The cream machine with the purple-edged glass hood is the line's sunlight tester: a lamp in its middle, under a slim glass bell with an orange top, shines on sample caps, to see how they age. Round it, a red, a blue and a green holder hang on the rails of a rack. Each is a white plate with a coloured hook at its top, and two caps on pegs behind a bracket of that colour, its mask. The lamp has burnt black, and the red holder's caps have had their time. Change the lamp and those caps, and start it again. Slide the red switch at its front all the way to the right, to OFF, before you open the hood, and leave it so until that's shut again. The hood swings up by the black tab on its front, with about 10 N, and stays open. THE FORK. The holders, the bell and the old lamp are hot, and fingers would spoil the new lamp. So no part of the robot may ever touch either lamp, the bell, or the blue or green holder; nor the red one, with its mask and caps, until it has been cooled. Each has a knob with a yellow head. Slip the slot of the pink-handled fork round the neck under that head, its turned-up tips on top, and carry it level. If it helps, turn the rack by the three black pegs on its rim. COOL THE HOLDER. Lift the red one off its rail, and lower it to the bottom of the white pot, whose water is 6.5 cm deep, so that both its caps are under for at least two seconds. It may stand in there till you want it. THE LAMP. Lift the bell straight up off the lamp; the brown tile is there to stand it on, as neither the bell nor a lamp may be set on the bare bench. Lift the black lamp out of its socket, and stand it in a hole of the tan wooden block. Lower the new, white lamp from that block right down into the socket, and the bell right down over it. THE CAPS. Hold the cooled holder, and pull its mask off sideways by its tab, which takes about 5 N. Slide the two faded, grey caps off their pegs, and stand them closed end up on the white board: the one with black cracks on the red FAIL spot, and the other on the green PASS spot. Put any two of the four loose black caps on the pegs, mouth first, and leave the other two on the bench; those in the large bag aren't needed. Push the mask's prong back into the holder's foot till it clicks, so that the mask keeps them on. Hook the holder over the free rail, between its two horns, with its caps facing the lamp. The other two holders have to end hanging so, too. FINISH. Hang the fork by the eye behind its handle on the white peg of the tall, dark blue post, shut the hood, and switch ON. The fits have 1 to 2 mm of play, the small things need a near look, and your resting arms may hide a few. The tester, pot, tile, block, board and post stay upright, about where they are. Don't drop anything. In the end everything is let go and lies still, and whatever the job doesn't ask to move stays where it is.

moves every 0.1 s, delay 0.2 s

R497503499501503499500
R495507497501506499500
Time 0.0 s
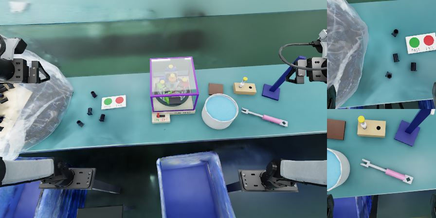C561 R611609337502591542600499498098 L388608338503588547600496501098

R485511495503507498495
R478511493505508497495
R464515491509506497490
R456520491511505497493
R446525490512503497489
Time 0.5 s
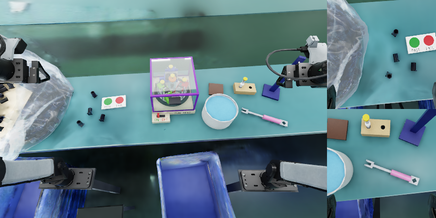C561 R604614337504590544600497497092 L388608338503588547600496501098

R443528492512502497492
R441530493512502497489
R441530493512501497493
R441529493513501497489
R441528493514500497492
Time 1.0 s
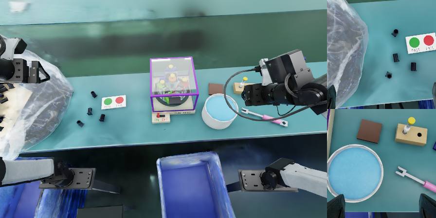C561 R574626333500582557599494510074 L388608338503588547600496501098

R439526494514500497489
R438522495515499498492
R435519497516499499489
R434518496516498499492
R436522494515497497489
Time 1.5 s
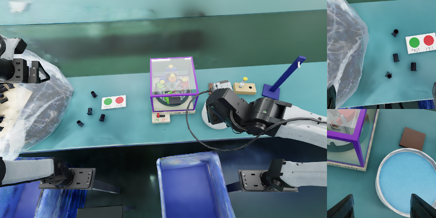C561 R542639329492572569597490521056 L388608338503588547600496501098

R435522494515496496493
R432519495515496497489
R429517495515495498492
R434516494514495498490
R439515494513494498494
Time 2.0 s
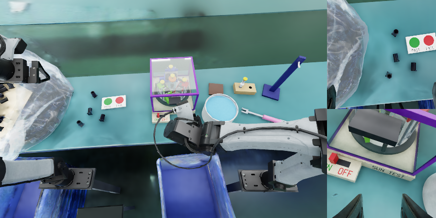C561 R513654324488562578593481530038 L388608338503588547600496501098

R454517500510495497494
R466521505507496496500
R479520515504499497500
R485518522502500500500
R491510523502501501500
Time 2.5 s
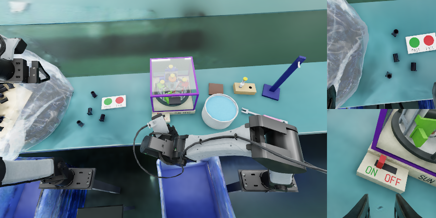C561 R493668322483555582590475536027 L388608338503588547600496501098

R496505525502502501500
R495499520503502502500
R494495515503502502500
R495494510502502502500
R496493507502502502500
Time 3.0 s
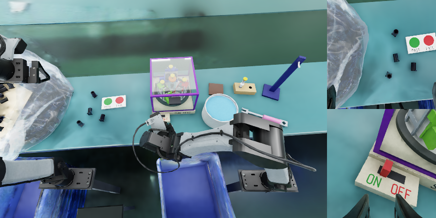C561 R491673329483554583590475535027 L388608338503588547600496501098

R495493507502502503500
R495492507502502503500
R495493508502502503500
R494493509502501503500
R494493510502501503500
R495495510
R496496508
R496496507
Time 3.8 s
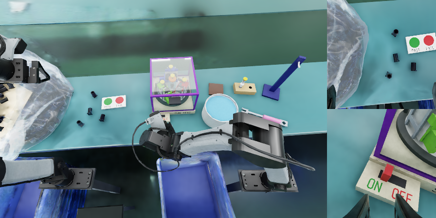C561 R490672330482553583591476535027 L388608338503588547600496501098

R496496506
R496496507
R496496506
R497497504
R498498502
hold
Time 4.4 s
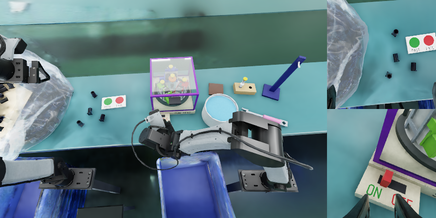C561 R490672331482552583591477534027 L388608338503588547600496501098

hold
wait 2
R500504503500500499500
R499508505500499498500
R500511511
R500512515
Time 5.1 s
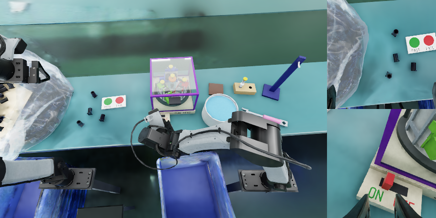C561 R489672332482552584591477534027 L388608338503588547600496501098

R501511517500500499500
R501509517500500500500
R500505511500500501500
R498500505
R497500502
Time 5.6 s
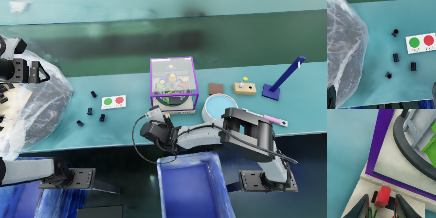C561 R490676339484550585592476532027 L388608338503588547600496501098

R497502502
R499504501
R499504500
R499503499
R499502498
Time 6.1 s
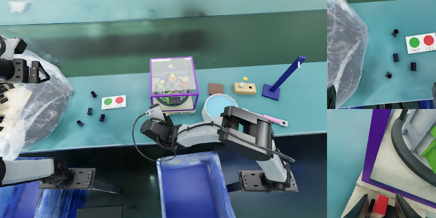C561 R490676341484550585592477531027 L388608338503588547600496501098

R499502498
R499502499499499500493
R499502499499499500493
hold
hold
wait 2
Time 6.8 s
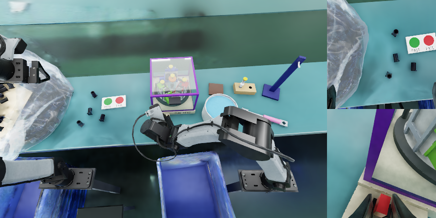C561 R489676341483550585592477532020 L388608338503588547600496501098

R506500498
R511500497499500498500
R513495497500500499500
R515489497500500500500
R517487498
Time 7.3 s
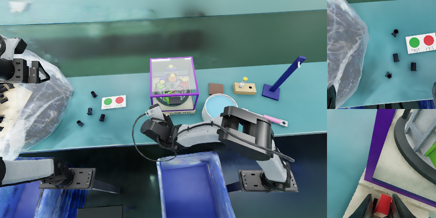C561 R489676341483550585592477533020 L388608338503588547600496501098

R520488499
R523491500
R526494501
R522495500
R518495500
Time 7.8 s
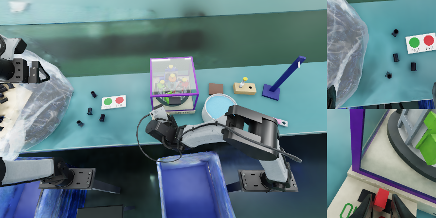C561 R494677340481551584592478534020 L388608338503588547600496501098

R511498501
R507500501
R508499503
R509498504
R509498503
R509499502
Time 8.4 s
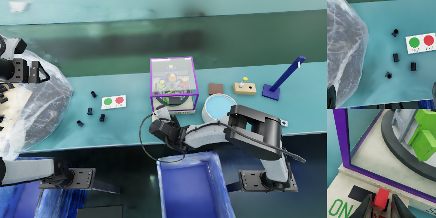C561 R496677340481551584592479534020 L388608338503588547600496501098

R509499502
R509498502
R509499502
R509499501
R509498501
R508498501
R507498501
R507498501501502498500
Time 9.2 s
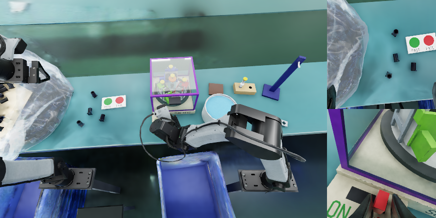C561 R496677340480551584592479534020 L388608338503588547600496501098

R507498501501502498500
R507498502501502498500
R507498502501502498500
R506498499501502497500
R506498497501503497500
R500487496503504501500
R495476495505506504500
R493471489506506504506
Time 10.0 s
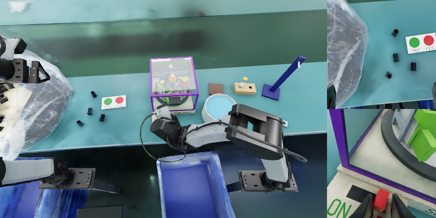C561 R496677340480552583591480535020 L388608338503588547600496501098

R491468485506506505506
R489463480505505509500
R485458475504504512500
R485450472503505517511
R489445473503507521511
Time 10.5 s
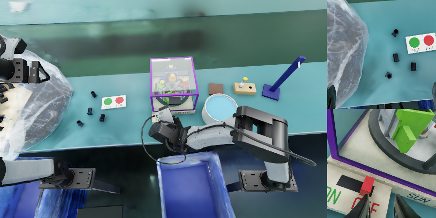C561 R500673336489551585592473528026 L388608338503588547600496501098

R497434477503510525527
R504425479503512527522
R505425482503511526528
R503429485503509525518
R500452493501506518518
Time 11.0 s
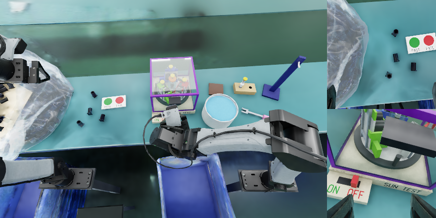C561 R508655328494548588597481517063 L388608338503588547600496501098

R498472500499504512510
R492494507498501508505
R488505511497499506500
R487504512498499506500
R488504508498498503500
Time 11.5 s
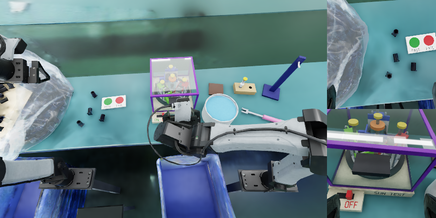C561 R512643329497545589599493507085 L388608338503588547600496501098

R488502502498497503500
R487499498498497504500
R486500496498496503500
R486500496498496504500
R487501497498496503500
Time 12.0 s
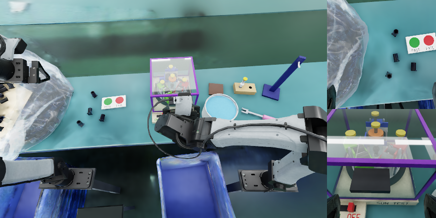C561 R512642333497544590600497505085 L388608338503588547600496501098

R488504497498497502500
R489505497497497502500
R489507498497497502500
R489506497497497502500
R489506497497497501500
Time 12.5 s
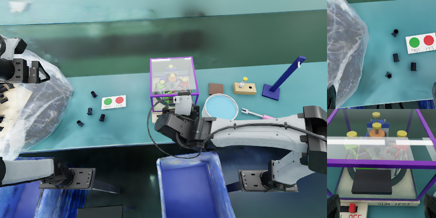C561 R512642333496544590600498506085 L388608338503588547600496501098

R489506496498496501500
R488506496498496501500
R489506495497497501500
R489506495497497501500
R490505496498497501500
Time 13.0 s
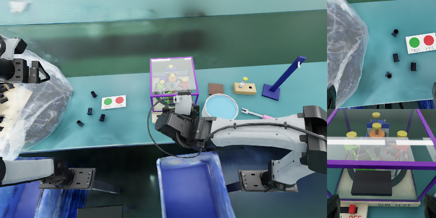C561 R512642334496544590600498506085 L388608338503588547600496501098

R490503497499498502500
R492500498
R495498499
R495496499
R496495499
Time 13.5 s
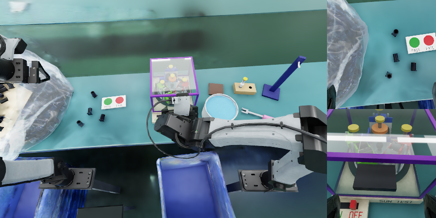C561 R511645333495546588600497507085 L388608338503588547600496501098

R496495499
R497497499
R498498499
hold
hold
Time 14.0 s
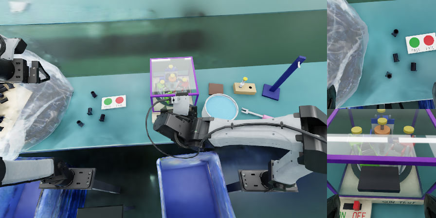C561 R510644333494546588600499508085 L388608338503588547600496501098

hold
R499504503499498498500
R497508505498497497500
R497512512498497497500
R498514518498498497500
R502514520499499496500
R505514520499500496500
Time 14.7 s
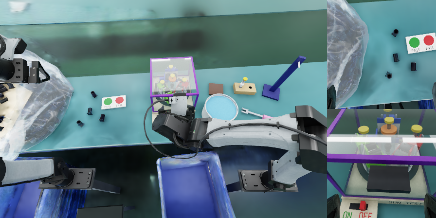C561 R507645334490546588599502510085 L388608338503588547600496501098

R506510516499500496500
R507509513499500496500
R507506510499500497500
R507504508500501497500
R508506508499501497500
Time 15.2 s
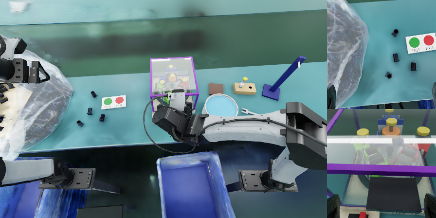C561 R506647339490545589599503510085 L388608338503588547600496501098

R508507509499501496500
R508507508499501496500
R507506507499500497500
R506505506499500497475
R507505506499500497475
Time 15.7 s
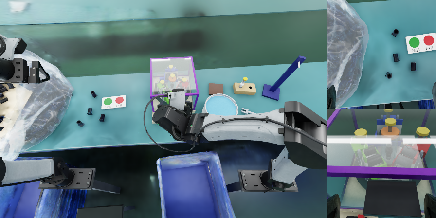C561 R506648340491545589600502509085 L388608338503588547600496501098

R507505505499500497488
R502505503
R502505502
R502505501
R502505499498499498476
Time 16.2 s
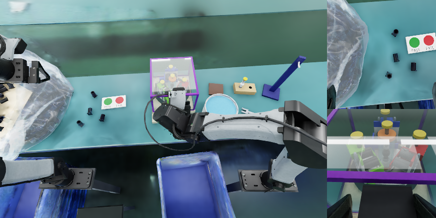C561 R507647342492545589600501508061 L388608338503588547600496501098

R502505498499499499476
R498503498498498501488
R498503497498498501487
R498503497498498501487
R498503498
R498503498
R498503498
R498503497
R498503497
R498503498
R498503498
R498503498
R498503497
R498503498
R498486501502500504490
R498468504505502508490
R500459508507503510490
R500451512508504512490
R499446513508503512490
R498440515508502512490
R498431520508500512490
R498422524508498511490
R498415533508497510490
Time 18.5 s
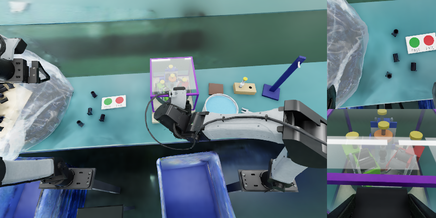C561 R509648343494544589600499507051 L388608338503588547600496501098

R498412539509496508490
R497414546510496505490
R497417552511495501490
R497417559512494500490
R498420563512493499490
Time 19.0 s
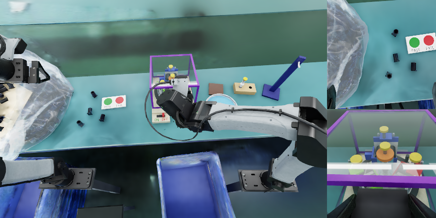C561 R508637349490546588600504509051 L388608338503588547600496501098

R499431563510493497490
R499441561510492494490
R500450562509491493490
R500458562508491491490
R500467563507491491490
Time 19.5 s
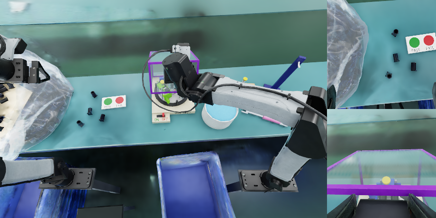C561 R507619369486540591599508511052 L388608338503588547600496501098

R501475563506492493490
R502485562505492492490
R503494561504492490490
R504502558503492490490
R505510555502493490490
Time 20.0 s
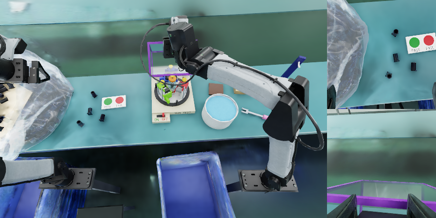C561 R506609391482534592598507517051 L388608338503588547600496501098

R506516550500494490490
R507522547499494490490
R507526542499496490490
R507530539498497491490
R507531530497498491490
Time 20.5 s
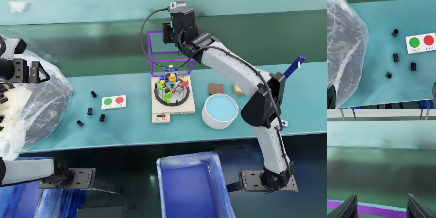C561 R505607409477530593597506522051 L388608338503588547600496501098

R507531523497498491490
R508528516497499491490
R508524514497499492490
R508524512497499492490
R508523511497499492490
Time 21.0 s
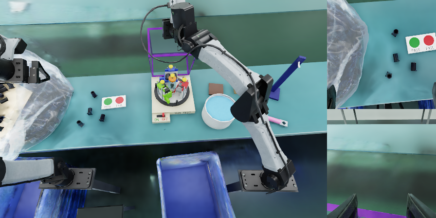C561 R504607415476528593597506523050 L388608338503588547600496501098

R510525512497499491490
R511527513496499491490
R511527513496499491490
R511527513496499491490
R511527513496499491490
R511527513496499491490
R511526513497499491490
R511527513497499491490
R511527513496499491490
R511528513496499491490
R512519510497499491490
R514510506498499492490
R507508501499498493490
R501506497499496493490
R500505493498496493490
R498504489498495493490
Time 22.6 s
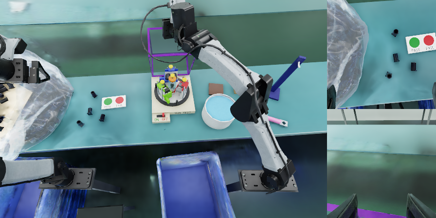C561 R504607415476528593597506523050 L388608338503588547600496501098

R499508490497495492490
R499512490496496491490
R500515493495496491490
R502518496494497491490
R499516494495496491490
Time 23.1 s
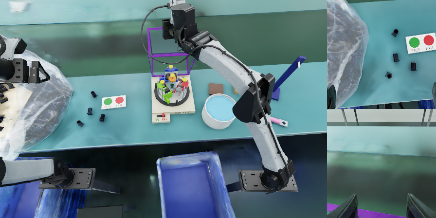C561 R504607415476526593597505524050 L388608338503588547600496501098

R497513492496496492490
R497514493496496492490
R498514493495496492490
R498515492495496491490
R497514493495496492490
R497514493495496492490
R497514493496496492490
R498513493496496492526
R498514493495496492526
R499510494496497494516
R501498496
R501498497
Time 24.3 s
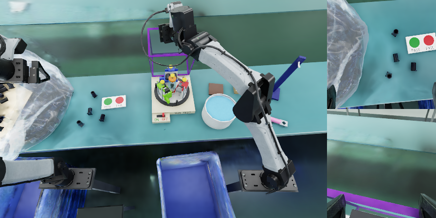C561 R503611414474532591596499528075 L388608338503588547600496501098

R502498498
R507496495500504502500
R510494491500506502500
R512492483500506503500
R512487476501506504500
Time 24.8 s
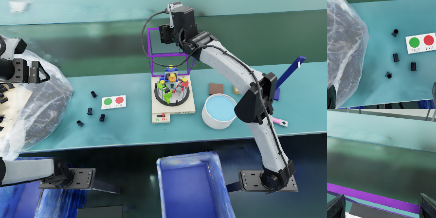C561 R504612412474534590596497529075 L388608338503588547600496501098

R514481465502505503500
R514473457503505504500
R515464450505504504500
R516457445506504505500
R514459450506503504500
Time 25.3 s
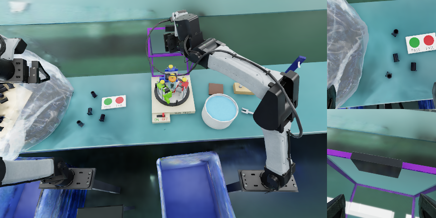C561 R509613400477539589596497526075 L388608338503588547600496501098

R513465457506502503500
R509476475505502501500
R505485489504501500500
R501493506504501500500
R499498516504501501500
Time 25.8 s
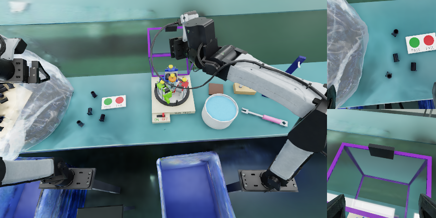C561 R513603381474535590596498528075 L388608338503588547600496501098

R497500525505501501500
R495508531504501500500
R496513538503502499500
R496508541504502501500
R496501541506501502500
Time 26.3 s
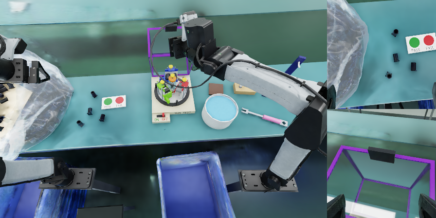C561 R512605386474534590596498528075 L388608338503588547600496501098

R496498540507501502500
R496500540507501502500
R495503539506501501500
R496505539506501501500
R496504540506501501500
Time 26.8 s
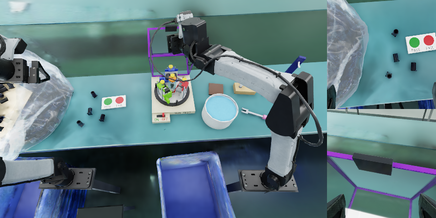C561 R511611399475531592596497527075 L388608338503588547600496501098

R497505540506502501500
R498507539505502501500
R499516539503502500500
R500525540
R500528540501501499500
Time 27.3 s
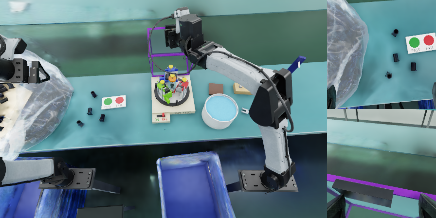C561 R509613411475526593596497527075 L388608338503588547600496501098

R500530538501500498500
R498532536501500499500
R497534535501501500500
R498528527501501501500
R500525519500501501500
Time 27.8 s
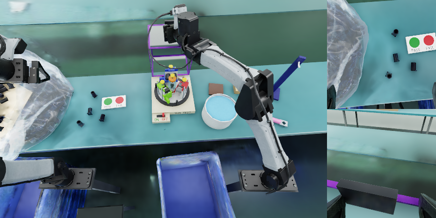C561 R508614423474520595596497527075 L388608338503588547600496501098

R499518510499501501500
R496511504500500502500
R498513506500500501500
R500516508499500500500
R500516508
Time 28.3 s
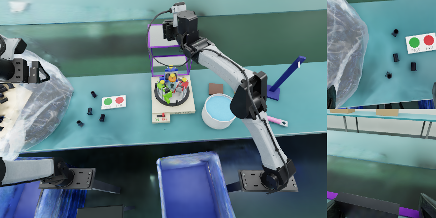C561 R507614426474517595596498527075 L388608338503588547600496501098

R500516508
R500516508
R501515508
R500516508
R500516508
R500515508
R501516506
R501516505
R501516503
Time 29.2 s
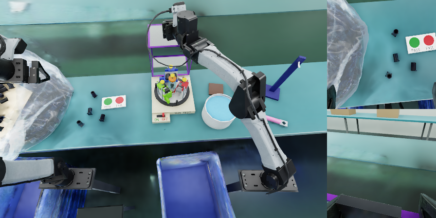C561 R506613426474516595596498527075 L388608338503588547600496501098

R501516503497501499500
R498496495500500501500
R495476488502500502500
R494475484
R493472480503501501500
R499470470503502501500
R501467459503501502500
R505465451503501501500
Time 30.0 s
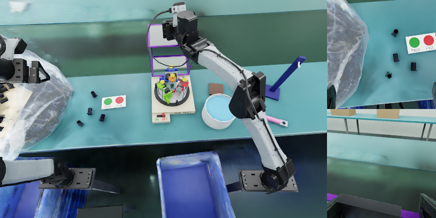C561 R507613426474515595596498527075 L388608338503588547600496501098

R509461448504502501500
R516457440505502502500
R521454433506502502500
R523451429506499503500
R523448429507497504500
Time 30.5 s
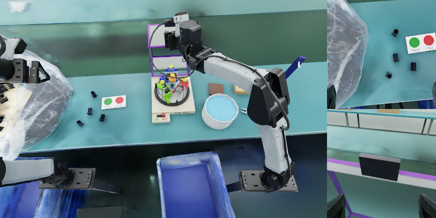C561 R509616410474519594596496528075 L388608338503588547600496501098

R527456433506492504500
R530467436505488503500
R541486442502484500500
R550500447499482498500
R560507453499482496493
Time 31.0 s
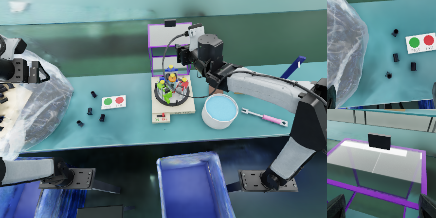C561 R518613388468521592594496534075 L388608338503588547600496501098

R558509453499481496493
R553510451501478496493
R551510450502477496500
R550510451504476495495
R549509451506475494500
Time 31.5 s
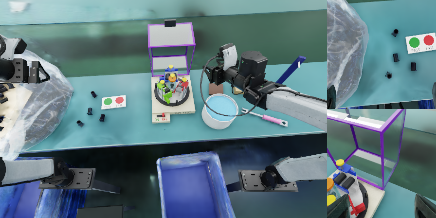C561 R545626372454534582587497550066 L388608338503588547600496501098

R549506456510475492500
R549504460513475490500
R552504465516476486494
R556505469519476482494
R559512471516478481494
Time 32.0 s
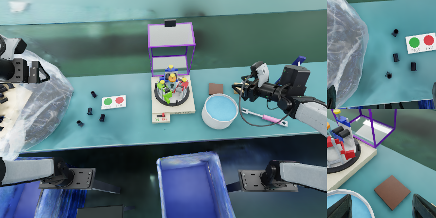C561 R577640358442544568575498566060 L388608338503588547600496501098

R564515477514479480500
R563513479512481483500
R561515480510482485500
R550514484510485489495
R541516488510487490495
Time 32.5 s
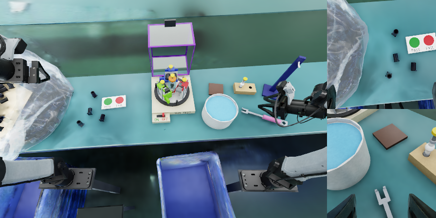C561 R605656342435556551566508575053 L388608338503588547600496501098

R527518492510490491500
R518520495510493491500
R511516499509494492500
R508514500508496492500
R506509501507497493500
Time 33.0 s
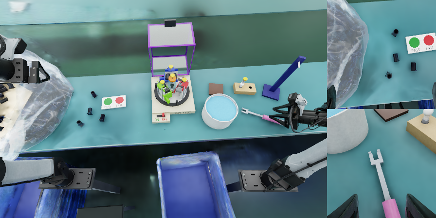C561 R617666336430555546560509580049 L388608338503588547600496501098

R505505500506497493500
R501500501504497495500
R498496503503497496500
R498495503503498496500
R499495503504498496500
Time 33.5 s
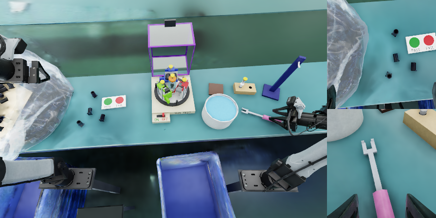C561 R620672337432555548559503581049 L388608338503588547600496501098

R498496502503498496500
R496497501502497496500
R496498501502497496500
R496498500501498497500
R495498500501498497500
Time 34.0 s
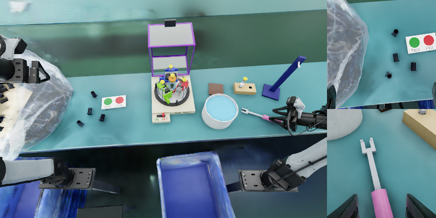C561 R620672337432555548559502581049 L388608338503588547600496501098

R495497500501497497500
R495497500501497497500
R495497500502497497500
R495496500502497496500
R496495500502498497500
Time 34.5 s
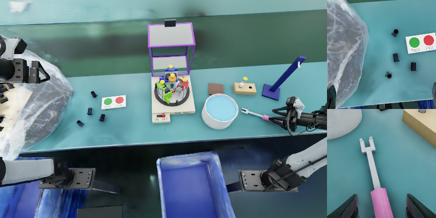C561 R620673337432555548559502581049 L388608338503588547600496501098

R498495501502498497500
R500494501502499497500
R500495501502499497500
R501497501
hold
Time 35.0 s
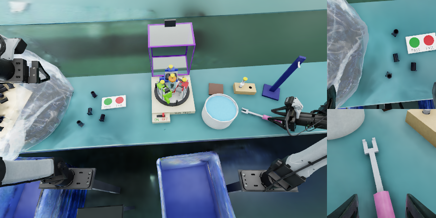C561 R619672337432556547558501582049 L388608338503588547600496501098

hold
hold
R498506500500500501500
R497511499499500501500
R494516499
R494519499497500503500
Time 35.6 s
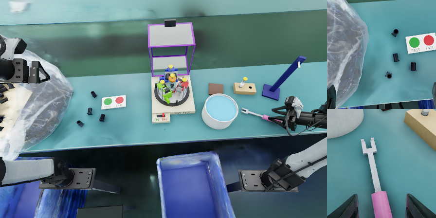C561 R619672338433557548557498582049 L388608338503588547600496501098

R494521499497500503500
R494521499496501504500
R495517499496501504500
R497514499497501504500
R499510500497501503500
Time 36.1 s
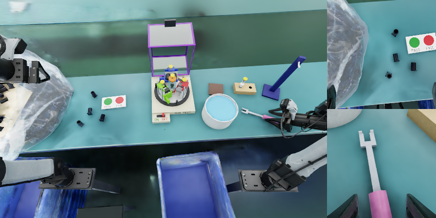C561 R618678338434557548556495583049 L388608338503588547600496501098

R500508500498501502500
R497508499497501503500
R495509498496501504500
R494509497496501504489
R495508497496501504489
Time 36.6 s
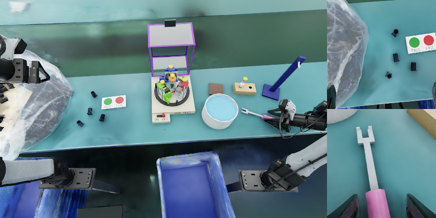C561 R618679339434558548556494583049 L388608338503588547600496501098

R496508497496501504495
R497507497496501504500
R497507497496501504500
R498507498496501504500
R498505499497501503489
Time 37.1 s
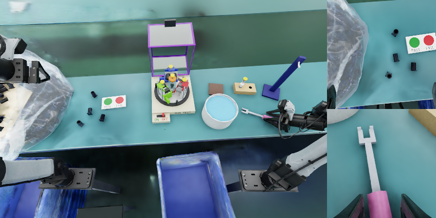C561 R618680339434558548555495583038 L388608338503588547600496501098

R499502500498501502489
R500500500499501501495
hold
hold
hold
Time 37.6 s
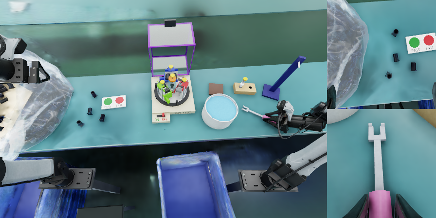C561 R617681338433557547556499583027 L388608338503588547600496501098

R500500500501500500473
R500500500501500500473
R500500500501500500481
R500500500501500500482
R500500500501500500482
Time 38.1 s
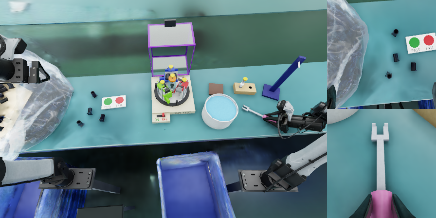C561 R617681338433557547556499583020 L388608338503588547600496501098

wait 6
R500495500 L507503500501500499500
R501491500501500499490 L513506499502500497500
R504486504502500498490 L523512498505501496495
R507481507503500497490 L530514496507501496495
R508471508504500496490 L544519495511504496492
R510463510505500495490 L551524495513506497495
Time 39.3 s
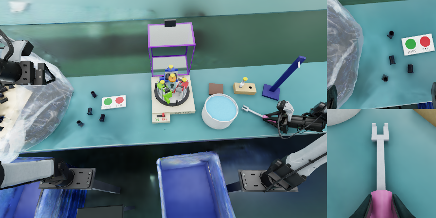C561 R616681338432557546556501583020 L393611339506587549600495498095

R511451511506500494490 L559529494514509497492
R511445510506500494490 L561532494514510496494
R510440509506501494490 L563535495513511496491
R509438509505501495490 L563537495513511497494
R503441508504503498490 L564538495513513498491
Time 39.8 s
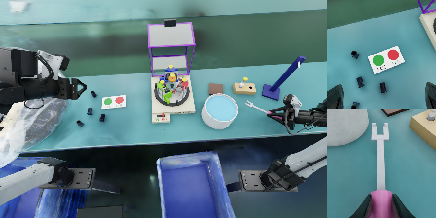C561 R616670337431556545556504582020 L417620340521574564597492477083

R498446506503505500490 L563539494513513499494
R486455503498509503490 L561538494514514499492
R477462503493512505490 L560540494513514500494
R458477500490513504490 L552539494510512501493
R444492495486515504490 L547536493509512502500
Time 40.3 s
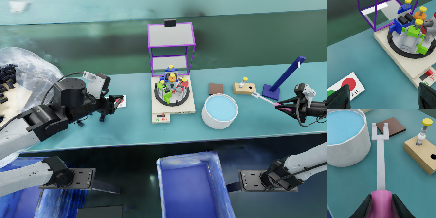C561 R614651338433556548560504580020 L453633338549551571585493447068

R436502494486516502490 L536524497507508501500
R437507495487519499490 L529516499506506500500
R435506498491519499490 L516508502505502499500
R434504500495519500490 L507506502503500500500
R435498501497516503490 L500505502
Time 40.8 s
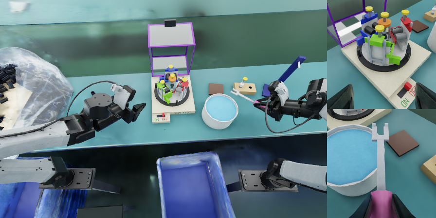C561 R589649338440560553565499576020 L473641337562539568575496434063

R437493502499513504490 L499503501501499501500
R447490511499511504490 L499504500
R456488518500510503490 L499507499501500503500
R469493525499510502490 L499509499501500503500
R474488531502508501490 L499509499501500503500
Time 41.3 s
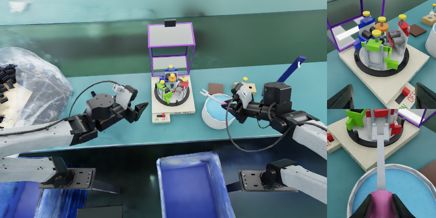C561 R556649337438557554565497576020 L474641338563537569575496434063

R481480532505507502490 L498508499501499503500
R484477527506505502490 L498507499500499503500
R490479520505504502490 L498506499
R492481517505504502490 L498506500
R495484513505503502490 L498506500
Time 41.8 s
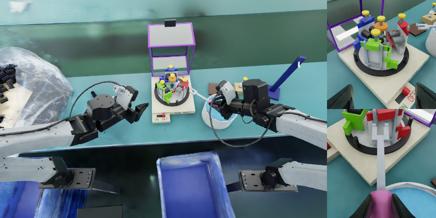C561 R547653343440561553567500575020 L475642337563537569575496434063

R497486511504503501490 L498506499
R498485510504503501490 L498503499
R498485510504503501490
R497484511504503501490
R496483511505503501490
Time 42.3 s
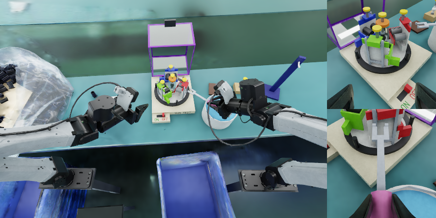C561 R546654344441561552567501575020 L474643337561538569575498434063

R495481512505503502490
R495479513505503502490
R496479513506504502490
R496478513506503502490
R496477513506503502490
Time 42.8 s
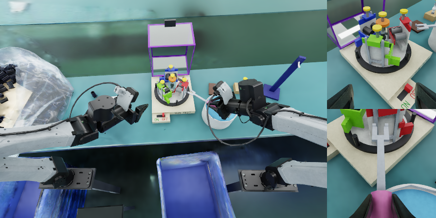C561 R546656343441562551567502575020 L474643337561538569575498434063

R497478513506503502490
R497478513506503502490
R498482510505503502490
R499488506503502501490
R499492503
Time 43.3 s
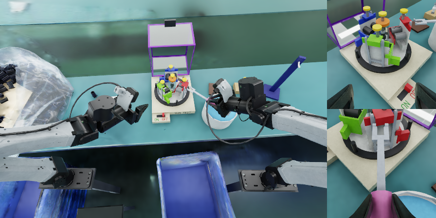C561 R545653346441560554568500574020 L474643337561538569575498434063

R500494502
R500496500
R500498499
hold
hold
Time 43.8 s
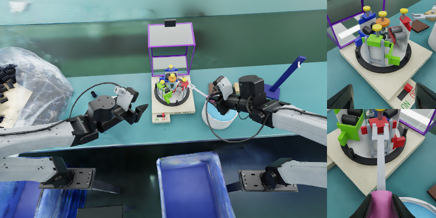C561 R544650347442559556569499573020 L474644337561538569575498434063

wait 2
R499500500
R498500502501500501490
R498500502
R499501502
R499503501
R499503501
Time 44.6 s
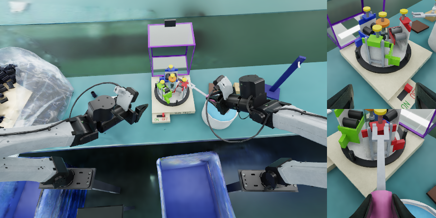C561 R544649347441558557569499573020 L474643337561538569575498434063

R499503501
R499503502
R499504501
R499504501
R497503503
R496501506500501500490
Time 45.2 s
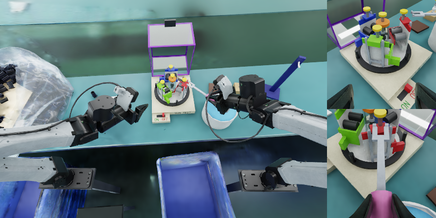C561 R544649348441557557569499573020 L474643337561538569575498434063

R495498508
R496496508
R495497507
R494497507
R495498507
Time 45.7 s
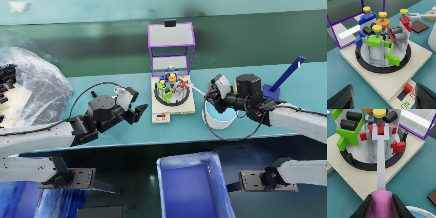C561 R542650349441557557569499572020 L474643337561538569575498434063

R495498508
R494498508
R494498507
R494498506
R493499506
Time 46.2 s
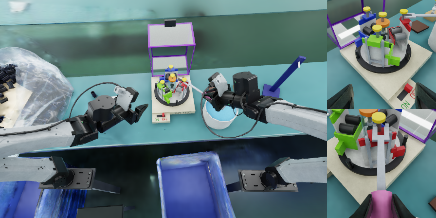C561 R540650352441557557569499572020 L474643337561538569575498434063

R493499506
R496500505500500500490
R498501503
R497499504
R496498504
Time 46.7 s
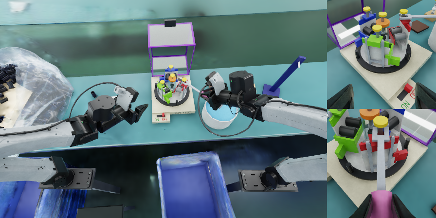C561 R538651353441558557569499572020 L474643337561538569575498434063

R497497503
R498498503
R499499502
R499499502
R499499502
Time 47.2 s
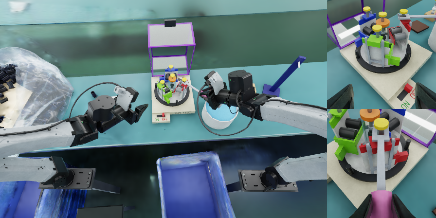C561 R537650353441557557569499573020 L474643337561538569575498434063

R500499502
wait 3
R501501499
R501502498499500499490
R502496497500500500490
R502489497
R501484497
R501479498503500502490
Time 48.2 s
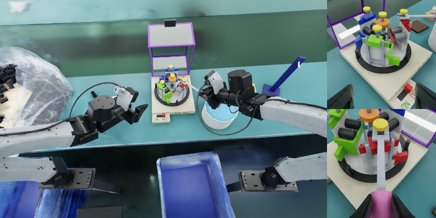C561 R537651354441558556569499572020 L474643337561538569575498434063

R501476499504500502490
R501478498503500501490
R501478499
R500475500503500502490
R499470501504500502490
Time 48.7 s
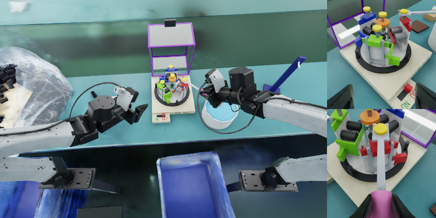C561 R537647353442559556569500572020 L474643337561538569575498434063

R499465502505500503490
R499456502506500504490
R499450501506500504490
R499446500506500504490
R499444500506500504490
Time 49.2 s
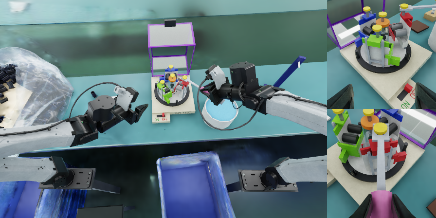C561 R538642353443561555569500572020 L474643337561538569575498434063

R500444500506500504490
R501444499506501503490
R507453493504503503490
R513462488503504502490
R523475476502507501490
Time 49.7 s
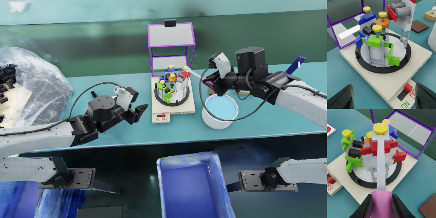C561 R538628354444561555570500571020 L474643337561538569575498434063

R531484468502508501490
R535490464503510501490
R538503463501511500490
R538513467499513500490
R539517468499514499490
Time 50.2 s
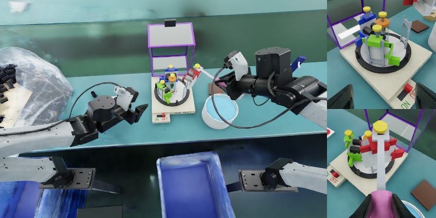C561 R547620343448560561576499565020 L474643337561538569575498434063

R540520468499515500490
R541520467500515500490
R538521469501514500490
R535521472501513500490
R526524479501509500490
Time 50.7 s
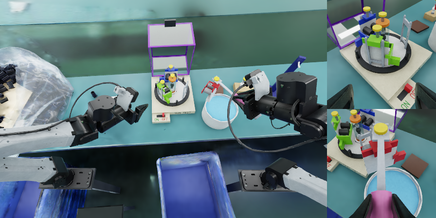C561 R562624329459561568585499552020 L474643337561538569575498434063

R518529485501506500490
R510528492500503500490
R506525496
R503519499
R503516500
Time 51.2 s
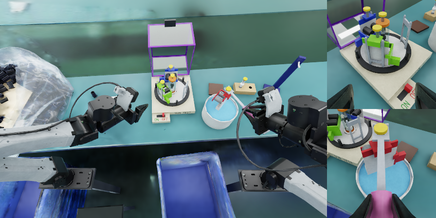C561 R570631321464558573589499545020 L474643337561538569575498434063

R502506502
R501498503502502501490
R501499503
R502499502502502500490
R501501501
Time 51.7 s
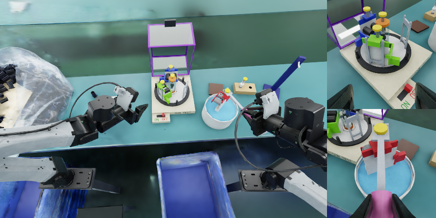C561 R570633322464558573590499545020 L474643337561538569575498434063

R501502501
R501502501501501501490
R502502501
R502502500
R502503500
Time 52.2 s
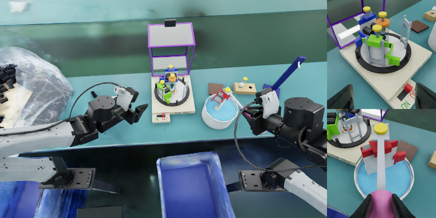C561 R570633322465557574590499544020 L474643337561538569575498434063

R501502500
R501503499
R501505499
R501505499
R500503500
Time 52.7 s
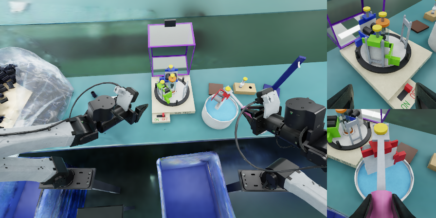C561 R570632322464556575590499544020 L474643337561538569575498434063

hold
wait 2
R501505500
R501511500
R501510499
R502505499
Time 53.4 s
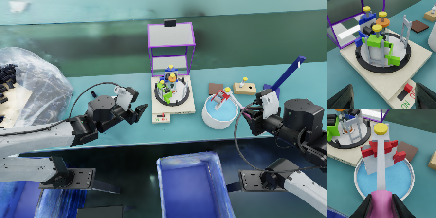C561 R570634322464556575590499544020 L474643337561538569575498434063

R501500500
R501500500
hold
R501501501
hold
R501502500
R501508500
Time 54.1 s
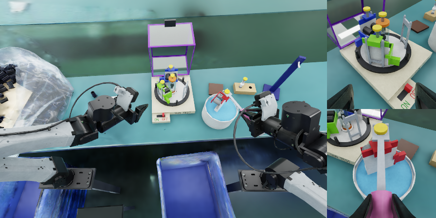C561 R570636322464556575590499544020 L474643337561538569575498434063

R501514500
R502521499
R502526498499501499490
R501528498
R501528498
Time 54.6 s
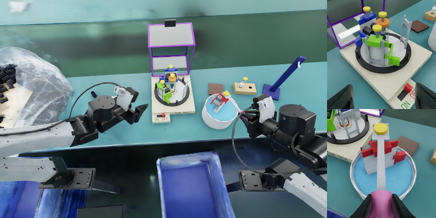C561 R570641322465556575590499543020 L474643337561538569575498434063

R502525499
R502522499
R501516499
R500512499
R500509500
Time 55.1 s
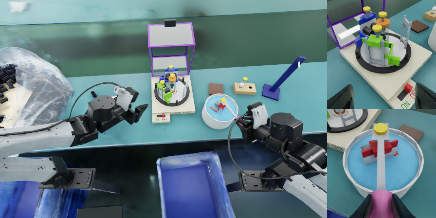C561 R571652321465557575590500543020 L474643337561538569575498434063

R501509500
R501509500
R501510500
R500509500
R500509499
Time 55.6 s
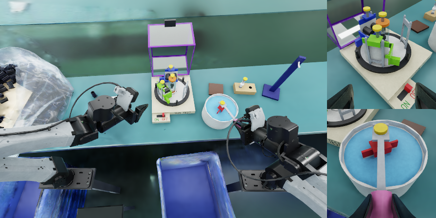C561 R571656321465557575590500543020 L474643337561538569575498434063

R501509498
R501510498
R501509498
R501509498
R502509498
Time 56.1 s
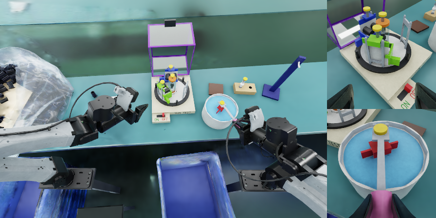C561 R570657322464554576590500543020 L474643337561538569575498434063

R502509498
R502509497
R501509497
R502507498
R502505499
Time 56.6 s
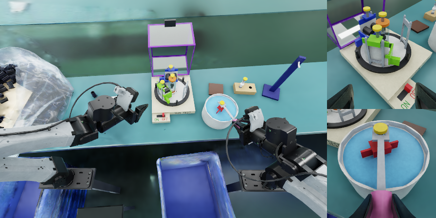C561 R570658322464555576591500543020 L474643337561538569575498434063

R501504499
R501504499
R501503499
hold
hold
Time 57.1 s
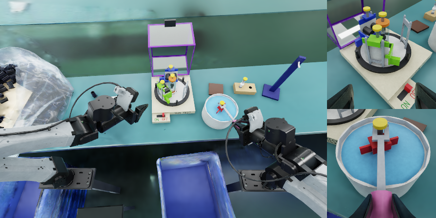C561 R571659322465556575591500542020 L474643337561538569575498434063

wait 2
R500499499
R501498497
R501497498
R500495500
R499495500
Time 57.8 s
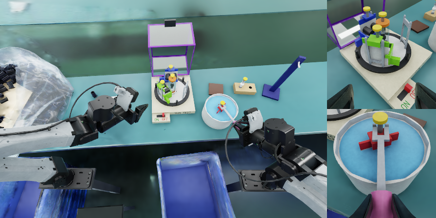C561 R571660321466558575591499542020 L474643337561538569575498434063

R499495500
R499495500
R499495500
R499494500
R499494500
R499495500
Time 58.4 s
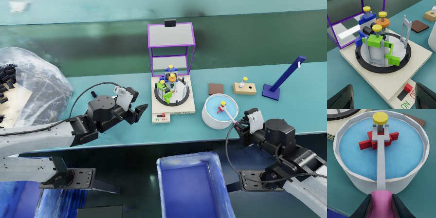C561 R572660320466557575591499542020 L474643337561538569575498434063

R499495500
R499495499
R499495499
R500495499
R500495500
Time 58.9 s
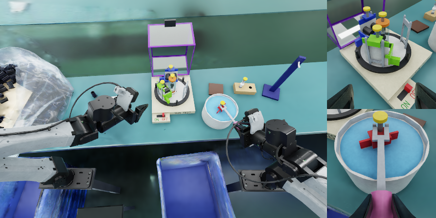C561 R572660320466557575591499542020 L474643337561538569575498434063

R500495499
R501495498
R502494496
R502494496
R503494495
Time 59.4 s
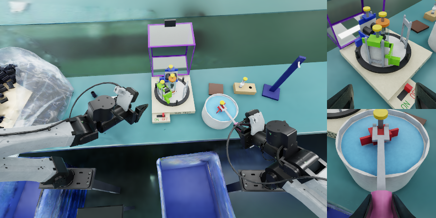C561 R572660319466558574591499542020 L474643337561538569575498434063

R503494495
R503494495
R503493495
R503493495
R502493495
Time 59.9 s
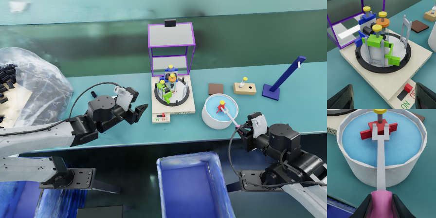C561 R574660316466558574591499542020 L474643337561538569575498434063

R502494494
R502494494
R502488495500500500490
R501483496
R503475500501503501490
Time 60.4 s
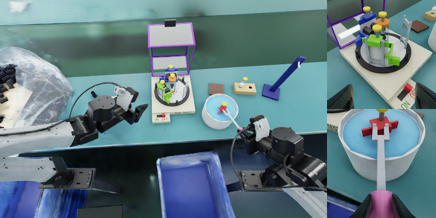C561 R575660313466558574591499542020 L474643337561538569575498434063

R505472503502505501490
R502470507503507502490
R498470510503508502490
R480470516502505502490
R465468522502502502490
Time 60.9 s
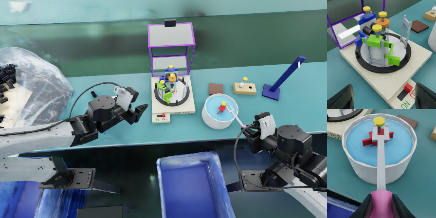C561 R575652313468557575592499540020 L474643337561538569575498434063

R452475528
R448483531500502501490
R441491535
R436494537500503500490
R435495537
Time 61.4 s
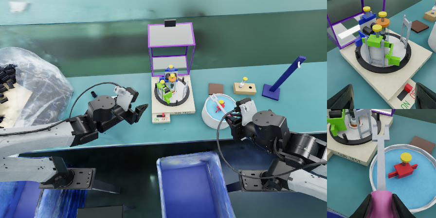C561 R555643323465556575590500543020 L474643337561538569575498434063

R437497537501502500490
R448500533501501500490
R457508528500500499490
R475519520499499498490
R485524516
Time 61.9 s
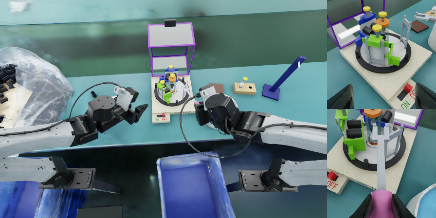C561 R529646337466559573590498543020 L474643337561538569575498434063

R491514517
R491506519501500500490
R494496516501501501490
R494485511503502503490
R496486508503502503490
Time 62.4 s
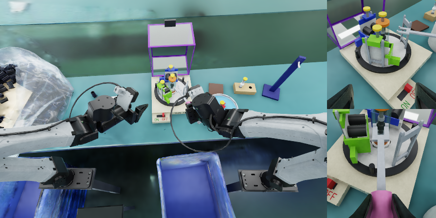C561 R523654341467560572590497543020 L474643337561538569575498434063

R497491507
R498492509
R498492510
R498492510
R498494509
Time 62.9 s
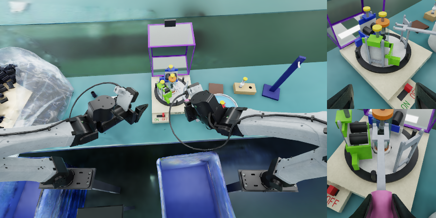C561 R521652343466559574590498543020 L474643337561538569575498434063

R499496508
R500497508
R500497508
R500497507
R501498507
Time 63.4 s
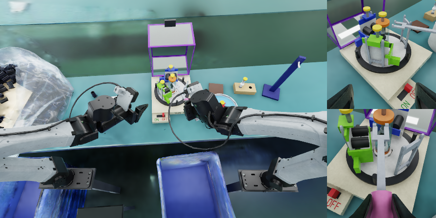C561 R521651343466558574590499543020 L474643337561538569575498434063

R502498505
R501499504
R500499502
hold
hold
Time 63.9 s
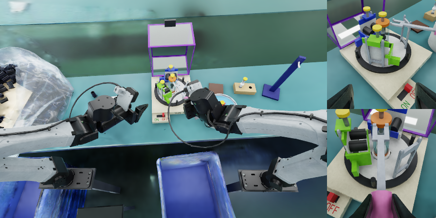C561 R521650345466558574591499542020 L474643337561538569575498434063

hold
R500499501
R500499503
R500499502
hold
R499500500
hold
R498500501500498500490
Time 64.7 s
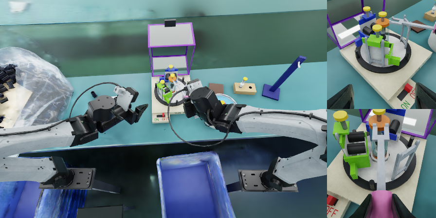C561 R521650346467557575591499541020 L474643337561538569575498434063

hold
hold
R498501499
R497501500
R498501500
R497501503
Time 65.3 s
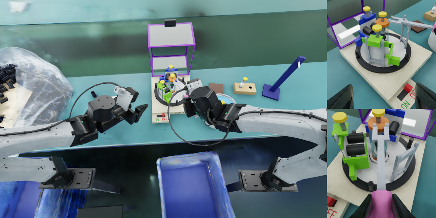C561 R521649347467557575591499541020 L474643337561538569575498434063

R496500505
R496500504
R496500504
R495500505
R496500505
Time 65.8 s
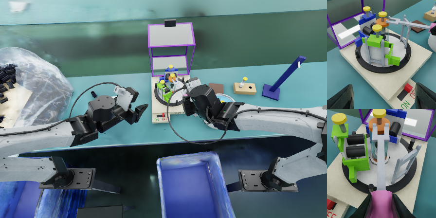C561 R520650348466557575591499542020 L474643337561538569575498434063

R496500506
R496500506
R496500506
R496501505
R496500506
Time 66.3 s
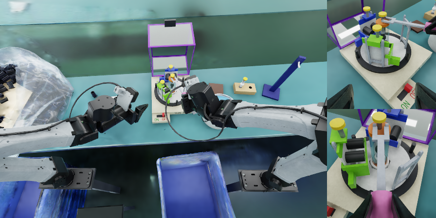C561 R519650351467557575591499542020 L474643337561538569575498434063

R496500506
R497499505
R497499503
R497499503
R498499504
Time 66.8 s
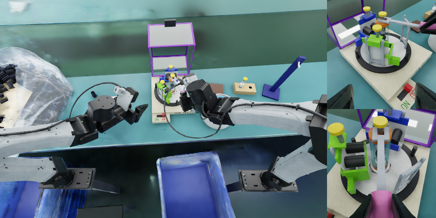C561 R518650353466557575591499542020 L474643337561538569575498434063

R498500503
hold
hold
hold
hold
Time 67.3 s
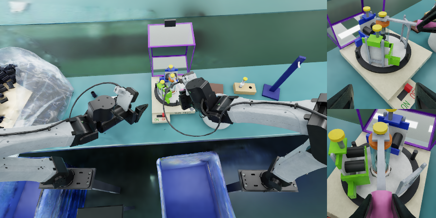C561 R517649355466557575591499542020 L474643337561538569575498434063

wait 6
R501501499
R502502499
R502497498
R503492498
R503483498501500501490
R502473499503500503490
R502471498503500504490
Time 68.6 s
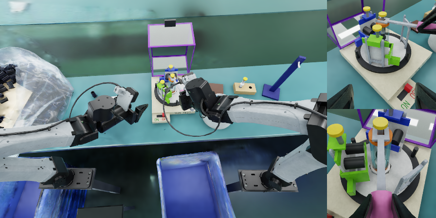C561 R517650354466558574591499542020 L474643337561538569575498434063

R501468499504500504490
R500468500504501504490
R501469500503501504490
R500464500504501505490
R500458501505501506490
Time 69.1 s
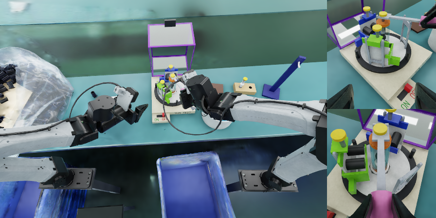C561 R518647354467560573590498543020 L474643337561538569575498434063

R500449501505501506490
R500444500505501506490
R500439500506501507490
R500438500506500507490
R501439499506500507490
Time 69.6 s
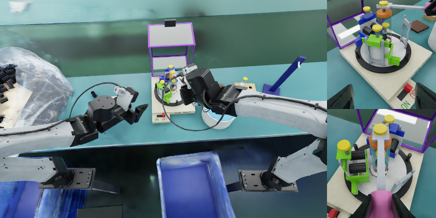C561 R518638353468562572590497543020 L474643337561538569575498434063

R501440498505500506490
R509451497504500504490
R516461497504500504490
R531475497503501503490
R543484497502502501490
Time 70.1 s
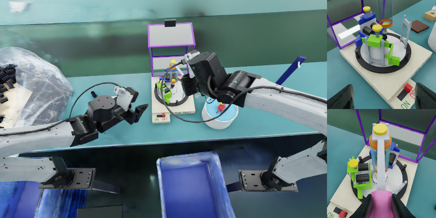C561 R518625353467561572590497543020 L474643337561538569575498434063

R551489497502503501490
R553495496501503501490
R550501497502502501490
R547506497502502501490
R544514496
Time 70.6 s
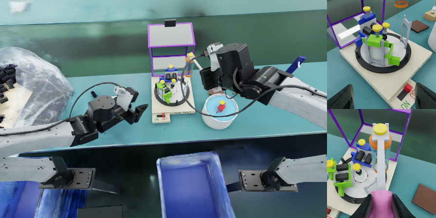C561 R536619355471560575593498538020 L474643337561538569575498434063

R541521496502501501490
R539529495
R537535495501500500490
R537539495500501500490
R537542495499501500490
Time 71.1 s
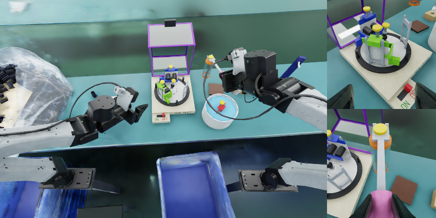C561 R556626357475558577595499532020 L474643337561538569575498434063

R532541495498502500490
R527539494498501500490
R516535493500500501490
R509534493500500501490
R502530492
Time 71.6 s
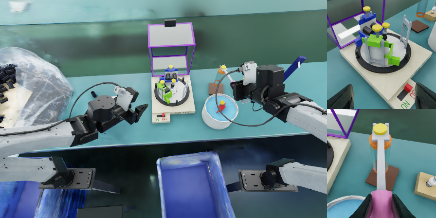C561 R572642358481559578597498525020 L474643337561538569575498434063

R500526492
R500518494
R500511496500499500490
R498502500502499501490
R497497502503499501490
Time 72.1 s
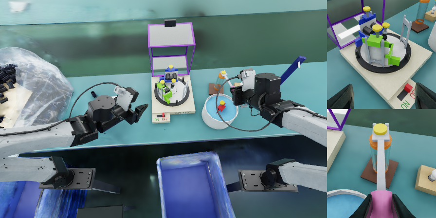C561 R573649358481559578597499525020 L474643337561538569575498434063

R498498501
R498497501503499501490
R499498500503499501490
R499500500
R500503498
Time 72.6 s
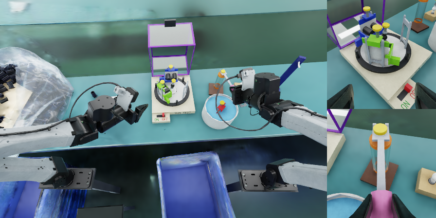C561 R573649359480558579597499525020 L474643337561538569575498434063

R500505497
R500505496
R500505496
R500506495
R500506495
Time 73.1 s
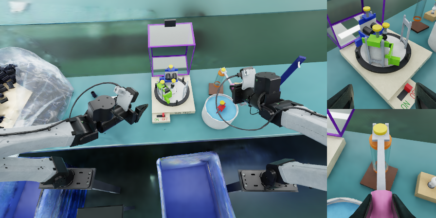C561 R573648360480556580597498525020 L474643337561538569575498434062

R500506495
R500503497
hold
R500497500
R500498499
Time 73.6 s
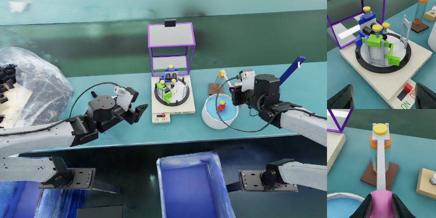C561 R573650359479557580597499526020 L474643337561538569575498434062

R500498499
R500498500
R500497500
R500497500
hold
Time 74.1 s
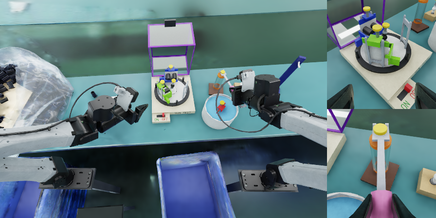C561 R573650359479557580597499526020 L474643337561538569575498434062

hold
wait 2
R501505499499500500490
R502510498
R501510498
R501508498
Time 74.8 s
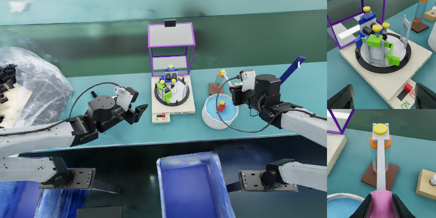C561 R573650359479556580597499526020 L474643337561538569575498434062

R500506499
R500505500
R500506500
R500506500
R500507499
R500507499497500499490
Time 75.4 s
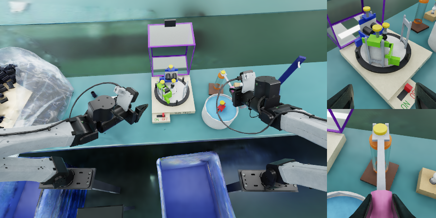C561 R573651358479555581597499526020 L474643337561538569575498434062

R500510499
R500513500
R500515500
R501517499
R500513499
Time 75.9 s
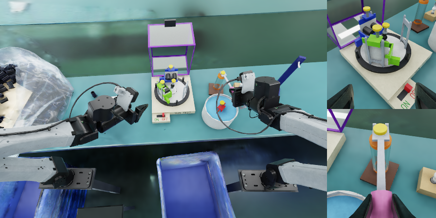C561 R573652358479556580597499526020 L474643337561538569575498434062

R500508501499500500490
R500508501
R500511499498500499490
R501513498496500499490
R501511498497500499490
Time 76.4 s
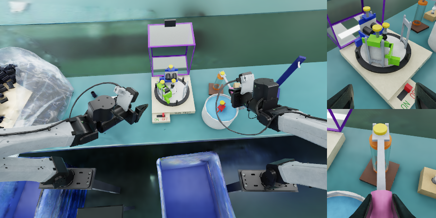C561 R573653359479555581597499526020 L474643337561538569575498434062

R500508499
R501508499
R500507499
R500507499
R500506500
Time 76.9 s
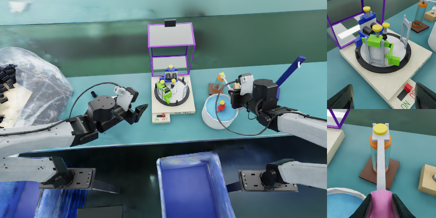C561 R573655358479556581597499526020 L474643337561538569575498434062

R501505499
R500504499
R500503499
R501503499
R501502499
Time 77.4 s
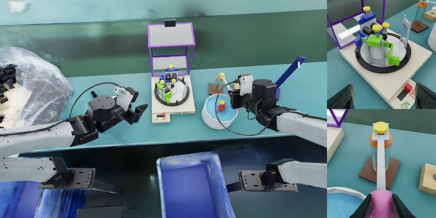C561 R573656358479556580597499526020 L474643337561538569575498434062

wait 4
R500502498
R500502497
R500501497
hold
R500498500
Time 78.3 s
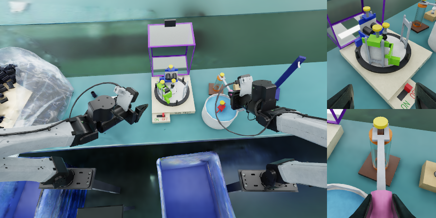C561 R573657358480557579597499526020 L474643337561538569575498434062

R500497500
R500497499
R500497499
R500497499
R500498499
R500498499
R500498499
R500497499
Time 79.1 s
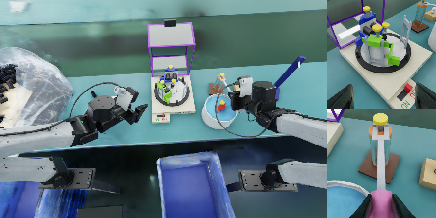C561 R573657357480558579597499526020 L474643337561538569575498434062

R500498499
R501501496
R502505492498500500490
R502505489
R502503488
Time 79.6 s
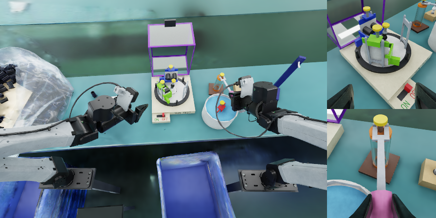C561 R574657356479557580597499526020 L474643337561538569575498434062

R503502488
R503502487
R504496487500501500490
R506489486501503500490
R505477487502506501490
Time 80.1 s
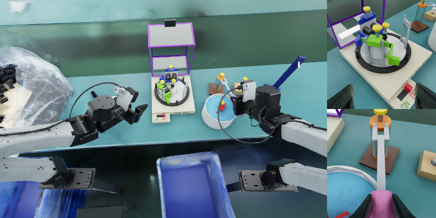C561 R575657351480558579597499526020 L474643337561538569575498434062

R505469488503508502490
R489461494503508503490
R473451501504506503490
R454450507506504504490
R446457507507504505490
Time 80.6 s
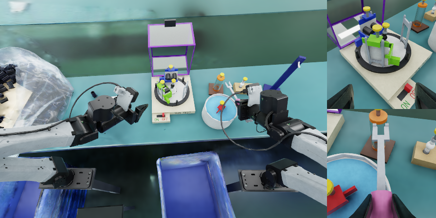C561 R575651343483560578597498522020 L474643337561538569575498434062

R435474504504503505490
R428484501503502504490
R427487500503502504490
R428487500503502504490
R435487501503502504490
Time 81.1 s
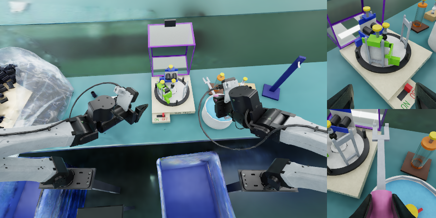C561 R547643342476558578595499530020 L474643337561538569575498434062

R439488501503501504490
R455499501502501502490
R466510501501501501490
R485526501499501499490
R495536501499500498490
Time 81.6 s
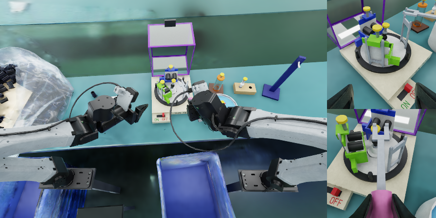C561 R524644340472558577594499535020 L474643337561538569575498434062

R498535502
R499537502499500497490
R494522508500500499490
R493509513501501500490
R499506509
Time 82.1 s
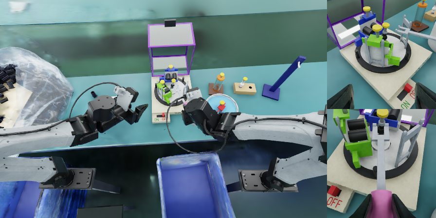C561 R520654340471557577594500535020 L474643337561538569575498434062

R502506503500502499490
R500504502
R500505502
R500504503
R500504504
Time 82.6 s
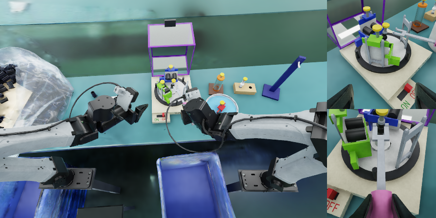C561 R520656342471557577594500535020 L474643337561538569575498434062

R499504505
R499504506
R499504505
R498504505
R498503504
R498503504
R497500504
R497497504
R497495503
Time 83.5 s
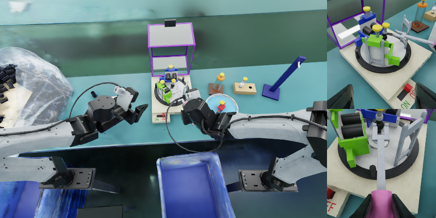C561 R520658342473558577594499534020 L474643337561538569575498434062

R497495503
R498497502
R499498501
hold
hold
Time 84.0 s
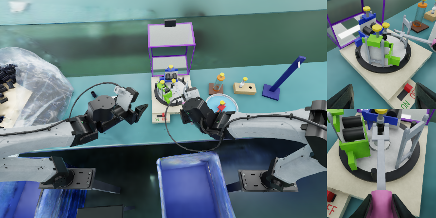C561 R520658343472557577594500534020 L474643337561538569575498434062

R500499501
R499499503
R499499505
R500499505501500500490
R500499503
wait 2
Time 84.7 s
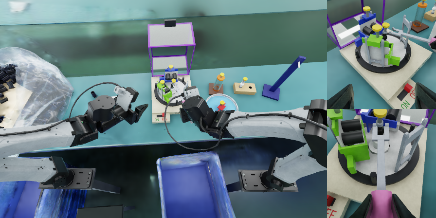C561 R519657345473557578594500533020 L474643337561538569575498434062

hold
R500501502
R499501503
R499501502
R498500501
R498499500
R498499501
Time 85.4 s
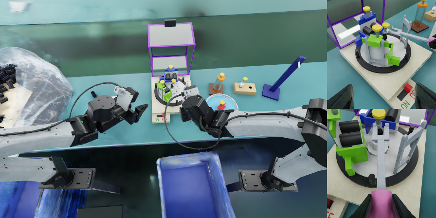C561 R519657345473556578594499533020 L474643337561538569575498434062

R498500501
R498500501
R498501500
R498500500
hold
R498500501
R497500503
R496501506500499499490
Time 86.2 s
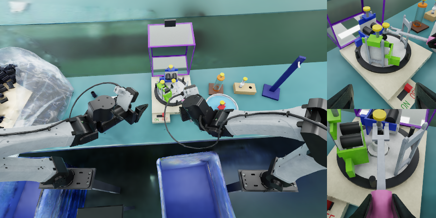C561 R519657346473556578594499533020 L474643337561538569575498434062

R496500507
R497500507
R498500506
R498500506
R497500507
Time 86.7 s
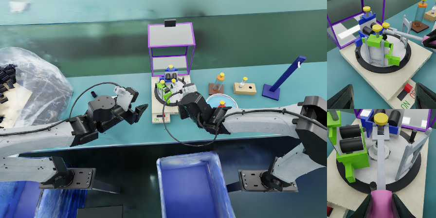C561 R518657349473557578594499534020 L474643337561538569575498434062

R497500505
R498499503
R498499502500500501490
R498500504
R499501504
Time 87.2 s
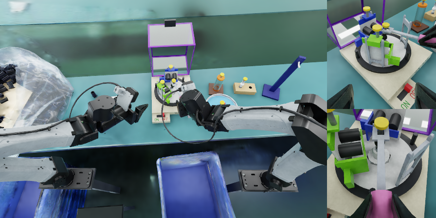C561 R517657351473557578594499534020 L474643337561538569575498434062

R499501503
hold
hold
hold
hold
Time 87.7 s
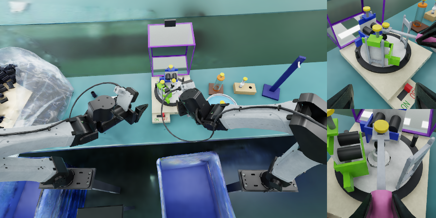C561 R517657352472556578594499534020 L474643337561538569575498434062

hold
R500500500
hold
R502491499
R503482498501500501490
R502479499
R501475499503500503490
R501472500503500504490
R502473499503500503490
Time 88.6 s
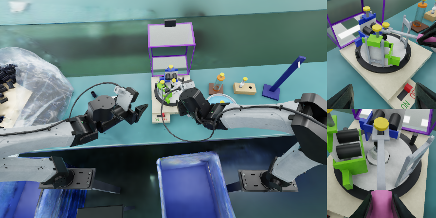C561 R517657352473558577594498534020 L474643337561538569575498434062

R502472499502500503490
R501469500503500503490
R500466500503500504490
R501465500503500504490
R502463499503501504490
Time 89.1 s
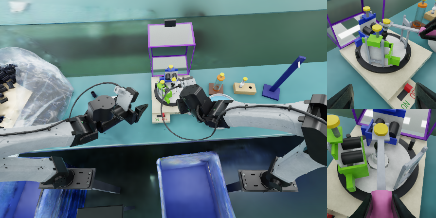C561 R517652352473558577594498534020 L474643337561538569575498434062

R503461499503501504490
R506455499503501504490
R510451500503502504490
R515442500503502504490
R518437499504503505490
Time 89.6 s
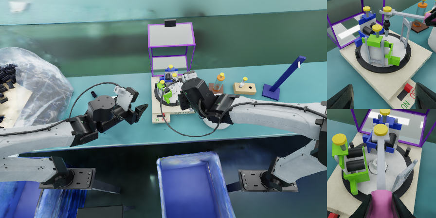C561 R518643351474559577594498534020 L474643337561538569575498434062

R520432499504503505490
R521430498504503505490
R525434498504503504490
R527438497504503504490
R532453496503504503490
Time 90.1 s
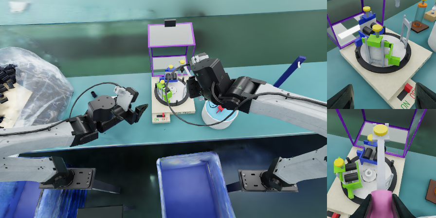C561 R525623352476559578595498531020 L474643337561538569575498434062

R535466496502504502490
R541482495500504500490
R544491495499504499490
R547495494500504499490
R550502493499505499490
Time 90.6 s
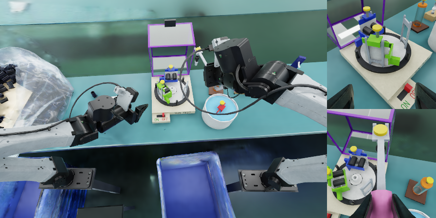C561 R539610352482558579597498524020 L474643337561538569575498434062

R550509493498505498490
R549511495498504499490
R548510495499504499490
R547508496500503500490
R545507496500503500490
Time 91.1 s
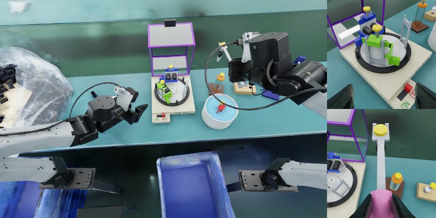C561 R559608353490558581599498514020 L474643337561538569575498434062

R545509495499503500490
R543513495499503499490
R542515495499503499490
R537521495499503500490
R534526495498503500490
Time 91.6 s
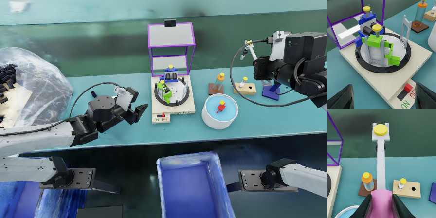C561 R579608355498557582600499504020 L474643337561538569575498434062

R529537495498502500490
R526544495498501500490
R520555494497500500490
R516561494496500500490
R513566493495500501490
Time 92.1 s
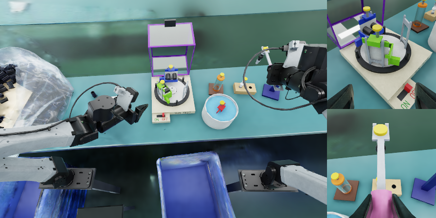C561 R597616356506555583600499494020 L474643337561538569575498434062

R514568492495500501490
R513564492495501501490
R512562491494501501490
R506554490495500501490
R502548490496500501490
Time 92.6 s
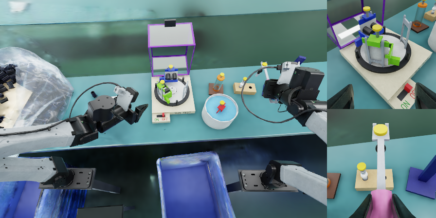C561 R606640356510556582599499489020 L474643337561538569575498434062

R497539490496499501490
R497532490495499501490
R497522492497499501490
R497514494
R497508497499499501490
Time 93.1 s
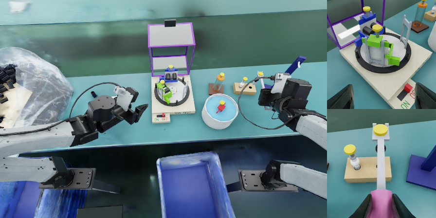C561 R608652356511557581599498488020 L474643337561538569575498434062

R498504500500499501490
R498503500
R498502499
R498502499
R498503498
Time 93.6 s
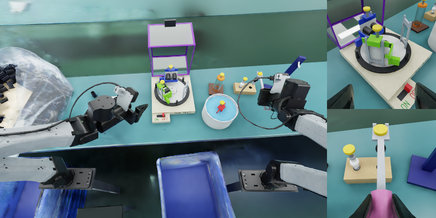C561 R608653357511557582599498488020 L474643337561538569575498434062

R499503498
R499505497
R499506496
R498507496
R498507495
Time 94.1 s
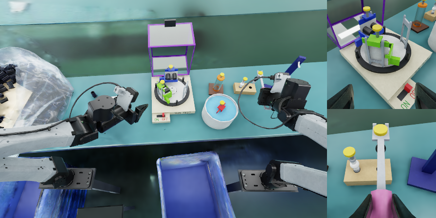C561 R608652357511556582599499488020 L474643337561538569575498434062

R498507495
R498507495
R498507495
R499507495
R499506496
R499504497
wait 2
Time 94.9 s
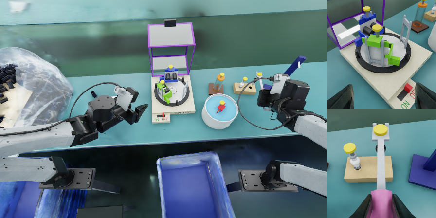C561 R608654357510557582599499488020 L474643337561538569575498434062

hold
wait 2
R500505500
R500510500
R500511499
R500511498497499500490
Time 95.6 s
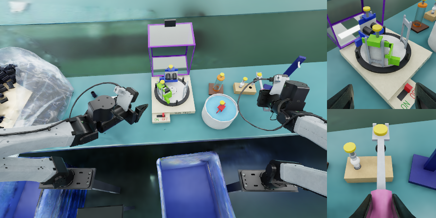C561 R608654357510555583599499488020 L474643337561538569575498434062

R500508499497499500490
R500506500
R501507500
R501507500
R501505500
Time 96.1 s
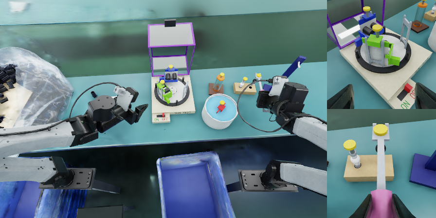C561 R608656356509556583599499489020 L474643337561538569575498434062

R500504500
R500505500
R500505499
R500504499
R500502500
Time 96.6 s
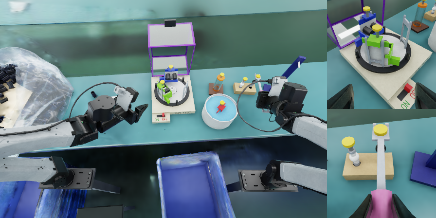C561 R608657356509557582599499489020 L474643337561538569575498434062

R500502500
R500502500
R500502500
R500502500
R500505500
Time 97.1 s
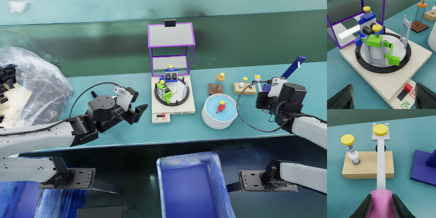C561 R608658356509557582599499489020 L474643337561538569575498434062

R500507500
R500509499
R500509499
R500509499
R500509500
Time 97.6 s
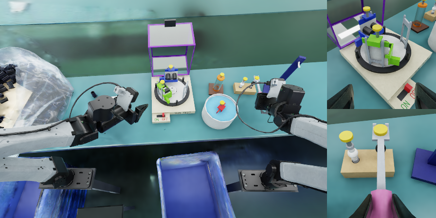C561 R608660356509557582599499489020 L474643337561538569575498434062

R500506500
R500502501
R500501500
R500503499
R500504499
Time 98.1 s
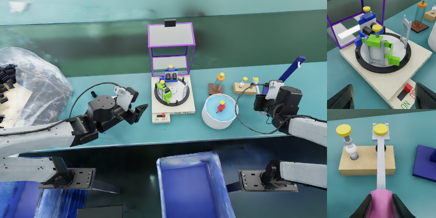C561 R608662356509557582599499489020 L474643337561538569575498434062

R500504499
R500502499
hold
hold
hold
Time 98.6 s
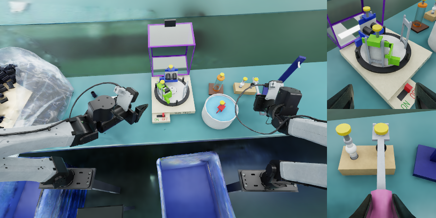C561 R608663356509557582599499489020 L474643337561538569575498434062

R500501498
R500500497
R500500497
R500499498
R500497499
R500496499
R500496499
R500495499
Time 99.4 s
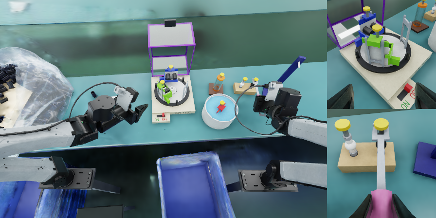C561 R608664355509558581599499489020 L474643337561538569575498434062

R500496499
R500498498
R500500498
R500501498
hold
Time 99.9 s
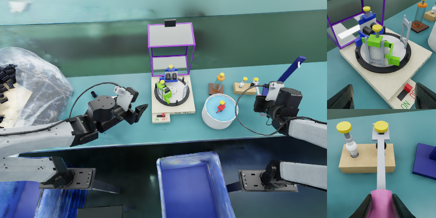C561 R608663355509557582599499489020 L474643337561538569575498434062

hold
R500501498
R500502497
R499502493
R499501491
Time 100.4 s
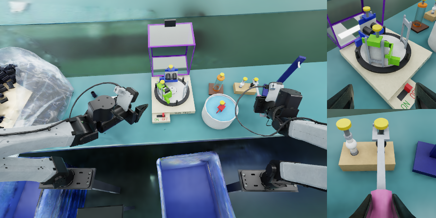C561 R607664354509557581599499489020 L474643337561538569575498434062

R499499490
R499500489
R498499486
R498499484
R493496478500498500490
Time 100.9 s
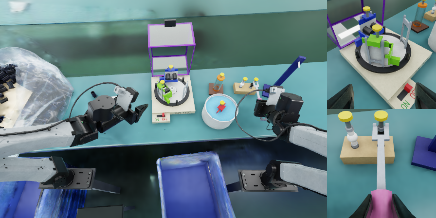C561 R607664350509557582599499489020 L474643337561538569575498434062

R487494473500496500490
R479495472501492500490
R472497476502489500490
R474497491502489500490
R479495504503492500490
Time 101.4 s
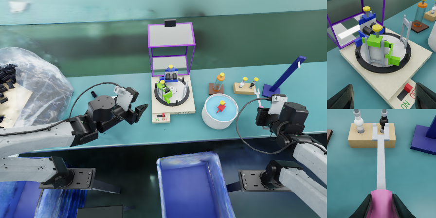C561 R605663339508558581600499491020 L474643337561538569575498434062

R487491523504495500490
R492490535503497500490
R495494534
R495491533
R495490524503498500490
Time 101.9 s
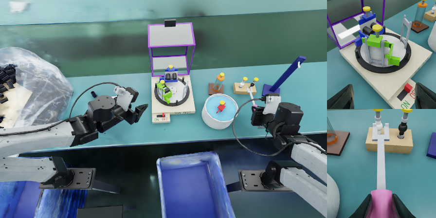C561 R599663342501555583600499500020 L474643337561538569575498434062

R495493517
R497497508500499500490
R499500503499500500490
R499499503
R498499504
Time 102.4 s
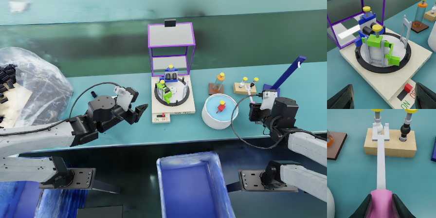C561 R599665346501557582600499500020 L474643337561538569575498434062

R497498505
R497497506
R497496507501499500490
R496495507
R496494507
R496494507
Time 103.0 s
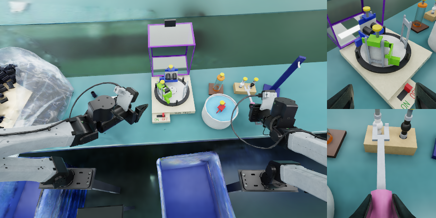C561 R599666346501558582600499500020 L474643337561538569575498434062

R496494507
R496494507
R496494507
R497493507
R498492507
R499493506
R500497503
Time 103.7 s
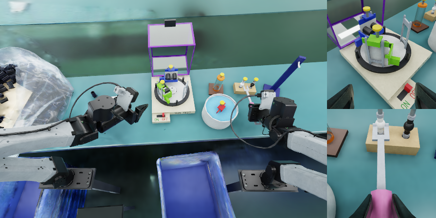C561 R598666347500558582600499501020 L474643337561538569575498434062

hold
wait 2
R500499502
R500499503
R500499503
hold
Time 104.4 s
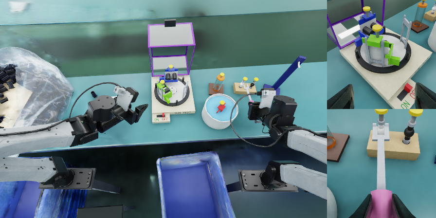C561 R598664348499557582600499501020 L474643337561538569575498434062

hold
hold
R500500501
hold
R500500502
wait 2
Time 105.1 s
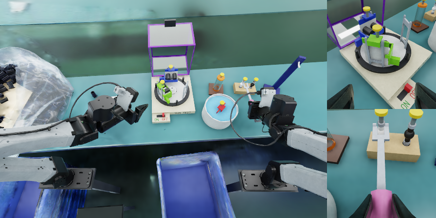C561 R598664349499557582600499501020 L474643337561538569575498434062

R500500501
R500500504
R500500507500501500490
R500500505
R500500505
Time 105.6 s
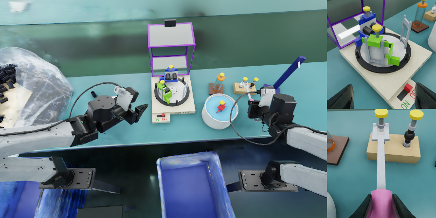C561 R597664350499557582600499501020 L474643337561538569575498434062

R501501506
R501501506
R502501506
R502501507
R501500506
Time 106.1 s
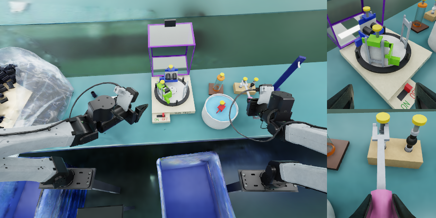C561 R597664353499557582600499502020 L474643337561538569575498434062

R501501506
R502501506
R502501506
R502502504
R502502502
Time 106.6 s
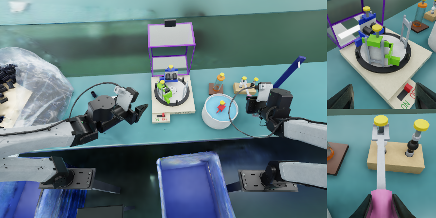C561 R597664356499557582600499502020 L474643337561538569575498434062

R502502502
R502500503
R502499503
R502499502
R502501500
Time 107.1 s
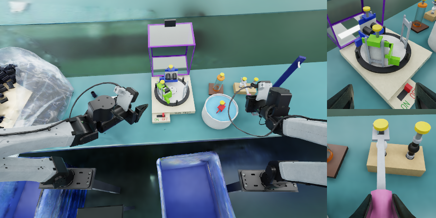C561 R597664357499556583600499502020 L474643337561538569575498434062

R502502499
R502503498
R502503498
R502503498
R501503499
R501503499
R501502499
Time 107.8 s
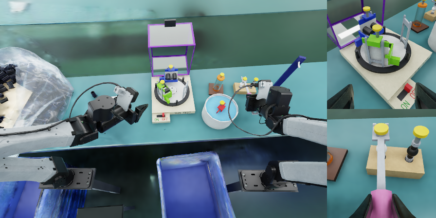C561 R597663358500556583600499501020 L474643337561538569575498434062

hold
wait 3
R500501498
R500501497499500500490
R500497497
R500491499501500500490
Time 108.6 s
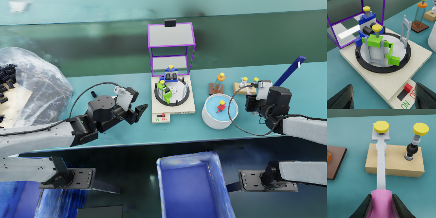C561 R597664357500557582600499501020 L474643337561538569575498434062

R500485501
R499483502
R499480503504500500490
R499478504504500500490
R499477503503500500490
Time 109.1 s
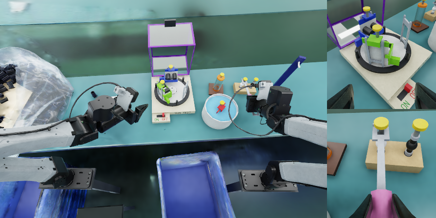C561 R597663356500559581600499501020 L474643337561538569575498434062

R499476503504500500490
R499473504505500500490
R499471504505500500490
R499468504504500500490
R499465504505500500490
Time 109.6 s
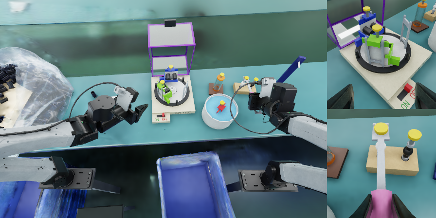C561 R598658356501560580600499500020 L474643337561538569575498434062

R495460504505501500490
R491457503505501500490
R486449503506500501490
R483442503506500501490
R478442503506500501490
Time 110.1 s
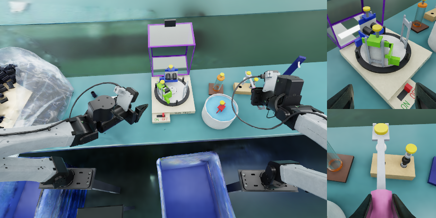C561 R596648355501561579600499500020 L474643337561538569575498434062

R474444503506499501490
R471456502504499500490
R468465501503499500490
R463474502504499501490
R460481503504498501490
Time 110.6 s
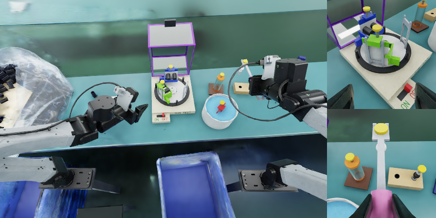C561 R584630355497559580600499505020 L474643337561538569575498434062

R456487502503498501490
R453489502503497502490
R451491501503497502490
R451493500503497501490
R450492501503497501490
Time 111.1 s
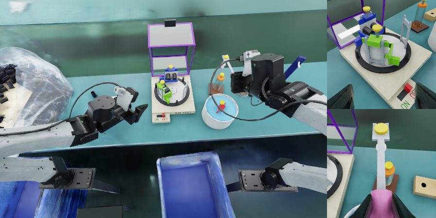C561 R563625355489558581599499514020 L474643337561538569575498434062

R450492501503497502490
R451493502503497502490
R452494501503496502490
R456503500502497501490
R460510499501497500490
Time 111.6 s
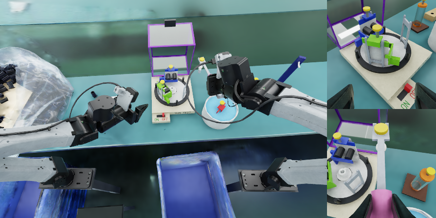C561 R541626354481558579597499524020 L474643337561538569575498434062

R462525497499496498490
R463535496499496497490
R466537497500496498490
R472537498500496498490
R486538499
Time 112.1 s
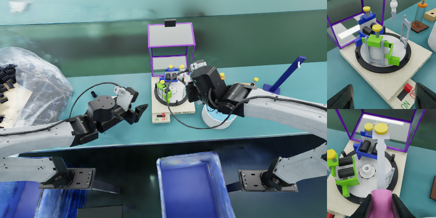C561 R522635353476559577595498532020 L474643337561538569575498434062

R496541499499500497490
R502537498498500496490
R503530497499500497490
R500511499501500500490
R498499501502500501490
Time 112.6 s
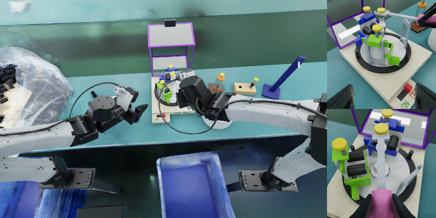C561 R516646354473558576594499535020 L474643337561538569575498434062

R499499501
R499499501
R499500500
R498502499
R498503499
R498504498
R499505498
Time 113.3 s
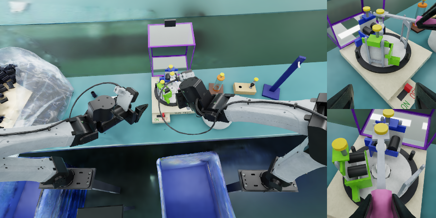C561 R515646354472557577594500535020 L474643337561538569575498434062

R500506498
R500506499
R501506499
R501506499
R501505499
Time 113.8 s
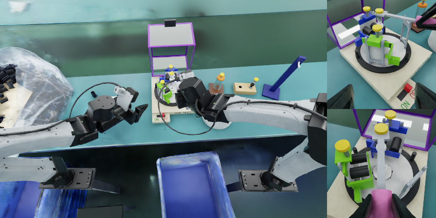C561 R514646354471557577594500535020 L474643337561538569575498434062

R501506498
R502506498
R502505498
R503505499
R502503499
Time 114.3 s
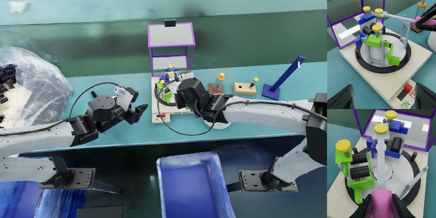C561 R514646354472556578594500535020 L474643337561538569575498434062

R501502499
hold
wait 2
R501506498
R502511495500501501490
R502510495
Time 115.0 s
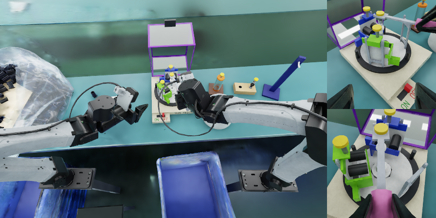C561 R515647354472557578594499534020 L474643337561538569575498434062

R502506497
hold
R500500501
hold
hold
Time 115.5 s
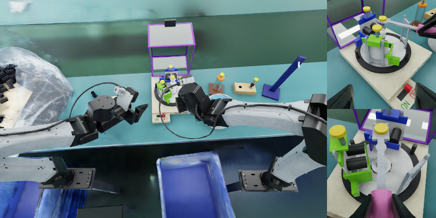C561 R515650352472557578594499534020 L474643337561538569575498434062

R500502500
R500502500
R500502500
R500502500
hold
hold
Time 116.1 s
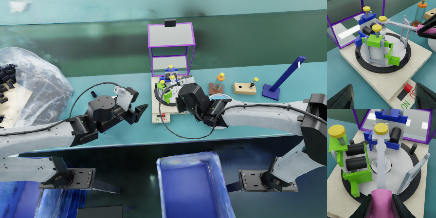C561 R515651352472557578594500534020 L474643337561538569575498434062

R500501500
hold
R500502500
hold
R500505500
R500507500
R500510500
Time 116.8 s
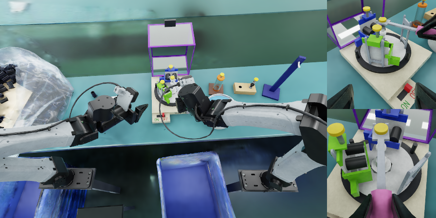C561 R515651352472556578594500534020 L474643337561538569575498434062

R500510500
R500509500
R500508500
R500505500
R500502500
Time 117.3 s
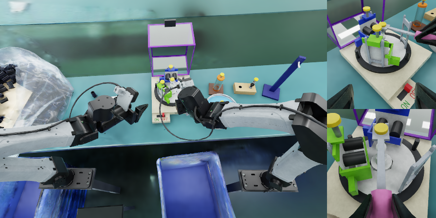C561 R515655352472556578594500534020 L474643337561538569575498434062

R500503500
R501506500
R501506499
R501506499
R501503500
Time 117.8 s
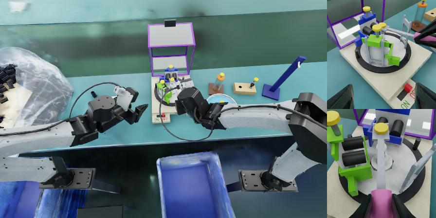C561 R515656353472556578594500534020 L474643337561538569575498434062

R500501500
hold
R501501498
R501501497
R501501497
R500499498
R500498498
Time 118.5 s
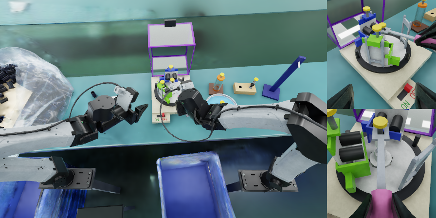C561 R516658352473557578594499534020 L474643337561538569575498434062

R500498498
R500498498
R499497498
R500497498
R500497498
R500497498
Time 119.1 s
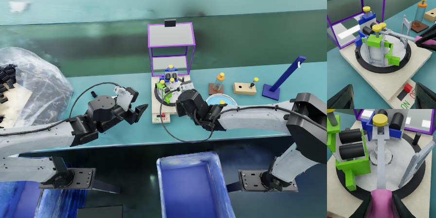C561 R516658352473557578594499534020 L474643337561538569575498434062

R500497498
R501497498
R501497498
R500497499
R499497499
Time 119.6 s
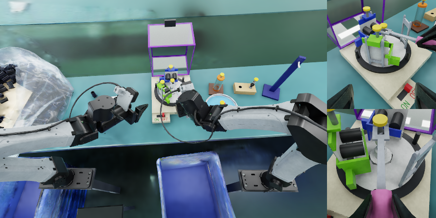C561 R516658351473557578594499533020 L474643337561538569575498434062

R500497497
R502497496501501501490
R503497493
R504497491
R504495490
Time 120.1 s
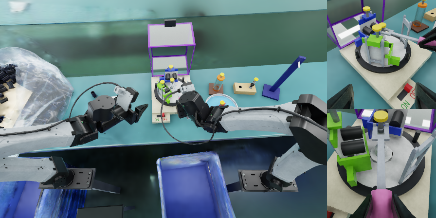C561 R516658349473557578594499534020 L474643337561538569575498434062

R503493491
R501482494
R499473496502501502490
R500461499502502503490
R500451501503502504490
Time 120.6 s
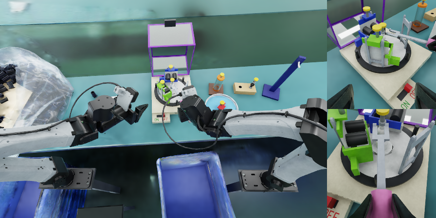C561 R518657344473558577594499534020 L474643337561538569575498434062

R503452502503500504490
R506457500502498503490
R523478496500496500490
R537493493499495498490
R557503491498495497490
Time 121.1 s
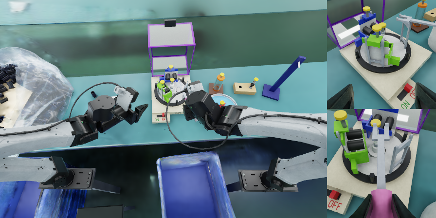C561 R522646341473559576594498534020 L474643337561538569575498434062

R567508491498496496490
R569506491498496497490
R566504491499495498490
R561508492500496499490
R557513493500496499490
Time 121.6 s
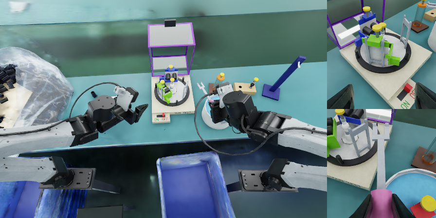C561 R549645337473560576594499534020 L474643337561538569575498434062

R549524496500497499490
R542532498499498499490
R528529507499499499490
R518521515500500500490
R503507528502498500490
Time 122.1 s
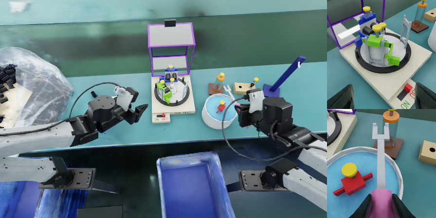C561 R575651336479557579597499526020 L474643337561538569575498434062

R494502534501497500490
R491504530499497499490
R492499529
R494490524502498500490
R496491517
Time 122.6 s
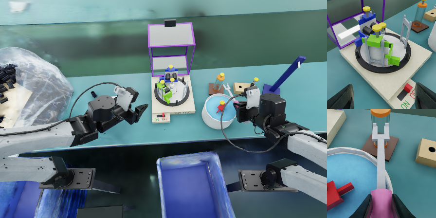C561 R576658345480558579597499525020 L474643337561538569575498434062

R498492510
R498493506502500501490
R498494506
R499495507
R499495507
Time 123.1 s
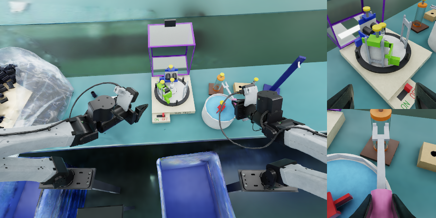C561 R576658347480558579597499525020 L474643337561538569575498434062

R500496507
R500497507
R500496508
R500496507
R499495507
R498495507
R499495507
R499494507
R499492507
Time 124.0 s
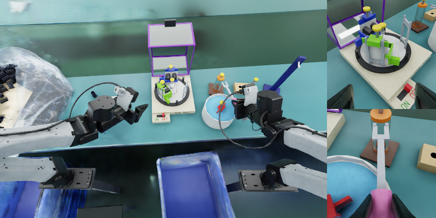C561 R576659348480558579597499525020 L474643337561538569575498434062

R500493505
R500496503
hold
hold
hold
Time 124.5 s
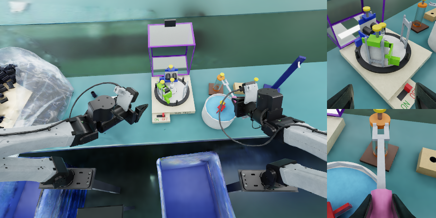C561 R576657349480557580597500525020 L474643337561538569575498434062

R500500502
R499500503
R499500502
hold
R500500501
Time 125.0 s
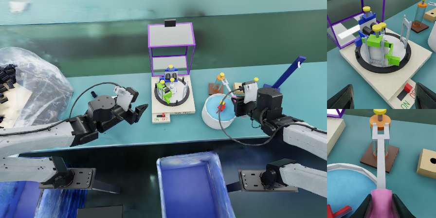C561 R575657350479557580597500525020 L474643337561538569575498434062

hold
R499500501500499499490
hold
R500500501
R500501501
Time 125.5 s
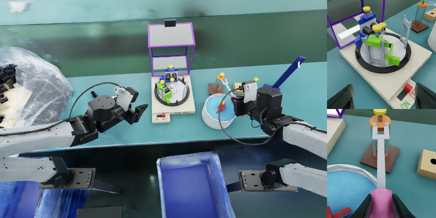C561 R575657351479557580597500525020 L474643337561538569575498434062

hold
R500500501
R499499504
R498499507
R498500506
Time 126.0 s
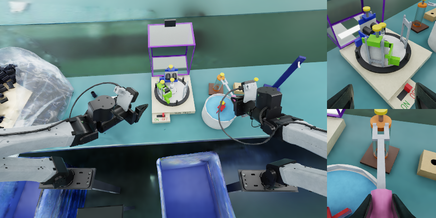C561 R575657351479557579597499526020 L474643337561538569575498434062

R498501506
R498501507
R498501506
R498501506
R498501506
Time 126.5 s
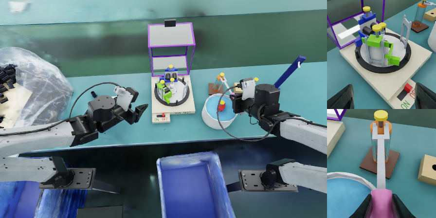C561 R574657354479557580597499526020 L474643337561538569575498434062

R498501506
R498501506
R498501507
R498501507
R499501504
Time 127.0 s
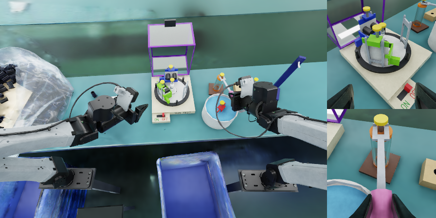C561 R573657357479557580597499526020 L474643337561538569575498434062

R499502502
R499501502
R499500503
R499499503
hold
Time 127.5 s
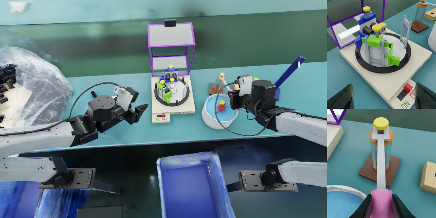C561 R573657359479557580597499526020 L474643337561538569575498434062

hold
R500503499
R500503499
R500502499
R500502499
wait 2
R501502498
R501504497498500499490
R501498497499500500490
R500491497501500500490
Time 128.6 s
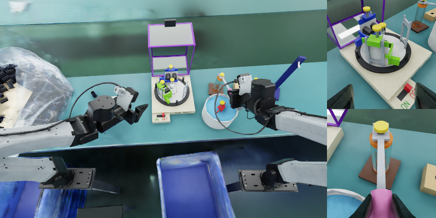C561 R573657359479557580597499526020 L474643337561538569575498434062

R499485499
R499482499
R499479501503500501490
R499478501504500501490
R499477501504500501490
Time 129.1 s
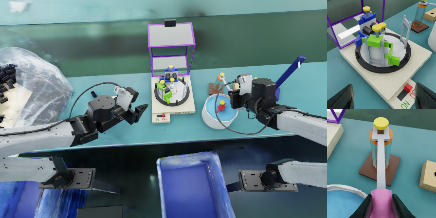C561 R573656358479559578597499526020 L474643337561538569575498434062

R499477501503500501490
R498471502504500501490
R498466503505500501490
R497461503507501501490
R497459504507503501490
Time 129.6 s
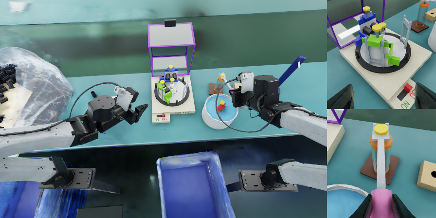C561 R573652357480561577597499526020 L474643337561538569575498434062

R492458503506504502490
R486457502505503502490
R475455501505502503490
R469453501505501503490
R466454501505501503490
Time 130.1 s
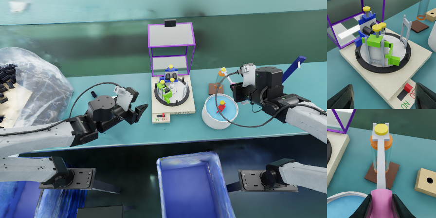C561 R571644358481562576597498526020 L474643337561538569575498434062

R466459501505501502490
R463465500504501502490
R460468498503501502490
R456467498503500502490
R454465498503500502490
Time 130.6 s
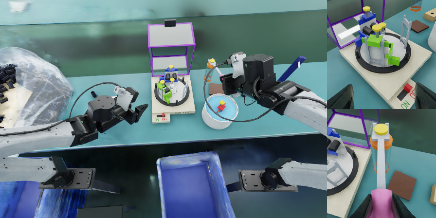C561 R554629357476560576595498531020 L474643337561538569575498434062

R454466498504500502490
R455467497504500503490
R459471498504501503490
R462473499504501503490
R462486498503500502490
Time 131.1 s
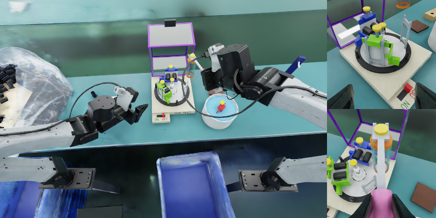C561 R533619355470560574592498538020 L474643337561538569575498434062

R459498495502498501490
R472515496500498500490
R485525498500500499490
R497522500
R502525497
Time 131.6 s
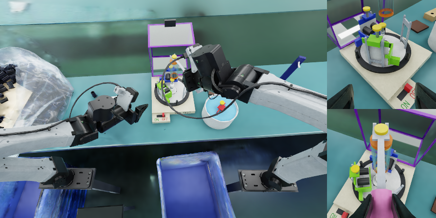C561 R518618353467560572590498544020 L474643337561538569575498434062

R501511499501502500490
R499495501503502503490
R499492501503502503490
R501496500502502502490
R501498499
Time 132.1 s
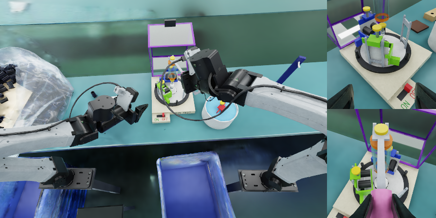C561 R517622355465558573590499544020 L474643337561538569575498434062

R500500499
R500502498
R500504498
R501505497
R501505497
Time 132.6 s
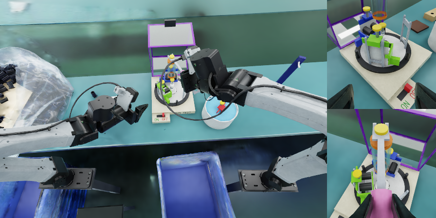C561 R516621355464557574590500544020 L474643337561538569575498434062

R501506497
R501506497
R501506497
R502505497
R502503498
hold
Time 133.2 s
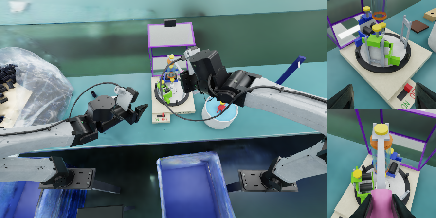C561 R516622355465557574590500543020 L474643337561538569575498434062

hold
R500498499
R500498499
R500498499
R501498500
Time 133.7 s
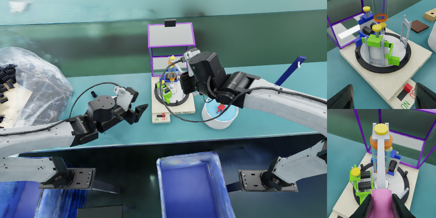C561 R516623355466557575591499542020 L474643337561538569575498434062

R500498499
R500498500
R500498500
R500498500
R500498500
R500498500
R500498500
R500498500
R500498500
R500498500
R500498499
hold
R501503499
R502508497
R502509497
R502507498
R500504499
R500502499
R500503499
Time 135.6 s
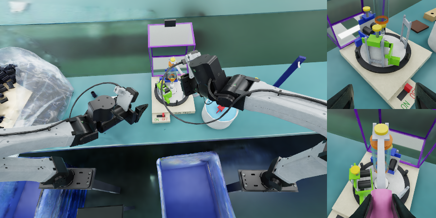C561 R517624354466556575591500542020 L474643337561538569575498434062

R501504499
R500503499
R500502499
R500503499
R500504499499500499490
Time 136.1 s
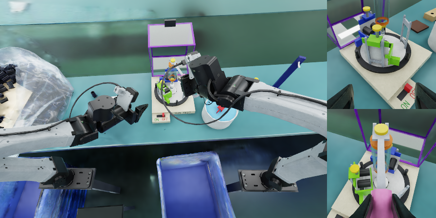C561 R517625354466557575591499542020 L474643337561538569575498434062

R500511499
R500518500
R500528500498500498490
R500535501497500497490
R499533501497500497490
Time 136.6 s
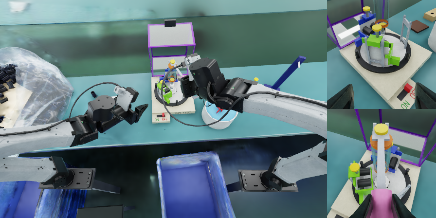C561 R517628354465556575591500542020 L474643337561538569575498434062

R499532501498500497490
R499530501498500498490
R499528501498500497490
R500522501498500497490
R499517501498500498490
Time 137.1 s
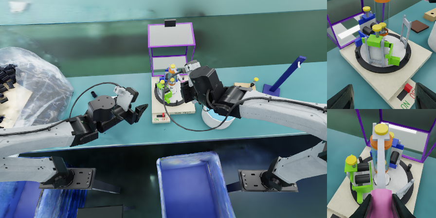C561 R517634353464555576591501542020 L474643337561538569575498434062

R499515501
R499514501
R499515501498500498490
R499516501498500497490
R499516501497500497490
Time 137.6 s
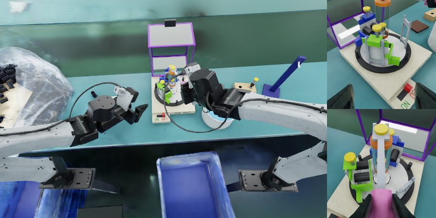C561 R517636353464554576591501542020 L474643337561538569575498434062

R499517502497500497490
R498517502497500497490
R499517501497500497490
R499516501497500497490
R499516501497500497490
R498516502497500497490
R498516502497500497490
R499513501498500498490
R499506501
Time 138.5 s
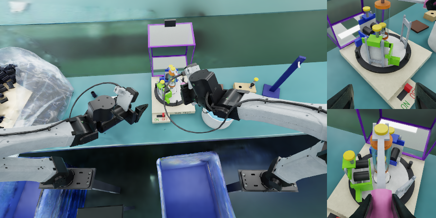C561 R517638353465555575591500542020 L474643337561538569575498434062

hold
hold
hold
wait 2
R500503500
R501507500
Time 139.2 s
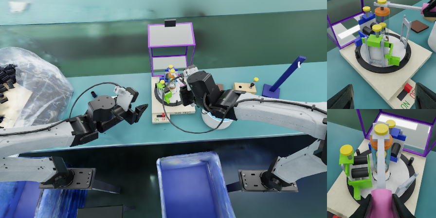C561 R517640354466557575591499542020 L474643337561538569575498434062

R501508499
R502507499
R501504499
R501502499
R501503499
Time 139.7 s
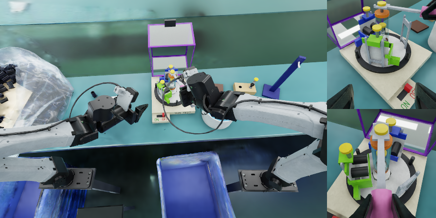C561 R517642354465556575591500542020 L474643337561538569575498434062

R501503499
R501503500
R501502500499500499490
R501503500
R501503500
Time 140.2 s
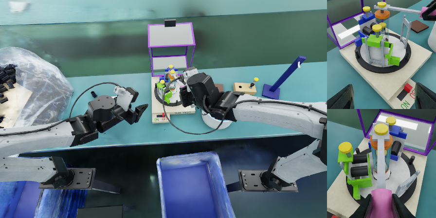C561 R517642354465557575591500542020 L474643337561538569575498434062

R501502500
R501502500
R501502500
R501502500
R501502500
R501502500
R500503500
R500505500
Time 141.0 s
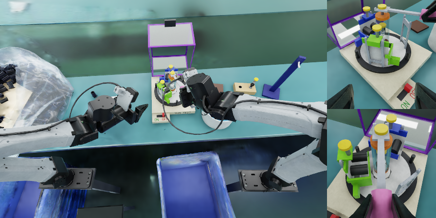C561 R517643354466557574591499542020 L474643337561538569575498434062

R500508500
R500509500
R500509500
R501509500
R500508500
R500508500
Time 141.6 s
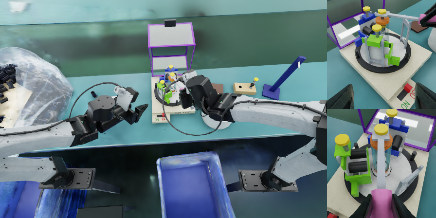C561 R517646354466558574591499542020 L474643337561538569575498434062

R500505501
R500503501
R501506500
R501508499
R501508499
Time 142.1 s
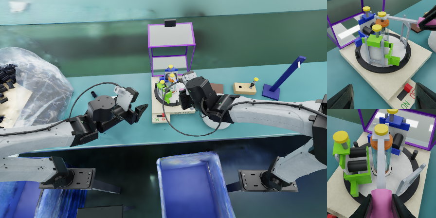C561 R517647354466557574591499542020 L474643337561538569575498434062

R502507499
R502507499
R502506499
R501506499
R501506499
R501505499
R501504499
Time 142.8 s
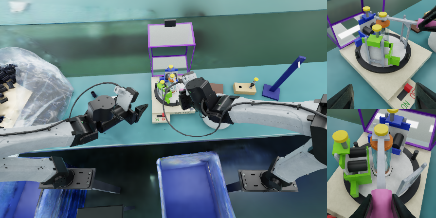C561 R517648354465557575591500542020 L474643337561538569575498434062

hold
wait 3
R501500499
R501500497
R501499497
R500497498
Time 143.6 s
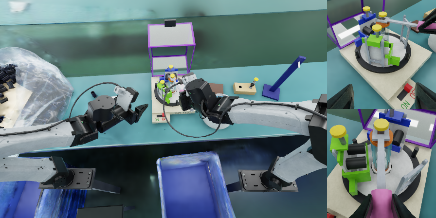C561 R517650353466558574591499542020 L474643337561538569575498434062

R500497498
R500497498
R500497497
R500497497
R500497497
R501497497
R501497497
R501497498
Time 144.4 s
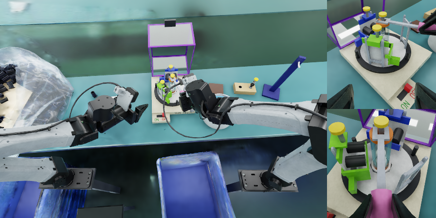C561 R517650353466558574591499542020 L474643337561538569575498434062

R500497498 L500498502507501506500
R500497499 L499495503513501511500
R501496497 L507484502522504516500
R502496496 L515475499528506519500
R504497493 L522471496533508521495
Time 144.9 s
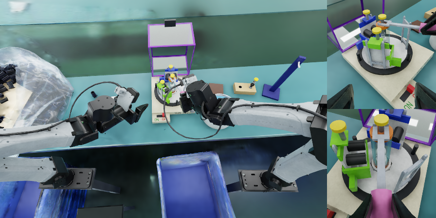C561 R518650352466558574591499542020 L474642337561536570574506433062

R505498491 L525468495536509523495
R505496491 L525470493537509525500
R504493491501502501490 L524473492537509526500
R501483492502501503490 L526474490538510526500
R498475492502500504490 L527474489538511525500
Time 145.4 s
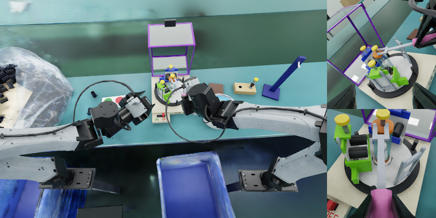C561 R519649348465558574590499543020 L484632333565521573558549434058

R496468487500495503490 L529474487538512524500
R494462483499491501490 L529474486538512523495
R494445479498487500490 L528475488535511521494
R492428477498484501490 L527476491533510519500
R492422479498483502490 L526478499526508514500
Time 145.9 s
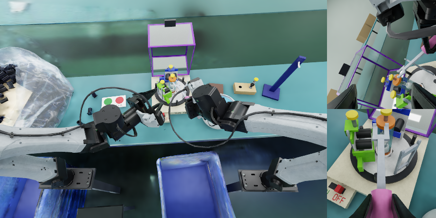C561 R522644341465563570589498546020 L493622329572507569531586459054

R491426481498484502490 L525480506521506511500
R492441485498487501490 L523485510514503506500
R494451489499490502490 L521488512509502503500
R494467494500493502490 L517492512505500501500
R494477497501495502490 L514493510503500499500
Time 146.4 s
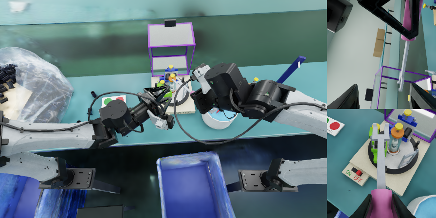C561 R523623332459569559581498559020 L501616329577500564515597482052

R496489500501498502490 L509501504501500500500
R498495502501500501490 L505509500500500502500
R497492500501499502490 L504508500
R496489498501498502490 L504506501
R496490498501498502490 L504506502
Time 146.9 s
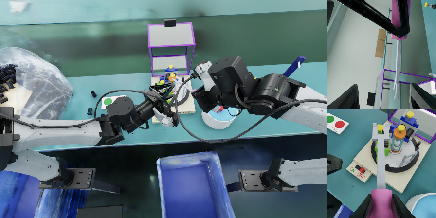C561 R524618331458571556579499561020 L506616332577500564513598485052

R495490499501498502490 L504505503500500502500
R495490501501498502490 L504504503
R496490501501498502490 L504503503
R496490501501498502490 L504503503
R495490501501498502490 L504502502
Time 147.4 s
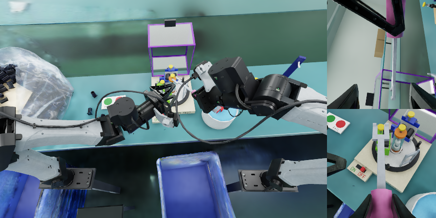C561 R524618330457571556579498562020 L506617332577501564512598485052

R496490501502499502490 L504501502
R496492502 L504501502
R498496501 L504501502
R498497501 L503500502
R498499501 L502498501
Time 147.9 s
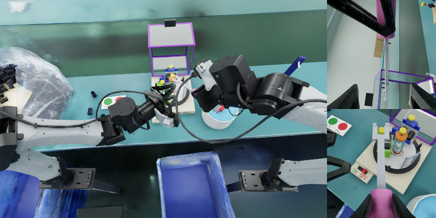C561 R523616330456570556578499562020 L506618332577502564511598484052

L501498501
hold
hold
hold
hold
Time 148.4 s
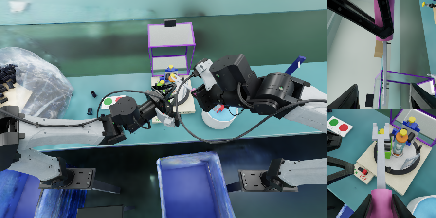C561 R523615330455570556578499563020 L507617332577501564511598485052

hold
L505499502500501501500
L510498504501503500500
L515498509
L518500513
L517499514501500500500
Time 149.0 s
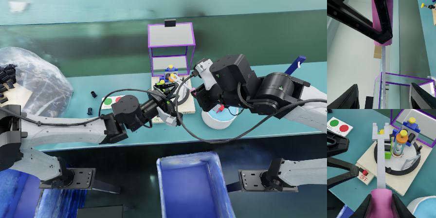C561 R523615330455569556578499563020 L509618333577502563510598485052

L514498513
L510498509
L508499507
L504500503
L502500502
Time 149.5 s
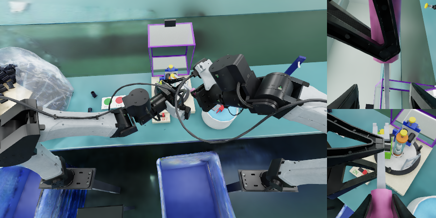C561 R523615330455570556578499563020 L516617338578501563510598485052

L500501503
L500502505
L500503504500499501486
L500502502500500501486
L500500500500500500493
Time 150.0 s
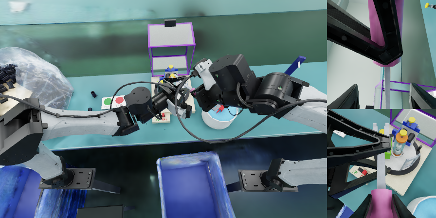C561 R523615330456570557578499563020 L516617340578502563510598485049

hold
hold
hold
L500499500500500500486
L500499500500500500486
L500499500500500500493
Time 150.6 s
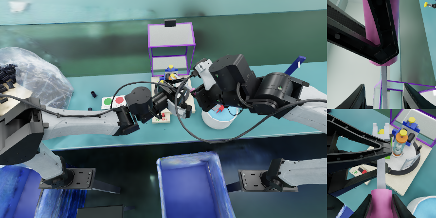C561 R523615330456570557578499563020 L516618340578502563509599485035

hold
hold
hold
L500500500500500500475
L500499500500500500475
L500500500500500500493
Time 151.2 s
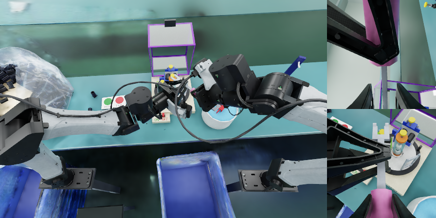C561 R523615330456569557578499562020 L516618340578502563509599485016

hold
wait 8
R500501499499499500527
R500501499499499500527
R500501499499499500521
hold
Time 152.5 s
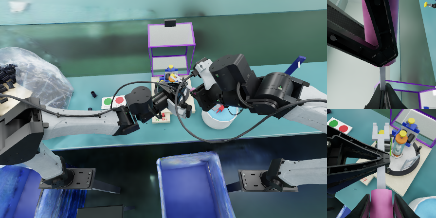C561 R523615330456569557578499562035 L516618340578502563509599486004

hold
hold
hold
hold
R504503502502502499500 L500500500497500497497
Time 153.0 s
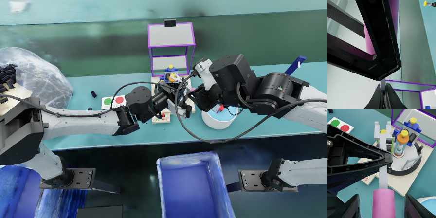C561 R522615330455569556578500563046 L516618340578502563508599487004

R507506504503504498500 L500500499495500496497
R510504503505504499500 L501502499493500495497
R513503502506505499500 L501503499492500494497
R517501495510504502500 L502513496489501493496
R519497491514503505500 L503524492485501492497
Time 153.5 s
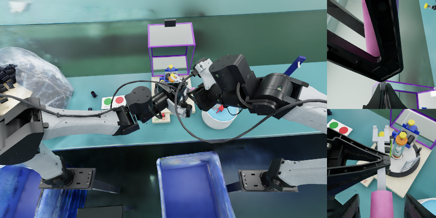C561 R523615331455568558578499562046 L516618340578502563512598482004

R522501484517502507500 L502526493481499489496
R523507483519502507500 L501524494479498486497
R521515483520501508500 L502519495477497483496
R520523483520501508500 L501513497476496479496
R515532487520500508500 L499507500475495477497
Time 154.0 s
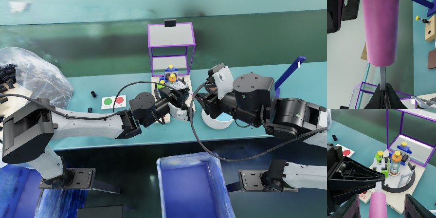C561 R527609326445543572579499561046 L519625336580505560520591465004

R510541491518499506500 L497500503474493475497
R504541498517499504500 L498500500476495477497
R501530502516499506500 L502509496479497482497
R498518506514500507500 L503511495483498487497
R495513509512501506500 L502512496486499491497
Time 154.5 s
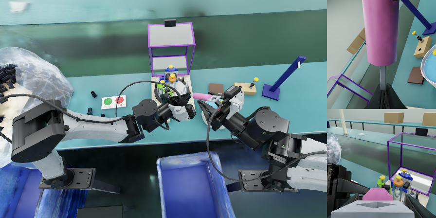C561 R529612322437503578578501563046 L521627335579501561543570443004

R497513508507501502500 L499507499491499494497
R498516505503501498500 L498505501494499496496
R501516502 L499503502498499499496
R503513502500501499500 L499500503
R502508500500500500500 L500503501
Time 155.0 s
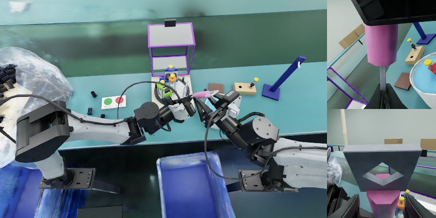C561 R527611325438484577578501563046 L522629333580501561550557434004

R501506498 L501505498
R502508498 L501506498
R503510500500500498500 L500506500
R504510500 L500505500
R503510499 L499504500
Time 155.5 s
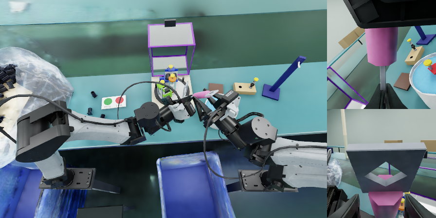C561 R526611325439482577578501563046 L523629333580501561550556434004

R503511499 L499504500
R503511499 L499504500
R503511499 L499504500
R503511499 L499503500
R503510500 L499502499
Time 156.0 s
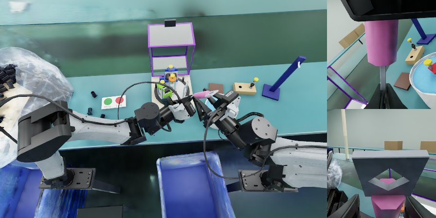C561 R526611325438481577578501563046 L523629333579501561550556434004

R502507500 L500502499
R502503500499500499460 L500502499
R502501501499500500460 L499502500
R501500500500500500477
R499500498500499500482
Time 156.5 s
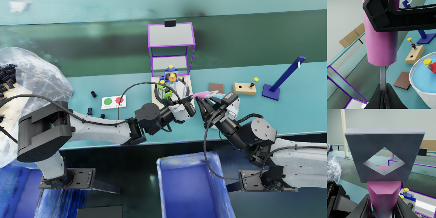C561 R527613325439483577578500562022 L523630333579501561551556434004

R499500498500499500482
R499500498500499500482
R499500498
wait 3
L500501500499500501526
L500500500499500500526
R500498500 L501500499500500500517
R501496502
R502496502
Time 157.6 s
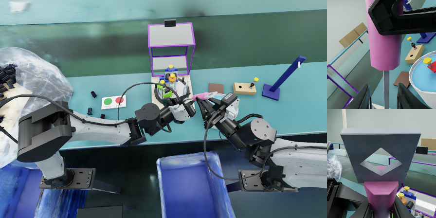C561 R527614325437484576577499563019 L522630333579501562551556434028

R501496502
R501496501 L497496499
R501496501 L493492498500500499500
R501497501 L490491495500499498500
R501497501 L488487493501498497500
R501497501 L481481487502498496500
R501497501 L475478480502499495500
R510500505497504502490 L472478473504503496500
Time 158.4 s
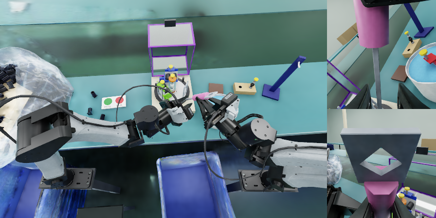C561 R527614325437484576577499563020 L520634332579505562549557434029

R520503509494508502490 L473479470505508496500
R531502511492511503490 L476477466507518496500
R540500515491513504490 L480473462508527496500
R551495516490515504490 L477458468511535493500
R559492517489515504490 L470445479513539489500
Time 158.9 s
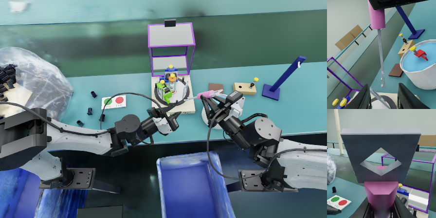C561 R532613326443487581582502558020 L509632321584502554543558431029

R565490517489516504490 L465439489513540488500
R566486517489516504490 L464443489513542490500
R566488518489517503490 L465453493512538493500
R565492518489517503490 L467457497510535495500
R565500520490518501490 L473458499511528495505
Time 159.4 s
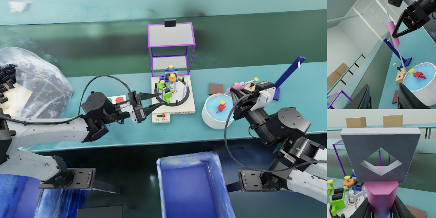C561 R561615334468506595595507531020 L495615323597488520523564427029

R565508521489518500490 L478464500511522496505
R566516520489518498490 L488480496506517499500
R567520521489519497490 L493489494503512500500
R567525520488519497490 L498492493501508500500
R568527520488520497490 L500493496501504499500
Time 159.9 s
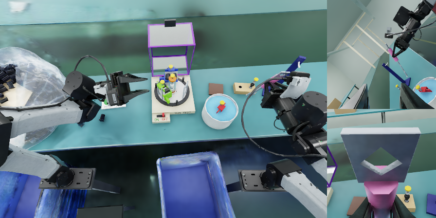C561 R595619342505521598600507494020 L485603326598480493509573432033

R563524519489517498490 L500492501
R557521519490515499490 L499492503
R544517522493510500490 L499492503
R534510525496507500490 L499491503
R523506528498503500490 L499491504
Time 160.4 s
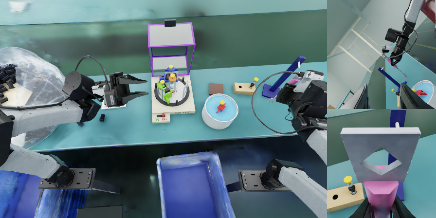C561 R623634350534539585593501463020 L484603324597481488506573432033

R517505531 L499491504
R512503526 L500491504
R508502521 L500493502
R505503514499499500490 L500495501
R504503511 L500498501
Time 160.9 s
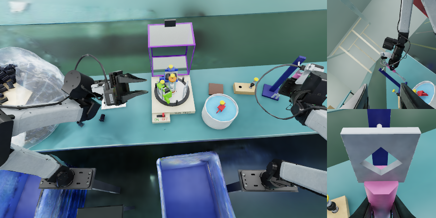C561 R631639359539542582590500457020 L484602325597480488506573432033

R503504507499499500490
R502504504498499501490
R501503503
R501503504
R502502504
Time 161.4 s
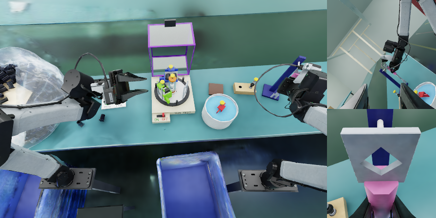C561 R632641362539543582590500457020 L484601325597480488506573432033

R503502505
R503500505
R504498506
R503497506
R503497505
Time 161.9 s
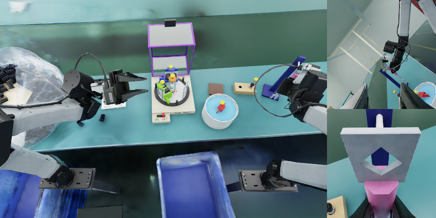C561 R632642362538544581590500457020 L484601325597480487507573432033

R502499504
R502499504
R502499504
R501499503
R500500502
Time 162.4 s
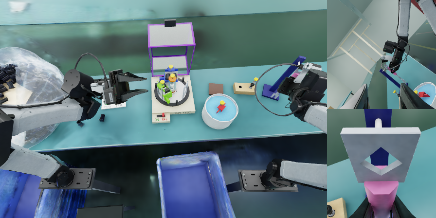C561 R633642362538544581590500457020 L484601325597480487507573432033

hold
hold
hold
hold
R501500501
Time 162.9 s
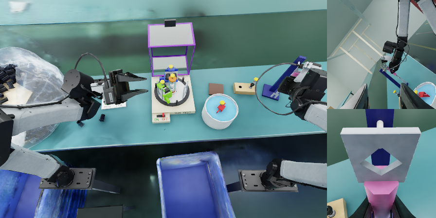C561 R633642363537544582591500458020 L484601325597480487507573432033

R502501502500499499490
R501501502
hold
R500498502
R500498502
R500498502
R500499502
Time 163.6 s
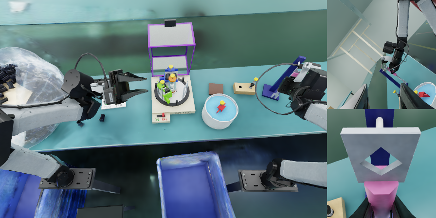C561 R634643363537545581591499459020 L484601325597480487507573432033

hold
R501501502
hold
hold
R501501503499499501490
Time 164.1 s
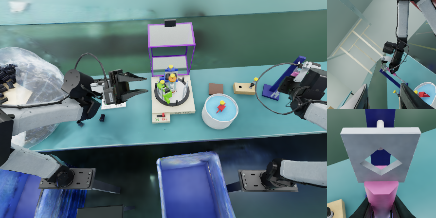C561 R634642364537544582591499459020 L484601325597480487507573432033

R501501505
R502503507
R502505506
R502505504
R502502505
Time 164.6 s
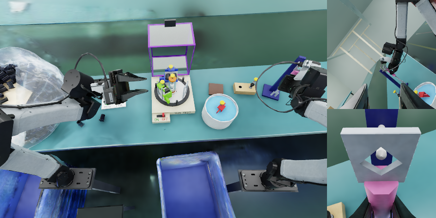C561 R634643366536545582592500460020 L484601325597480487507573432033

R502501506
R502501505
R502503505
R502503506
R502502505
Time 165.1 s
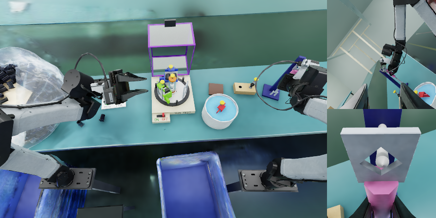C561 R635644368536545582592500460020 L484601325597480487507573432033

R502503505
R502503506
R502504504
R501505502
R502502502
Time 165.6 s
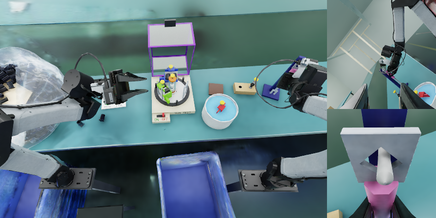C561 R636645371536545582592500460020 L484601325597480487507573432033

R503501502
R503500502
hold
hold
R499502499
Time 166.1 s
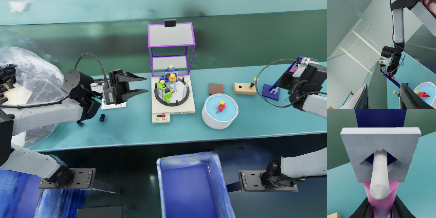C561 R637645372536545582592500460020 L484601325597480487507573432033

R500502499
R500502499
R500502499
R500502499
R500502499
R499502499
R499502499
hold
hold
R499501500500500500514
R499501500500500500506
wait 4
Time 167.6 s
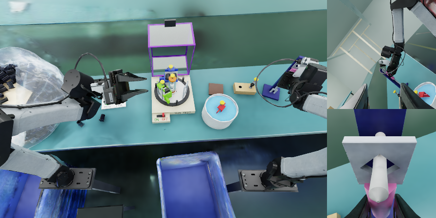C561 R637645372536545582592500460025 L484601325597480487507573432033

hold
R500501500500500500520
R500501500499500500520
R499501500499500500510
R500501500
hold
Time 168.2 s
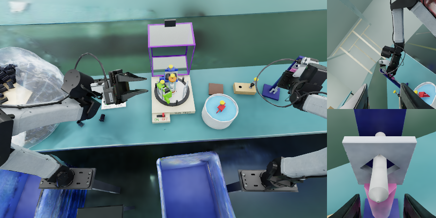C561 R637645372536545582592500460045 L484601325597480487507573432033

hold
R498500495
R496499491
R494502486498499500500
R492506480497499501500
R490503478
R488499478
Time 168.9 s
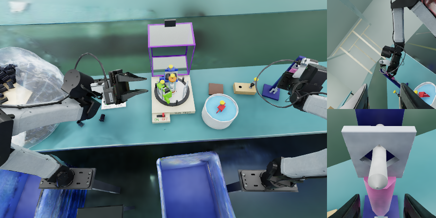C561 R636646370536547581592500460045 L484601325597480487507573432033

R485492477501498500500
R479489475501496499500
R469490470499491499500
R462490467498486498500
R453491468497478497507
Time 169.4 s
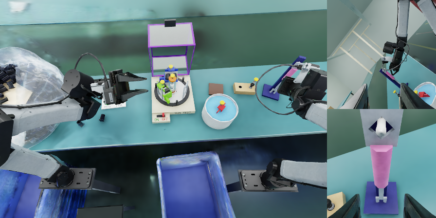C561 R632644361534549581592499462045 L484601325597480487507573432033

R444492472496470496507
R437496475494464495509
R432498477493461495506
R431503476491460495510
R431504476492459496507
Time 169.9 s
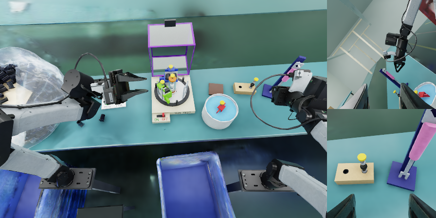C561 R616640350515554583599495486054 L484601325597480487507573432033

R432500478493459496510
R432499478493459497507
R434498479493462498510
R437500480492464499506
R448507486493473499506
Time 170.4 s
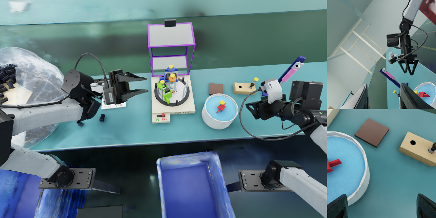C561 R587647337474572564590495543072 L484601325597480487507573432033

R458514491494480500500
R470519499496489500500
R477522505498494501500
R486517503498497501500
R494516497497499500500
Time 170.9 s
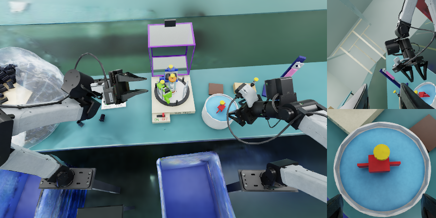C561 R568652335458578546572499569079 L484601325597480487507573432033

R498506499499500501500
R497500503501499502500
R498500502
R498499502
R497499500
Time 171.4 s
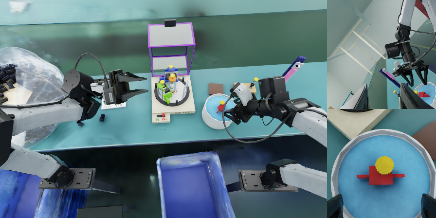C561 R566654337457578545571499570079 L484601325597480487507573432033

R496500500
R496500500
R497502499
R497503498
R498503497
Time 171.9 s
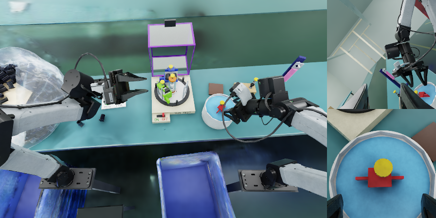C561 R565655337456577546571498571079 L484601325597480487507573433033

R498503497
R498503497
R498503496
R499503496
R499504496
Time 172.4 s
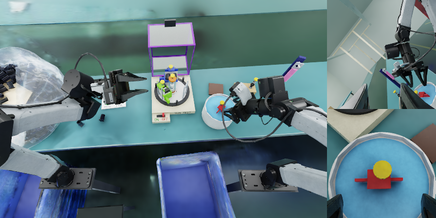C561 R565654338456577546571498571079 L484601325597480487507573433033

R499503497
R500501498
hold
hold
hold
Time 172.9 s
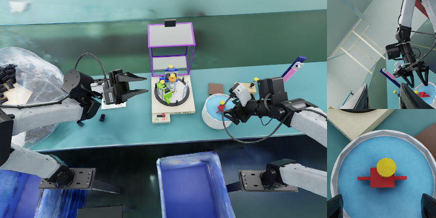C561 R565655337455577545570499571079 L484601325597480487507573433033

R499500501
R499501501
R499501501
hold
R499502501
R499502501
R499502500
R499503500
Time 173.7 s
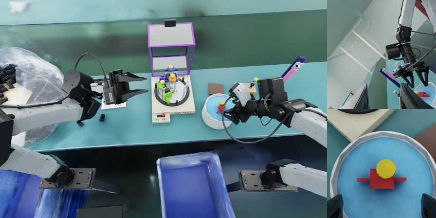C561 R565655337455576546570499571079 L484601325597480487507573433033

R499503501
R499503501
R499504502499501499500
R499505502
R497512506
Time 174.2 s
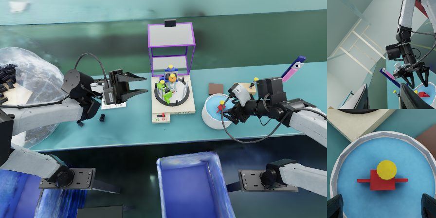C561 R564656338454577545570500571079 L484601325597480487507573433033

R495517509
R492519510499500498500
R491519510
R494512509500500498500
R499508505
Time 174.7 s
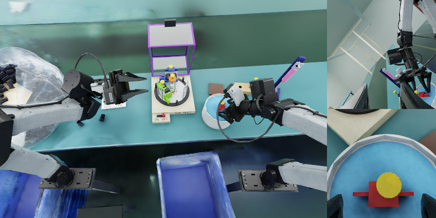C561 R561660340454576545570500572079 L484601325597480487507573433033

R501503504
R501501504
R501503503
R500504502
R500504501
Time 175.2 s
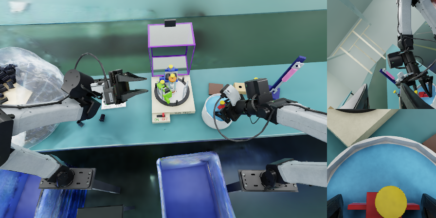C561 R559664342454577544569500572079 L484601325597480487507573433033

R502504500
R502503501
R502502502
R502502502
R502501501500501499494
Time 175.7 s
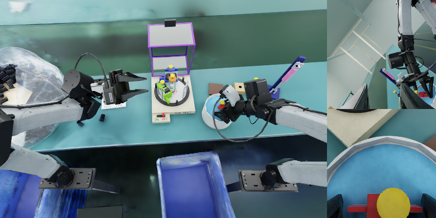C561 R559664342454577544569500572079 L484601325597480487507574433033

R502500501500501499494
hold
hold
hold
hold
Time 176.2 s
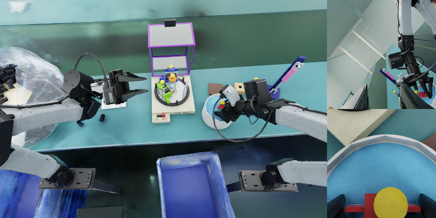C561 R559665342455577545570499572074 L484601325597480487507574433033

R500500500500500500460
R500500500500500500460
R500500500500500500460
R500499500500500500460
R500499500500500500460
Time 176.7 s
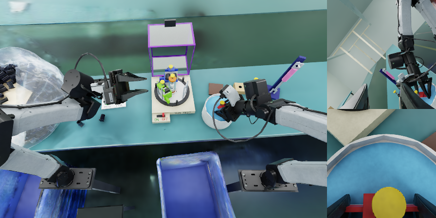C561 R559665342455577545570499572064 L484601325597480487507574433033

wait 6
R499494502
R499490503501500501490
R498484504503500501490
R497478505504501501490
R496471505504501501490
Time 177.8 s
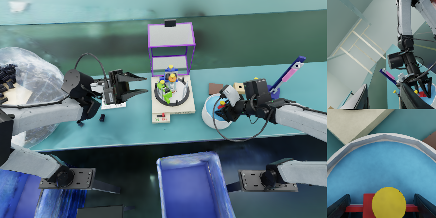C561 R560665342456578544570499572064 L484601325597480487507574433033

R494464508506501501490
R493453510508501503490
R493447510509501503490
R489439507507500506490
R485434504506498509490
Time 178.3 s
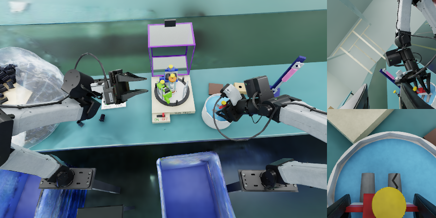C561 R560659339458581541570500571064 L484601325597480487507574433033

R478434498503498516490
R472436492501498523490
R467442485498498532490
R464446480497498538490
R465445480496499542490
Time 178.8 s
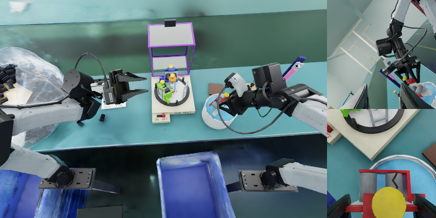C561 R555642337449576540571510570064 L484601325597480487507574433033

R468452477492499543490
R472459478490500542490
R474462480490501541490
R475462482491502540490
R476464486491503539490
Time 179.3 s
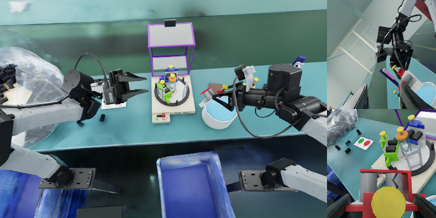C561 R544623334420540544559541569064 L484601325597480487507574433033

R476465486491502539490 L501500501
R478467489491502538490 L503499503
R478463488493501537490 L509500504502499499500
R478461488494500536490 L514499505503498497500
R481469489495499529490 L524505510502498498500
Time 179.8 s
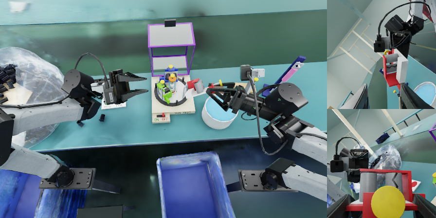C561 R531604326409490541527562573064 L485602325597480488507573432033

R486477492496499524490 L533510512
R493488498496501515490 L532508509500499500500
R497493500497502510490 L527504504
R502493501500503506490 L520496500500500499500
R504491501502503505490 L516495499
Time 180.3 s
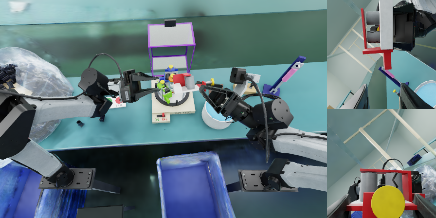C561 R522593320415461536500568574064 L494606329597480488507573432033

R504495501501502503490 L508497501
R503498500500501503490 L502498501500501500500
R502498499500501503490 L502497501
R502498500500501503490 L504496499
R503498500 L505498498
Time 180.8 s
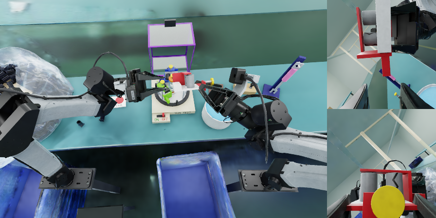C561 R521593320416459537499568573064 L498605329597479488507573432033

R504497500501502502490 L505500498
R504497500501502502490 L505501499
R504496500501502502490 L506501499
R503496499 L505501499
R502497499 L504500499
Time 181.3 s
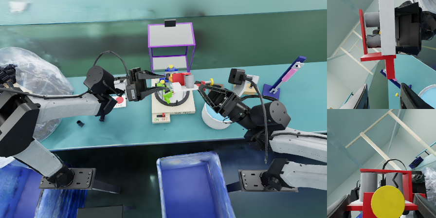C561 R521593320417459537498569573064 L498604330597479488508574433033

R502497499 L504500498
R502498499 L504500498
R502498499 L504500498
R501498499 L503500499
R501498499 L502501499
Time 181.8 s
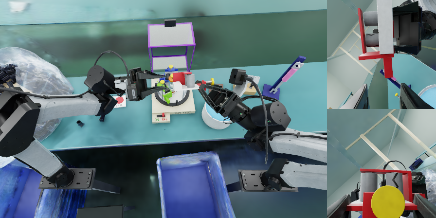C561 R522593320418458538498569572064 L499604330597479487507573432033

R501498499
hold
hold
hold
hold
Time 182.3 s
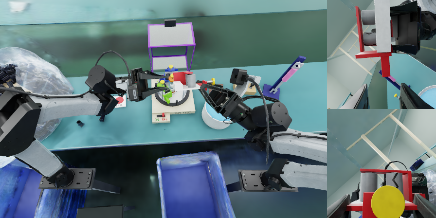C561 R522592320418457538498568573064 L499604329597479487507573432033

hold
L505496502499498500500
L509493505499496499500
L515492503498496499500
L518494502497496500500
L517497500497497501500
L515495500498498500500
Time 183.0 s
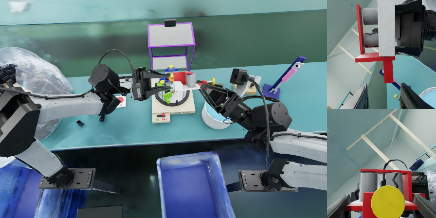C561 R522592320418457538498568573064 L503603329597480489507572431033

L510493501
L508494501
L504497499499499500500
L503499498498500500500
L503500499
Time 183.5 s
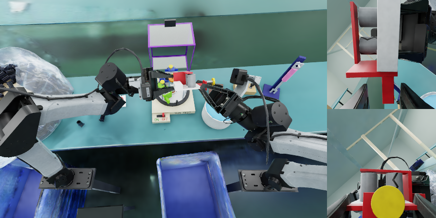C561 R522592320418457538498568573064 L509602328598481490506570429033

L504500500
L503500501499499500492
L501499501500499500492
L500497501
L500496501
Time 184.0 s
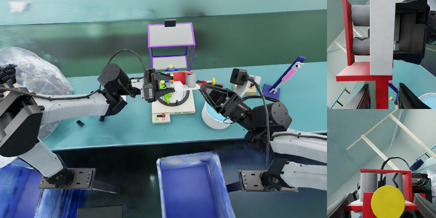C561 R522592320418457538498568573064 L510603327598482489505569428028

L499496501
L499496501
L499497500500499499492
L499497500500500499492
L499497500
L499498499
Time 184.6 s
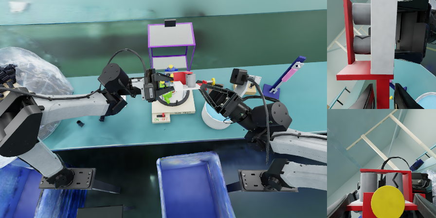C561 R522592320418457538498568573064 L510603328598482490506569428020

L499498499
L499498499
L499498499500500500481
L499499499500500500481
L499498499500500500491
L499498500500500500491
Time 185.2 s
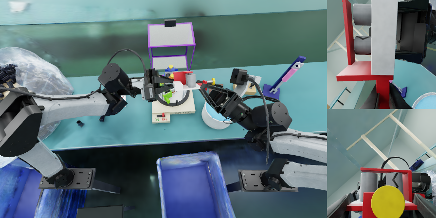C561 R522592320418457538498568573064 L510603328598482490506569428009

L499499500499500500491
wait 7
L500500501501501500491
L500502504502501499491
L500504505503501499491
L501506506504502499491
L501508508503502500491
L501509510501501500491
L500511512
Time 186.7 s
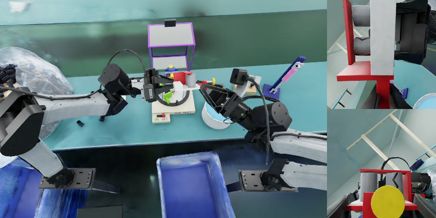C561 R522592320418457538498568573064 L510603328597481489506570429009

L500513514499499501491
L500515516
L500516517498498502491
L500517519497497502491
L500518520497497502491
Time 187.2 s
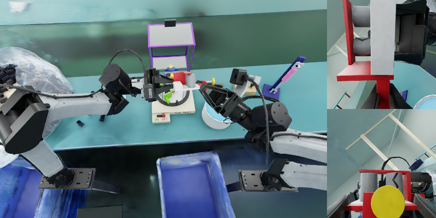C561 R522592320418458538499568573064 L510603328597480487505570429009

L500519521497497502491
L500521523497496502491
R500498498 L500522523496496502491
R500498498 L500523525496495503491
R500498498 L500524527495495503491
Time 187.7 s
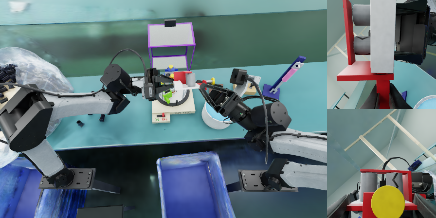C561 R522593321418458540500569573064 L511604329597479486505569428009

R499498497 L500526528495494504491
R499498497 L500528529495494504491
R499498496 L500528530494493504491
R499497495502498500490 L499528529494493504491
R499497495502497500490 L499528528495493504491
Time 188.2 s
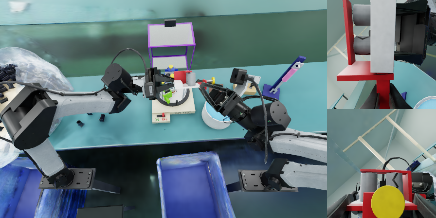C561 R523593321419458541501569572064 L511604330596478485504568427009

R499497495502497500490 L499528528495493504491
R499497495502497500490 L499528528495492504491
R498497495 L499528528494492504491
R498497495 L498528528494492504491
R499498495 L498528528494492504491
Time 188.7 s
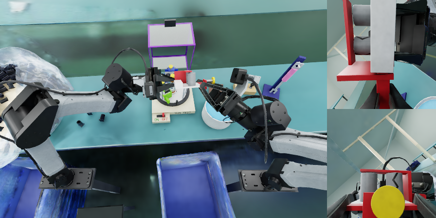C561 R523593321419458541501569572064 L511604330596478484504569427009

R499497495 L499528528494492505491
R499498495 L499530529495492505491
R499498495 L500532529496491506491
R499498495 L501534530497491507491
R499498496 L502535530499490507491
R499499497 L502535528499491507491
R498504502 L503529522501492505491
R500506510496505500490 L503523514502495504491
R502505513495506500490 L502521514502496503491
R502504513495507501490 L502522514502497503491
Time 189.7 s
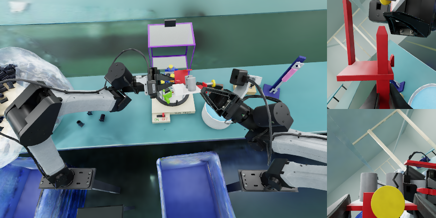C561 R522591317416456531494565576064 L511610336598483491505566425010

R502503512496506501490 L501523515502497503491
R502501509498505501490 L501522515502497503491
R501502506498503500490 L501520513502497502491
R500501503 L501519513502498502491
L501519514502498502491
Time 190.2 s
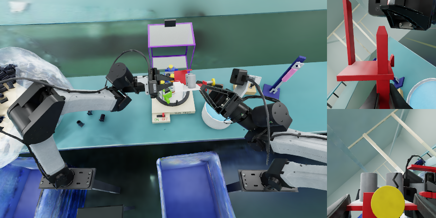C561 R522592319418457537498567574064 L511613338599485493505565424010

L501519514502498502491
L501516511503498502491
L501515511503499501491
L501515512503499501491
L501517513503499501491
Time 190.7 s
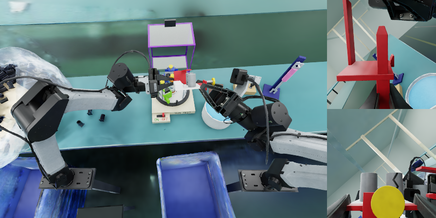C561 R522592320418457538499568573064 L511616340599486494505564423010

L500518512503499502491
L501517512503500502491
L501515510503500501491
L501515508503501501491
L501515505503501502491
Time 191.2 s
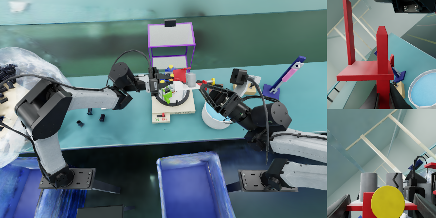C561 R522592320418457538499568573064 L511618344599486496506564424010

L501514504502501502491
L501512504503501502491
L501512504503501502491
L501511503
L500508502
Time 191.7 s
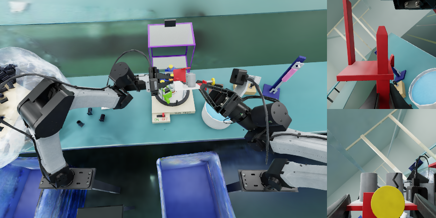C561 R522592320418457538499568573064 L511619345599486496506565424010

L500504500
hold
hold
hold
L497501497
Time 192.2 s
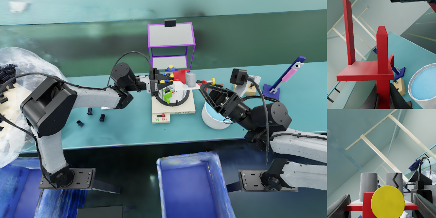C561 R522592320418457538499568573064 L511621345599487495505567426010

L494503494498500501491
L489499491500501500491
L484494488501503499491
L473494487502501500491
L463496487
L456498490499494501491
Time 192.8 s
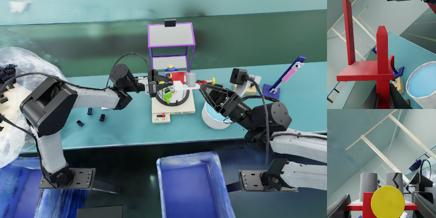C561 R522592320418457538499568573064 L508623345599488494504567426009

L454501493496490502491
L459507492491485506491
L464510494488480509491
L468516489483477513491
L469519487481475515491
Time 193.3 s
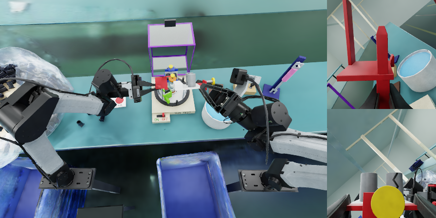C561 R522592320418457538499568573064 L494627343600494502506562422009

L468517488480474516491
L469514490480473515491
L469510493481472514491
L470509494481472514491
R497506500504502495490 L468515492480472515491
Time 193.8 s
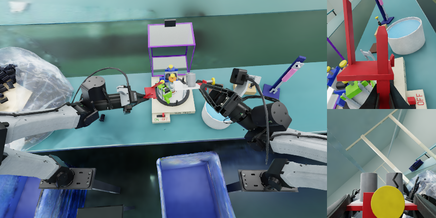C561 R522592320418457538499568573064 L480638337592527528518536408009

R493512500507505491490 L468515492480472515491
R488524503508508484490 L470513493481472514491
R486534508508512479490 L472511494482472514491
R485542510509514476490 L473512493482472514491
R485543510510515476490 L473514492481473515491
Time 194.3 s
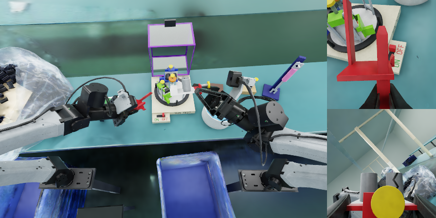C561 R519598320414467539508566574064 L467651329567564537538512408009

R484546510510515476490 L473514494482472515491
R484548511511515476490 L472518494482473516491
R484543512512515478490 L474523492483476516491
R483539513512515478490 L476526490484479515491
R481539510511513478490 L482530489488485512491
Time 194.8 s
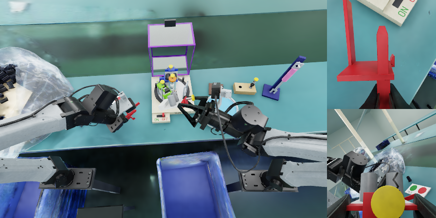C561 R511616320412490547535553577064 L455660323535589528562500422009

R481541507509511478490 L485533488491490510491
R486539506507509480490 L490530491495494506491
R491534506506508483490 L491529492497496504491
R497523507505507489490 L493523494499498503491
R500517507504506492490 L494517495500498502491
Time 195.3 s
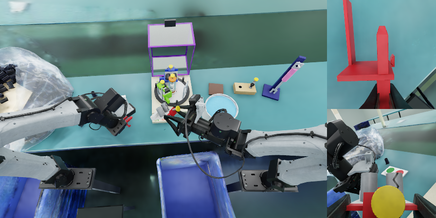C561 R502632320416510553553534578064 L450671320520596517573497431009

R503512507503505495490 L496510497
R503507505502504497490 L497505499500498501491
R501506503501503497490 L497504499
R500506502502502497490 L498503499
R500506503502502497490 L499503498
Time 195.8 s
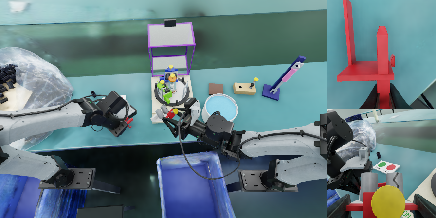C561 R501636320419514557558528576064 L450675320520597517573497432009

R501506504501502497490 L499504498
R501506503501502497490 L498504498
R501505503501502498490 L498505497
R501504503501502498490 L497505496
R501504503 L496505496
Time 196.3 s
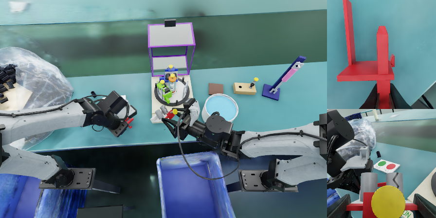C561 R500637320419515557559527576064 L451675320520597517573497432009

R501502502 L496505496
R501502501 L496505495
R500501501 L496505495
L495505496
L496503497
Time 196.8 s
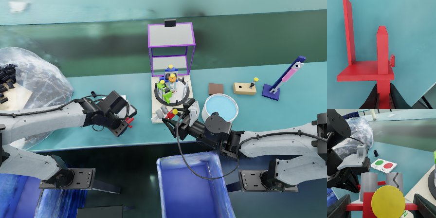C561 R501638321420516558560525576064 L451675320520596517573497432009

L498501499
hold
hold
hold
hold
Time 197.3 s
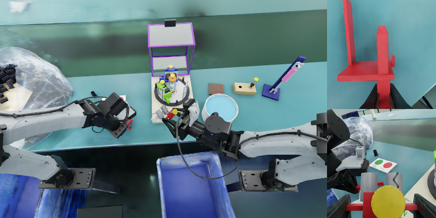C561 R501638321420516558560525576064 L450676319519597517574497433009

L498502499
L497506498500500501491
L497506499500499501505
L500504501
L501502503501500500500
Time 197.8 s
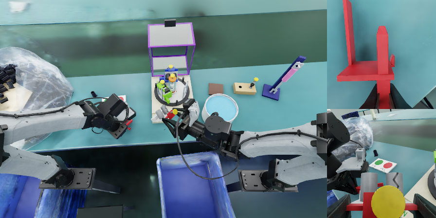C561 R501638321420516558560525576064 L449678319518597517574498433009

L502501503501500500500
L500504501500500501506
L499506499
L498506499499500501509
L498506498
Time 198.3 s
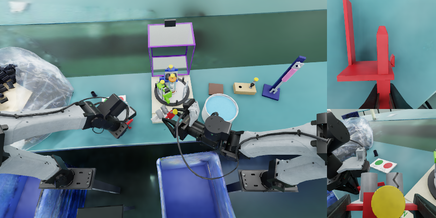C561 R501638321420516558560525576064 L450678320519596519575499433010

L498505499
L499504499
L499504499
L499504499499500501514
L499503500
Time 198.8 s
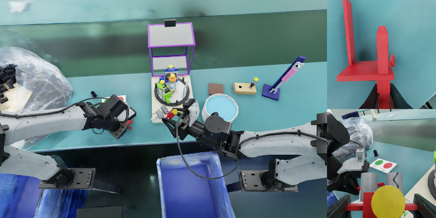C561 R501638321420516558560525576064 L450678320519596520575499433010

L499502500499500501496
L499502500499500501489
L500501500500500500494
hold
hold
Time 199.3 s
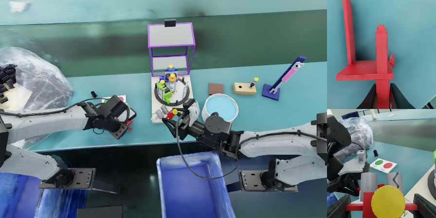C561 R501638321420516558560525576064 L449679320518597518575499433013

hold
L500499500500500500515
L500499500500500500515
L500499500500500500508
hold
hold
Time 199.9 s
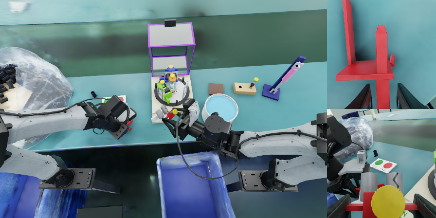C561 R501638321420516558560525576064 L449679320518597518575499433027

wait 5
L500494501501500499500
L500489500
L504481503503500497500
L510472509505500495500
L511467509505500495500
L509465506505500496500
L506466502504501496500
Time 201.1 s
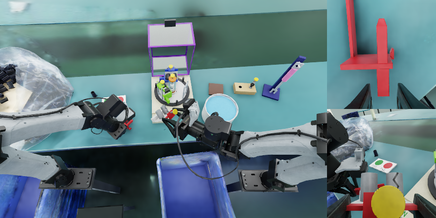C561 R501638321420516558560525576064 L449676319518597518575499433027

L506466501504501496500
L505460501503500496500
L505454501502499495500
L513449497497498490500
L520448492492497484500
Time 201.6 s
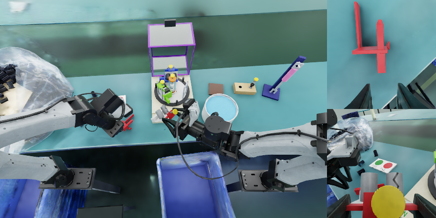C561 R501638321420516558560525576064 L447666317517597518574499433027

L533448495484493478500
L542448499479490473500
L550448506476488469500
L552451506473487468500
L552451507472487468500
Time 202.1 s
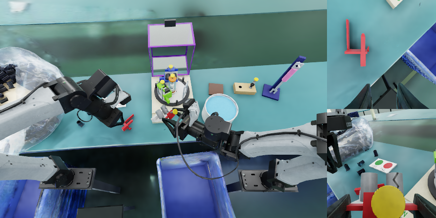C561 R501638321420516558560525576064 L455646317534594508577477441027

L551448508472487468500
L547458506474489472505
L543467504477491476505
L538486499482495483500
L534500495487497489500
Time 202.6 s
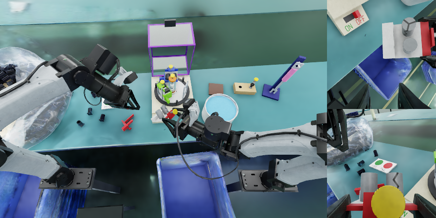C561 R501638321420516558560525576064 L471632322562578493572440464030

L528507494492499494500
L521515491494500498500
L515517492494501500500
L511515494495501500500
L508509496497501499500
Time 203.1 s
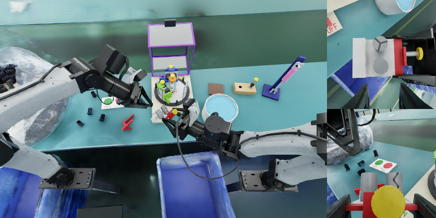C561 R501638321420516558560525576064 L484630322573567489564427475032

L506505498499501499500
L505503498
L505503499500502499500
L505504499
L505506499
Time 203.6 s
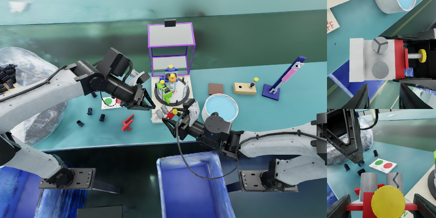C561 R501638321420516558560525576064 L486632322573567488563426476032

L505508498499501500500
L504509497
L503509497
L503508498
L503507499
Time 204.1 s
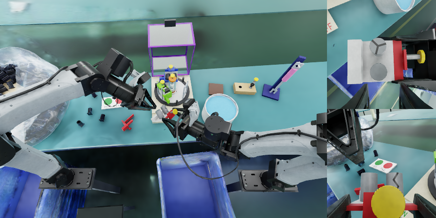C561 R501638321420516558560525576064 L487632322574567488563426476032

L503507499
L503507499
L502506498
L501504498
hold
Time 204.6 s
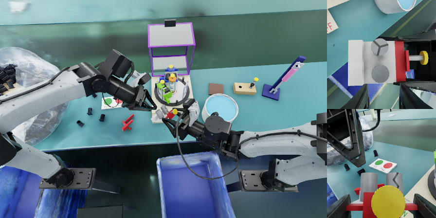C561 R501638321420516558560525576064 L487633322573567488563426476032

hold
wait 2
L502502499499500500500
L503505499498500501500
L503508499
L502506499
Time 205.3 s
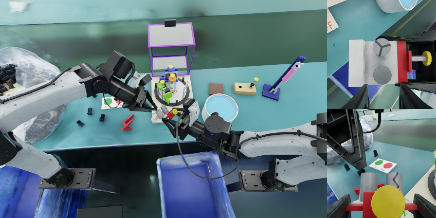C561 R501638321420516558560525576064 L488634321573567487563426476032

L503505499
L504505499
L504507499499499501500
L504508499
L505507500
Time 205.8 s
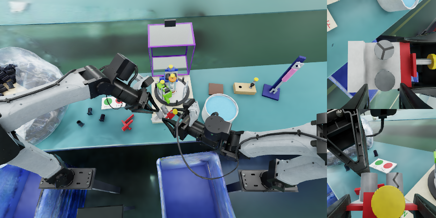C561 R501638321420516558560525576064 L489637321573567486563426477032

L504506501
L505505501500500501500
L506504501501500500500
L506502501
L504499502502500499500
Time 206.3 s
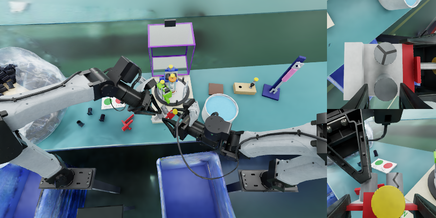C561 R501638321420516558560525576064 L492639320573567485563426478032

L502498502
L501501502
L502504501
L501505501
L500505500
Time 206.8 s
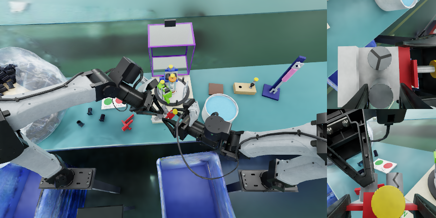C561 R501638321420516558560525576064 L493639320574566485562425476032

L499503501
L499501502
L499501502
L499501502
L499501502500499501496
hold
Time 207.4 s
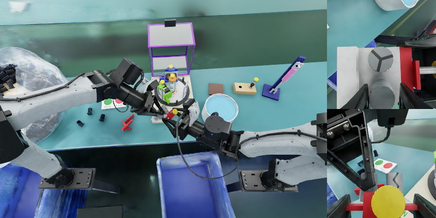C561 R501638321420516558560525576064 L494640320574566485562425476032

hold
hold
hold
hold
L500500500500500501481
L500499500500500500481
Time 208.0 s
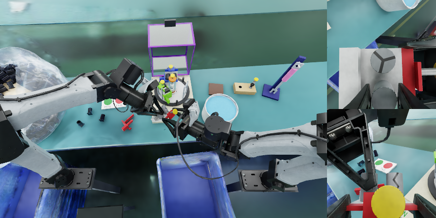C561 R501638321420516558560525576064 L493640320573566486563426477028

L500499500500500500490
L500499500500500500490
L500499500500500500490
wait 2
L500498500
L500496500
L500494502
L500491505502501499490
L500490507503501498490
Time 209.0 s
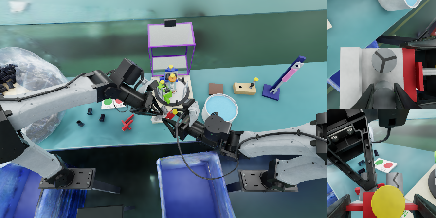C561 R501638321420516558560525576064 L493640320573567485563426477020

L501488507504501497490
L501487509504501496490
L501485510505502496490
L500484511505502496490
L502486509504502496490
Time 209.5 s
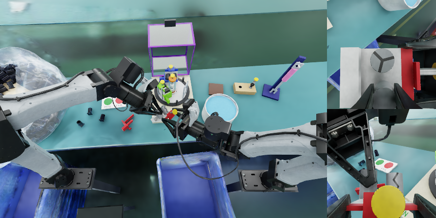C561 R501638321420516558560525576064 L493639320572567485564426477020

L502485507503503495490
L501484505502503494490
L501484504502503494490
L500483505502503494490
L499483506503503495490
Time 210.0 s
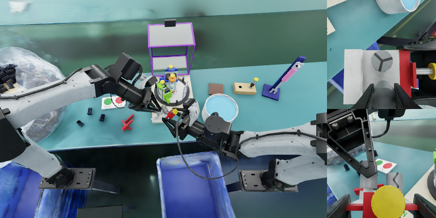C561 R501638321420516558561525575064 L492638322573567486564427477020

L499483507503503495490
L499485506503502496490
L498487505502502497490
L499492502501501498490
L500495501
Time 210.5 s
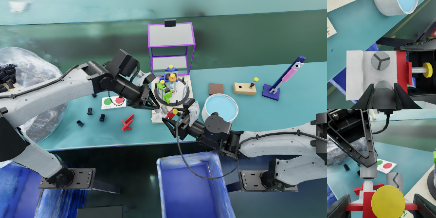C561 R501638321420516558561525575064 L490635324573567486563426477020

L501499500501501499490
L501500499
L501500500
L500500502
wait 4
L497495506502502499490
L494491511504502499490
L482492521507500504490
L473493528510498508490
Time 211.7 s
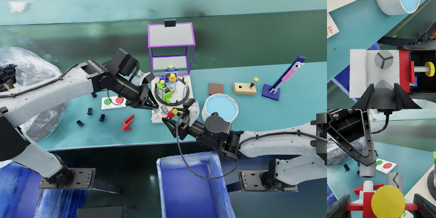C561 R501638321420516558561525575064 L489636325572568486565427477020

L459503532515495512490
L448513533519493515490
L438521533521492519490
L430524533522491522490
L428523535523491523490
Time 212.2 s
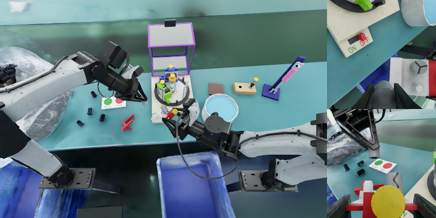C561 R501638321420516558561525575064 L478638334564576495573437475020

L426524536524491524490
L426528534522491525490
L425530532520491525490
L428532529517491524490
L430532526515491524490
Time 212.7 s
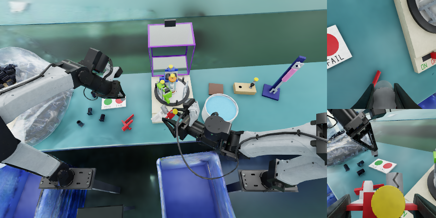C561 R501638321420516558561525575064 L448653350538589524592468475020

L441527521513492520490
L449524517511493517490
L468526509507495511490
L482530502503498506490
L491531497500499504490
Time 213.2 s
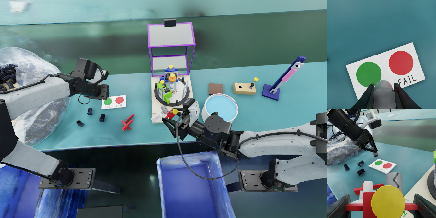C561 R501638321420516558561525575064 L426665361514588545598493483020

L493528495499499503490
L494518498
L495511500501499502490
L498503503502499501490
L499500502502500501490
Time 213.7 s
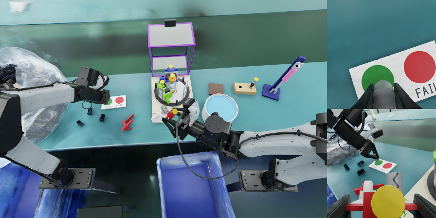C561 R501638321420516558561525575064 L424675362512588546599496483020

L498500501
L498499502502499500490
L497501502
L496502501501499501490
L494504499
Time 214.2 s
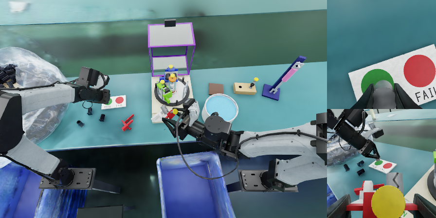C561 R501638321420516558561525575064 L425675363512587548598496483020

L493506498500499502490
L494505498
L495505497
L495504497
L495504497
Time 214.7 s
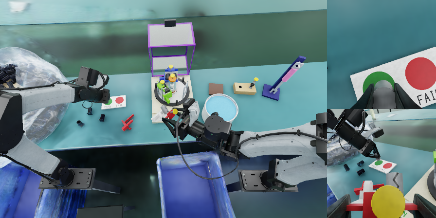C561 R501638321420516558561525575064 L424675363512586549599496483020

L495504498
L495504498
L496503498
L497502499
hold
hold
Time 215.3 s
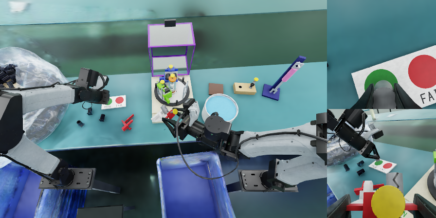C561 R501638321420516558561525575064 L423676363511587548599497484020

hold
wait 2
L500504498
L499509497499500500490
L499509498499500500505
L500507500
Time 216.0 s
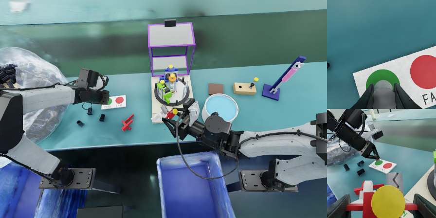C561 R501638321420516558561525575064 L423676363510586549599497484020

L502502503501500500500
L502499504502500499500
L501501501
L501505498
L501505497499500500509
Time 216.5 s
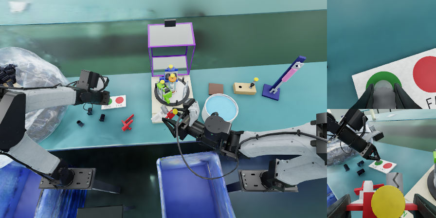C561 R501638321420516558561525575064 L423678364510586550599497484020

L501503498
hold
hold
hold
L501501499499500500514
L501501499
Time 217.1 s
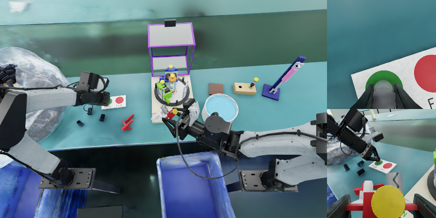C561 R501638321420516558561525575064 L423679363510586550599497484020

L501500500499500500496
L501500500499500500489
L501499500500500500494
L501498501
L501498502
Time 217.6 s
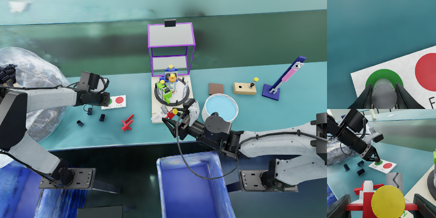C561 R501638321420516558561525575064 L423680363510586549599497484023

L501498502
L501498502500500500510
L501498502500500500510
L500497502501500500506
L501497503
L501497503
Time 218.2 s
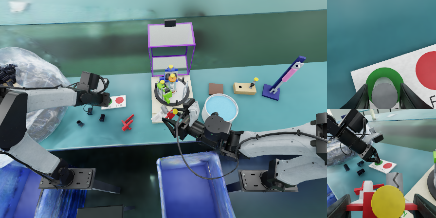C561 R501638321420516558561525575064 L422680362510587549599498484033

L501497503
L501497503
L501497503
L500498502
L500498502
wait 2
L500493500
L500487499502500499500
L500484497
L500482494
L502470498503500499500
L504461502505500498500
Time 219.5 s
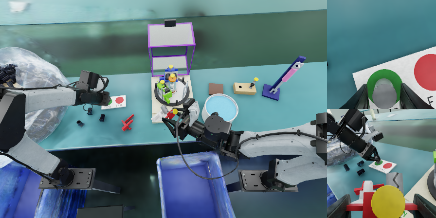C561 R501638321420516558561525575064 L422678363510586550599498485033

L506457501506501498500
L506460495505501499500
L506460488502500498500
L505456486501499496500
L515453485498501490500
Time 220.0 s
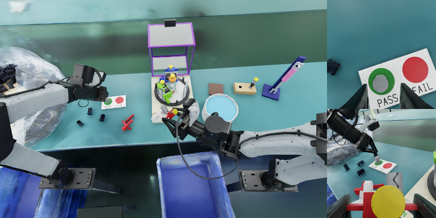C561 R501638321420516558561525575064 L424666361511585552599498483033

L526454483496503485500
L547463475489507480500
L562469468483511476500
L574468463479513472500
L578467460477513471500
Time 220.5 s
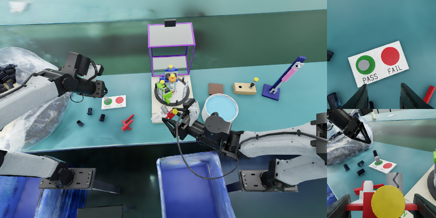C561 R501638321420516558561525575064 L431650354521587544597486481033

L579469457475514471500
L579468455473514471500
L576467458474513472500
L574467459474513474500
L565476462476512478500
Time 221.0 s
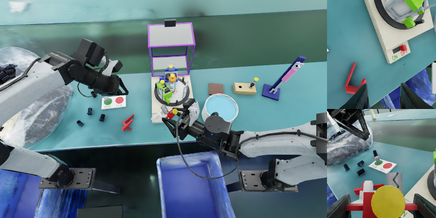C561 R501638321420516558561525575064 L460636341554583516583451472033

L556484466478510482500
L544501472482507489500
L537511478486505493500
L527516483490503497500
L520519486493502499500
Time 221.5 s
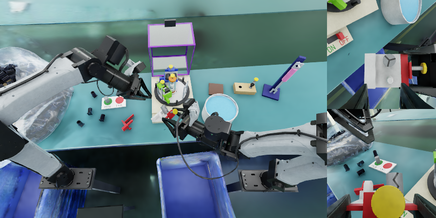C561 R501638321420516558561525575064 L484629331571569492566429474033

L512519489493501500500
L507521489493501501500
L502519492494501501500
L500515494495502501500
L499512494496502501500
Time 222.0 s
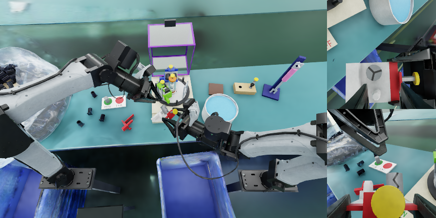C561 R501638321420516558561525575064 L491631329574566490562426474033

L499512494496502500500
L500512493496502500500
L500515492495502501500
L499517491494502502500
L499518490494502503500
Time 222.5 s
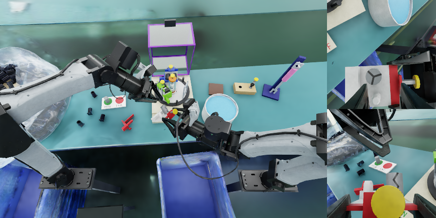C561 R501638321420516558561525575064 L492632330575566490562426474033

L499517490494502503500
L499516490494502502500
L498515491495501502500
L498515491495501502500
L498515491494501502500
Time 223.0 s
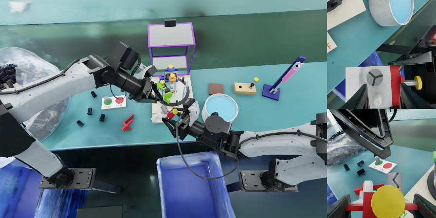C561 R501638321420516558561525575064 L493632330575566490562426474033

L498513491495502502500
L499510492495501501500
L500507494496501501500
L500504495
L500501498
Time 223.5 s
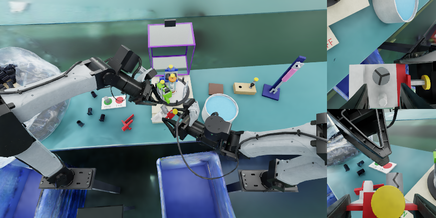C561 R501638321420516558561525575064 L492636329573567488563426476033

hold
hold
hold
hold
hold
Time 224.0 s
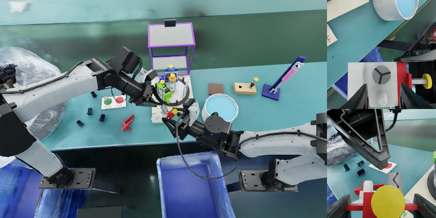C561 R501638321420516558561525575064 L492636328573566486563426477033

hold
L501502500
L503505500
L504507500
L504507501500499501500
L504507501
L504507501
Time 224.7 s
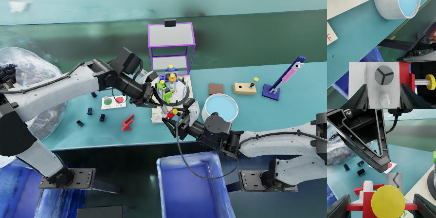C561 R501638321420516558561525575064 L492638327573567485563426478033

L504508501
L503508501
L505506502
L507505503
L507504503
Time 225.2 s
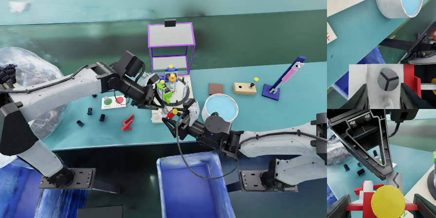C561 R501638321420516558561525575064 L494640327573567484564426478033

L508503503503499500500
L509501504504500499500
L507501504504500499500
L506499505504499499500
L505496505504499499500
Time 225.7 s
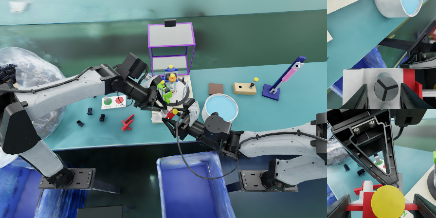C561 R501638321420516558561525575064 L496641326573566483563425478033

L504499504503499500500
L504502504503499500500
L504502504503499500500
L503502504503499500500
L502501504503499501500
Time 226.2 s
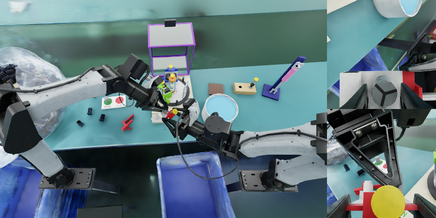C561 R501638321420516558561525575064 L497642326573566483562425477033

L502501504503499501500
L502501504503499501500
L501500504503499500500
L501499504503499500494
L501499504502499500494
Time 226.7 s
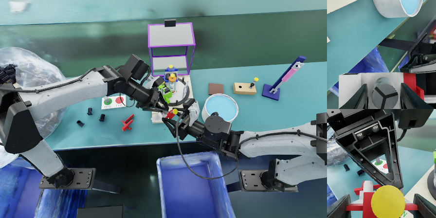C561 R501638321420516558561525575064 L498642326573566484563426477033

L500499502
hold
hold
hold
L501498500500500499482
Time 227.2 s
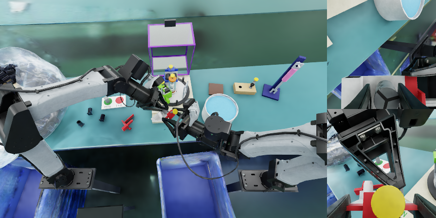C561 R501638321420516558561525575064 L498643327573567486563426476028

L501498500500500500482
L499499500500500500490
L499499500500500500490
L499499500500500500490
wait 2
L499498500
L499497500
L498495502
L498493504
L499490505502501498490
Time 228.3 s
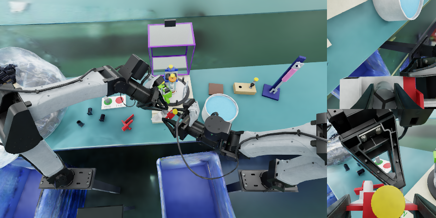C561 R501638321420516558560525576064 L498643326573567486563426476020

L500488507503501497490
L500487510504501497490
L500485511504501496490
L500484511505501496490
L500487509504501496490
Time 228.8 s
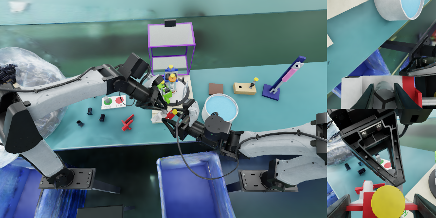C561 R501638321420516558560525576064 L497642327572567486564427477020

L500485508503502496490
L499483507502503495490
L500483506502503495490
L500484506502503495490
L499484506502502496490
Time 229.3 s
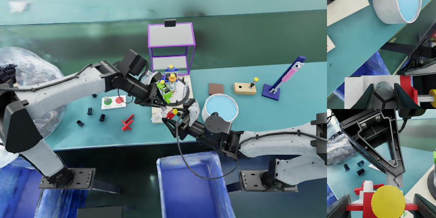C561 R501638321420516558561525575064 L497640329573567487563426476020

L499485507502502496490
L498487506501502497490
L497489504501502498490
L499493502500501498490
L501497501500501499490
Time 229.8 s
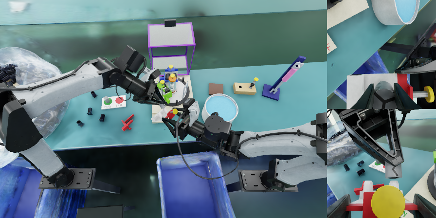C561 R501638321420516558561525575064 L495637330573567487563426476020

L501500499
L501501499500500500490
L501501500
L500502502
L499501502
L500501502
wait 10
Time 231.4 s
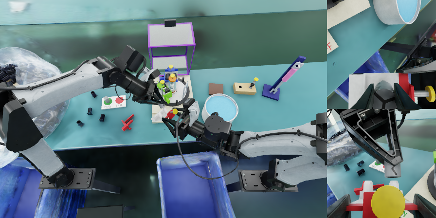C561 R501638321420516558561525575064 L495638331573567486563426476020

L497494506502501499490
L493489511504502499490
L481491521508499505490
L471496527511497510490
L457509531516493516490
L446518533520491519490
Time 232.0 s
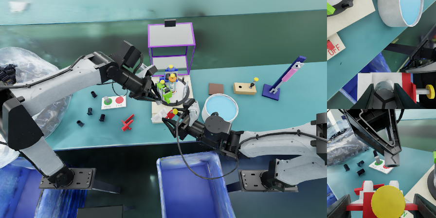C561 R501638321420516558561525575064 L490636334571570489566429476020

L435526533523489523490
L428528533524488526490
L426526535526488527490
L424527535525488529490
L424532532522488529490
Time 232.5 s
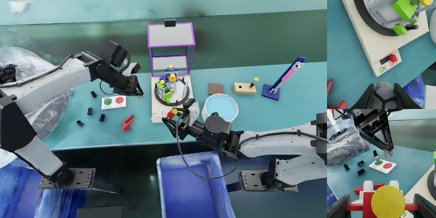C561 R501638321420516558561525575064 L472646347553584510583451474020

L427535529520488529490
L436536522516490525490
L445535516513491522490
L463532508508494514490
L477533501504496509490
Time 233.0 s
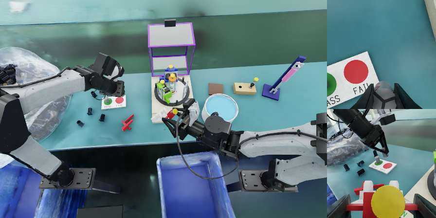C561 R501638321420516558561525575064 L447661361522589539597485480020

L487533496501498506490
L490533493499499505490
L493523495499499504490
L495515497500500503490
L497506499
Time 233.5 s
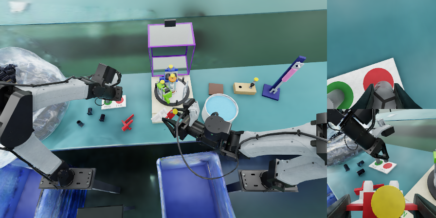C561 R501638321420516558561525575064 L439673364512587547599495484020

L498503498501500501490
L498503498
L498503498
L497504498
L495505498
L494506498501499502490
L493508497
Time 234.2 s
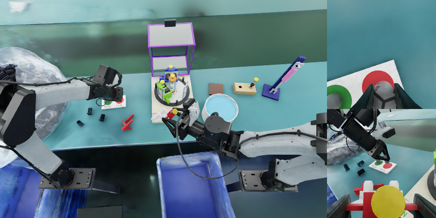C561 R501638321420516558561525575064 L439674365512587548599495484020

L493509495499500503490
L493509494499500504490
L493508495499499503490
L494508495499499503490
L494507495499499503490
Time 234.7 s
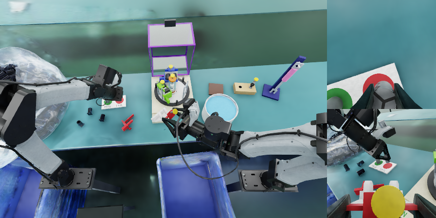C561 R501638321420516558561525575064 L439674366513586549599495484020

L495506496
L497503497
L498501499
hold
hold
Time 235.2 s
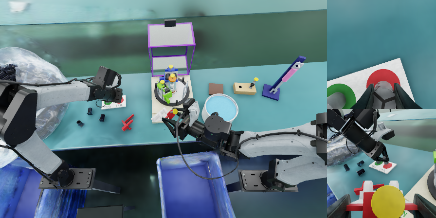C561 R501638321420516558561525575064 L438676365510587548599497485020

hold
L500504499
L500509497
L500509498500500500505
L501508500
L503502503501500499500
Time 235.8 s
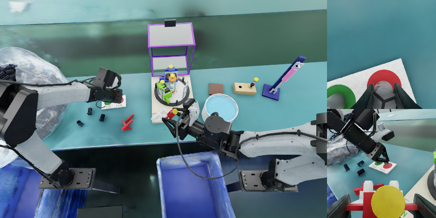C561 R501638321420516558561525575064 L437677365510586549599497485020

L504499504
L503500502501501499506
L501503499
L501504498499500500509
L501504497
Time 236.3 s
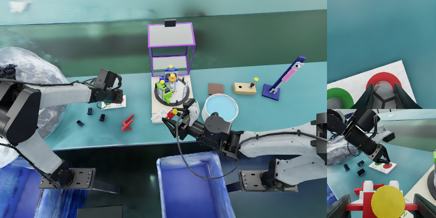C561 R501638321420516558561525575064 L438678366510586551599497485020

L501502499
L501501499
hold
L501501499499500500514
hold
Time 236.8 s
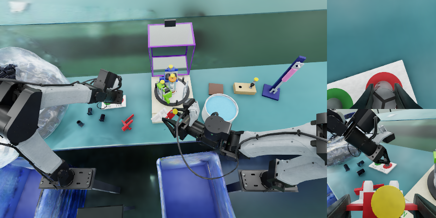C561 R501638321420516558561525575064 L438679366510586550599497484021

L501500500499500500496
L501499500500500499489
L502498502501500499494
L502498502
L502498502
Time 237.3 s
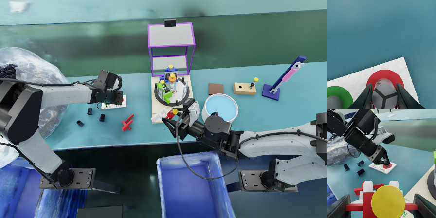C561 R501638321420516558561525575064 L437680365510586549599498484023

L502498502
L502498502501500499510
L501498502501500499510
L501498501500500499506
hold
L502499501
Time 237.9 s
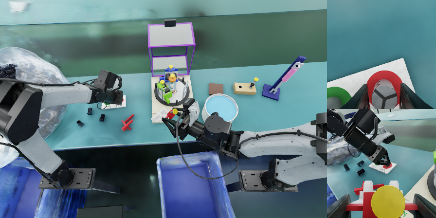C561 R501638321420516558561525575064 L438680365510586550599498484033

L501498501
L501498501
L502499501
L502498501
L501499500
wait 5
L499493499501500500500
L499485498502500499500
L500481498
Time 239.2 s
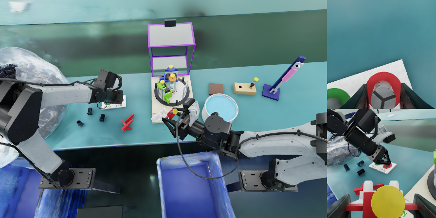C561 R501638321420516558561525575064 L438679365510586550599497484033

L501477498504500498500
L504466501506500497500
L507459502507500496500
L509454502507500496500
L510453501507500496500
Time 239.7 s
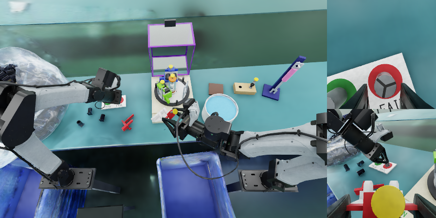C561 R501638321420516558561525575064 L437675363510587549599497484033

L504454495505499497500
L497455490503498499500
L491459486504495500500
L488463485507494500500
L481479473510491500500
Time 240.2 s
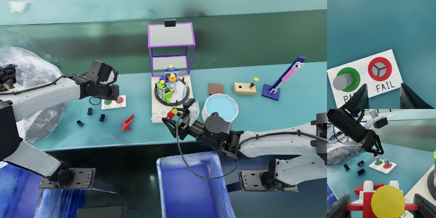C561 R501638321420516558561525575064 L438662359511587549599496485033

L473497460511489500500
L466517443509488501505
L463525436509487502505
L466525440508490502505
L471521449508492502500
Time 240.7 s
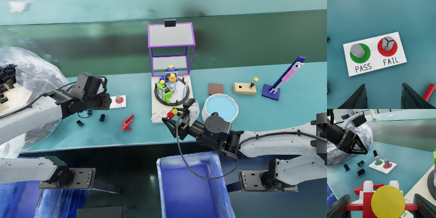C561 R501638321420516558561525575064 L431658344509581557600495492037

L478522467507495501500
L483525478504498502500
L485529495502497503500
L487529508502496503500
L489523508501497504500
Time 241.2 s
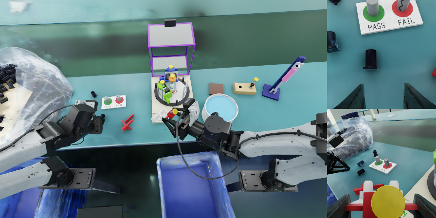C561 R501638321420516558561525575064 L424667327508577563600494495040

L487519502499498505500
L490513499499499505500
L492510500500499504500
L492510498500499505500
L493507499500499504500
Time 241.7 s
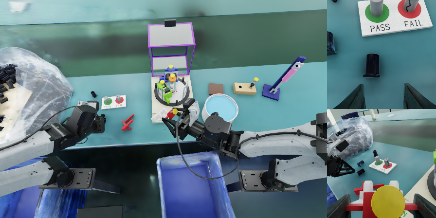C561 R501638321420516558561525575064 L424672330506576565600494498040

L492507498500499504500
L491507498500499504500
L491507498501499504500
L491508498500499504500
L491508497500499504500
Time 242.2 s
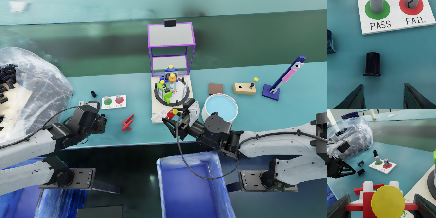C561 R501638321420516558561525575064 L424673330505577564600494498040

L490508497500499504500
L491507497500499504500
L491507497500500504500
L491507497500500504500
L492506498500499503500
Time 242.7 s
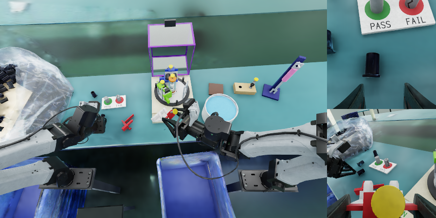C561 R501638321420516558561525575064 L424673330505577564600495498040

L495502499
L497500500
L498500500
hold
hold
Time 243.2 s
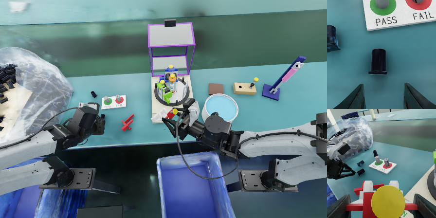C561 R501638321420516558561525575064 L422675330503577564600497499040

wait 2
L501506500499503500500
L502513500497506501500
L501518503496508501500
L502521504496508501500
L503518508497507500500
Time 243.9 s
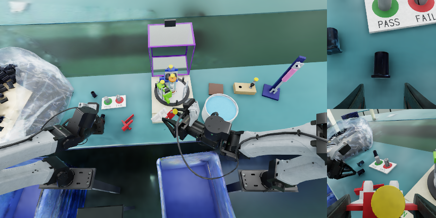C561 R501638321420516558561525575064 L421676331502576565600498499040

L503516510497505499500
L502512508497504499500
L503509503497504499500
L505503502499503499500
L507500503500503498500
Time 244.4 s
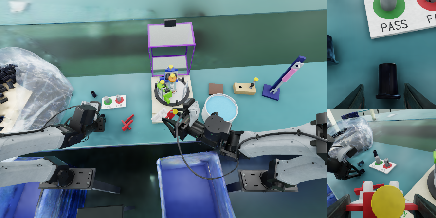C561 R501638321420516558561525575064 L419682336503576564600499496040

L505502501499502498500
L504505498498502498500
L503505498498502498500
L504505497498502499500
L504505497497503499495
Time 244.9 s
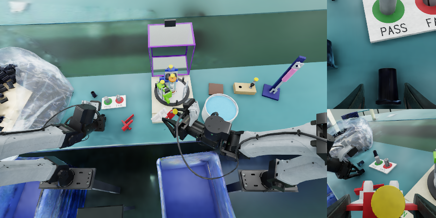C561 R501638321420516558561525575064 L419681337504575566600499495040

L505505497497503499495
L505504498498503498500
L505504497498502498500
L504503498
L503502498
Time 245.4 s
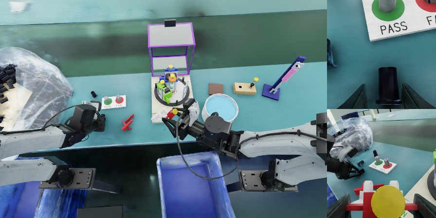C561 R501638321420516558561525575064 L419682337505576565600499494036

L502501499499501499493
L501501500499500500493
L501500500
hold
hold
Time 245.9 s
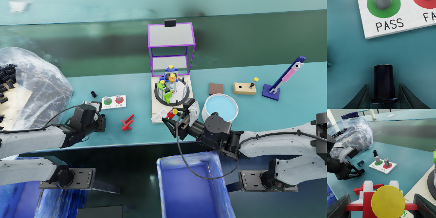C561 R501638321420516558561525575064 L420683336506577564600498493029

L499498501
L500498502501499500480
L500497502501500499480
L500497502501500499490
L501497502501500500491
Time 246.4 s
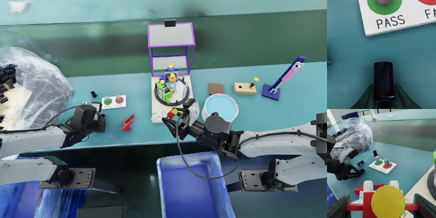C561 R501638321420516558561525575064 L420683336506577563600498493020

L501498502501500500491
L501498502
L500498502
L500498502
L500498502
L501498502
L501498502
L500498502
L500498502
L500498502
L500498502
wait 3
R498497496506493497490 L502490503501500499490
R496494492512486493490 L504481506502500498490
R495491489519479490490 L511472502500504495490
R497488490525476489490 L517470497497507492490
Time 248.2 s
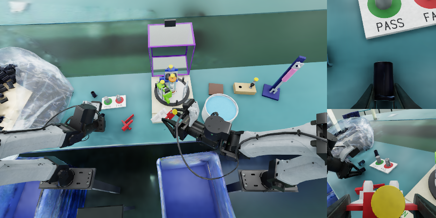C561 R500638321420516558560525576064 L420682336506577563600498493020

R498491492529473487490 L531469487491515488490
R498495492532472485490 L544468480485521486490
R498497493533471484490 L554465475480526483490
R496493494534470485490 L561461473477529481490
R496487498532472487490 L563459473475530479490
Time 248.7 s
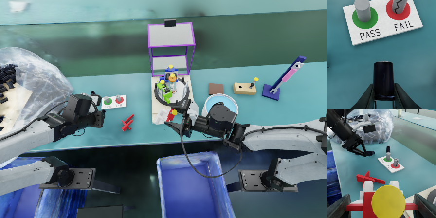C561 R501638320409519537536492593064 L427668333518583553598489484020

R497484500530475489490 L564460472473530478490
R496483499525479491490 L563461471473530477490
R495482498520483494490 L563460471473530476490
R495484498515488497490 L562460472473530476490
R497487500511492499490 L562460473472530476490
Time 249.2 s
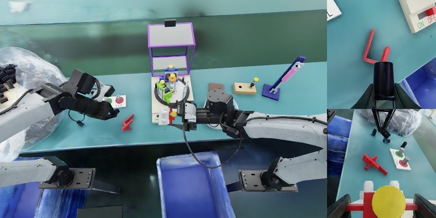C561 R501641320407532518506464593064 L445652326544588519586464465020

R497493499507495499490 L559463476473527478490
R497497499504496499490 L556465479474524479490
R497492501504497501490 L551473484477519482490
R497488502504498502490 L547480488479514485490
R497488502503498502490 L540492494484509490490
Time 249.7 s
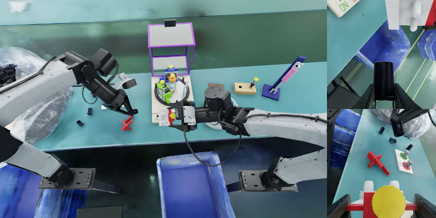C561 R500641319408537512494455589064 L466637319560575473563435459020

R496488502503498502490 L535501499489506494490
R496488502502498502490 L529507501492504496490
R497488502502498502490 L525510501493502497490
R497489502502498502490 L515508499493501497490
R497489502502498503490 L508505498494500497490
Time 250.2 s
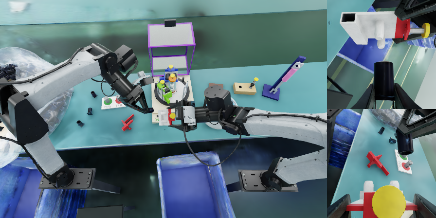C561 R500641319408537512493454588064 L481634319561565455552424461020

R498491502502499502490 L505503498494500497490
R499495501 L506503498494500497490
R500496501 L507503497494500497490
R500497501 L508503497494500497490
R500498501 L508503497493500497490
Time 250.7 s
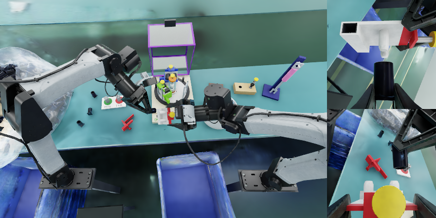C561 R499638319407536511493452588064 L483636319561565455552424461020

L508503496493500497490
L508503496493501498490
L507504496493501498490
L506504495493501498490
L505504494493501498490
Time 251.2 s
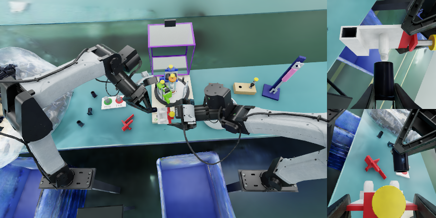C561 R499638319407535512493452587064 L484635320562564455551424460020

L505503494493501498490
L504503495494501499490
L503502496496500499490
L502500498
L500499498
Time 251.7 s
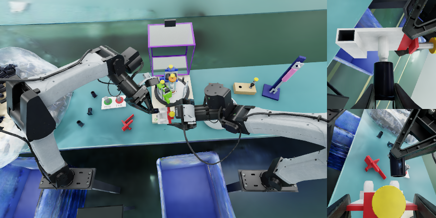C561 R499638319407535512493452587064 L485636320563562452550421463020

hold
L498501499
L498501499
L498501499
L498501499
L498501499
hold
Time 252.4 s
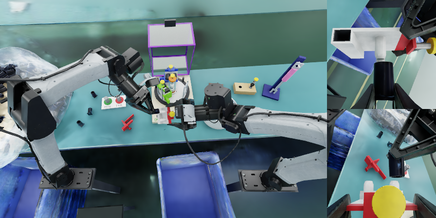C561 R499638319407535512493452587064 L486636319563560451549420465020

hold
hold
hold
L500498501
L500498501
L500498501
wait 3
L501499500503501499490
L502499500505502499490
L501500499505501500490
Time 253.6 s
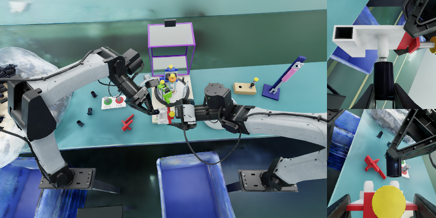C561 R499638319407535512493452587064 L485637318563560451550420466020

L500501498503501500490
L500502498
L500503499
L501504499
L501504499
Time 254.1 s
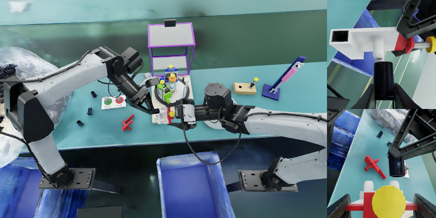C561 R499638319407535512493452587064 L486636319563562453548421462020

L501503500
L501503500
L502503500
L502503500
L502503501
L502503501
L502503501
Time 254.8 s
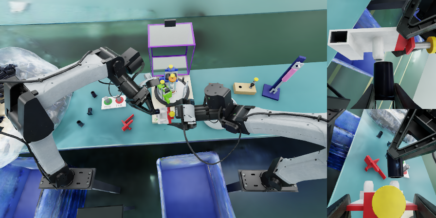C561 R499638319407535512493452587064 L486636318563562453548421461020

L502504502
L502504502
L502504502
L503504502
L503504502
L503503502
L502501502
L502499502
L503498502
L503498501
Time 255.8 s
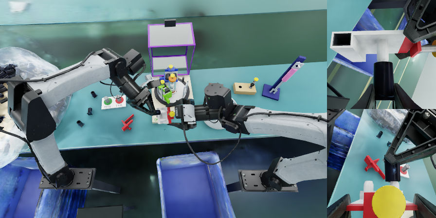C561 R499638319407535512493452587064 L487638319563562452549421462020

L503498502
L503498502
L503498502
L504500503
L505501504
L506503505500500500490
L506504505
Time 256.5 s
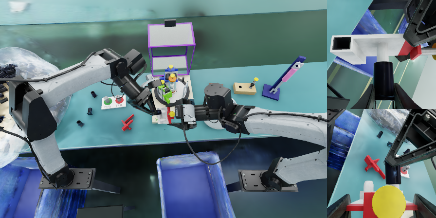C561 R499638319407535512493452587064 L488638319563562453549422462019

L505504504499500501490
L505503504
L506502505500500500490
L505501505
L504501504
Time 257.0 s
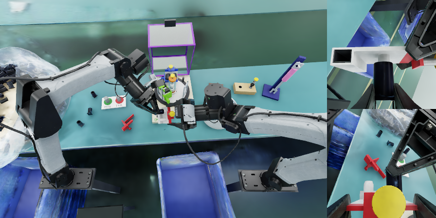C561 R500638320407536512493452587064 L490640321562562452549422462019

L504500503
L501498501
L498496499
L498496499
L500496498
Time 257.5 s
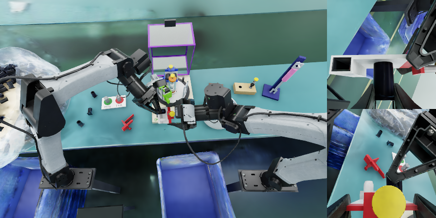C561 R500638320407536513493452587064 L492640321562562452549422462019

L501497498501500499490
L501497499
L501497498
L500497498
L500497498
L500497498
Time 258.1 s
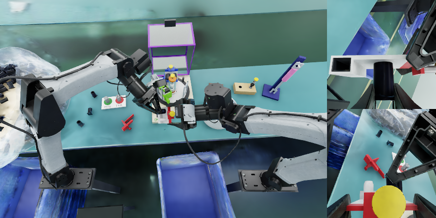C561 R500638320407536513493452587064 L492640321562562452549422462020

L500497498
L500497498
L500497498
L500497497
L500497497
L500497497
L500497498
L500497498
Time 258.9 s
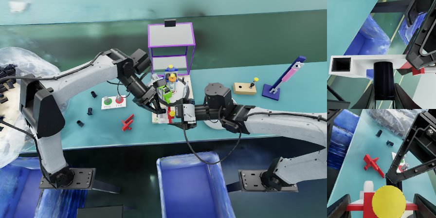C561 R500638320407535512493452588064 L492640321562562453549422462020

L500497498
L500498499
L500498499
L500498500
L500498500
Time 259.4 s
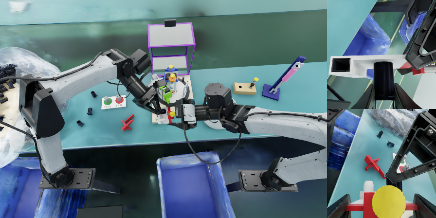C561 R500638319407535512493452588064 L492640321562562453549422461020

L500498500
L500498500
L500498500
L500498500
hold
hold
hold
L500498500500500500509
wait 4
L500499500500500500514
hold
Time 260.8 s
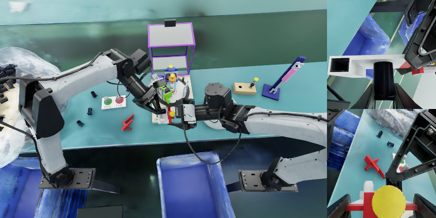C561 R500638320407535512493452588064 L492640321562562453549422461020

L500500501501500500496
L499501502501500501489
L499501502501499501494
hold
hold
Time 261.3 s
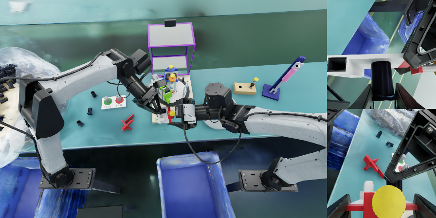C561 R500638320407535512493452587064 L492640320562562452548421461023

hold
L500500501501500500510
L500500501501500500510
L500500501500500500505
L500502501
L500502501
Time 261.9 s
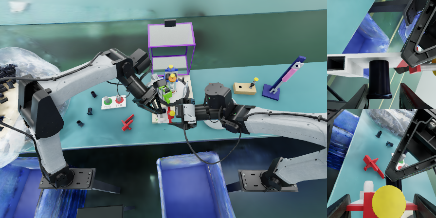C561 R500638320407535512493452587064 L492639320563562453548421461032

L500502501
L498499499
L495497497501500500500
L489496497
L483496497
L480498494
R501502500 L479498494
R501502500 L478499494500502500500
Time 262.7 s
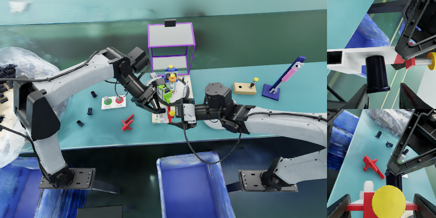C561 R500637320407535512494452587064 L490637320563562454547422459032

L478499494501502500500
R500502499 L470498497501500503500
R500502499 L463496500500497506500
L455503506502491511500
L450513511505487516500
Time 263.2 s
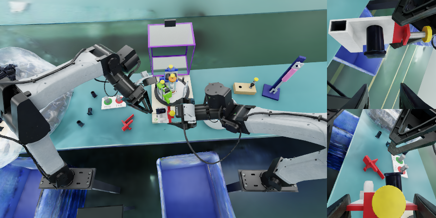C561 R500637320407535512494452587064 L482633318563563455548422459032

L442528512510481521500
L435538514513476524500
L429543515515472526500
L425544516515470527500
L423545516515469528505
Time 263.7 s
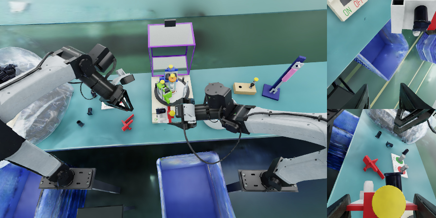C561 R500637320407535512494452587064 L462636322560577478567436461032

L422545515515468528505
L421544514515468528500
L420543513515467528500
L420543512515467528500
L420542510514468527500
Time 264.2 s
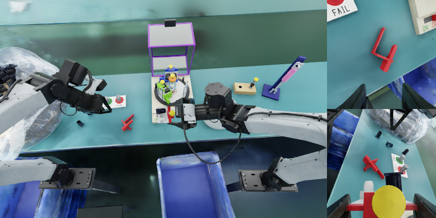C561 R500637320407535512494452587064 L437648329539590519591465478037

L426542507512471525500
L432542504510474523500
L445542503505480519505
L454542502502485517505
L469537507500489512500
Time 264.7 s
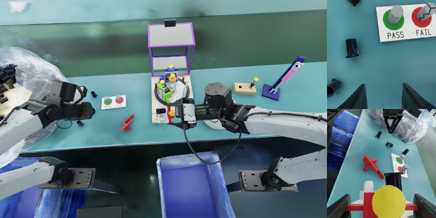C561 R500637320407535512494452587064 L413662335507587549599489506038

L478536508497492510500
L484528503496494508500
L485522497495495507500
L490517494496497505500
L495515496496498502500
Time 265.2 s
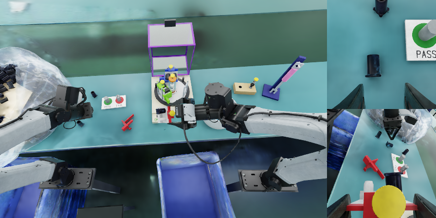C561 R500637320407535512494452587064 L407669341496584554599495515041

L495515495496498502500
L494516495496498503500
L494516494496498502500
L493518492494498503500
L493519491494498503500
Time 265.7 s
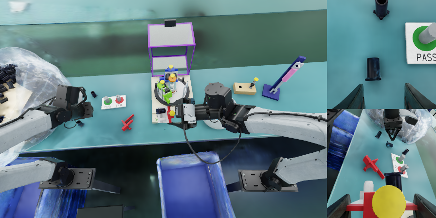C561 R500637320407535512494452587064 L407669343496583556599495515041

L492519491494498503500
L493518491494498502500
L493517491494498502500
L493517491495498503500
L493517492495498503500
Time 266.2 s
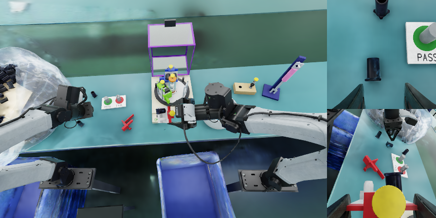C561 R500637320407535512494452587064 L407670342496583555599495515041

L492517491495498503500
L493514492495498503500
L494507496498498502500
L496503499
L497501499
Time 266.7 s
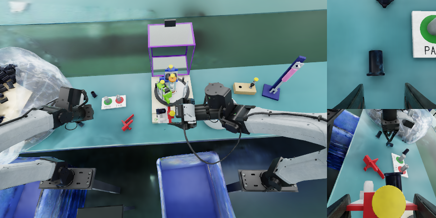C561 R500638320407535512493452587064 L406674341495586551599497516041

L498500500
hold
hold
hold
hold
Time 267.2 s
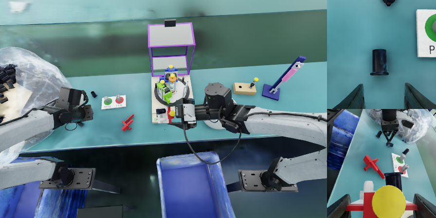C561 R500638320407535512493452587064 L405674340493586551599498517041

L501505501499502499500
L501510502498503499500
L500515504498503499500
L501517507498504499500
L500516509499504499500
L498515510499503499500
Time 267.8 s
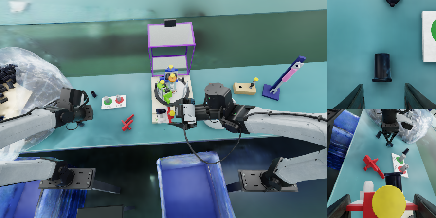C561 R500638320407535512493452587064 L404677342492586551598498518041

L500511506499503499500
L502507502499504499500
L505503502500504499500
L505501502500504499500
L504503500499504499500
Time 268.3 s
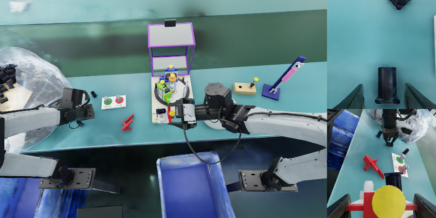C561 R500638320407535512493452587064 L402682346491585552598499519041

L503504498499504499500
L503504498499504499494
L503504498498503498494
L504502499499503498500
L505501500499504498500
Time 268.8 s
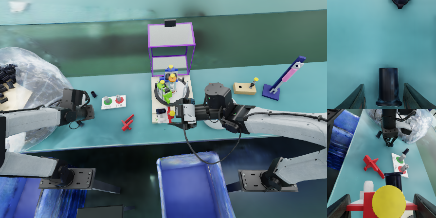C561 R500638320407535512493452587064 L402682346491585552598499518039

L505500500499504498500
L505500500499504499500
L504500500500503499493
L503500501500502499493
L502500500
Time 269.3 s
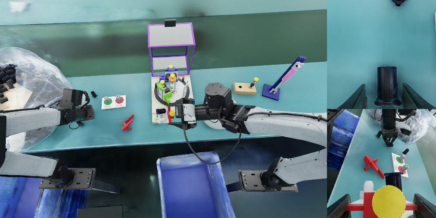C561 R500638320407535512493452587064 L403683345493586551599498517034

hold
hold
hold
L500500501500500500480
L500499501500500500480
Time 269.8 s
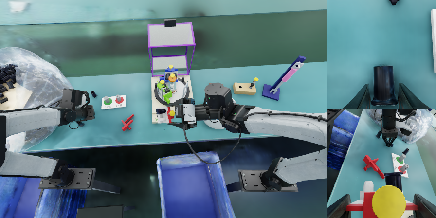C561 R500638320407535512493452587064 L403683345495586551599497515029

L500499501500499500490
L500499501500499500491
L500499501500499500491
L500499501
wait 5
R500499500491503501490 L500489504502500501490
R500500500482505503490 L500479508503500501490
R500501500473508503490 L498471504504502505490
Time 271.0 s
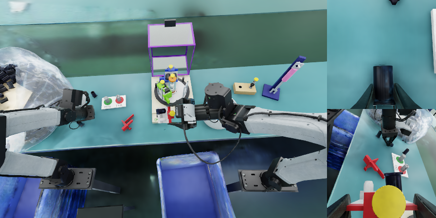C561 R500638320407535512494452588064 L403683345495586550599497515020

R499501499467509504490 L496464502505505509490
R498502501463510504490 L504466497508513515490
R498502502460512504490 L512472494510520519490
R499499504462512505490 L521475491513526522490
R500494506465513505490 L523481486513528525490
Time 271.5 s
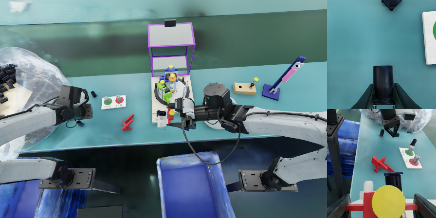C561 R500639319407536510502478597064 L403676343491586550599503512020

R500492506473511505490 L524482486513530527490
R499492506479509505490 L524481487514530527490
R499492505485506504490 L524481487514530528490
R499492505490504503490 L524481487514531528490
R500490505496502503490 L527477489514530528490
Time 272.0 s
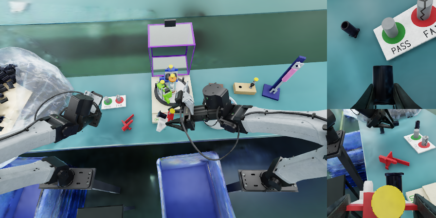C561 R500642320408538509517518597064 L418666339495572569591532473020

R500487504500501503490 L529473491516531527490
R500488505500501503490 L533468493517531526490
R500487507500501503490 L534465494518531525490
R500487506500501503490 L536470491516531526490
R499487506500501503490 L538471490516532526490
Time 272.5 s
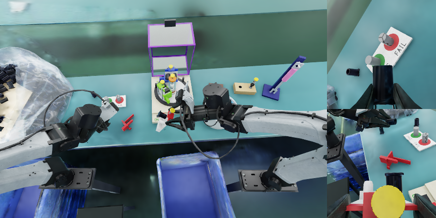C561 R500641320408538509519523596064 L433656335509558581559562449020

R499487505500500503490 L542471490516534525490
R498487504500500503490 L544469490517535524490
R498487505501500503490 L544470489517535524490
R498487505501500503490 L545472487516536525490
R498487505501500503490 L546473486516536525490
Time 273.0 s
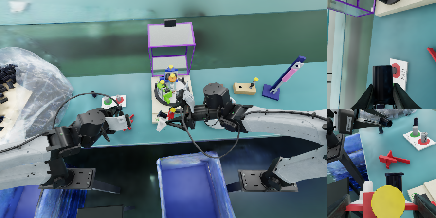C561 R500642321408538509519524595064 L448648331528549583514583446020

R497488504501500503490 L547472485516536524490
R498490502 L546471486516535522490
R499494501 L545470486516533521490
R500496501 L542473488514527518490
R500496501 L540476490513522514490
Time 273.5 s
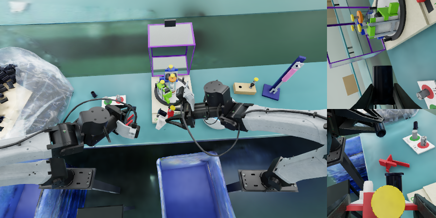C561 R500639322407536509519524595064 L464638328546546576469588465020

R500497500 L535486491510515509490
R500498500 L531495492507510506490
R500498500 L525501492504506502490
R500498500 L521502493502503500490
R500498500 L515500494502502499490
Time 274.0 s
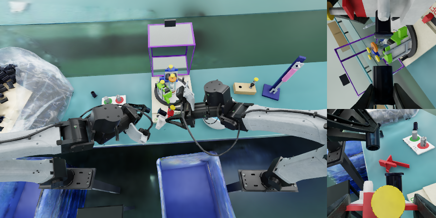C561 R500639322407536509518524595064 L477634325554547570449584482020

L513498496502502498490
L508496498502501498490
L504497500501501499490
L503497501
L503497500
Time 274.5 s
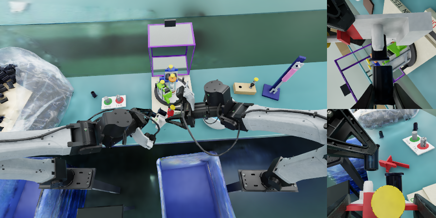C561 R500639322407536509518524595064 L483638322556548567446583485020

L504496500
L505494500
L505493500
L506492500502501497490
L506491500502501497490
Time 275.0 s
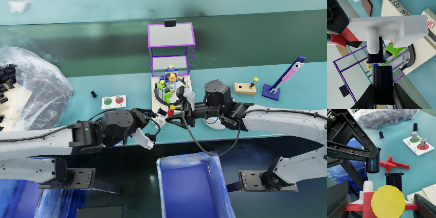C561 R500639322407535509518524595064 L483639322555549567445582484020

L505491499502501497490
L505492499502501497490
L505491499502501497490
L504492500
L503494500
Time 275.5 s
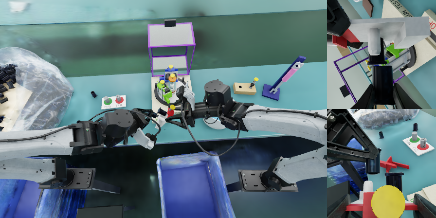C561 R500639322407535509518524595064 L484639322556548567446583485020

L502495500
L501496500
L501497500
L501497500
L500498500
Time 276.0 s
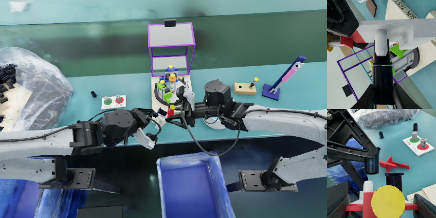C561 R500639322407535509518524595064 L484638322557547567448584486020

hold
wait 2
L501500498501502499490
L502501496503504498490
L500504496503504499490
L496512495501504502490
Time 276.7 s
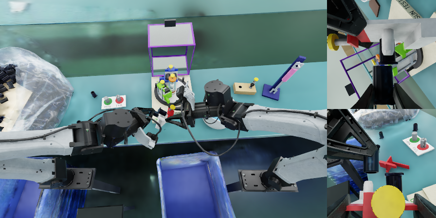C561 R500639322407535509518524595064 L486635322559544568450586488020

L494516494499503504490
L496514494498502503490
L496512495498502503490
L496513495498502503490
L496513495498502502490
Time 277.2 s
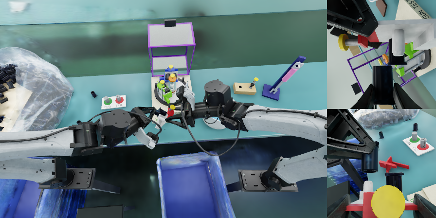C561 R500639322407535509518524595064 L486634322560541569451587492020

L497513495498502502490
L498511496499502502490
L500506496
L500505497
L500506497
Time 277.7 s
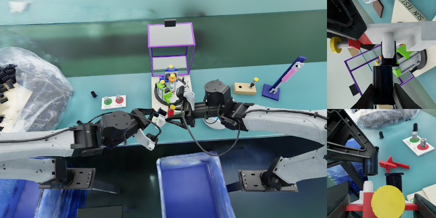C561 R500639322407535509518524595064 L486636322560542568450586491020

L500506497
L500507497
L500506498
L501504499
L501503499
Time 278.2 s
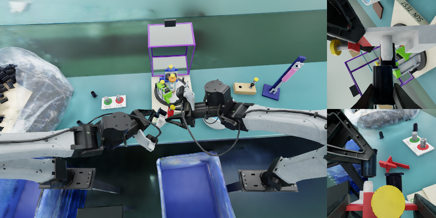C561 R500639322407535509518524595064 L486637321560542568450586492020

L502504499
L502504499
L502505499
L501505499
L501506500
L501506500
L502506500
L502505500
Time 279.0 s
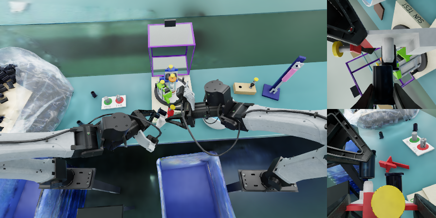C561 R500639322407535509518524595064 L486637321561541567450586492020

L501502500
L501504500
L501506501500499501490
L501510501
L500510502499499503490
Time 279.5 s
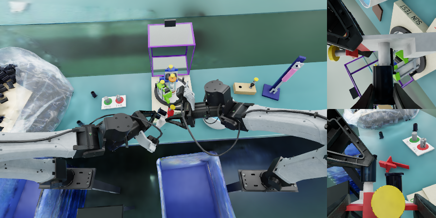C561 R500639322407535509518524595064 L487639321561542567449586492020

L501506502500498502490
L503503503
L504501503500497500490
L505497504500496500490
L505495505501496499490
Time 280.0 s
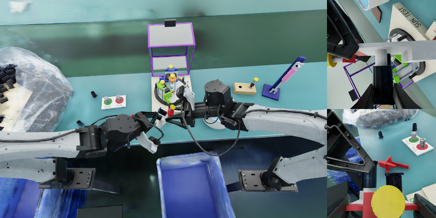C561 R500639322407536510519524595064 L488640320561542567449586492020

L506496505500496499490
L506497504500497498490
L507498503500497498490
L506498503500497498490
L503499501499498499490
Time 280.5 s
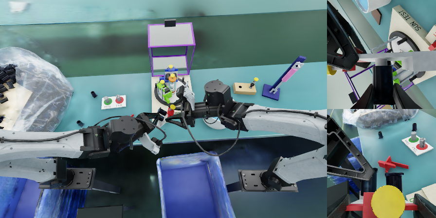C561 R500639322407536510519524595064 L490641320561543567449585493020

L501500500499499500490
L499500499500500501490
L501499499
L503498499500499499490
L502498499
L502498500
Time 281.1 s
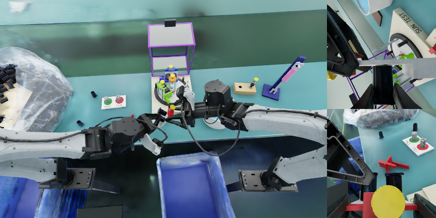C561 R500639322407535509518524595064 L491641319562542566449586493020

L502499500
L502499501
L502499500
L502499500
L502499501
L502498501
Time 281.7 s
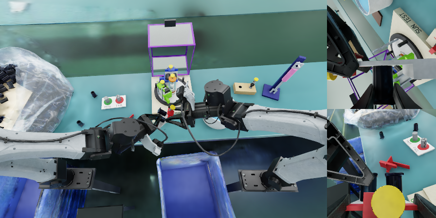C561 R500639322407535509518524595064 L491641319561542567449586493020

L502498500
L502498500
L502498500
L501498500
L501498500
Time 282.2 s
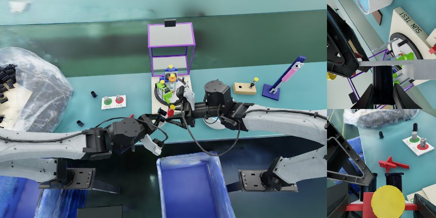C561 R500639322407535509518524595064 L491642319561542567449586492020

L501498500
L501498500
L501498500
L501498500
L501498500
L501498500
L501498500
L501498500
L501498500
L501498500
L501498500
L501498500
L501498500500501500514
hold
L500499500500500500495
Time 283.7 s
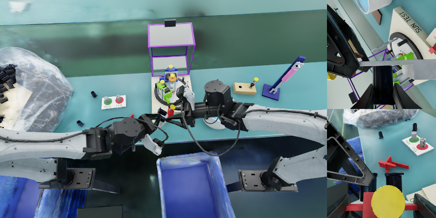C561 R500639322407535509519524595064 L491641319561542567449586492021

L497504501500499501486
L497502501500499501493
R500503500 L498501501
R500502499 L498501501
R500503499 L498501501
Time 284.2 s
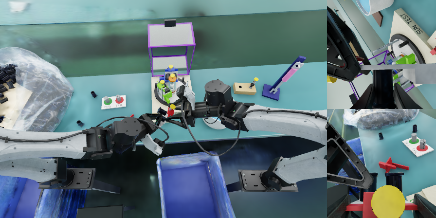C561 R500638322407535510519523595064 L492641319561543567449586492020

R500502500 L498501501
R500502500 L498501501
R500502500 L498501500
R500502500 L498501500
R500502500
L498501500500500500516
R500502500 L498501500500500500516
L499501500500500500509
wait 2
L499501499
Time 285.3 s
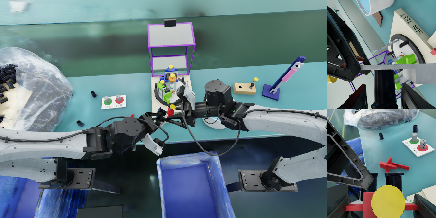C561 R500638322407535509518523595064 L492641319561542567449586492036

L496499499
L494496499
L489500496500499501500
L485506493500499503500
L482507492499498504500
L483502491500498503500
L484495492500500501500
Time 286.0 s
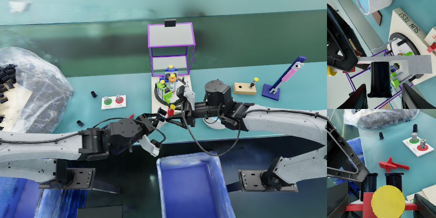C561 R500638322407535509518524595064 L489641317561543566449585492036

L485494493500501501500
L478486502499498499500
L472478510498495496500
L468476514494488491500
L468479516489482487500
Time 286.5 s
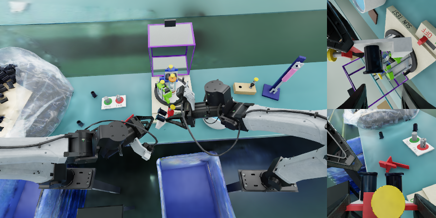C561 R500638322407535509518524595064 L482638315561544566448585491036

L474496511483478486500
L478504510479474485500
L483506507475471483500
L487505506474469481500
R504494495495501504490 L490506504473468481500
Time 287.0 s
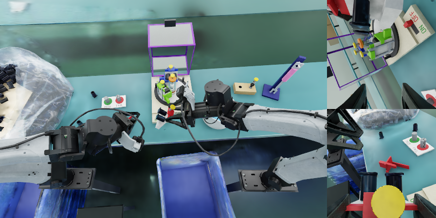C561 R500638322407535509518524595064 L470639317550553569460584465036

R509489491489502508490 L490511503472467482500
R516478492485506514490 L490511503473466483500
R521466496484509519490 L491512502473467483500
R525455503485512524490 L491512501473467484500
R528454506484513526490 L491513500472467484500
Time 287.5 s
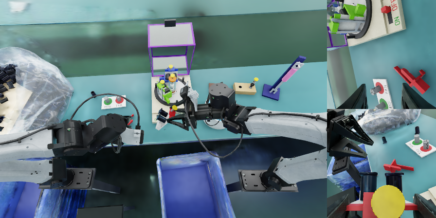C561 R502635320404527510519532593064 L462647316532571563492568427036

R528457503482512526490 L492512500472468484495
R527458502481512526490 L492513500472468485495
R527457501481511527490 L490516498472469487500
R527456503481511528490 L488520496471469489500
R527452502483510528490 L486521495473471490500
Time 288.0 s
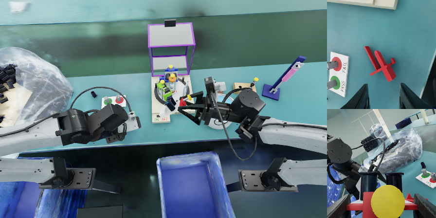C561 R511615320402492520514550586064 L454655316519587545534538414032

R528448503485510529490 L487521496475472491500
R524454501489508525490 L490519499479476492500
R521464500491507521490 L490520500481480494500
R514482503491505513490 L493522500486486496500
R510491504493504508490 L495525500490491499500
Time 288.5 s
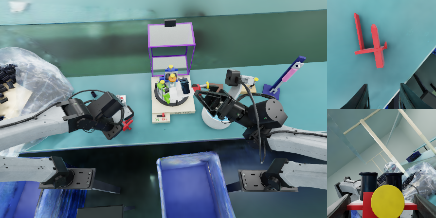C561 R520596319413462532501562578064 L448662316517595525567507426032

R506497506495504504490 L499521500494496500500
R504497506497503502490 L500516502496498501500
R504497503498502502490 L502507503499500501500
R505496500498502503490 L502503504500500501500
R505496500499502503490 L502501504
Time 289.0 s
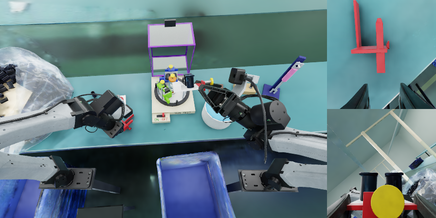C561 R521593320416458536499567574064 L448668317518597519574499433032

R505496500499502503490 L502501504501501501500
R504496500499502502490 L502502503500500500500
R504497500499502502490 L501503503
R504496500499502502490 L500505502
R504496500499502502490 L498506501498499502500
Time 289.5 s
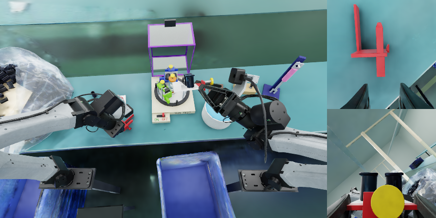C561 R521593320417458536498567574064 L448668318519596520574499433032

R504497500 L497506500498499502500
R502499500 L497506500498499502500
L497505500
L497505500
L497505500
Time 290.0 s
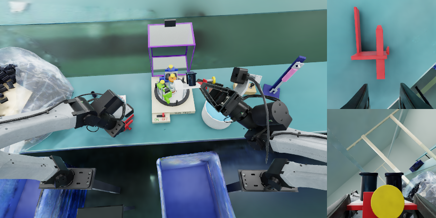C561 R523592320418457538498568574064 L449668318519596520574499433032

L498505500
L498503500
hold
hold
hold
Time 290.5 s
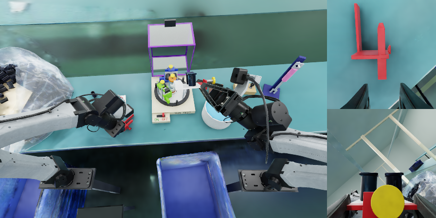C561 R523592320418457538499568573064 L448669318518597519575499434032

hold
L499506499
L499512499498500501500
L500518500
L502519502
L503517501
L503515501
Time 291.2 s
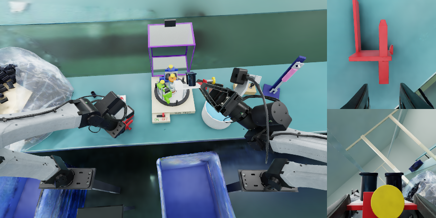C561 R523592320418457538499568573064 L448673319517597518575499434032

L504511502
L505507503501501499500
L505502503
L505500503502501498500
L502501502501500499500
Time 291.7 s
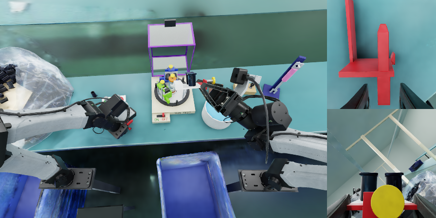C561 R523592320418457538499568573064 L449679320517597518575499434032

L500504501
L499504500500500500492
L499503500500500500492
hold
hold
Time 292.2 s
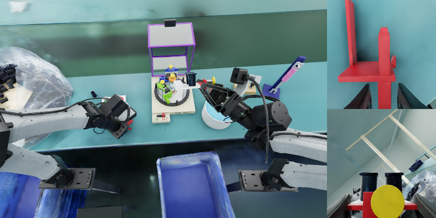C561 R523592320418457538499568573064 L449679320517597518576499434026

hold
hold
L501500501500500500493
L500500500500500500493
hold
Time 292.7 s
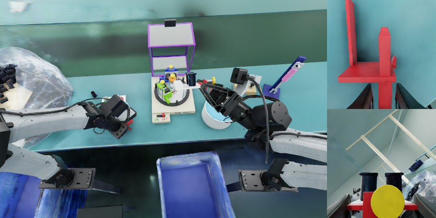C561 R523592320418457538499568573064 L449679320517597518576499434023

hold
hold
hold
L501499501500500500482
L501499501500500500482
L501499501500500500491
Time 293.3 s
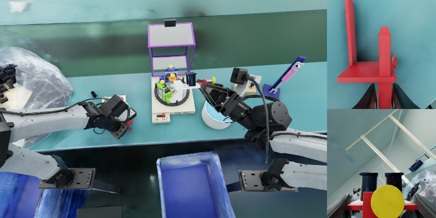C561 R523592320418457538499568573064 L449680320517597518576499435018

L501499501500500500491
L501499501501500500491
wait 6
L504487503501501498491
L506476505502501497491
L508469503503506496491
L510465502505511494491
L514466504511518489491
L517469506516522485491
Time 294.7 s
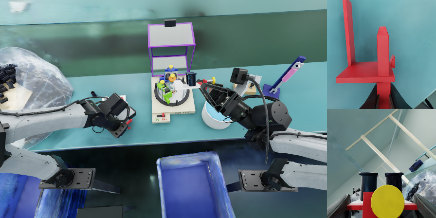C561 R523592320418457538499568573064 L449676320517597518575499433009

L522469508521526480491
L520473505522528481491
L523475505522529481491
L525475504522529481491
L528472506522529481491
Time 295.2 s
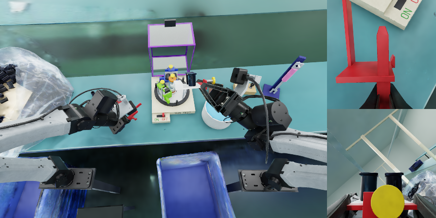C561 R523592320418457538499568573064 L458664326547581535556503417009

L531467508523529481491
L534461510525529480491
L534462509525529480491
L533467506523529482491
L533469505522529483491
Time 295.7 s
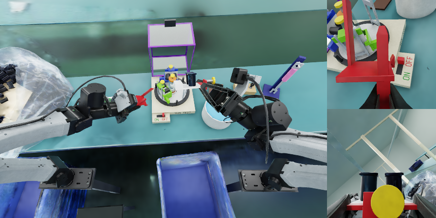C561 R523592320418457538499568573064 L471649335577550540535520408009

L537465504521529482491
L539459504522529480491
L541457502521529481491
L541460502519529482491
L539459504520525483491
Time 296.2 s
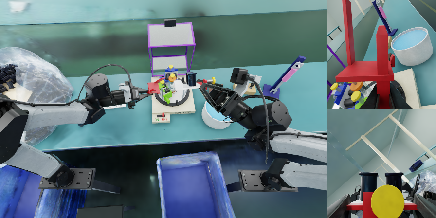C561 R523592320418457538499568573064 L487633342597510520513547413009

L537460505520522484491
L531460501517515487491
L528460495514511489491
L523460486511506492491
L520461484508503493491
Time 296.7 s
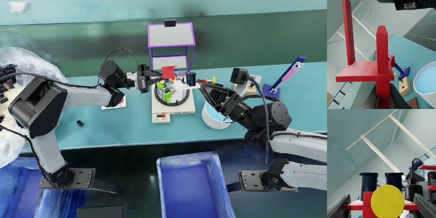C561 R523592320418457538499568573064 L502616347598483493507570429009

L518473483504501496491
L516477484502500497491
L509489491501499499491
L502497496500499500491
L499496499
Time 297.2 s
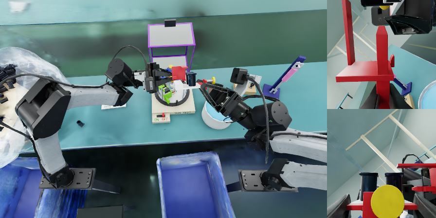C561 R523592320418457538499568573064 L510610340597480485504573432009

L500496498499498500491
L500496497
L500496497
L500495496
L500494496
L500493497
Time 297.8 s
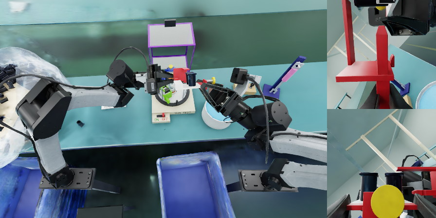C561 R523592320418457538499568573064 L511611339597481485504572431009

L500492497
L499492498
L498491497
L498491498
L499495499
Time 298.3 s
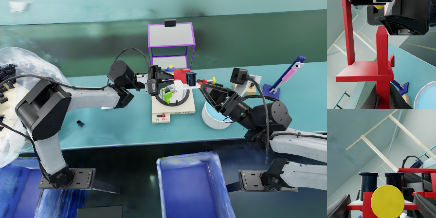C561 R523592320418457538499568573064 L512611338597481486504572430009

hold
L501502500
L501502500
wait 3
L500501497
L500501494
L500500493501500499491
L500496495
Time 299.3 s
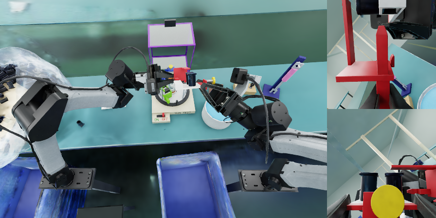C561 R523592320418457538499568573064 L511609338597481487505572431009

L499494498
L498494498
L498493498
L498493497
L499494497
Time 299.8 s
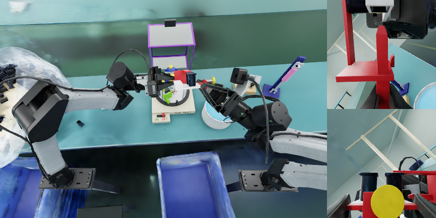C561 R523592320418457538499568573064 L512610337597481487505572431009

L499496498
L500498499
L499498499
L499498498
L500498498
L500498499
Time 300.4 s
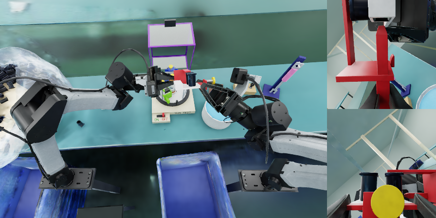C561 R523592320418457538499568573064 L511609336597480487506573432009

L500499499
hold
L500499499
hold
L500499499
hold
L500500499
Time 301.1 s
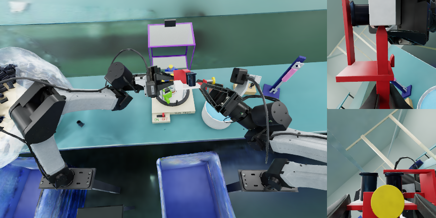C561 R523592320418457538499568573064 L511608335597479486506573432009

hold
L501500499
hold
L501501499498499501491
L501502499497499502491
L501500497
L501497496
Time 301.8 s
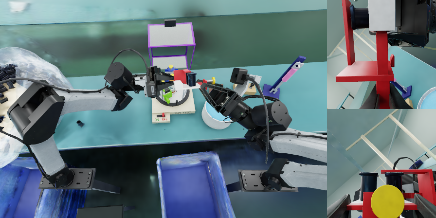C561 R523592320418457538499568573064 L511608334597480487506573432009

L501496496
L501495494
L502495493
L502495493
L502494493
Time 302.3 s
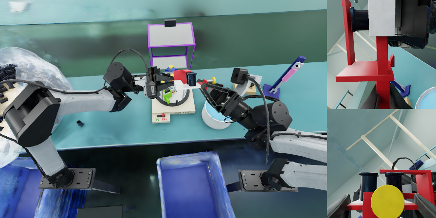C561 R523592320418457538498568574064 L511607333597480488506572431009

L502496494
L501496494
L501495494501501500491
L502493492
L502492491502502499491
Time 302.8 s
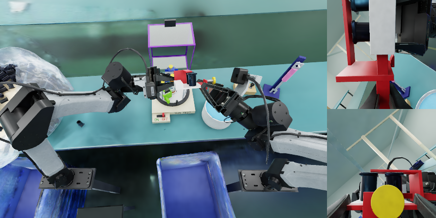C561 R523592320418457538498568573064 L511605331597481488506572431009

L502491490501502499491
L502490490502503498491
L501489490502503498491
L501489492502502498491
L500490492502502498491
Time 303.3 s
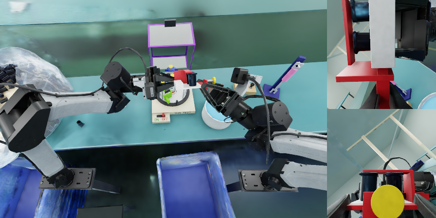C561 R523591320418456538498568574064 L511603330597480487506573432009

L501490491502502498491
L501493492
L501493493
L501493493
L500493493
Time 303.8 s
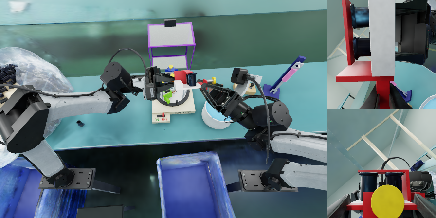C561 R523591320418457538498568574064 L511602329597479487506573432009

L500493493
L500493493
L501493493
L501494493
L500494494
L500494494
L500495494
L500495495
L500495495
R500502502 L500496496
R500502502 L500496497
R500503503 L500497498
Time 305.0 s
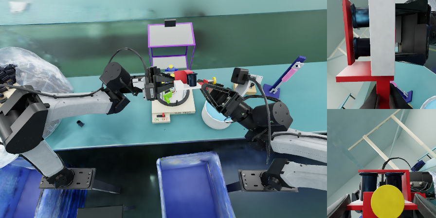C561 R523591320418456537497567574064 L511601328597479487507573432009

R500503503 L500498498
R500504503 L500498498
R500504504 L500498498
R500504504 L500498499
R500504504
R500504504 L500499500
R500504504 L500500501
R500504504 L500502503499500500507
R500504505 L500504506
R500505505 L500505508498499501514
R500505505 L500507510497499501500
R502502504 L500510514495497502517
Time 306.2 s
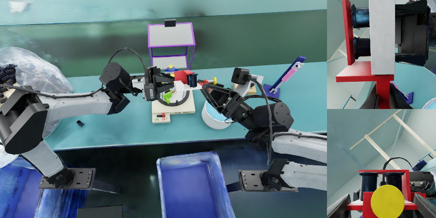C561 R523590319418455536496566575064 L511600327597478486507574433010

R503500505 L500511515495497502510
R502500504 L500511515496497502505
R502500504 L500511515496496502500
R502500504 L500512516497496503500
R502500503 L500512516497496503500
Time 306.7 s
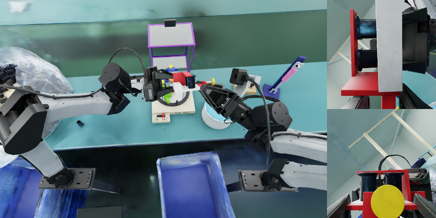C561 R522592319417457535497567574064 L511599326596477484506574433032

R502500503 L499515513497498504500
R502500503 L498519509496500505500
R502500503 L492510503498501503500
R501500502 L486502498500502501500
L480504497
L475507497499503502500
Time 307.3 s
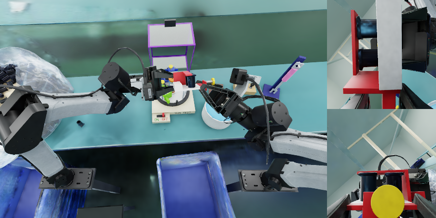C561 R522592319418457537497568573064 L511599326596477484506574432032

L470510500498501502500
L467513503498500503500
R498497495508495494490 L464520513493493503500
R497492489516490488490 L462530526486486504500
R499496497520489479490 L468540530477480505505
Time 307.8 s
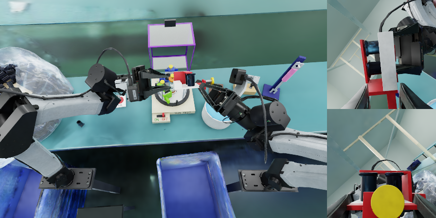C561 R522594322418459541501570572064 L500597325595475481507576436032

R502491502523488475490 L474541531472475505505
R506486513525490473490 L479543527468471505506
R508485519526490471490 L480547526465469506500
R507487525526491468490 L478550525464467506506
R505489530526491467490 L476552525464466506505
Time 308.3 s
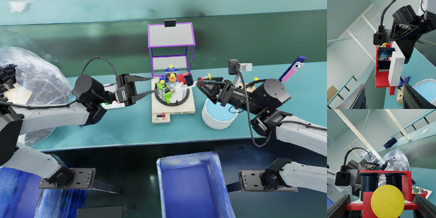C561 R525605334408491539526562574064 L489607329598479507518560422039

R502493532524491466490 L474553525464465507507
R500495534523490465490 L472554524464464507505
R497496533522488465490 L472549522466465506506
R495498536521488465490 L472544522467466505500
R495500537519488466490 L475543520470468505506
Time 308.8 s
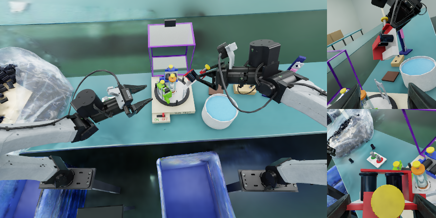C561 R530616350415541534550538578064 L484621332590499543542526413049

R493502537516489468490 L479541518472471506500
R485504534512489474490 L480538516477475507505
R476506530509490480490 L480531516482478507500
R469505523507491490490 L482522513488483505500
R466504518506492496490 L486518510492488504500
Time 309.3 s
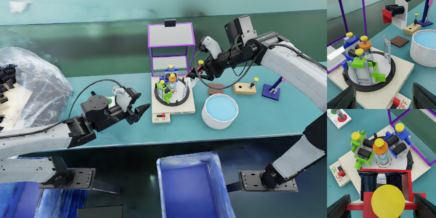C561 R531627364442576530553508584064 L478636334573527563565501424058

R466500513505493502490 L488518510494491504500
R465497511504493505490 L489522510495493505500
R472488501503494507490 L491518509496493505500
R475481493502494509490 L493515507497494505500
R475482488501493509490 L493515507497494505500
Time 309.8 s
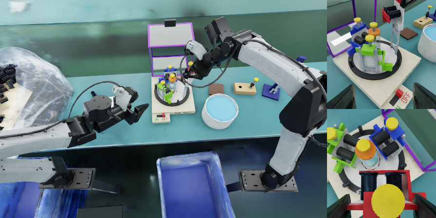C561 R525636373452582530550498586064 L476639335567533566571496430058

R475482488501493509490 L492515508497495505500
R475481487501493509490 L492516507497495505500
R474481487501493509490 L493516507497495506500
R474481486502492509490 L493516506497496506500
R474480486502492509490 L493516507498496506500
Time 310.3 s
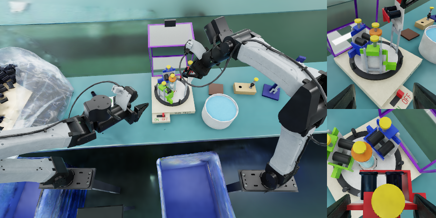C561 R525636373452582531551497586064 L476639335567533567572495431058

R474481486502492509490 L494514506498496504500
R474481485501492509490 L496511504499497504500
R474481485501492510490 L496506503499498502500
R474481484501492510490 L498504502
R475482484500492510490 L499502501
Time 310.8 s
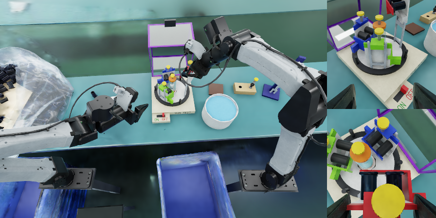C561 R525635374453582532551495586064 L475642336563537568574497433058

R475482484500492510490
R475482483499492510490
R475482483499492510490
R476482484499491510490
R476482484499491511490
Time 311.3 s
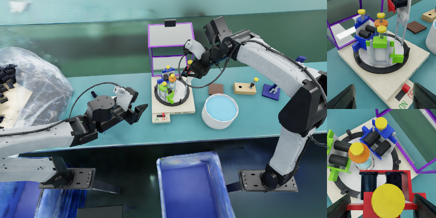C561 R525635374454582534551493586064 L474643337562538568575497433058

R476482484499491511490
R477483485499492510490
R479484486499493509490
R485486488499495507490
R491489491499496505490
R497495497498498503490
R503501503497500501490
R505502507498502500490
R507503511498503499490
R505499509497501500490
R502494507497500501490
R495487502498494504490
R488481498499489508490
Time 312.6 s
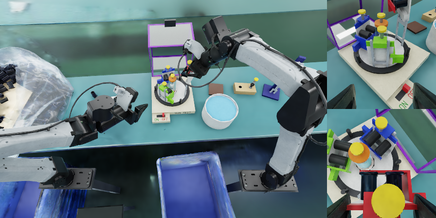C561 R525635374455583533551494586064 L474643337562538568575497433058

R486483500499484510490
R486488502498482512490
R489495503497483511490
R493500504497486509490
R494499504497489507490
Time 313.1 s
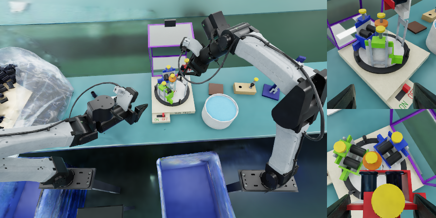C561 R521632373448581526540497591064 L474643337562538568575497433058

R494497504498491507490
R497490501501494506490
R499484498503496505490
R501484498503498504490
R501485498502498504490
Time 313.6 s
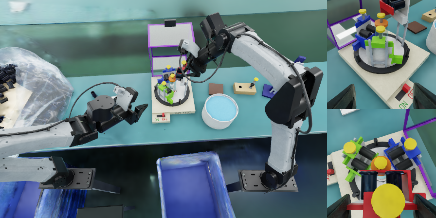C561 R518634372441579516527501596064 L474643337562538568575497433058

R503485498501498505490
R505484499501499505490
R504484498501499505490
R504483498501499505490
R504483498501499505490
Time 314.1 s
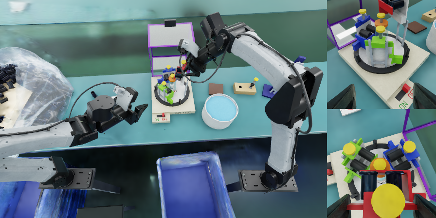C561 R518634373441579516526499597064 L474643337562538568575497433058

R504483498501499505490
R504483498501499505490
R505483498501499505490
R505483498501499505490
R505483498501499505490
R505485499501500504490
R504491499
R502498499
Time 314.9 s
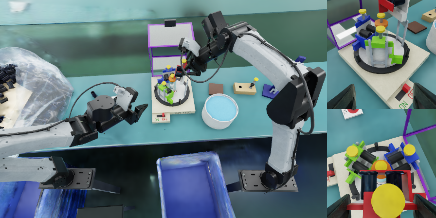C561 R518631372438577517525499597064 L474643337562538568575497433058

R500502500
R500503501
R500503501
R500503501
R500503501
R500503501
R500503501
R500503501
R500502501
R500503501
R500502501
R500502501
R500502501
R500502501
R500502501
R500502501
R501505500498502500490
R501508499496504501490
R502512498496505501490
R502512496497504501490
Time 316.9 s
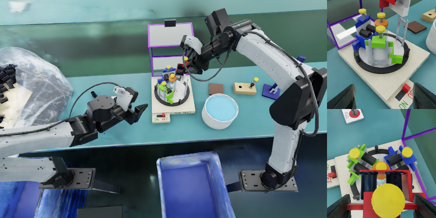C561 R518629372436575517525499597064 L474643337562538568575497433059

R503508495499503501490
R504502495
R505498496503502500490
R506497498505502499490
R506497498505502499490
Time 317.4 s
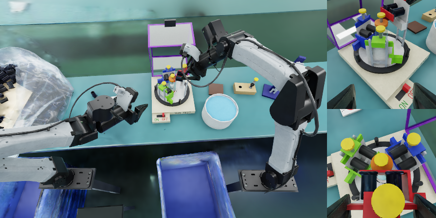C561 R519639372437576515528504596064 L474643337562538568575497433059

R506499497504502499490
R505500497503501500490
R503499496
R503499497
R503499497
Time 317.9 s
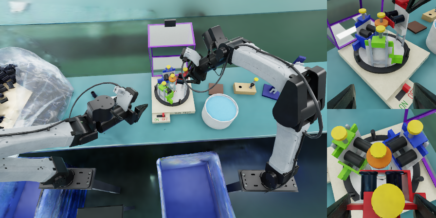C561 R520644372439577518530502595064 L474643337562538568575497433059

R502496497503501501490
R503494497504501502490
R502491497504501502490
R503490496504501502490
R502487497504501502490
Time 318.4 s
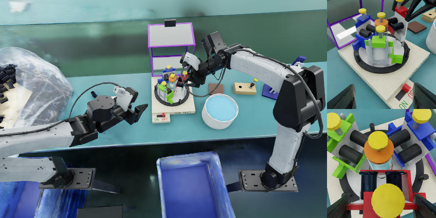C561 R520650371439577518530501595064 L474643337562538568575497433059

R502485497504500502490
R501490498503499502490
R499496499
R499497498
R500496497
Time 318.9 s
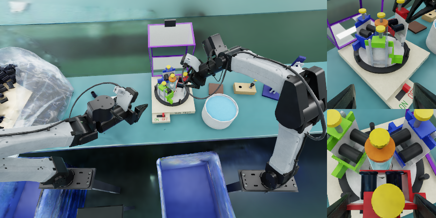C561 R520650371438576520530500595064 L474643337562538568575497433059

R501496497500499500490
R501497497
R501497498
R501498499500500500490
R501498499
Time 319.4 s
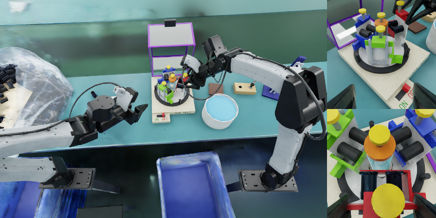C561 R520651371438576520530499595064 L474643337562538568575497433059

R501498499
R501498499
R501498499
R500498499
R500499499
R500498499
R500498499
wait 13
R500502500
R501506500
R501507500
R500505500
R500504500
R500504500
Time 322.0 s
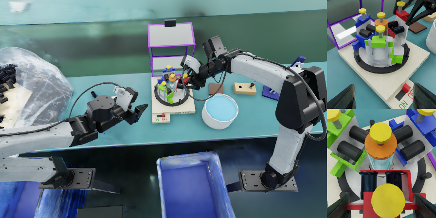C561 R521652371438576520530500595064 L474643337562538568575497433059

R501505500
R500505500
R500504500
R500504501
R500505501
R500504501
R500505500
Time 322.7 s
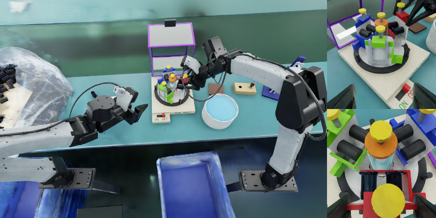C561 R521653371438576520530499595064 L474643337562538568575497433059

R500505501
R500505501
R500505501
R500505501
R500505500
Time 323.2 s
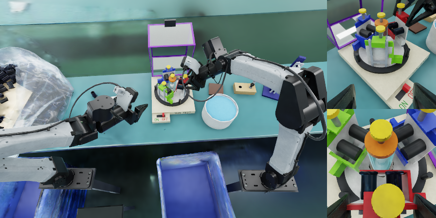C561 R521653371438576520530499595064 L474643337562538568575497433059

R500505501
R501505500
R500505500
R500506500
R500505501500500500490
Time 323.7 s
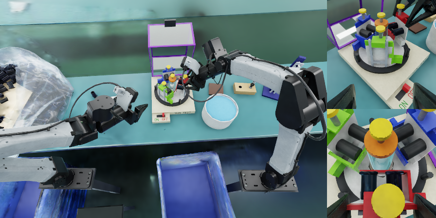C561 R521653371438576520530499595064 L474643337562538568575497433059

R500505501
R500508500
R501510500
R501509499
R501507499
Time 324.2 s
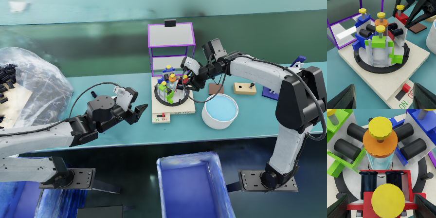C561 R520654371437575521530498595064 L474643337562538568575497433059

R500505500
R500505500
R500505500
R500505500
R500505500
R500504500
R500504500
R500504500
R500504500
R500503500
R500502500
hold
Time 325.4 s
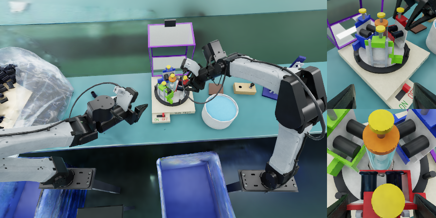C561 R521656371438575520530499595064 L474643337562538568575497433059

hold
hold
R500500500500500500509 L496498498499499501500
R500500500500500500514 L492496496
L479491494497497502500
R500500500500500500496 L468485493496495502500
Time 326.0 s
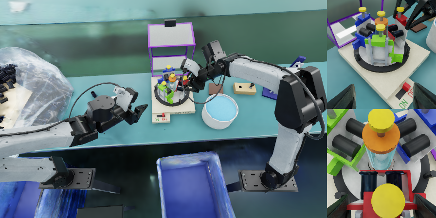C561 R521656371438576520530499595064 L474643337562539568575497433059

R500500500499500500504 L465479490496494501500
R500500500499500500507 L467475486497496500500
R501494499500500500505 L469475484498497500500
R502489498501499501500 L469473484498497501500
R506483499502499501500 L469472484498497502500
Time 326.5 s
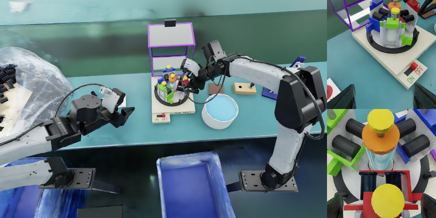C561 R521656371438576520530499595079 L460641331555549568579498438059

R510478499504499501500 L470469485498496501500
R511472497504498502500 L476468487500497499500
R510466494504497503500 L481472488500499499500
R512461491505497504500 L489479492
R513459492505498504500 L496484495500501498500
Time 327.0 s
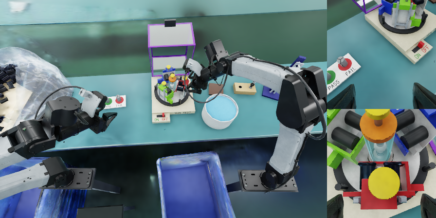C561 R524656370439577519530501595079 L445636323547558566581499442059

R521457491504502503500 L501488496
R528458491502507502500 L502489496501502499500
R523458496503512504500 L502487497501501498500
R515459500505516505500 L501484498501501497500
R505464502507519507500 L501484499502500497500
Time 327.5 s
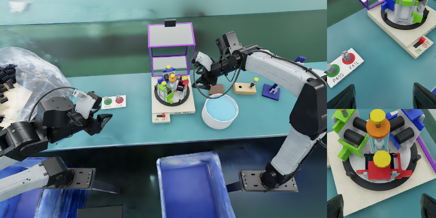C561 R532644368438575522533499594079 L442636321546560565582499442059

R499467503508521508500 L503483499502501497500
R497468504508523510500 L502485500502501497500
R494468505509524511500 L503486500502501497500
R495468505509525512500 L503486499502501498500
R497468506510526513500 L502486500
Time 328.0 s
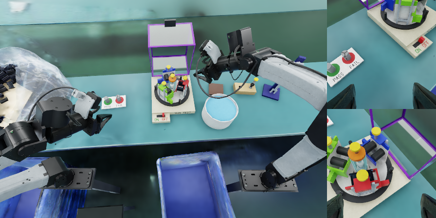C561 R533631372438563547554492584079 L442635320547560565582499442059

R498471507509527513504 L502489500
R498475509508527512500 L501494500
R497474510509527512500 L500498499
R496471512510526513500
R495466512511524514500
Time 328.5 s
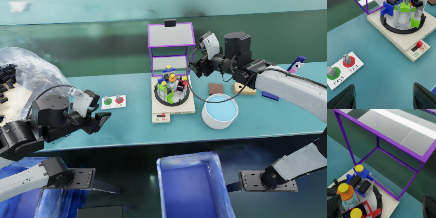C561 R528620377445543572576491564082 L443632321548558566582498442059

R494464512511523514500
R493472514509521512500
R492475516508519510500
R490474523508517509500
R487474528508514508500
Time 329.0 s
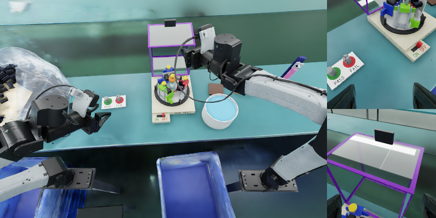C561 R524610381458524587589495545082 L442632321548558566582498442059

R484481536506510506500
R483488541504507504500
R480491543502504503500
R478492543501502503500
R483493543502502503500
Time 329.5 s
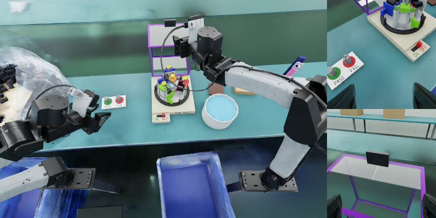C561 R516607395468515594595498533082 L442632321548558566582498442059

R487493542502502503500
R489496535502502503500
R488497529502502503500
R492493518502501503500
R495488510502501503500
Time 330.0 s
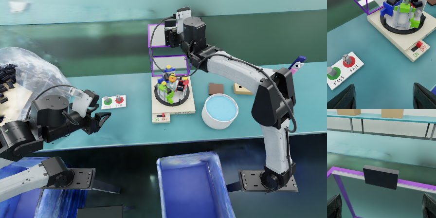C561 R508610412470515594595498530082 L442632321548558566581498442059

R500486503502501503500
R501486500503501502500
R502489500502501502500
R502488501502501502500
R502490502502501502500
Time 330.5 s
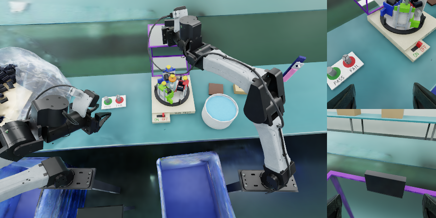C561 R506611415470515594595498531082 L442632321548558566581498442059

R503490502502501502500
R504491503
R504492504501501502500
R504492503
R502492503
R501492502
R501492502
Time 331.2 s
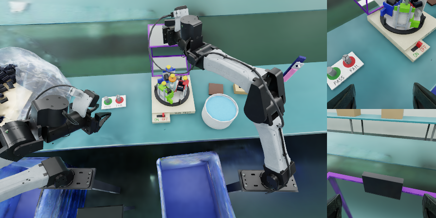C561 R507611416470515594595498530082 L442632321548558566581498442059

R501492502
R501493502
R501496501
R502499501
hold
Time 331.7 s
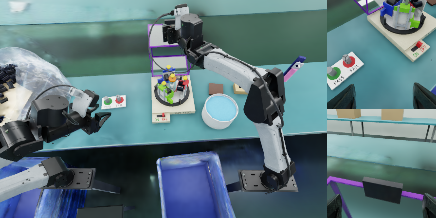C561 R507609416470513594595499530082 L442632321548558566581498442059

hold
hold
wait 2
R497502505
R494504510
R493505515
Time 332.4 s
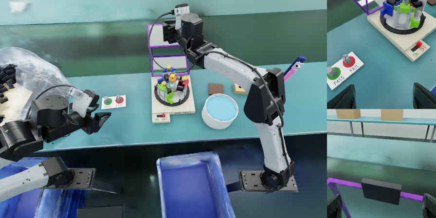C561 R507609416470513594595500530082 L442632321548558566581498442059

R493505517
R494503518
R494501517
R494499513
R494498508
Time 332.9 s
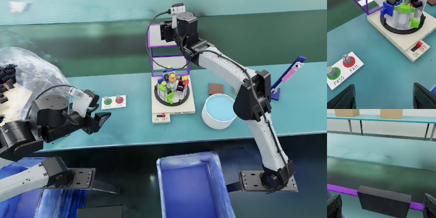C561 R504612423471515595596499529082 L442632321548558566581498442059

R496495503
R497493501
R498492500
R498492499501499501500
R500497500
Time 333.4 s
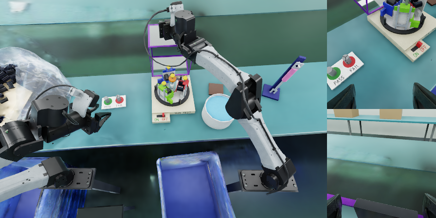C561 R503612426471514595596500529082 L442632321548558566581498442059

R501501502
R501502502
R501502502
R499502501500499500478
R498502500500499500478
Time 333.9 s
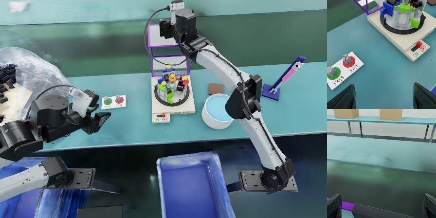C561 R504611427471514595596500529082 L442632321548558566581498442059

R498502500500499500489
R498501500
R498501500
hold
R499499500500500501477
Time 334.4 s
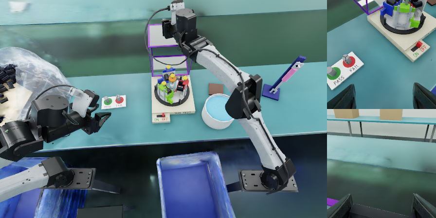C561 R504611427471514595596500529060 L442632321548558566581498442059

R500497499500500501477
R500496499501500501488
R500497499501500501488
R500497499500500501488
R500498499
R500497499
R500497499
R500497499
R500497499
R500497499
R500497499
R500497499
R500498499
R500498499
R500498499
R500498499
R500498499
R500498499
R500498499
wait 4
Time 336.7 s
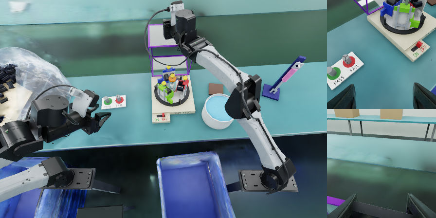C561 R504612427471514595596500529050 L442632321548558566581498442059

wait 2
R496479491503498502490
R492459483506497504490
R488459480505496504490
R486459479505496504490
R484455475506496505490
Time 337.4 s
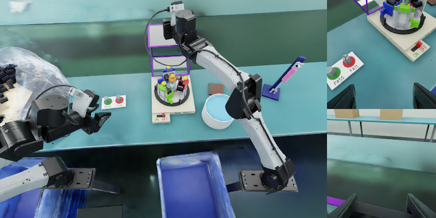C561 R504612427471514595596500529050 L442632321548558566581498442059

R483450470506496505490
R485452462503498505490
R486454454500500506490
R487461444496501504490
R488469438492503504490
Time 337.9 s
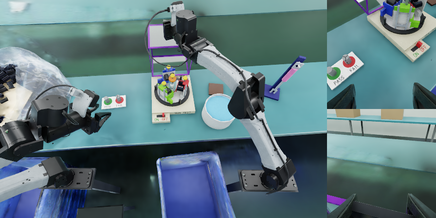C561 R504611424470515594595499531050 L442632321548558566581498442059

R489475433489506503490
R490481432487508502490
R490486432490508505490
R490491432493508507490
R491498433494508509490
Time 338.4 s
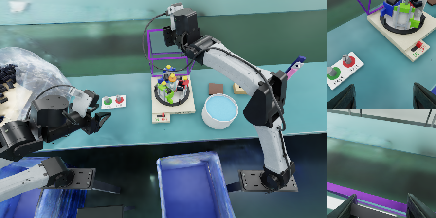C561 R505609407474531591595493530051 L442632320548558566581498442059

R491504434494508510490
R491510436495508511490
R492515438494508512490
R493520441494507512490
R494523443494507513490
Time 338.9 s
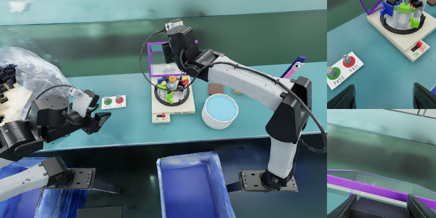C561 R506612387482537591596488524051 L442632321548558566581498442059

R495527445494507514490
R495530448493507514490
R496533451493507515490
R496535453493507515490
R496543455493506514490
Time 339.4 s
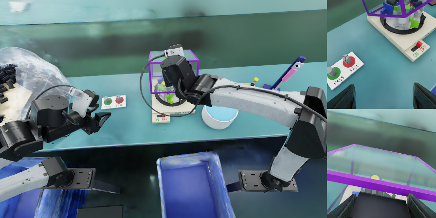C561 R507622365489540591597485518051 L442632321548558566581498442059

R496549457492505513490
R496554461491504510490
R495559464490503508490
R496555468491502506490
R496555470492501504490
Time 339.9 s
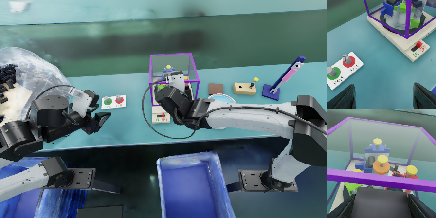C561 R508637350494542591599489511051 L442632320548558566581498442059

R496549475492499503490
R495544478492498503490
R495535484492498501490
R495529488492497499490
R494528488493497499490
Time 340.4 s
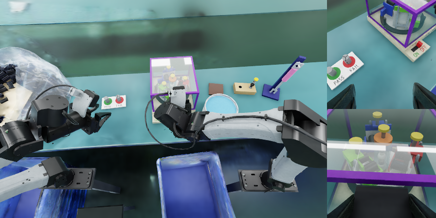C561 R509648343495543590600496508051 L442632320548558566581498442059

R494529487493497498490
R494529487493497498490
R494528488493496497490
R494528488493496497490
R494527488494496497490
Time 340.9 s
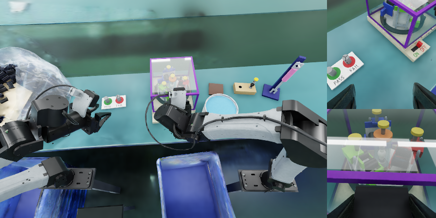C561 R509649343495544590600497507051 L442632320548558566581498442059

R494527488494496497490
R494527488494496497490
R494527488493496497490
R494527488493496497490
R497517492496497498490
R499507495498498499490
R501505498499499498490
R503503501500500498490
R501506499499499498490
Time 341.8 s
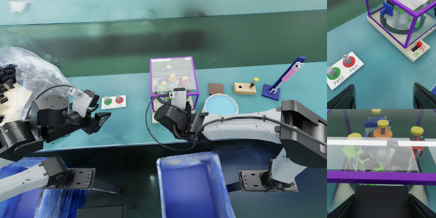C561 R509649343495544590600498507050 L442632320548558566581498442059

R498509497498498499490
R498506498
R500504500499499499490
R500503500
R500503500
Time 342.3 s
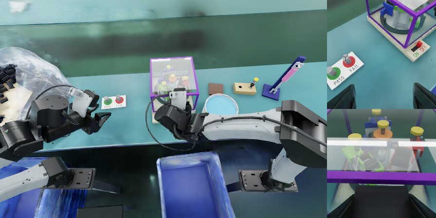C561 R509649343494543590600499507050 L442632320548558566581498442059

R499504499
R499504499
R499504499
R499504499
R499504499499499499526
R500503500499499499526
R500501500500500498516
R502499501501500496500
R502498502502500496500
R502498502502500496500
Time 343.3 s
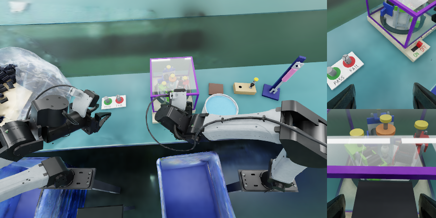C561 R508650342492545589600502508075 L442632320548558566581498442059

R501498499501501497500
R501498495500502499500
R498493491501502501500
R493487490503503505500
R489481481502499504500
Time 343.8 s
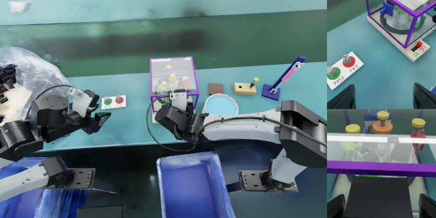C561 R509651342494546588600498508075 L442632320548558566581498442059

R486476473501496503500
R479479469499491499478
R471484468499487496478
R468505469498485492463
R469525470497483487473
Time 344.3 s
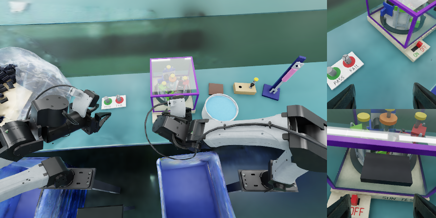C561 R509650334493548587599492512064 L442632320548558566581498442059

R475543475496484485487
R481556479496485484500
R488555489496488486500
R494554496497491486500
R497548504497493489500
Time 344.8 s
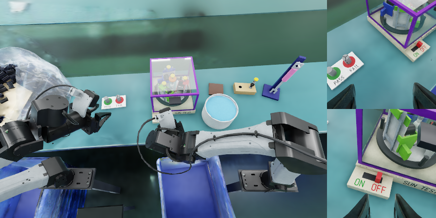C561 R499658324483552584594482530027 L442632320548558566581498442059

R501544510498496492500
R506538513498498493500
R510534516498500492500
R509526512499500494500
R507519509500500496500
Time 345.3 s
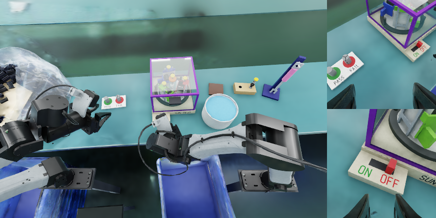C561 R497671326481554582590477536027 L442632320548558566581498442059

R501503509501501499500
R495490510503502502500
R494491509503501502500
R493491508503501503500
R493492508502501502500
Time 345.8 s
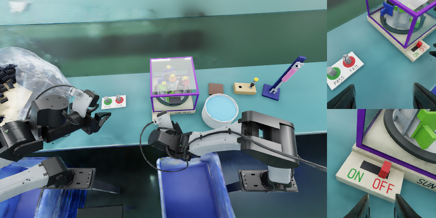C561 R498673329482553583591476535027 L442632320548558566581498442059

R494494508
R494494508
R494495508
R494496507
R494496506
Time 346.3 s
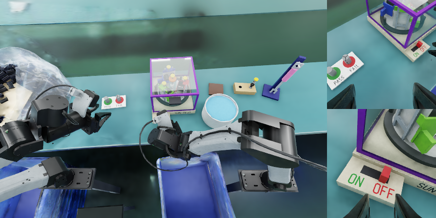C561 R497672330482552583591477535027 L442632320548558566581498442059

R494496506
R494496506
R495498505
R498502502
R500505501
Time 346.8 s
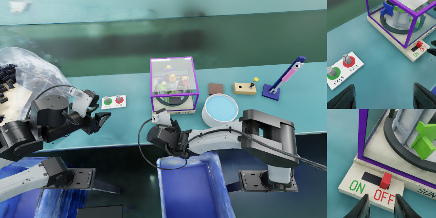C561 R496670332481551584591478534026 L442632320548558566581498442059

R501505500
R501502500
hold
hold
hold
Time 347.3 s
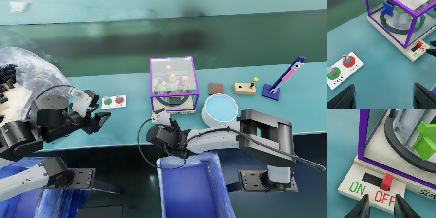C561 R496671332482551584591477534026 L442632320548558566581498442059

R499504502499499500500
R498508505499497499500
R498512511
R499516514498498498500
R501518514498499497500
R499515514499499499500
R498508509
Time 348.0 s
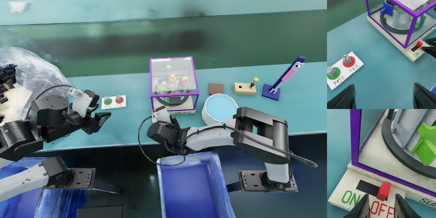C561 R496673336482550585591477533026 L442632320548558566581498442059

R498503505499499501500
R496501502
R495502502
R495502502
R496504501
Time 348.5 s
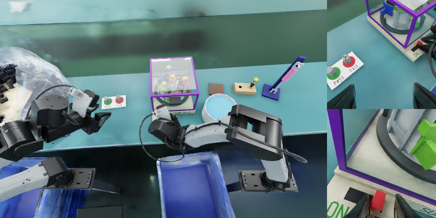C561 R496675340484550585592476532026 L442632320548558566581498442059

R496503499
R496503498499498501500
R496502498499498501500
R497503498498498501494
R498503498498498500494
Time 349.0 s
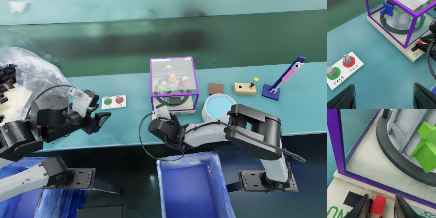C561 R496675341484549585592476531026 L442632320548558566581498442059

R498503498
R499502499
hold
hold
R501501500
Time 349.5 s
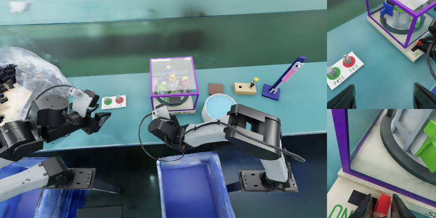C561 R495676341482551584592477533021 L442632320548558566581498442059

R502502499500500498500
R496502495499500499500
R490502491
R484500490500499502500
R481500490
R480500490
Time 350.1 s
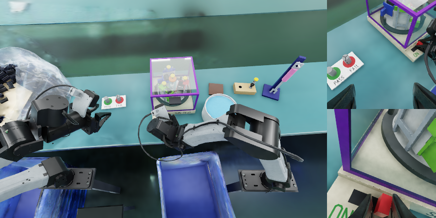C561 R495677341483552584591475533021 L442632320548558566581498442059

R480501492499499501500
R484500493
R486500493
R489498496501499503500
R490495499501499503500
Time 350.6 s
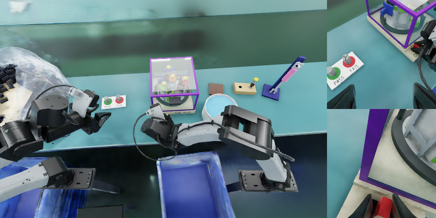C561 R490677341484552584591475533021 L442632320548558566581498442059

R490497497
R490498495
R491498494
R492498494
R493498494
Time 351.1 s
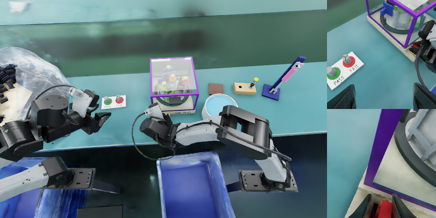C561 R489677342484551584592476532021 L442632320548558566581498442059

R493498494
R493498494
R492498493
R493498494
R493498494
R493498494
R493498494
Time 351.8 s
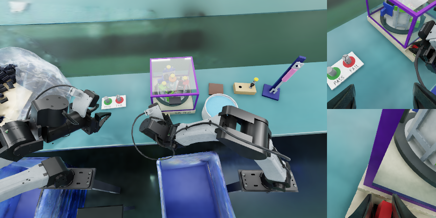C561 R489677342484550585592475531021 L442632320548558566581498442059

R494498495
R494498495
R495498495
R494498495
R498495494
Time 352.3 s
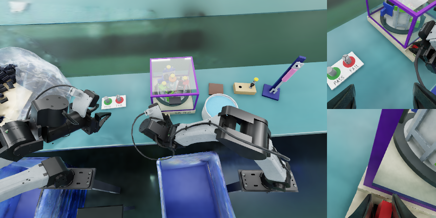C561 R489677342485550585592475531021 L442632320548558566581498442059

R501491493
R502488489500498503500
R503486485500499503500
R506483479500499504505
R508479475500499504505
R508477471498498504500
R511478473496498503500
R524479484495501502500
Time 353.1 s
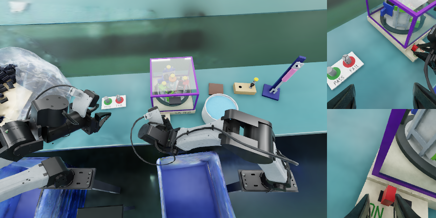C561 R487673335481549585592478533026 L442632320548558566581498442059

R534480493494503501500
R550475501493505502509
R560469505492507503508
R566465505491507503510
R566464506492507503506
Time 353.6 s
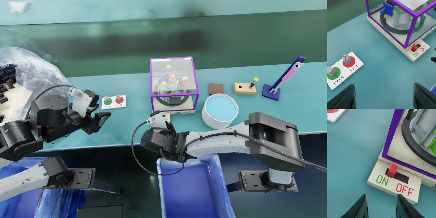C561 R492665324475557578590484540032 L442632320548558566581498442059

R566467506492507503509
R566470504491507502506
R564468504492506502509
R561464504493506503506
R557463506494506504508
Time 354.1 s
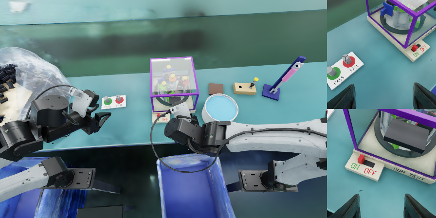C561 R511647321474566571591493540047 L442632320548558566581498442059

R554463507495507504505
R544472508497507503505
R534478509499507503500
R527488509500506501500
R525495508500506499500
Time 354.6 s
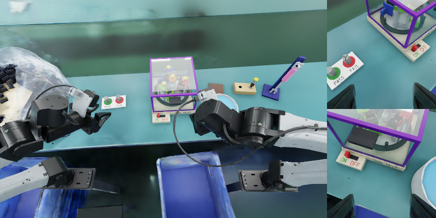C561 R528632319472571565592501538058 L442632320548558566581498442059

R522499509501506497500
R519502510502506496500
R518499511502507497500
R519497512502507499500
R518496512502507499500
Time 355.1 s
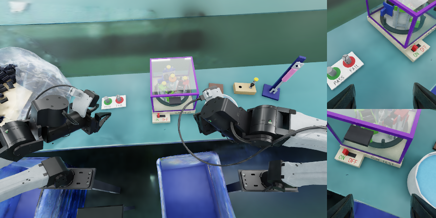C561 R531631318473572564592501538058 L442632320548558566581498442059

R517496512502507499500
R517496512502507499500
R516497512502507499500
R516498512502506499500
R516498512502506499500
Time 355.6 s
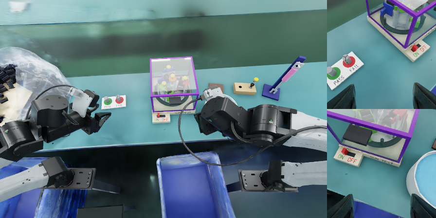C561 R531631318474573563593501538058 L442632320548558566581498442059

R514498509502505499500
R510499505502503499500
R507501504502502499500
R505503502
R503504501
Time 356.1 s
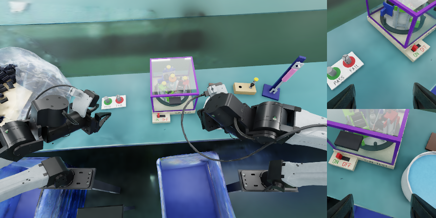C561 R534630320476572565594501534058 L442632320548558566581498442059

R502505500
R502506500
R501505500
R500502500
hold
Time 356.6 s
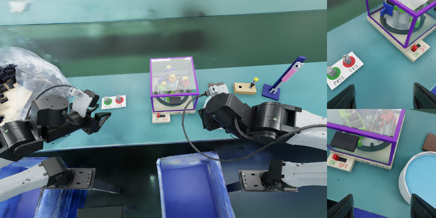C561 R535630321477571566595500532058 L442632320548558566581498442059

hold
hold
hold
hold
hold
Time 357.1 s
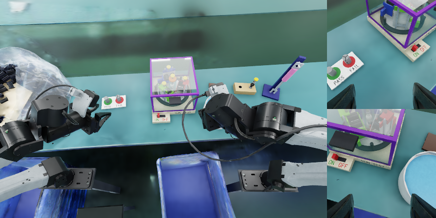C561 R536630321478571566595500532058 L442632320548558566581498442059

hold
hold
hold
hold
hold
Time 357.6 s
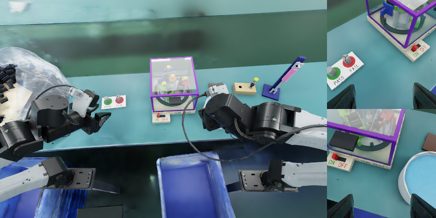C561 R535630321478571566595500532058 L442632320548558566581498442059

hold
hold
hold
hold
hold
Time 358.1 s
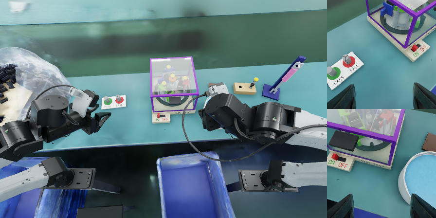C561 R535630321478571566595500532058 L442632320548558566581498442059

done
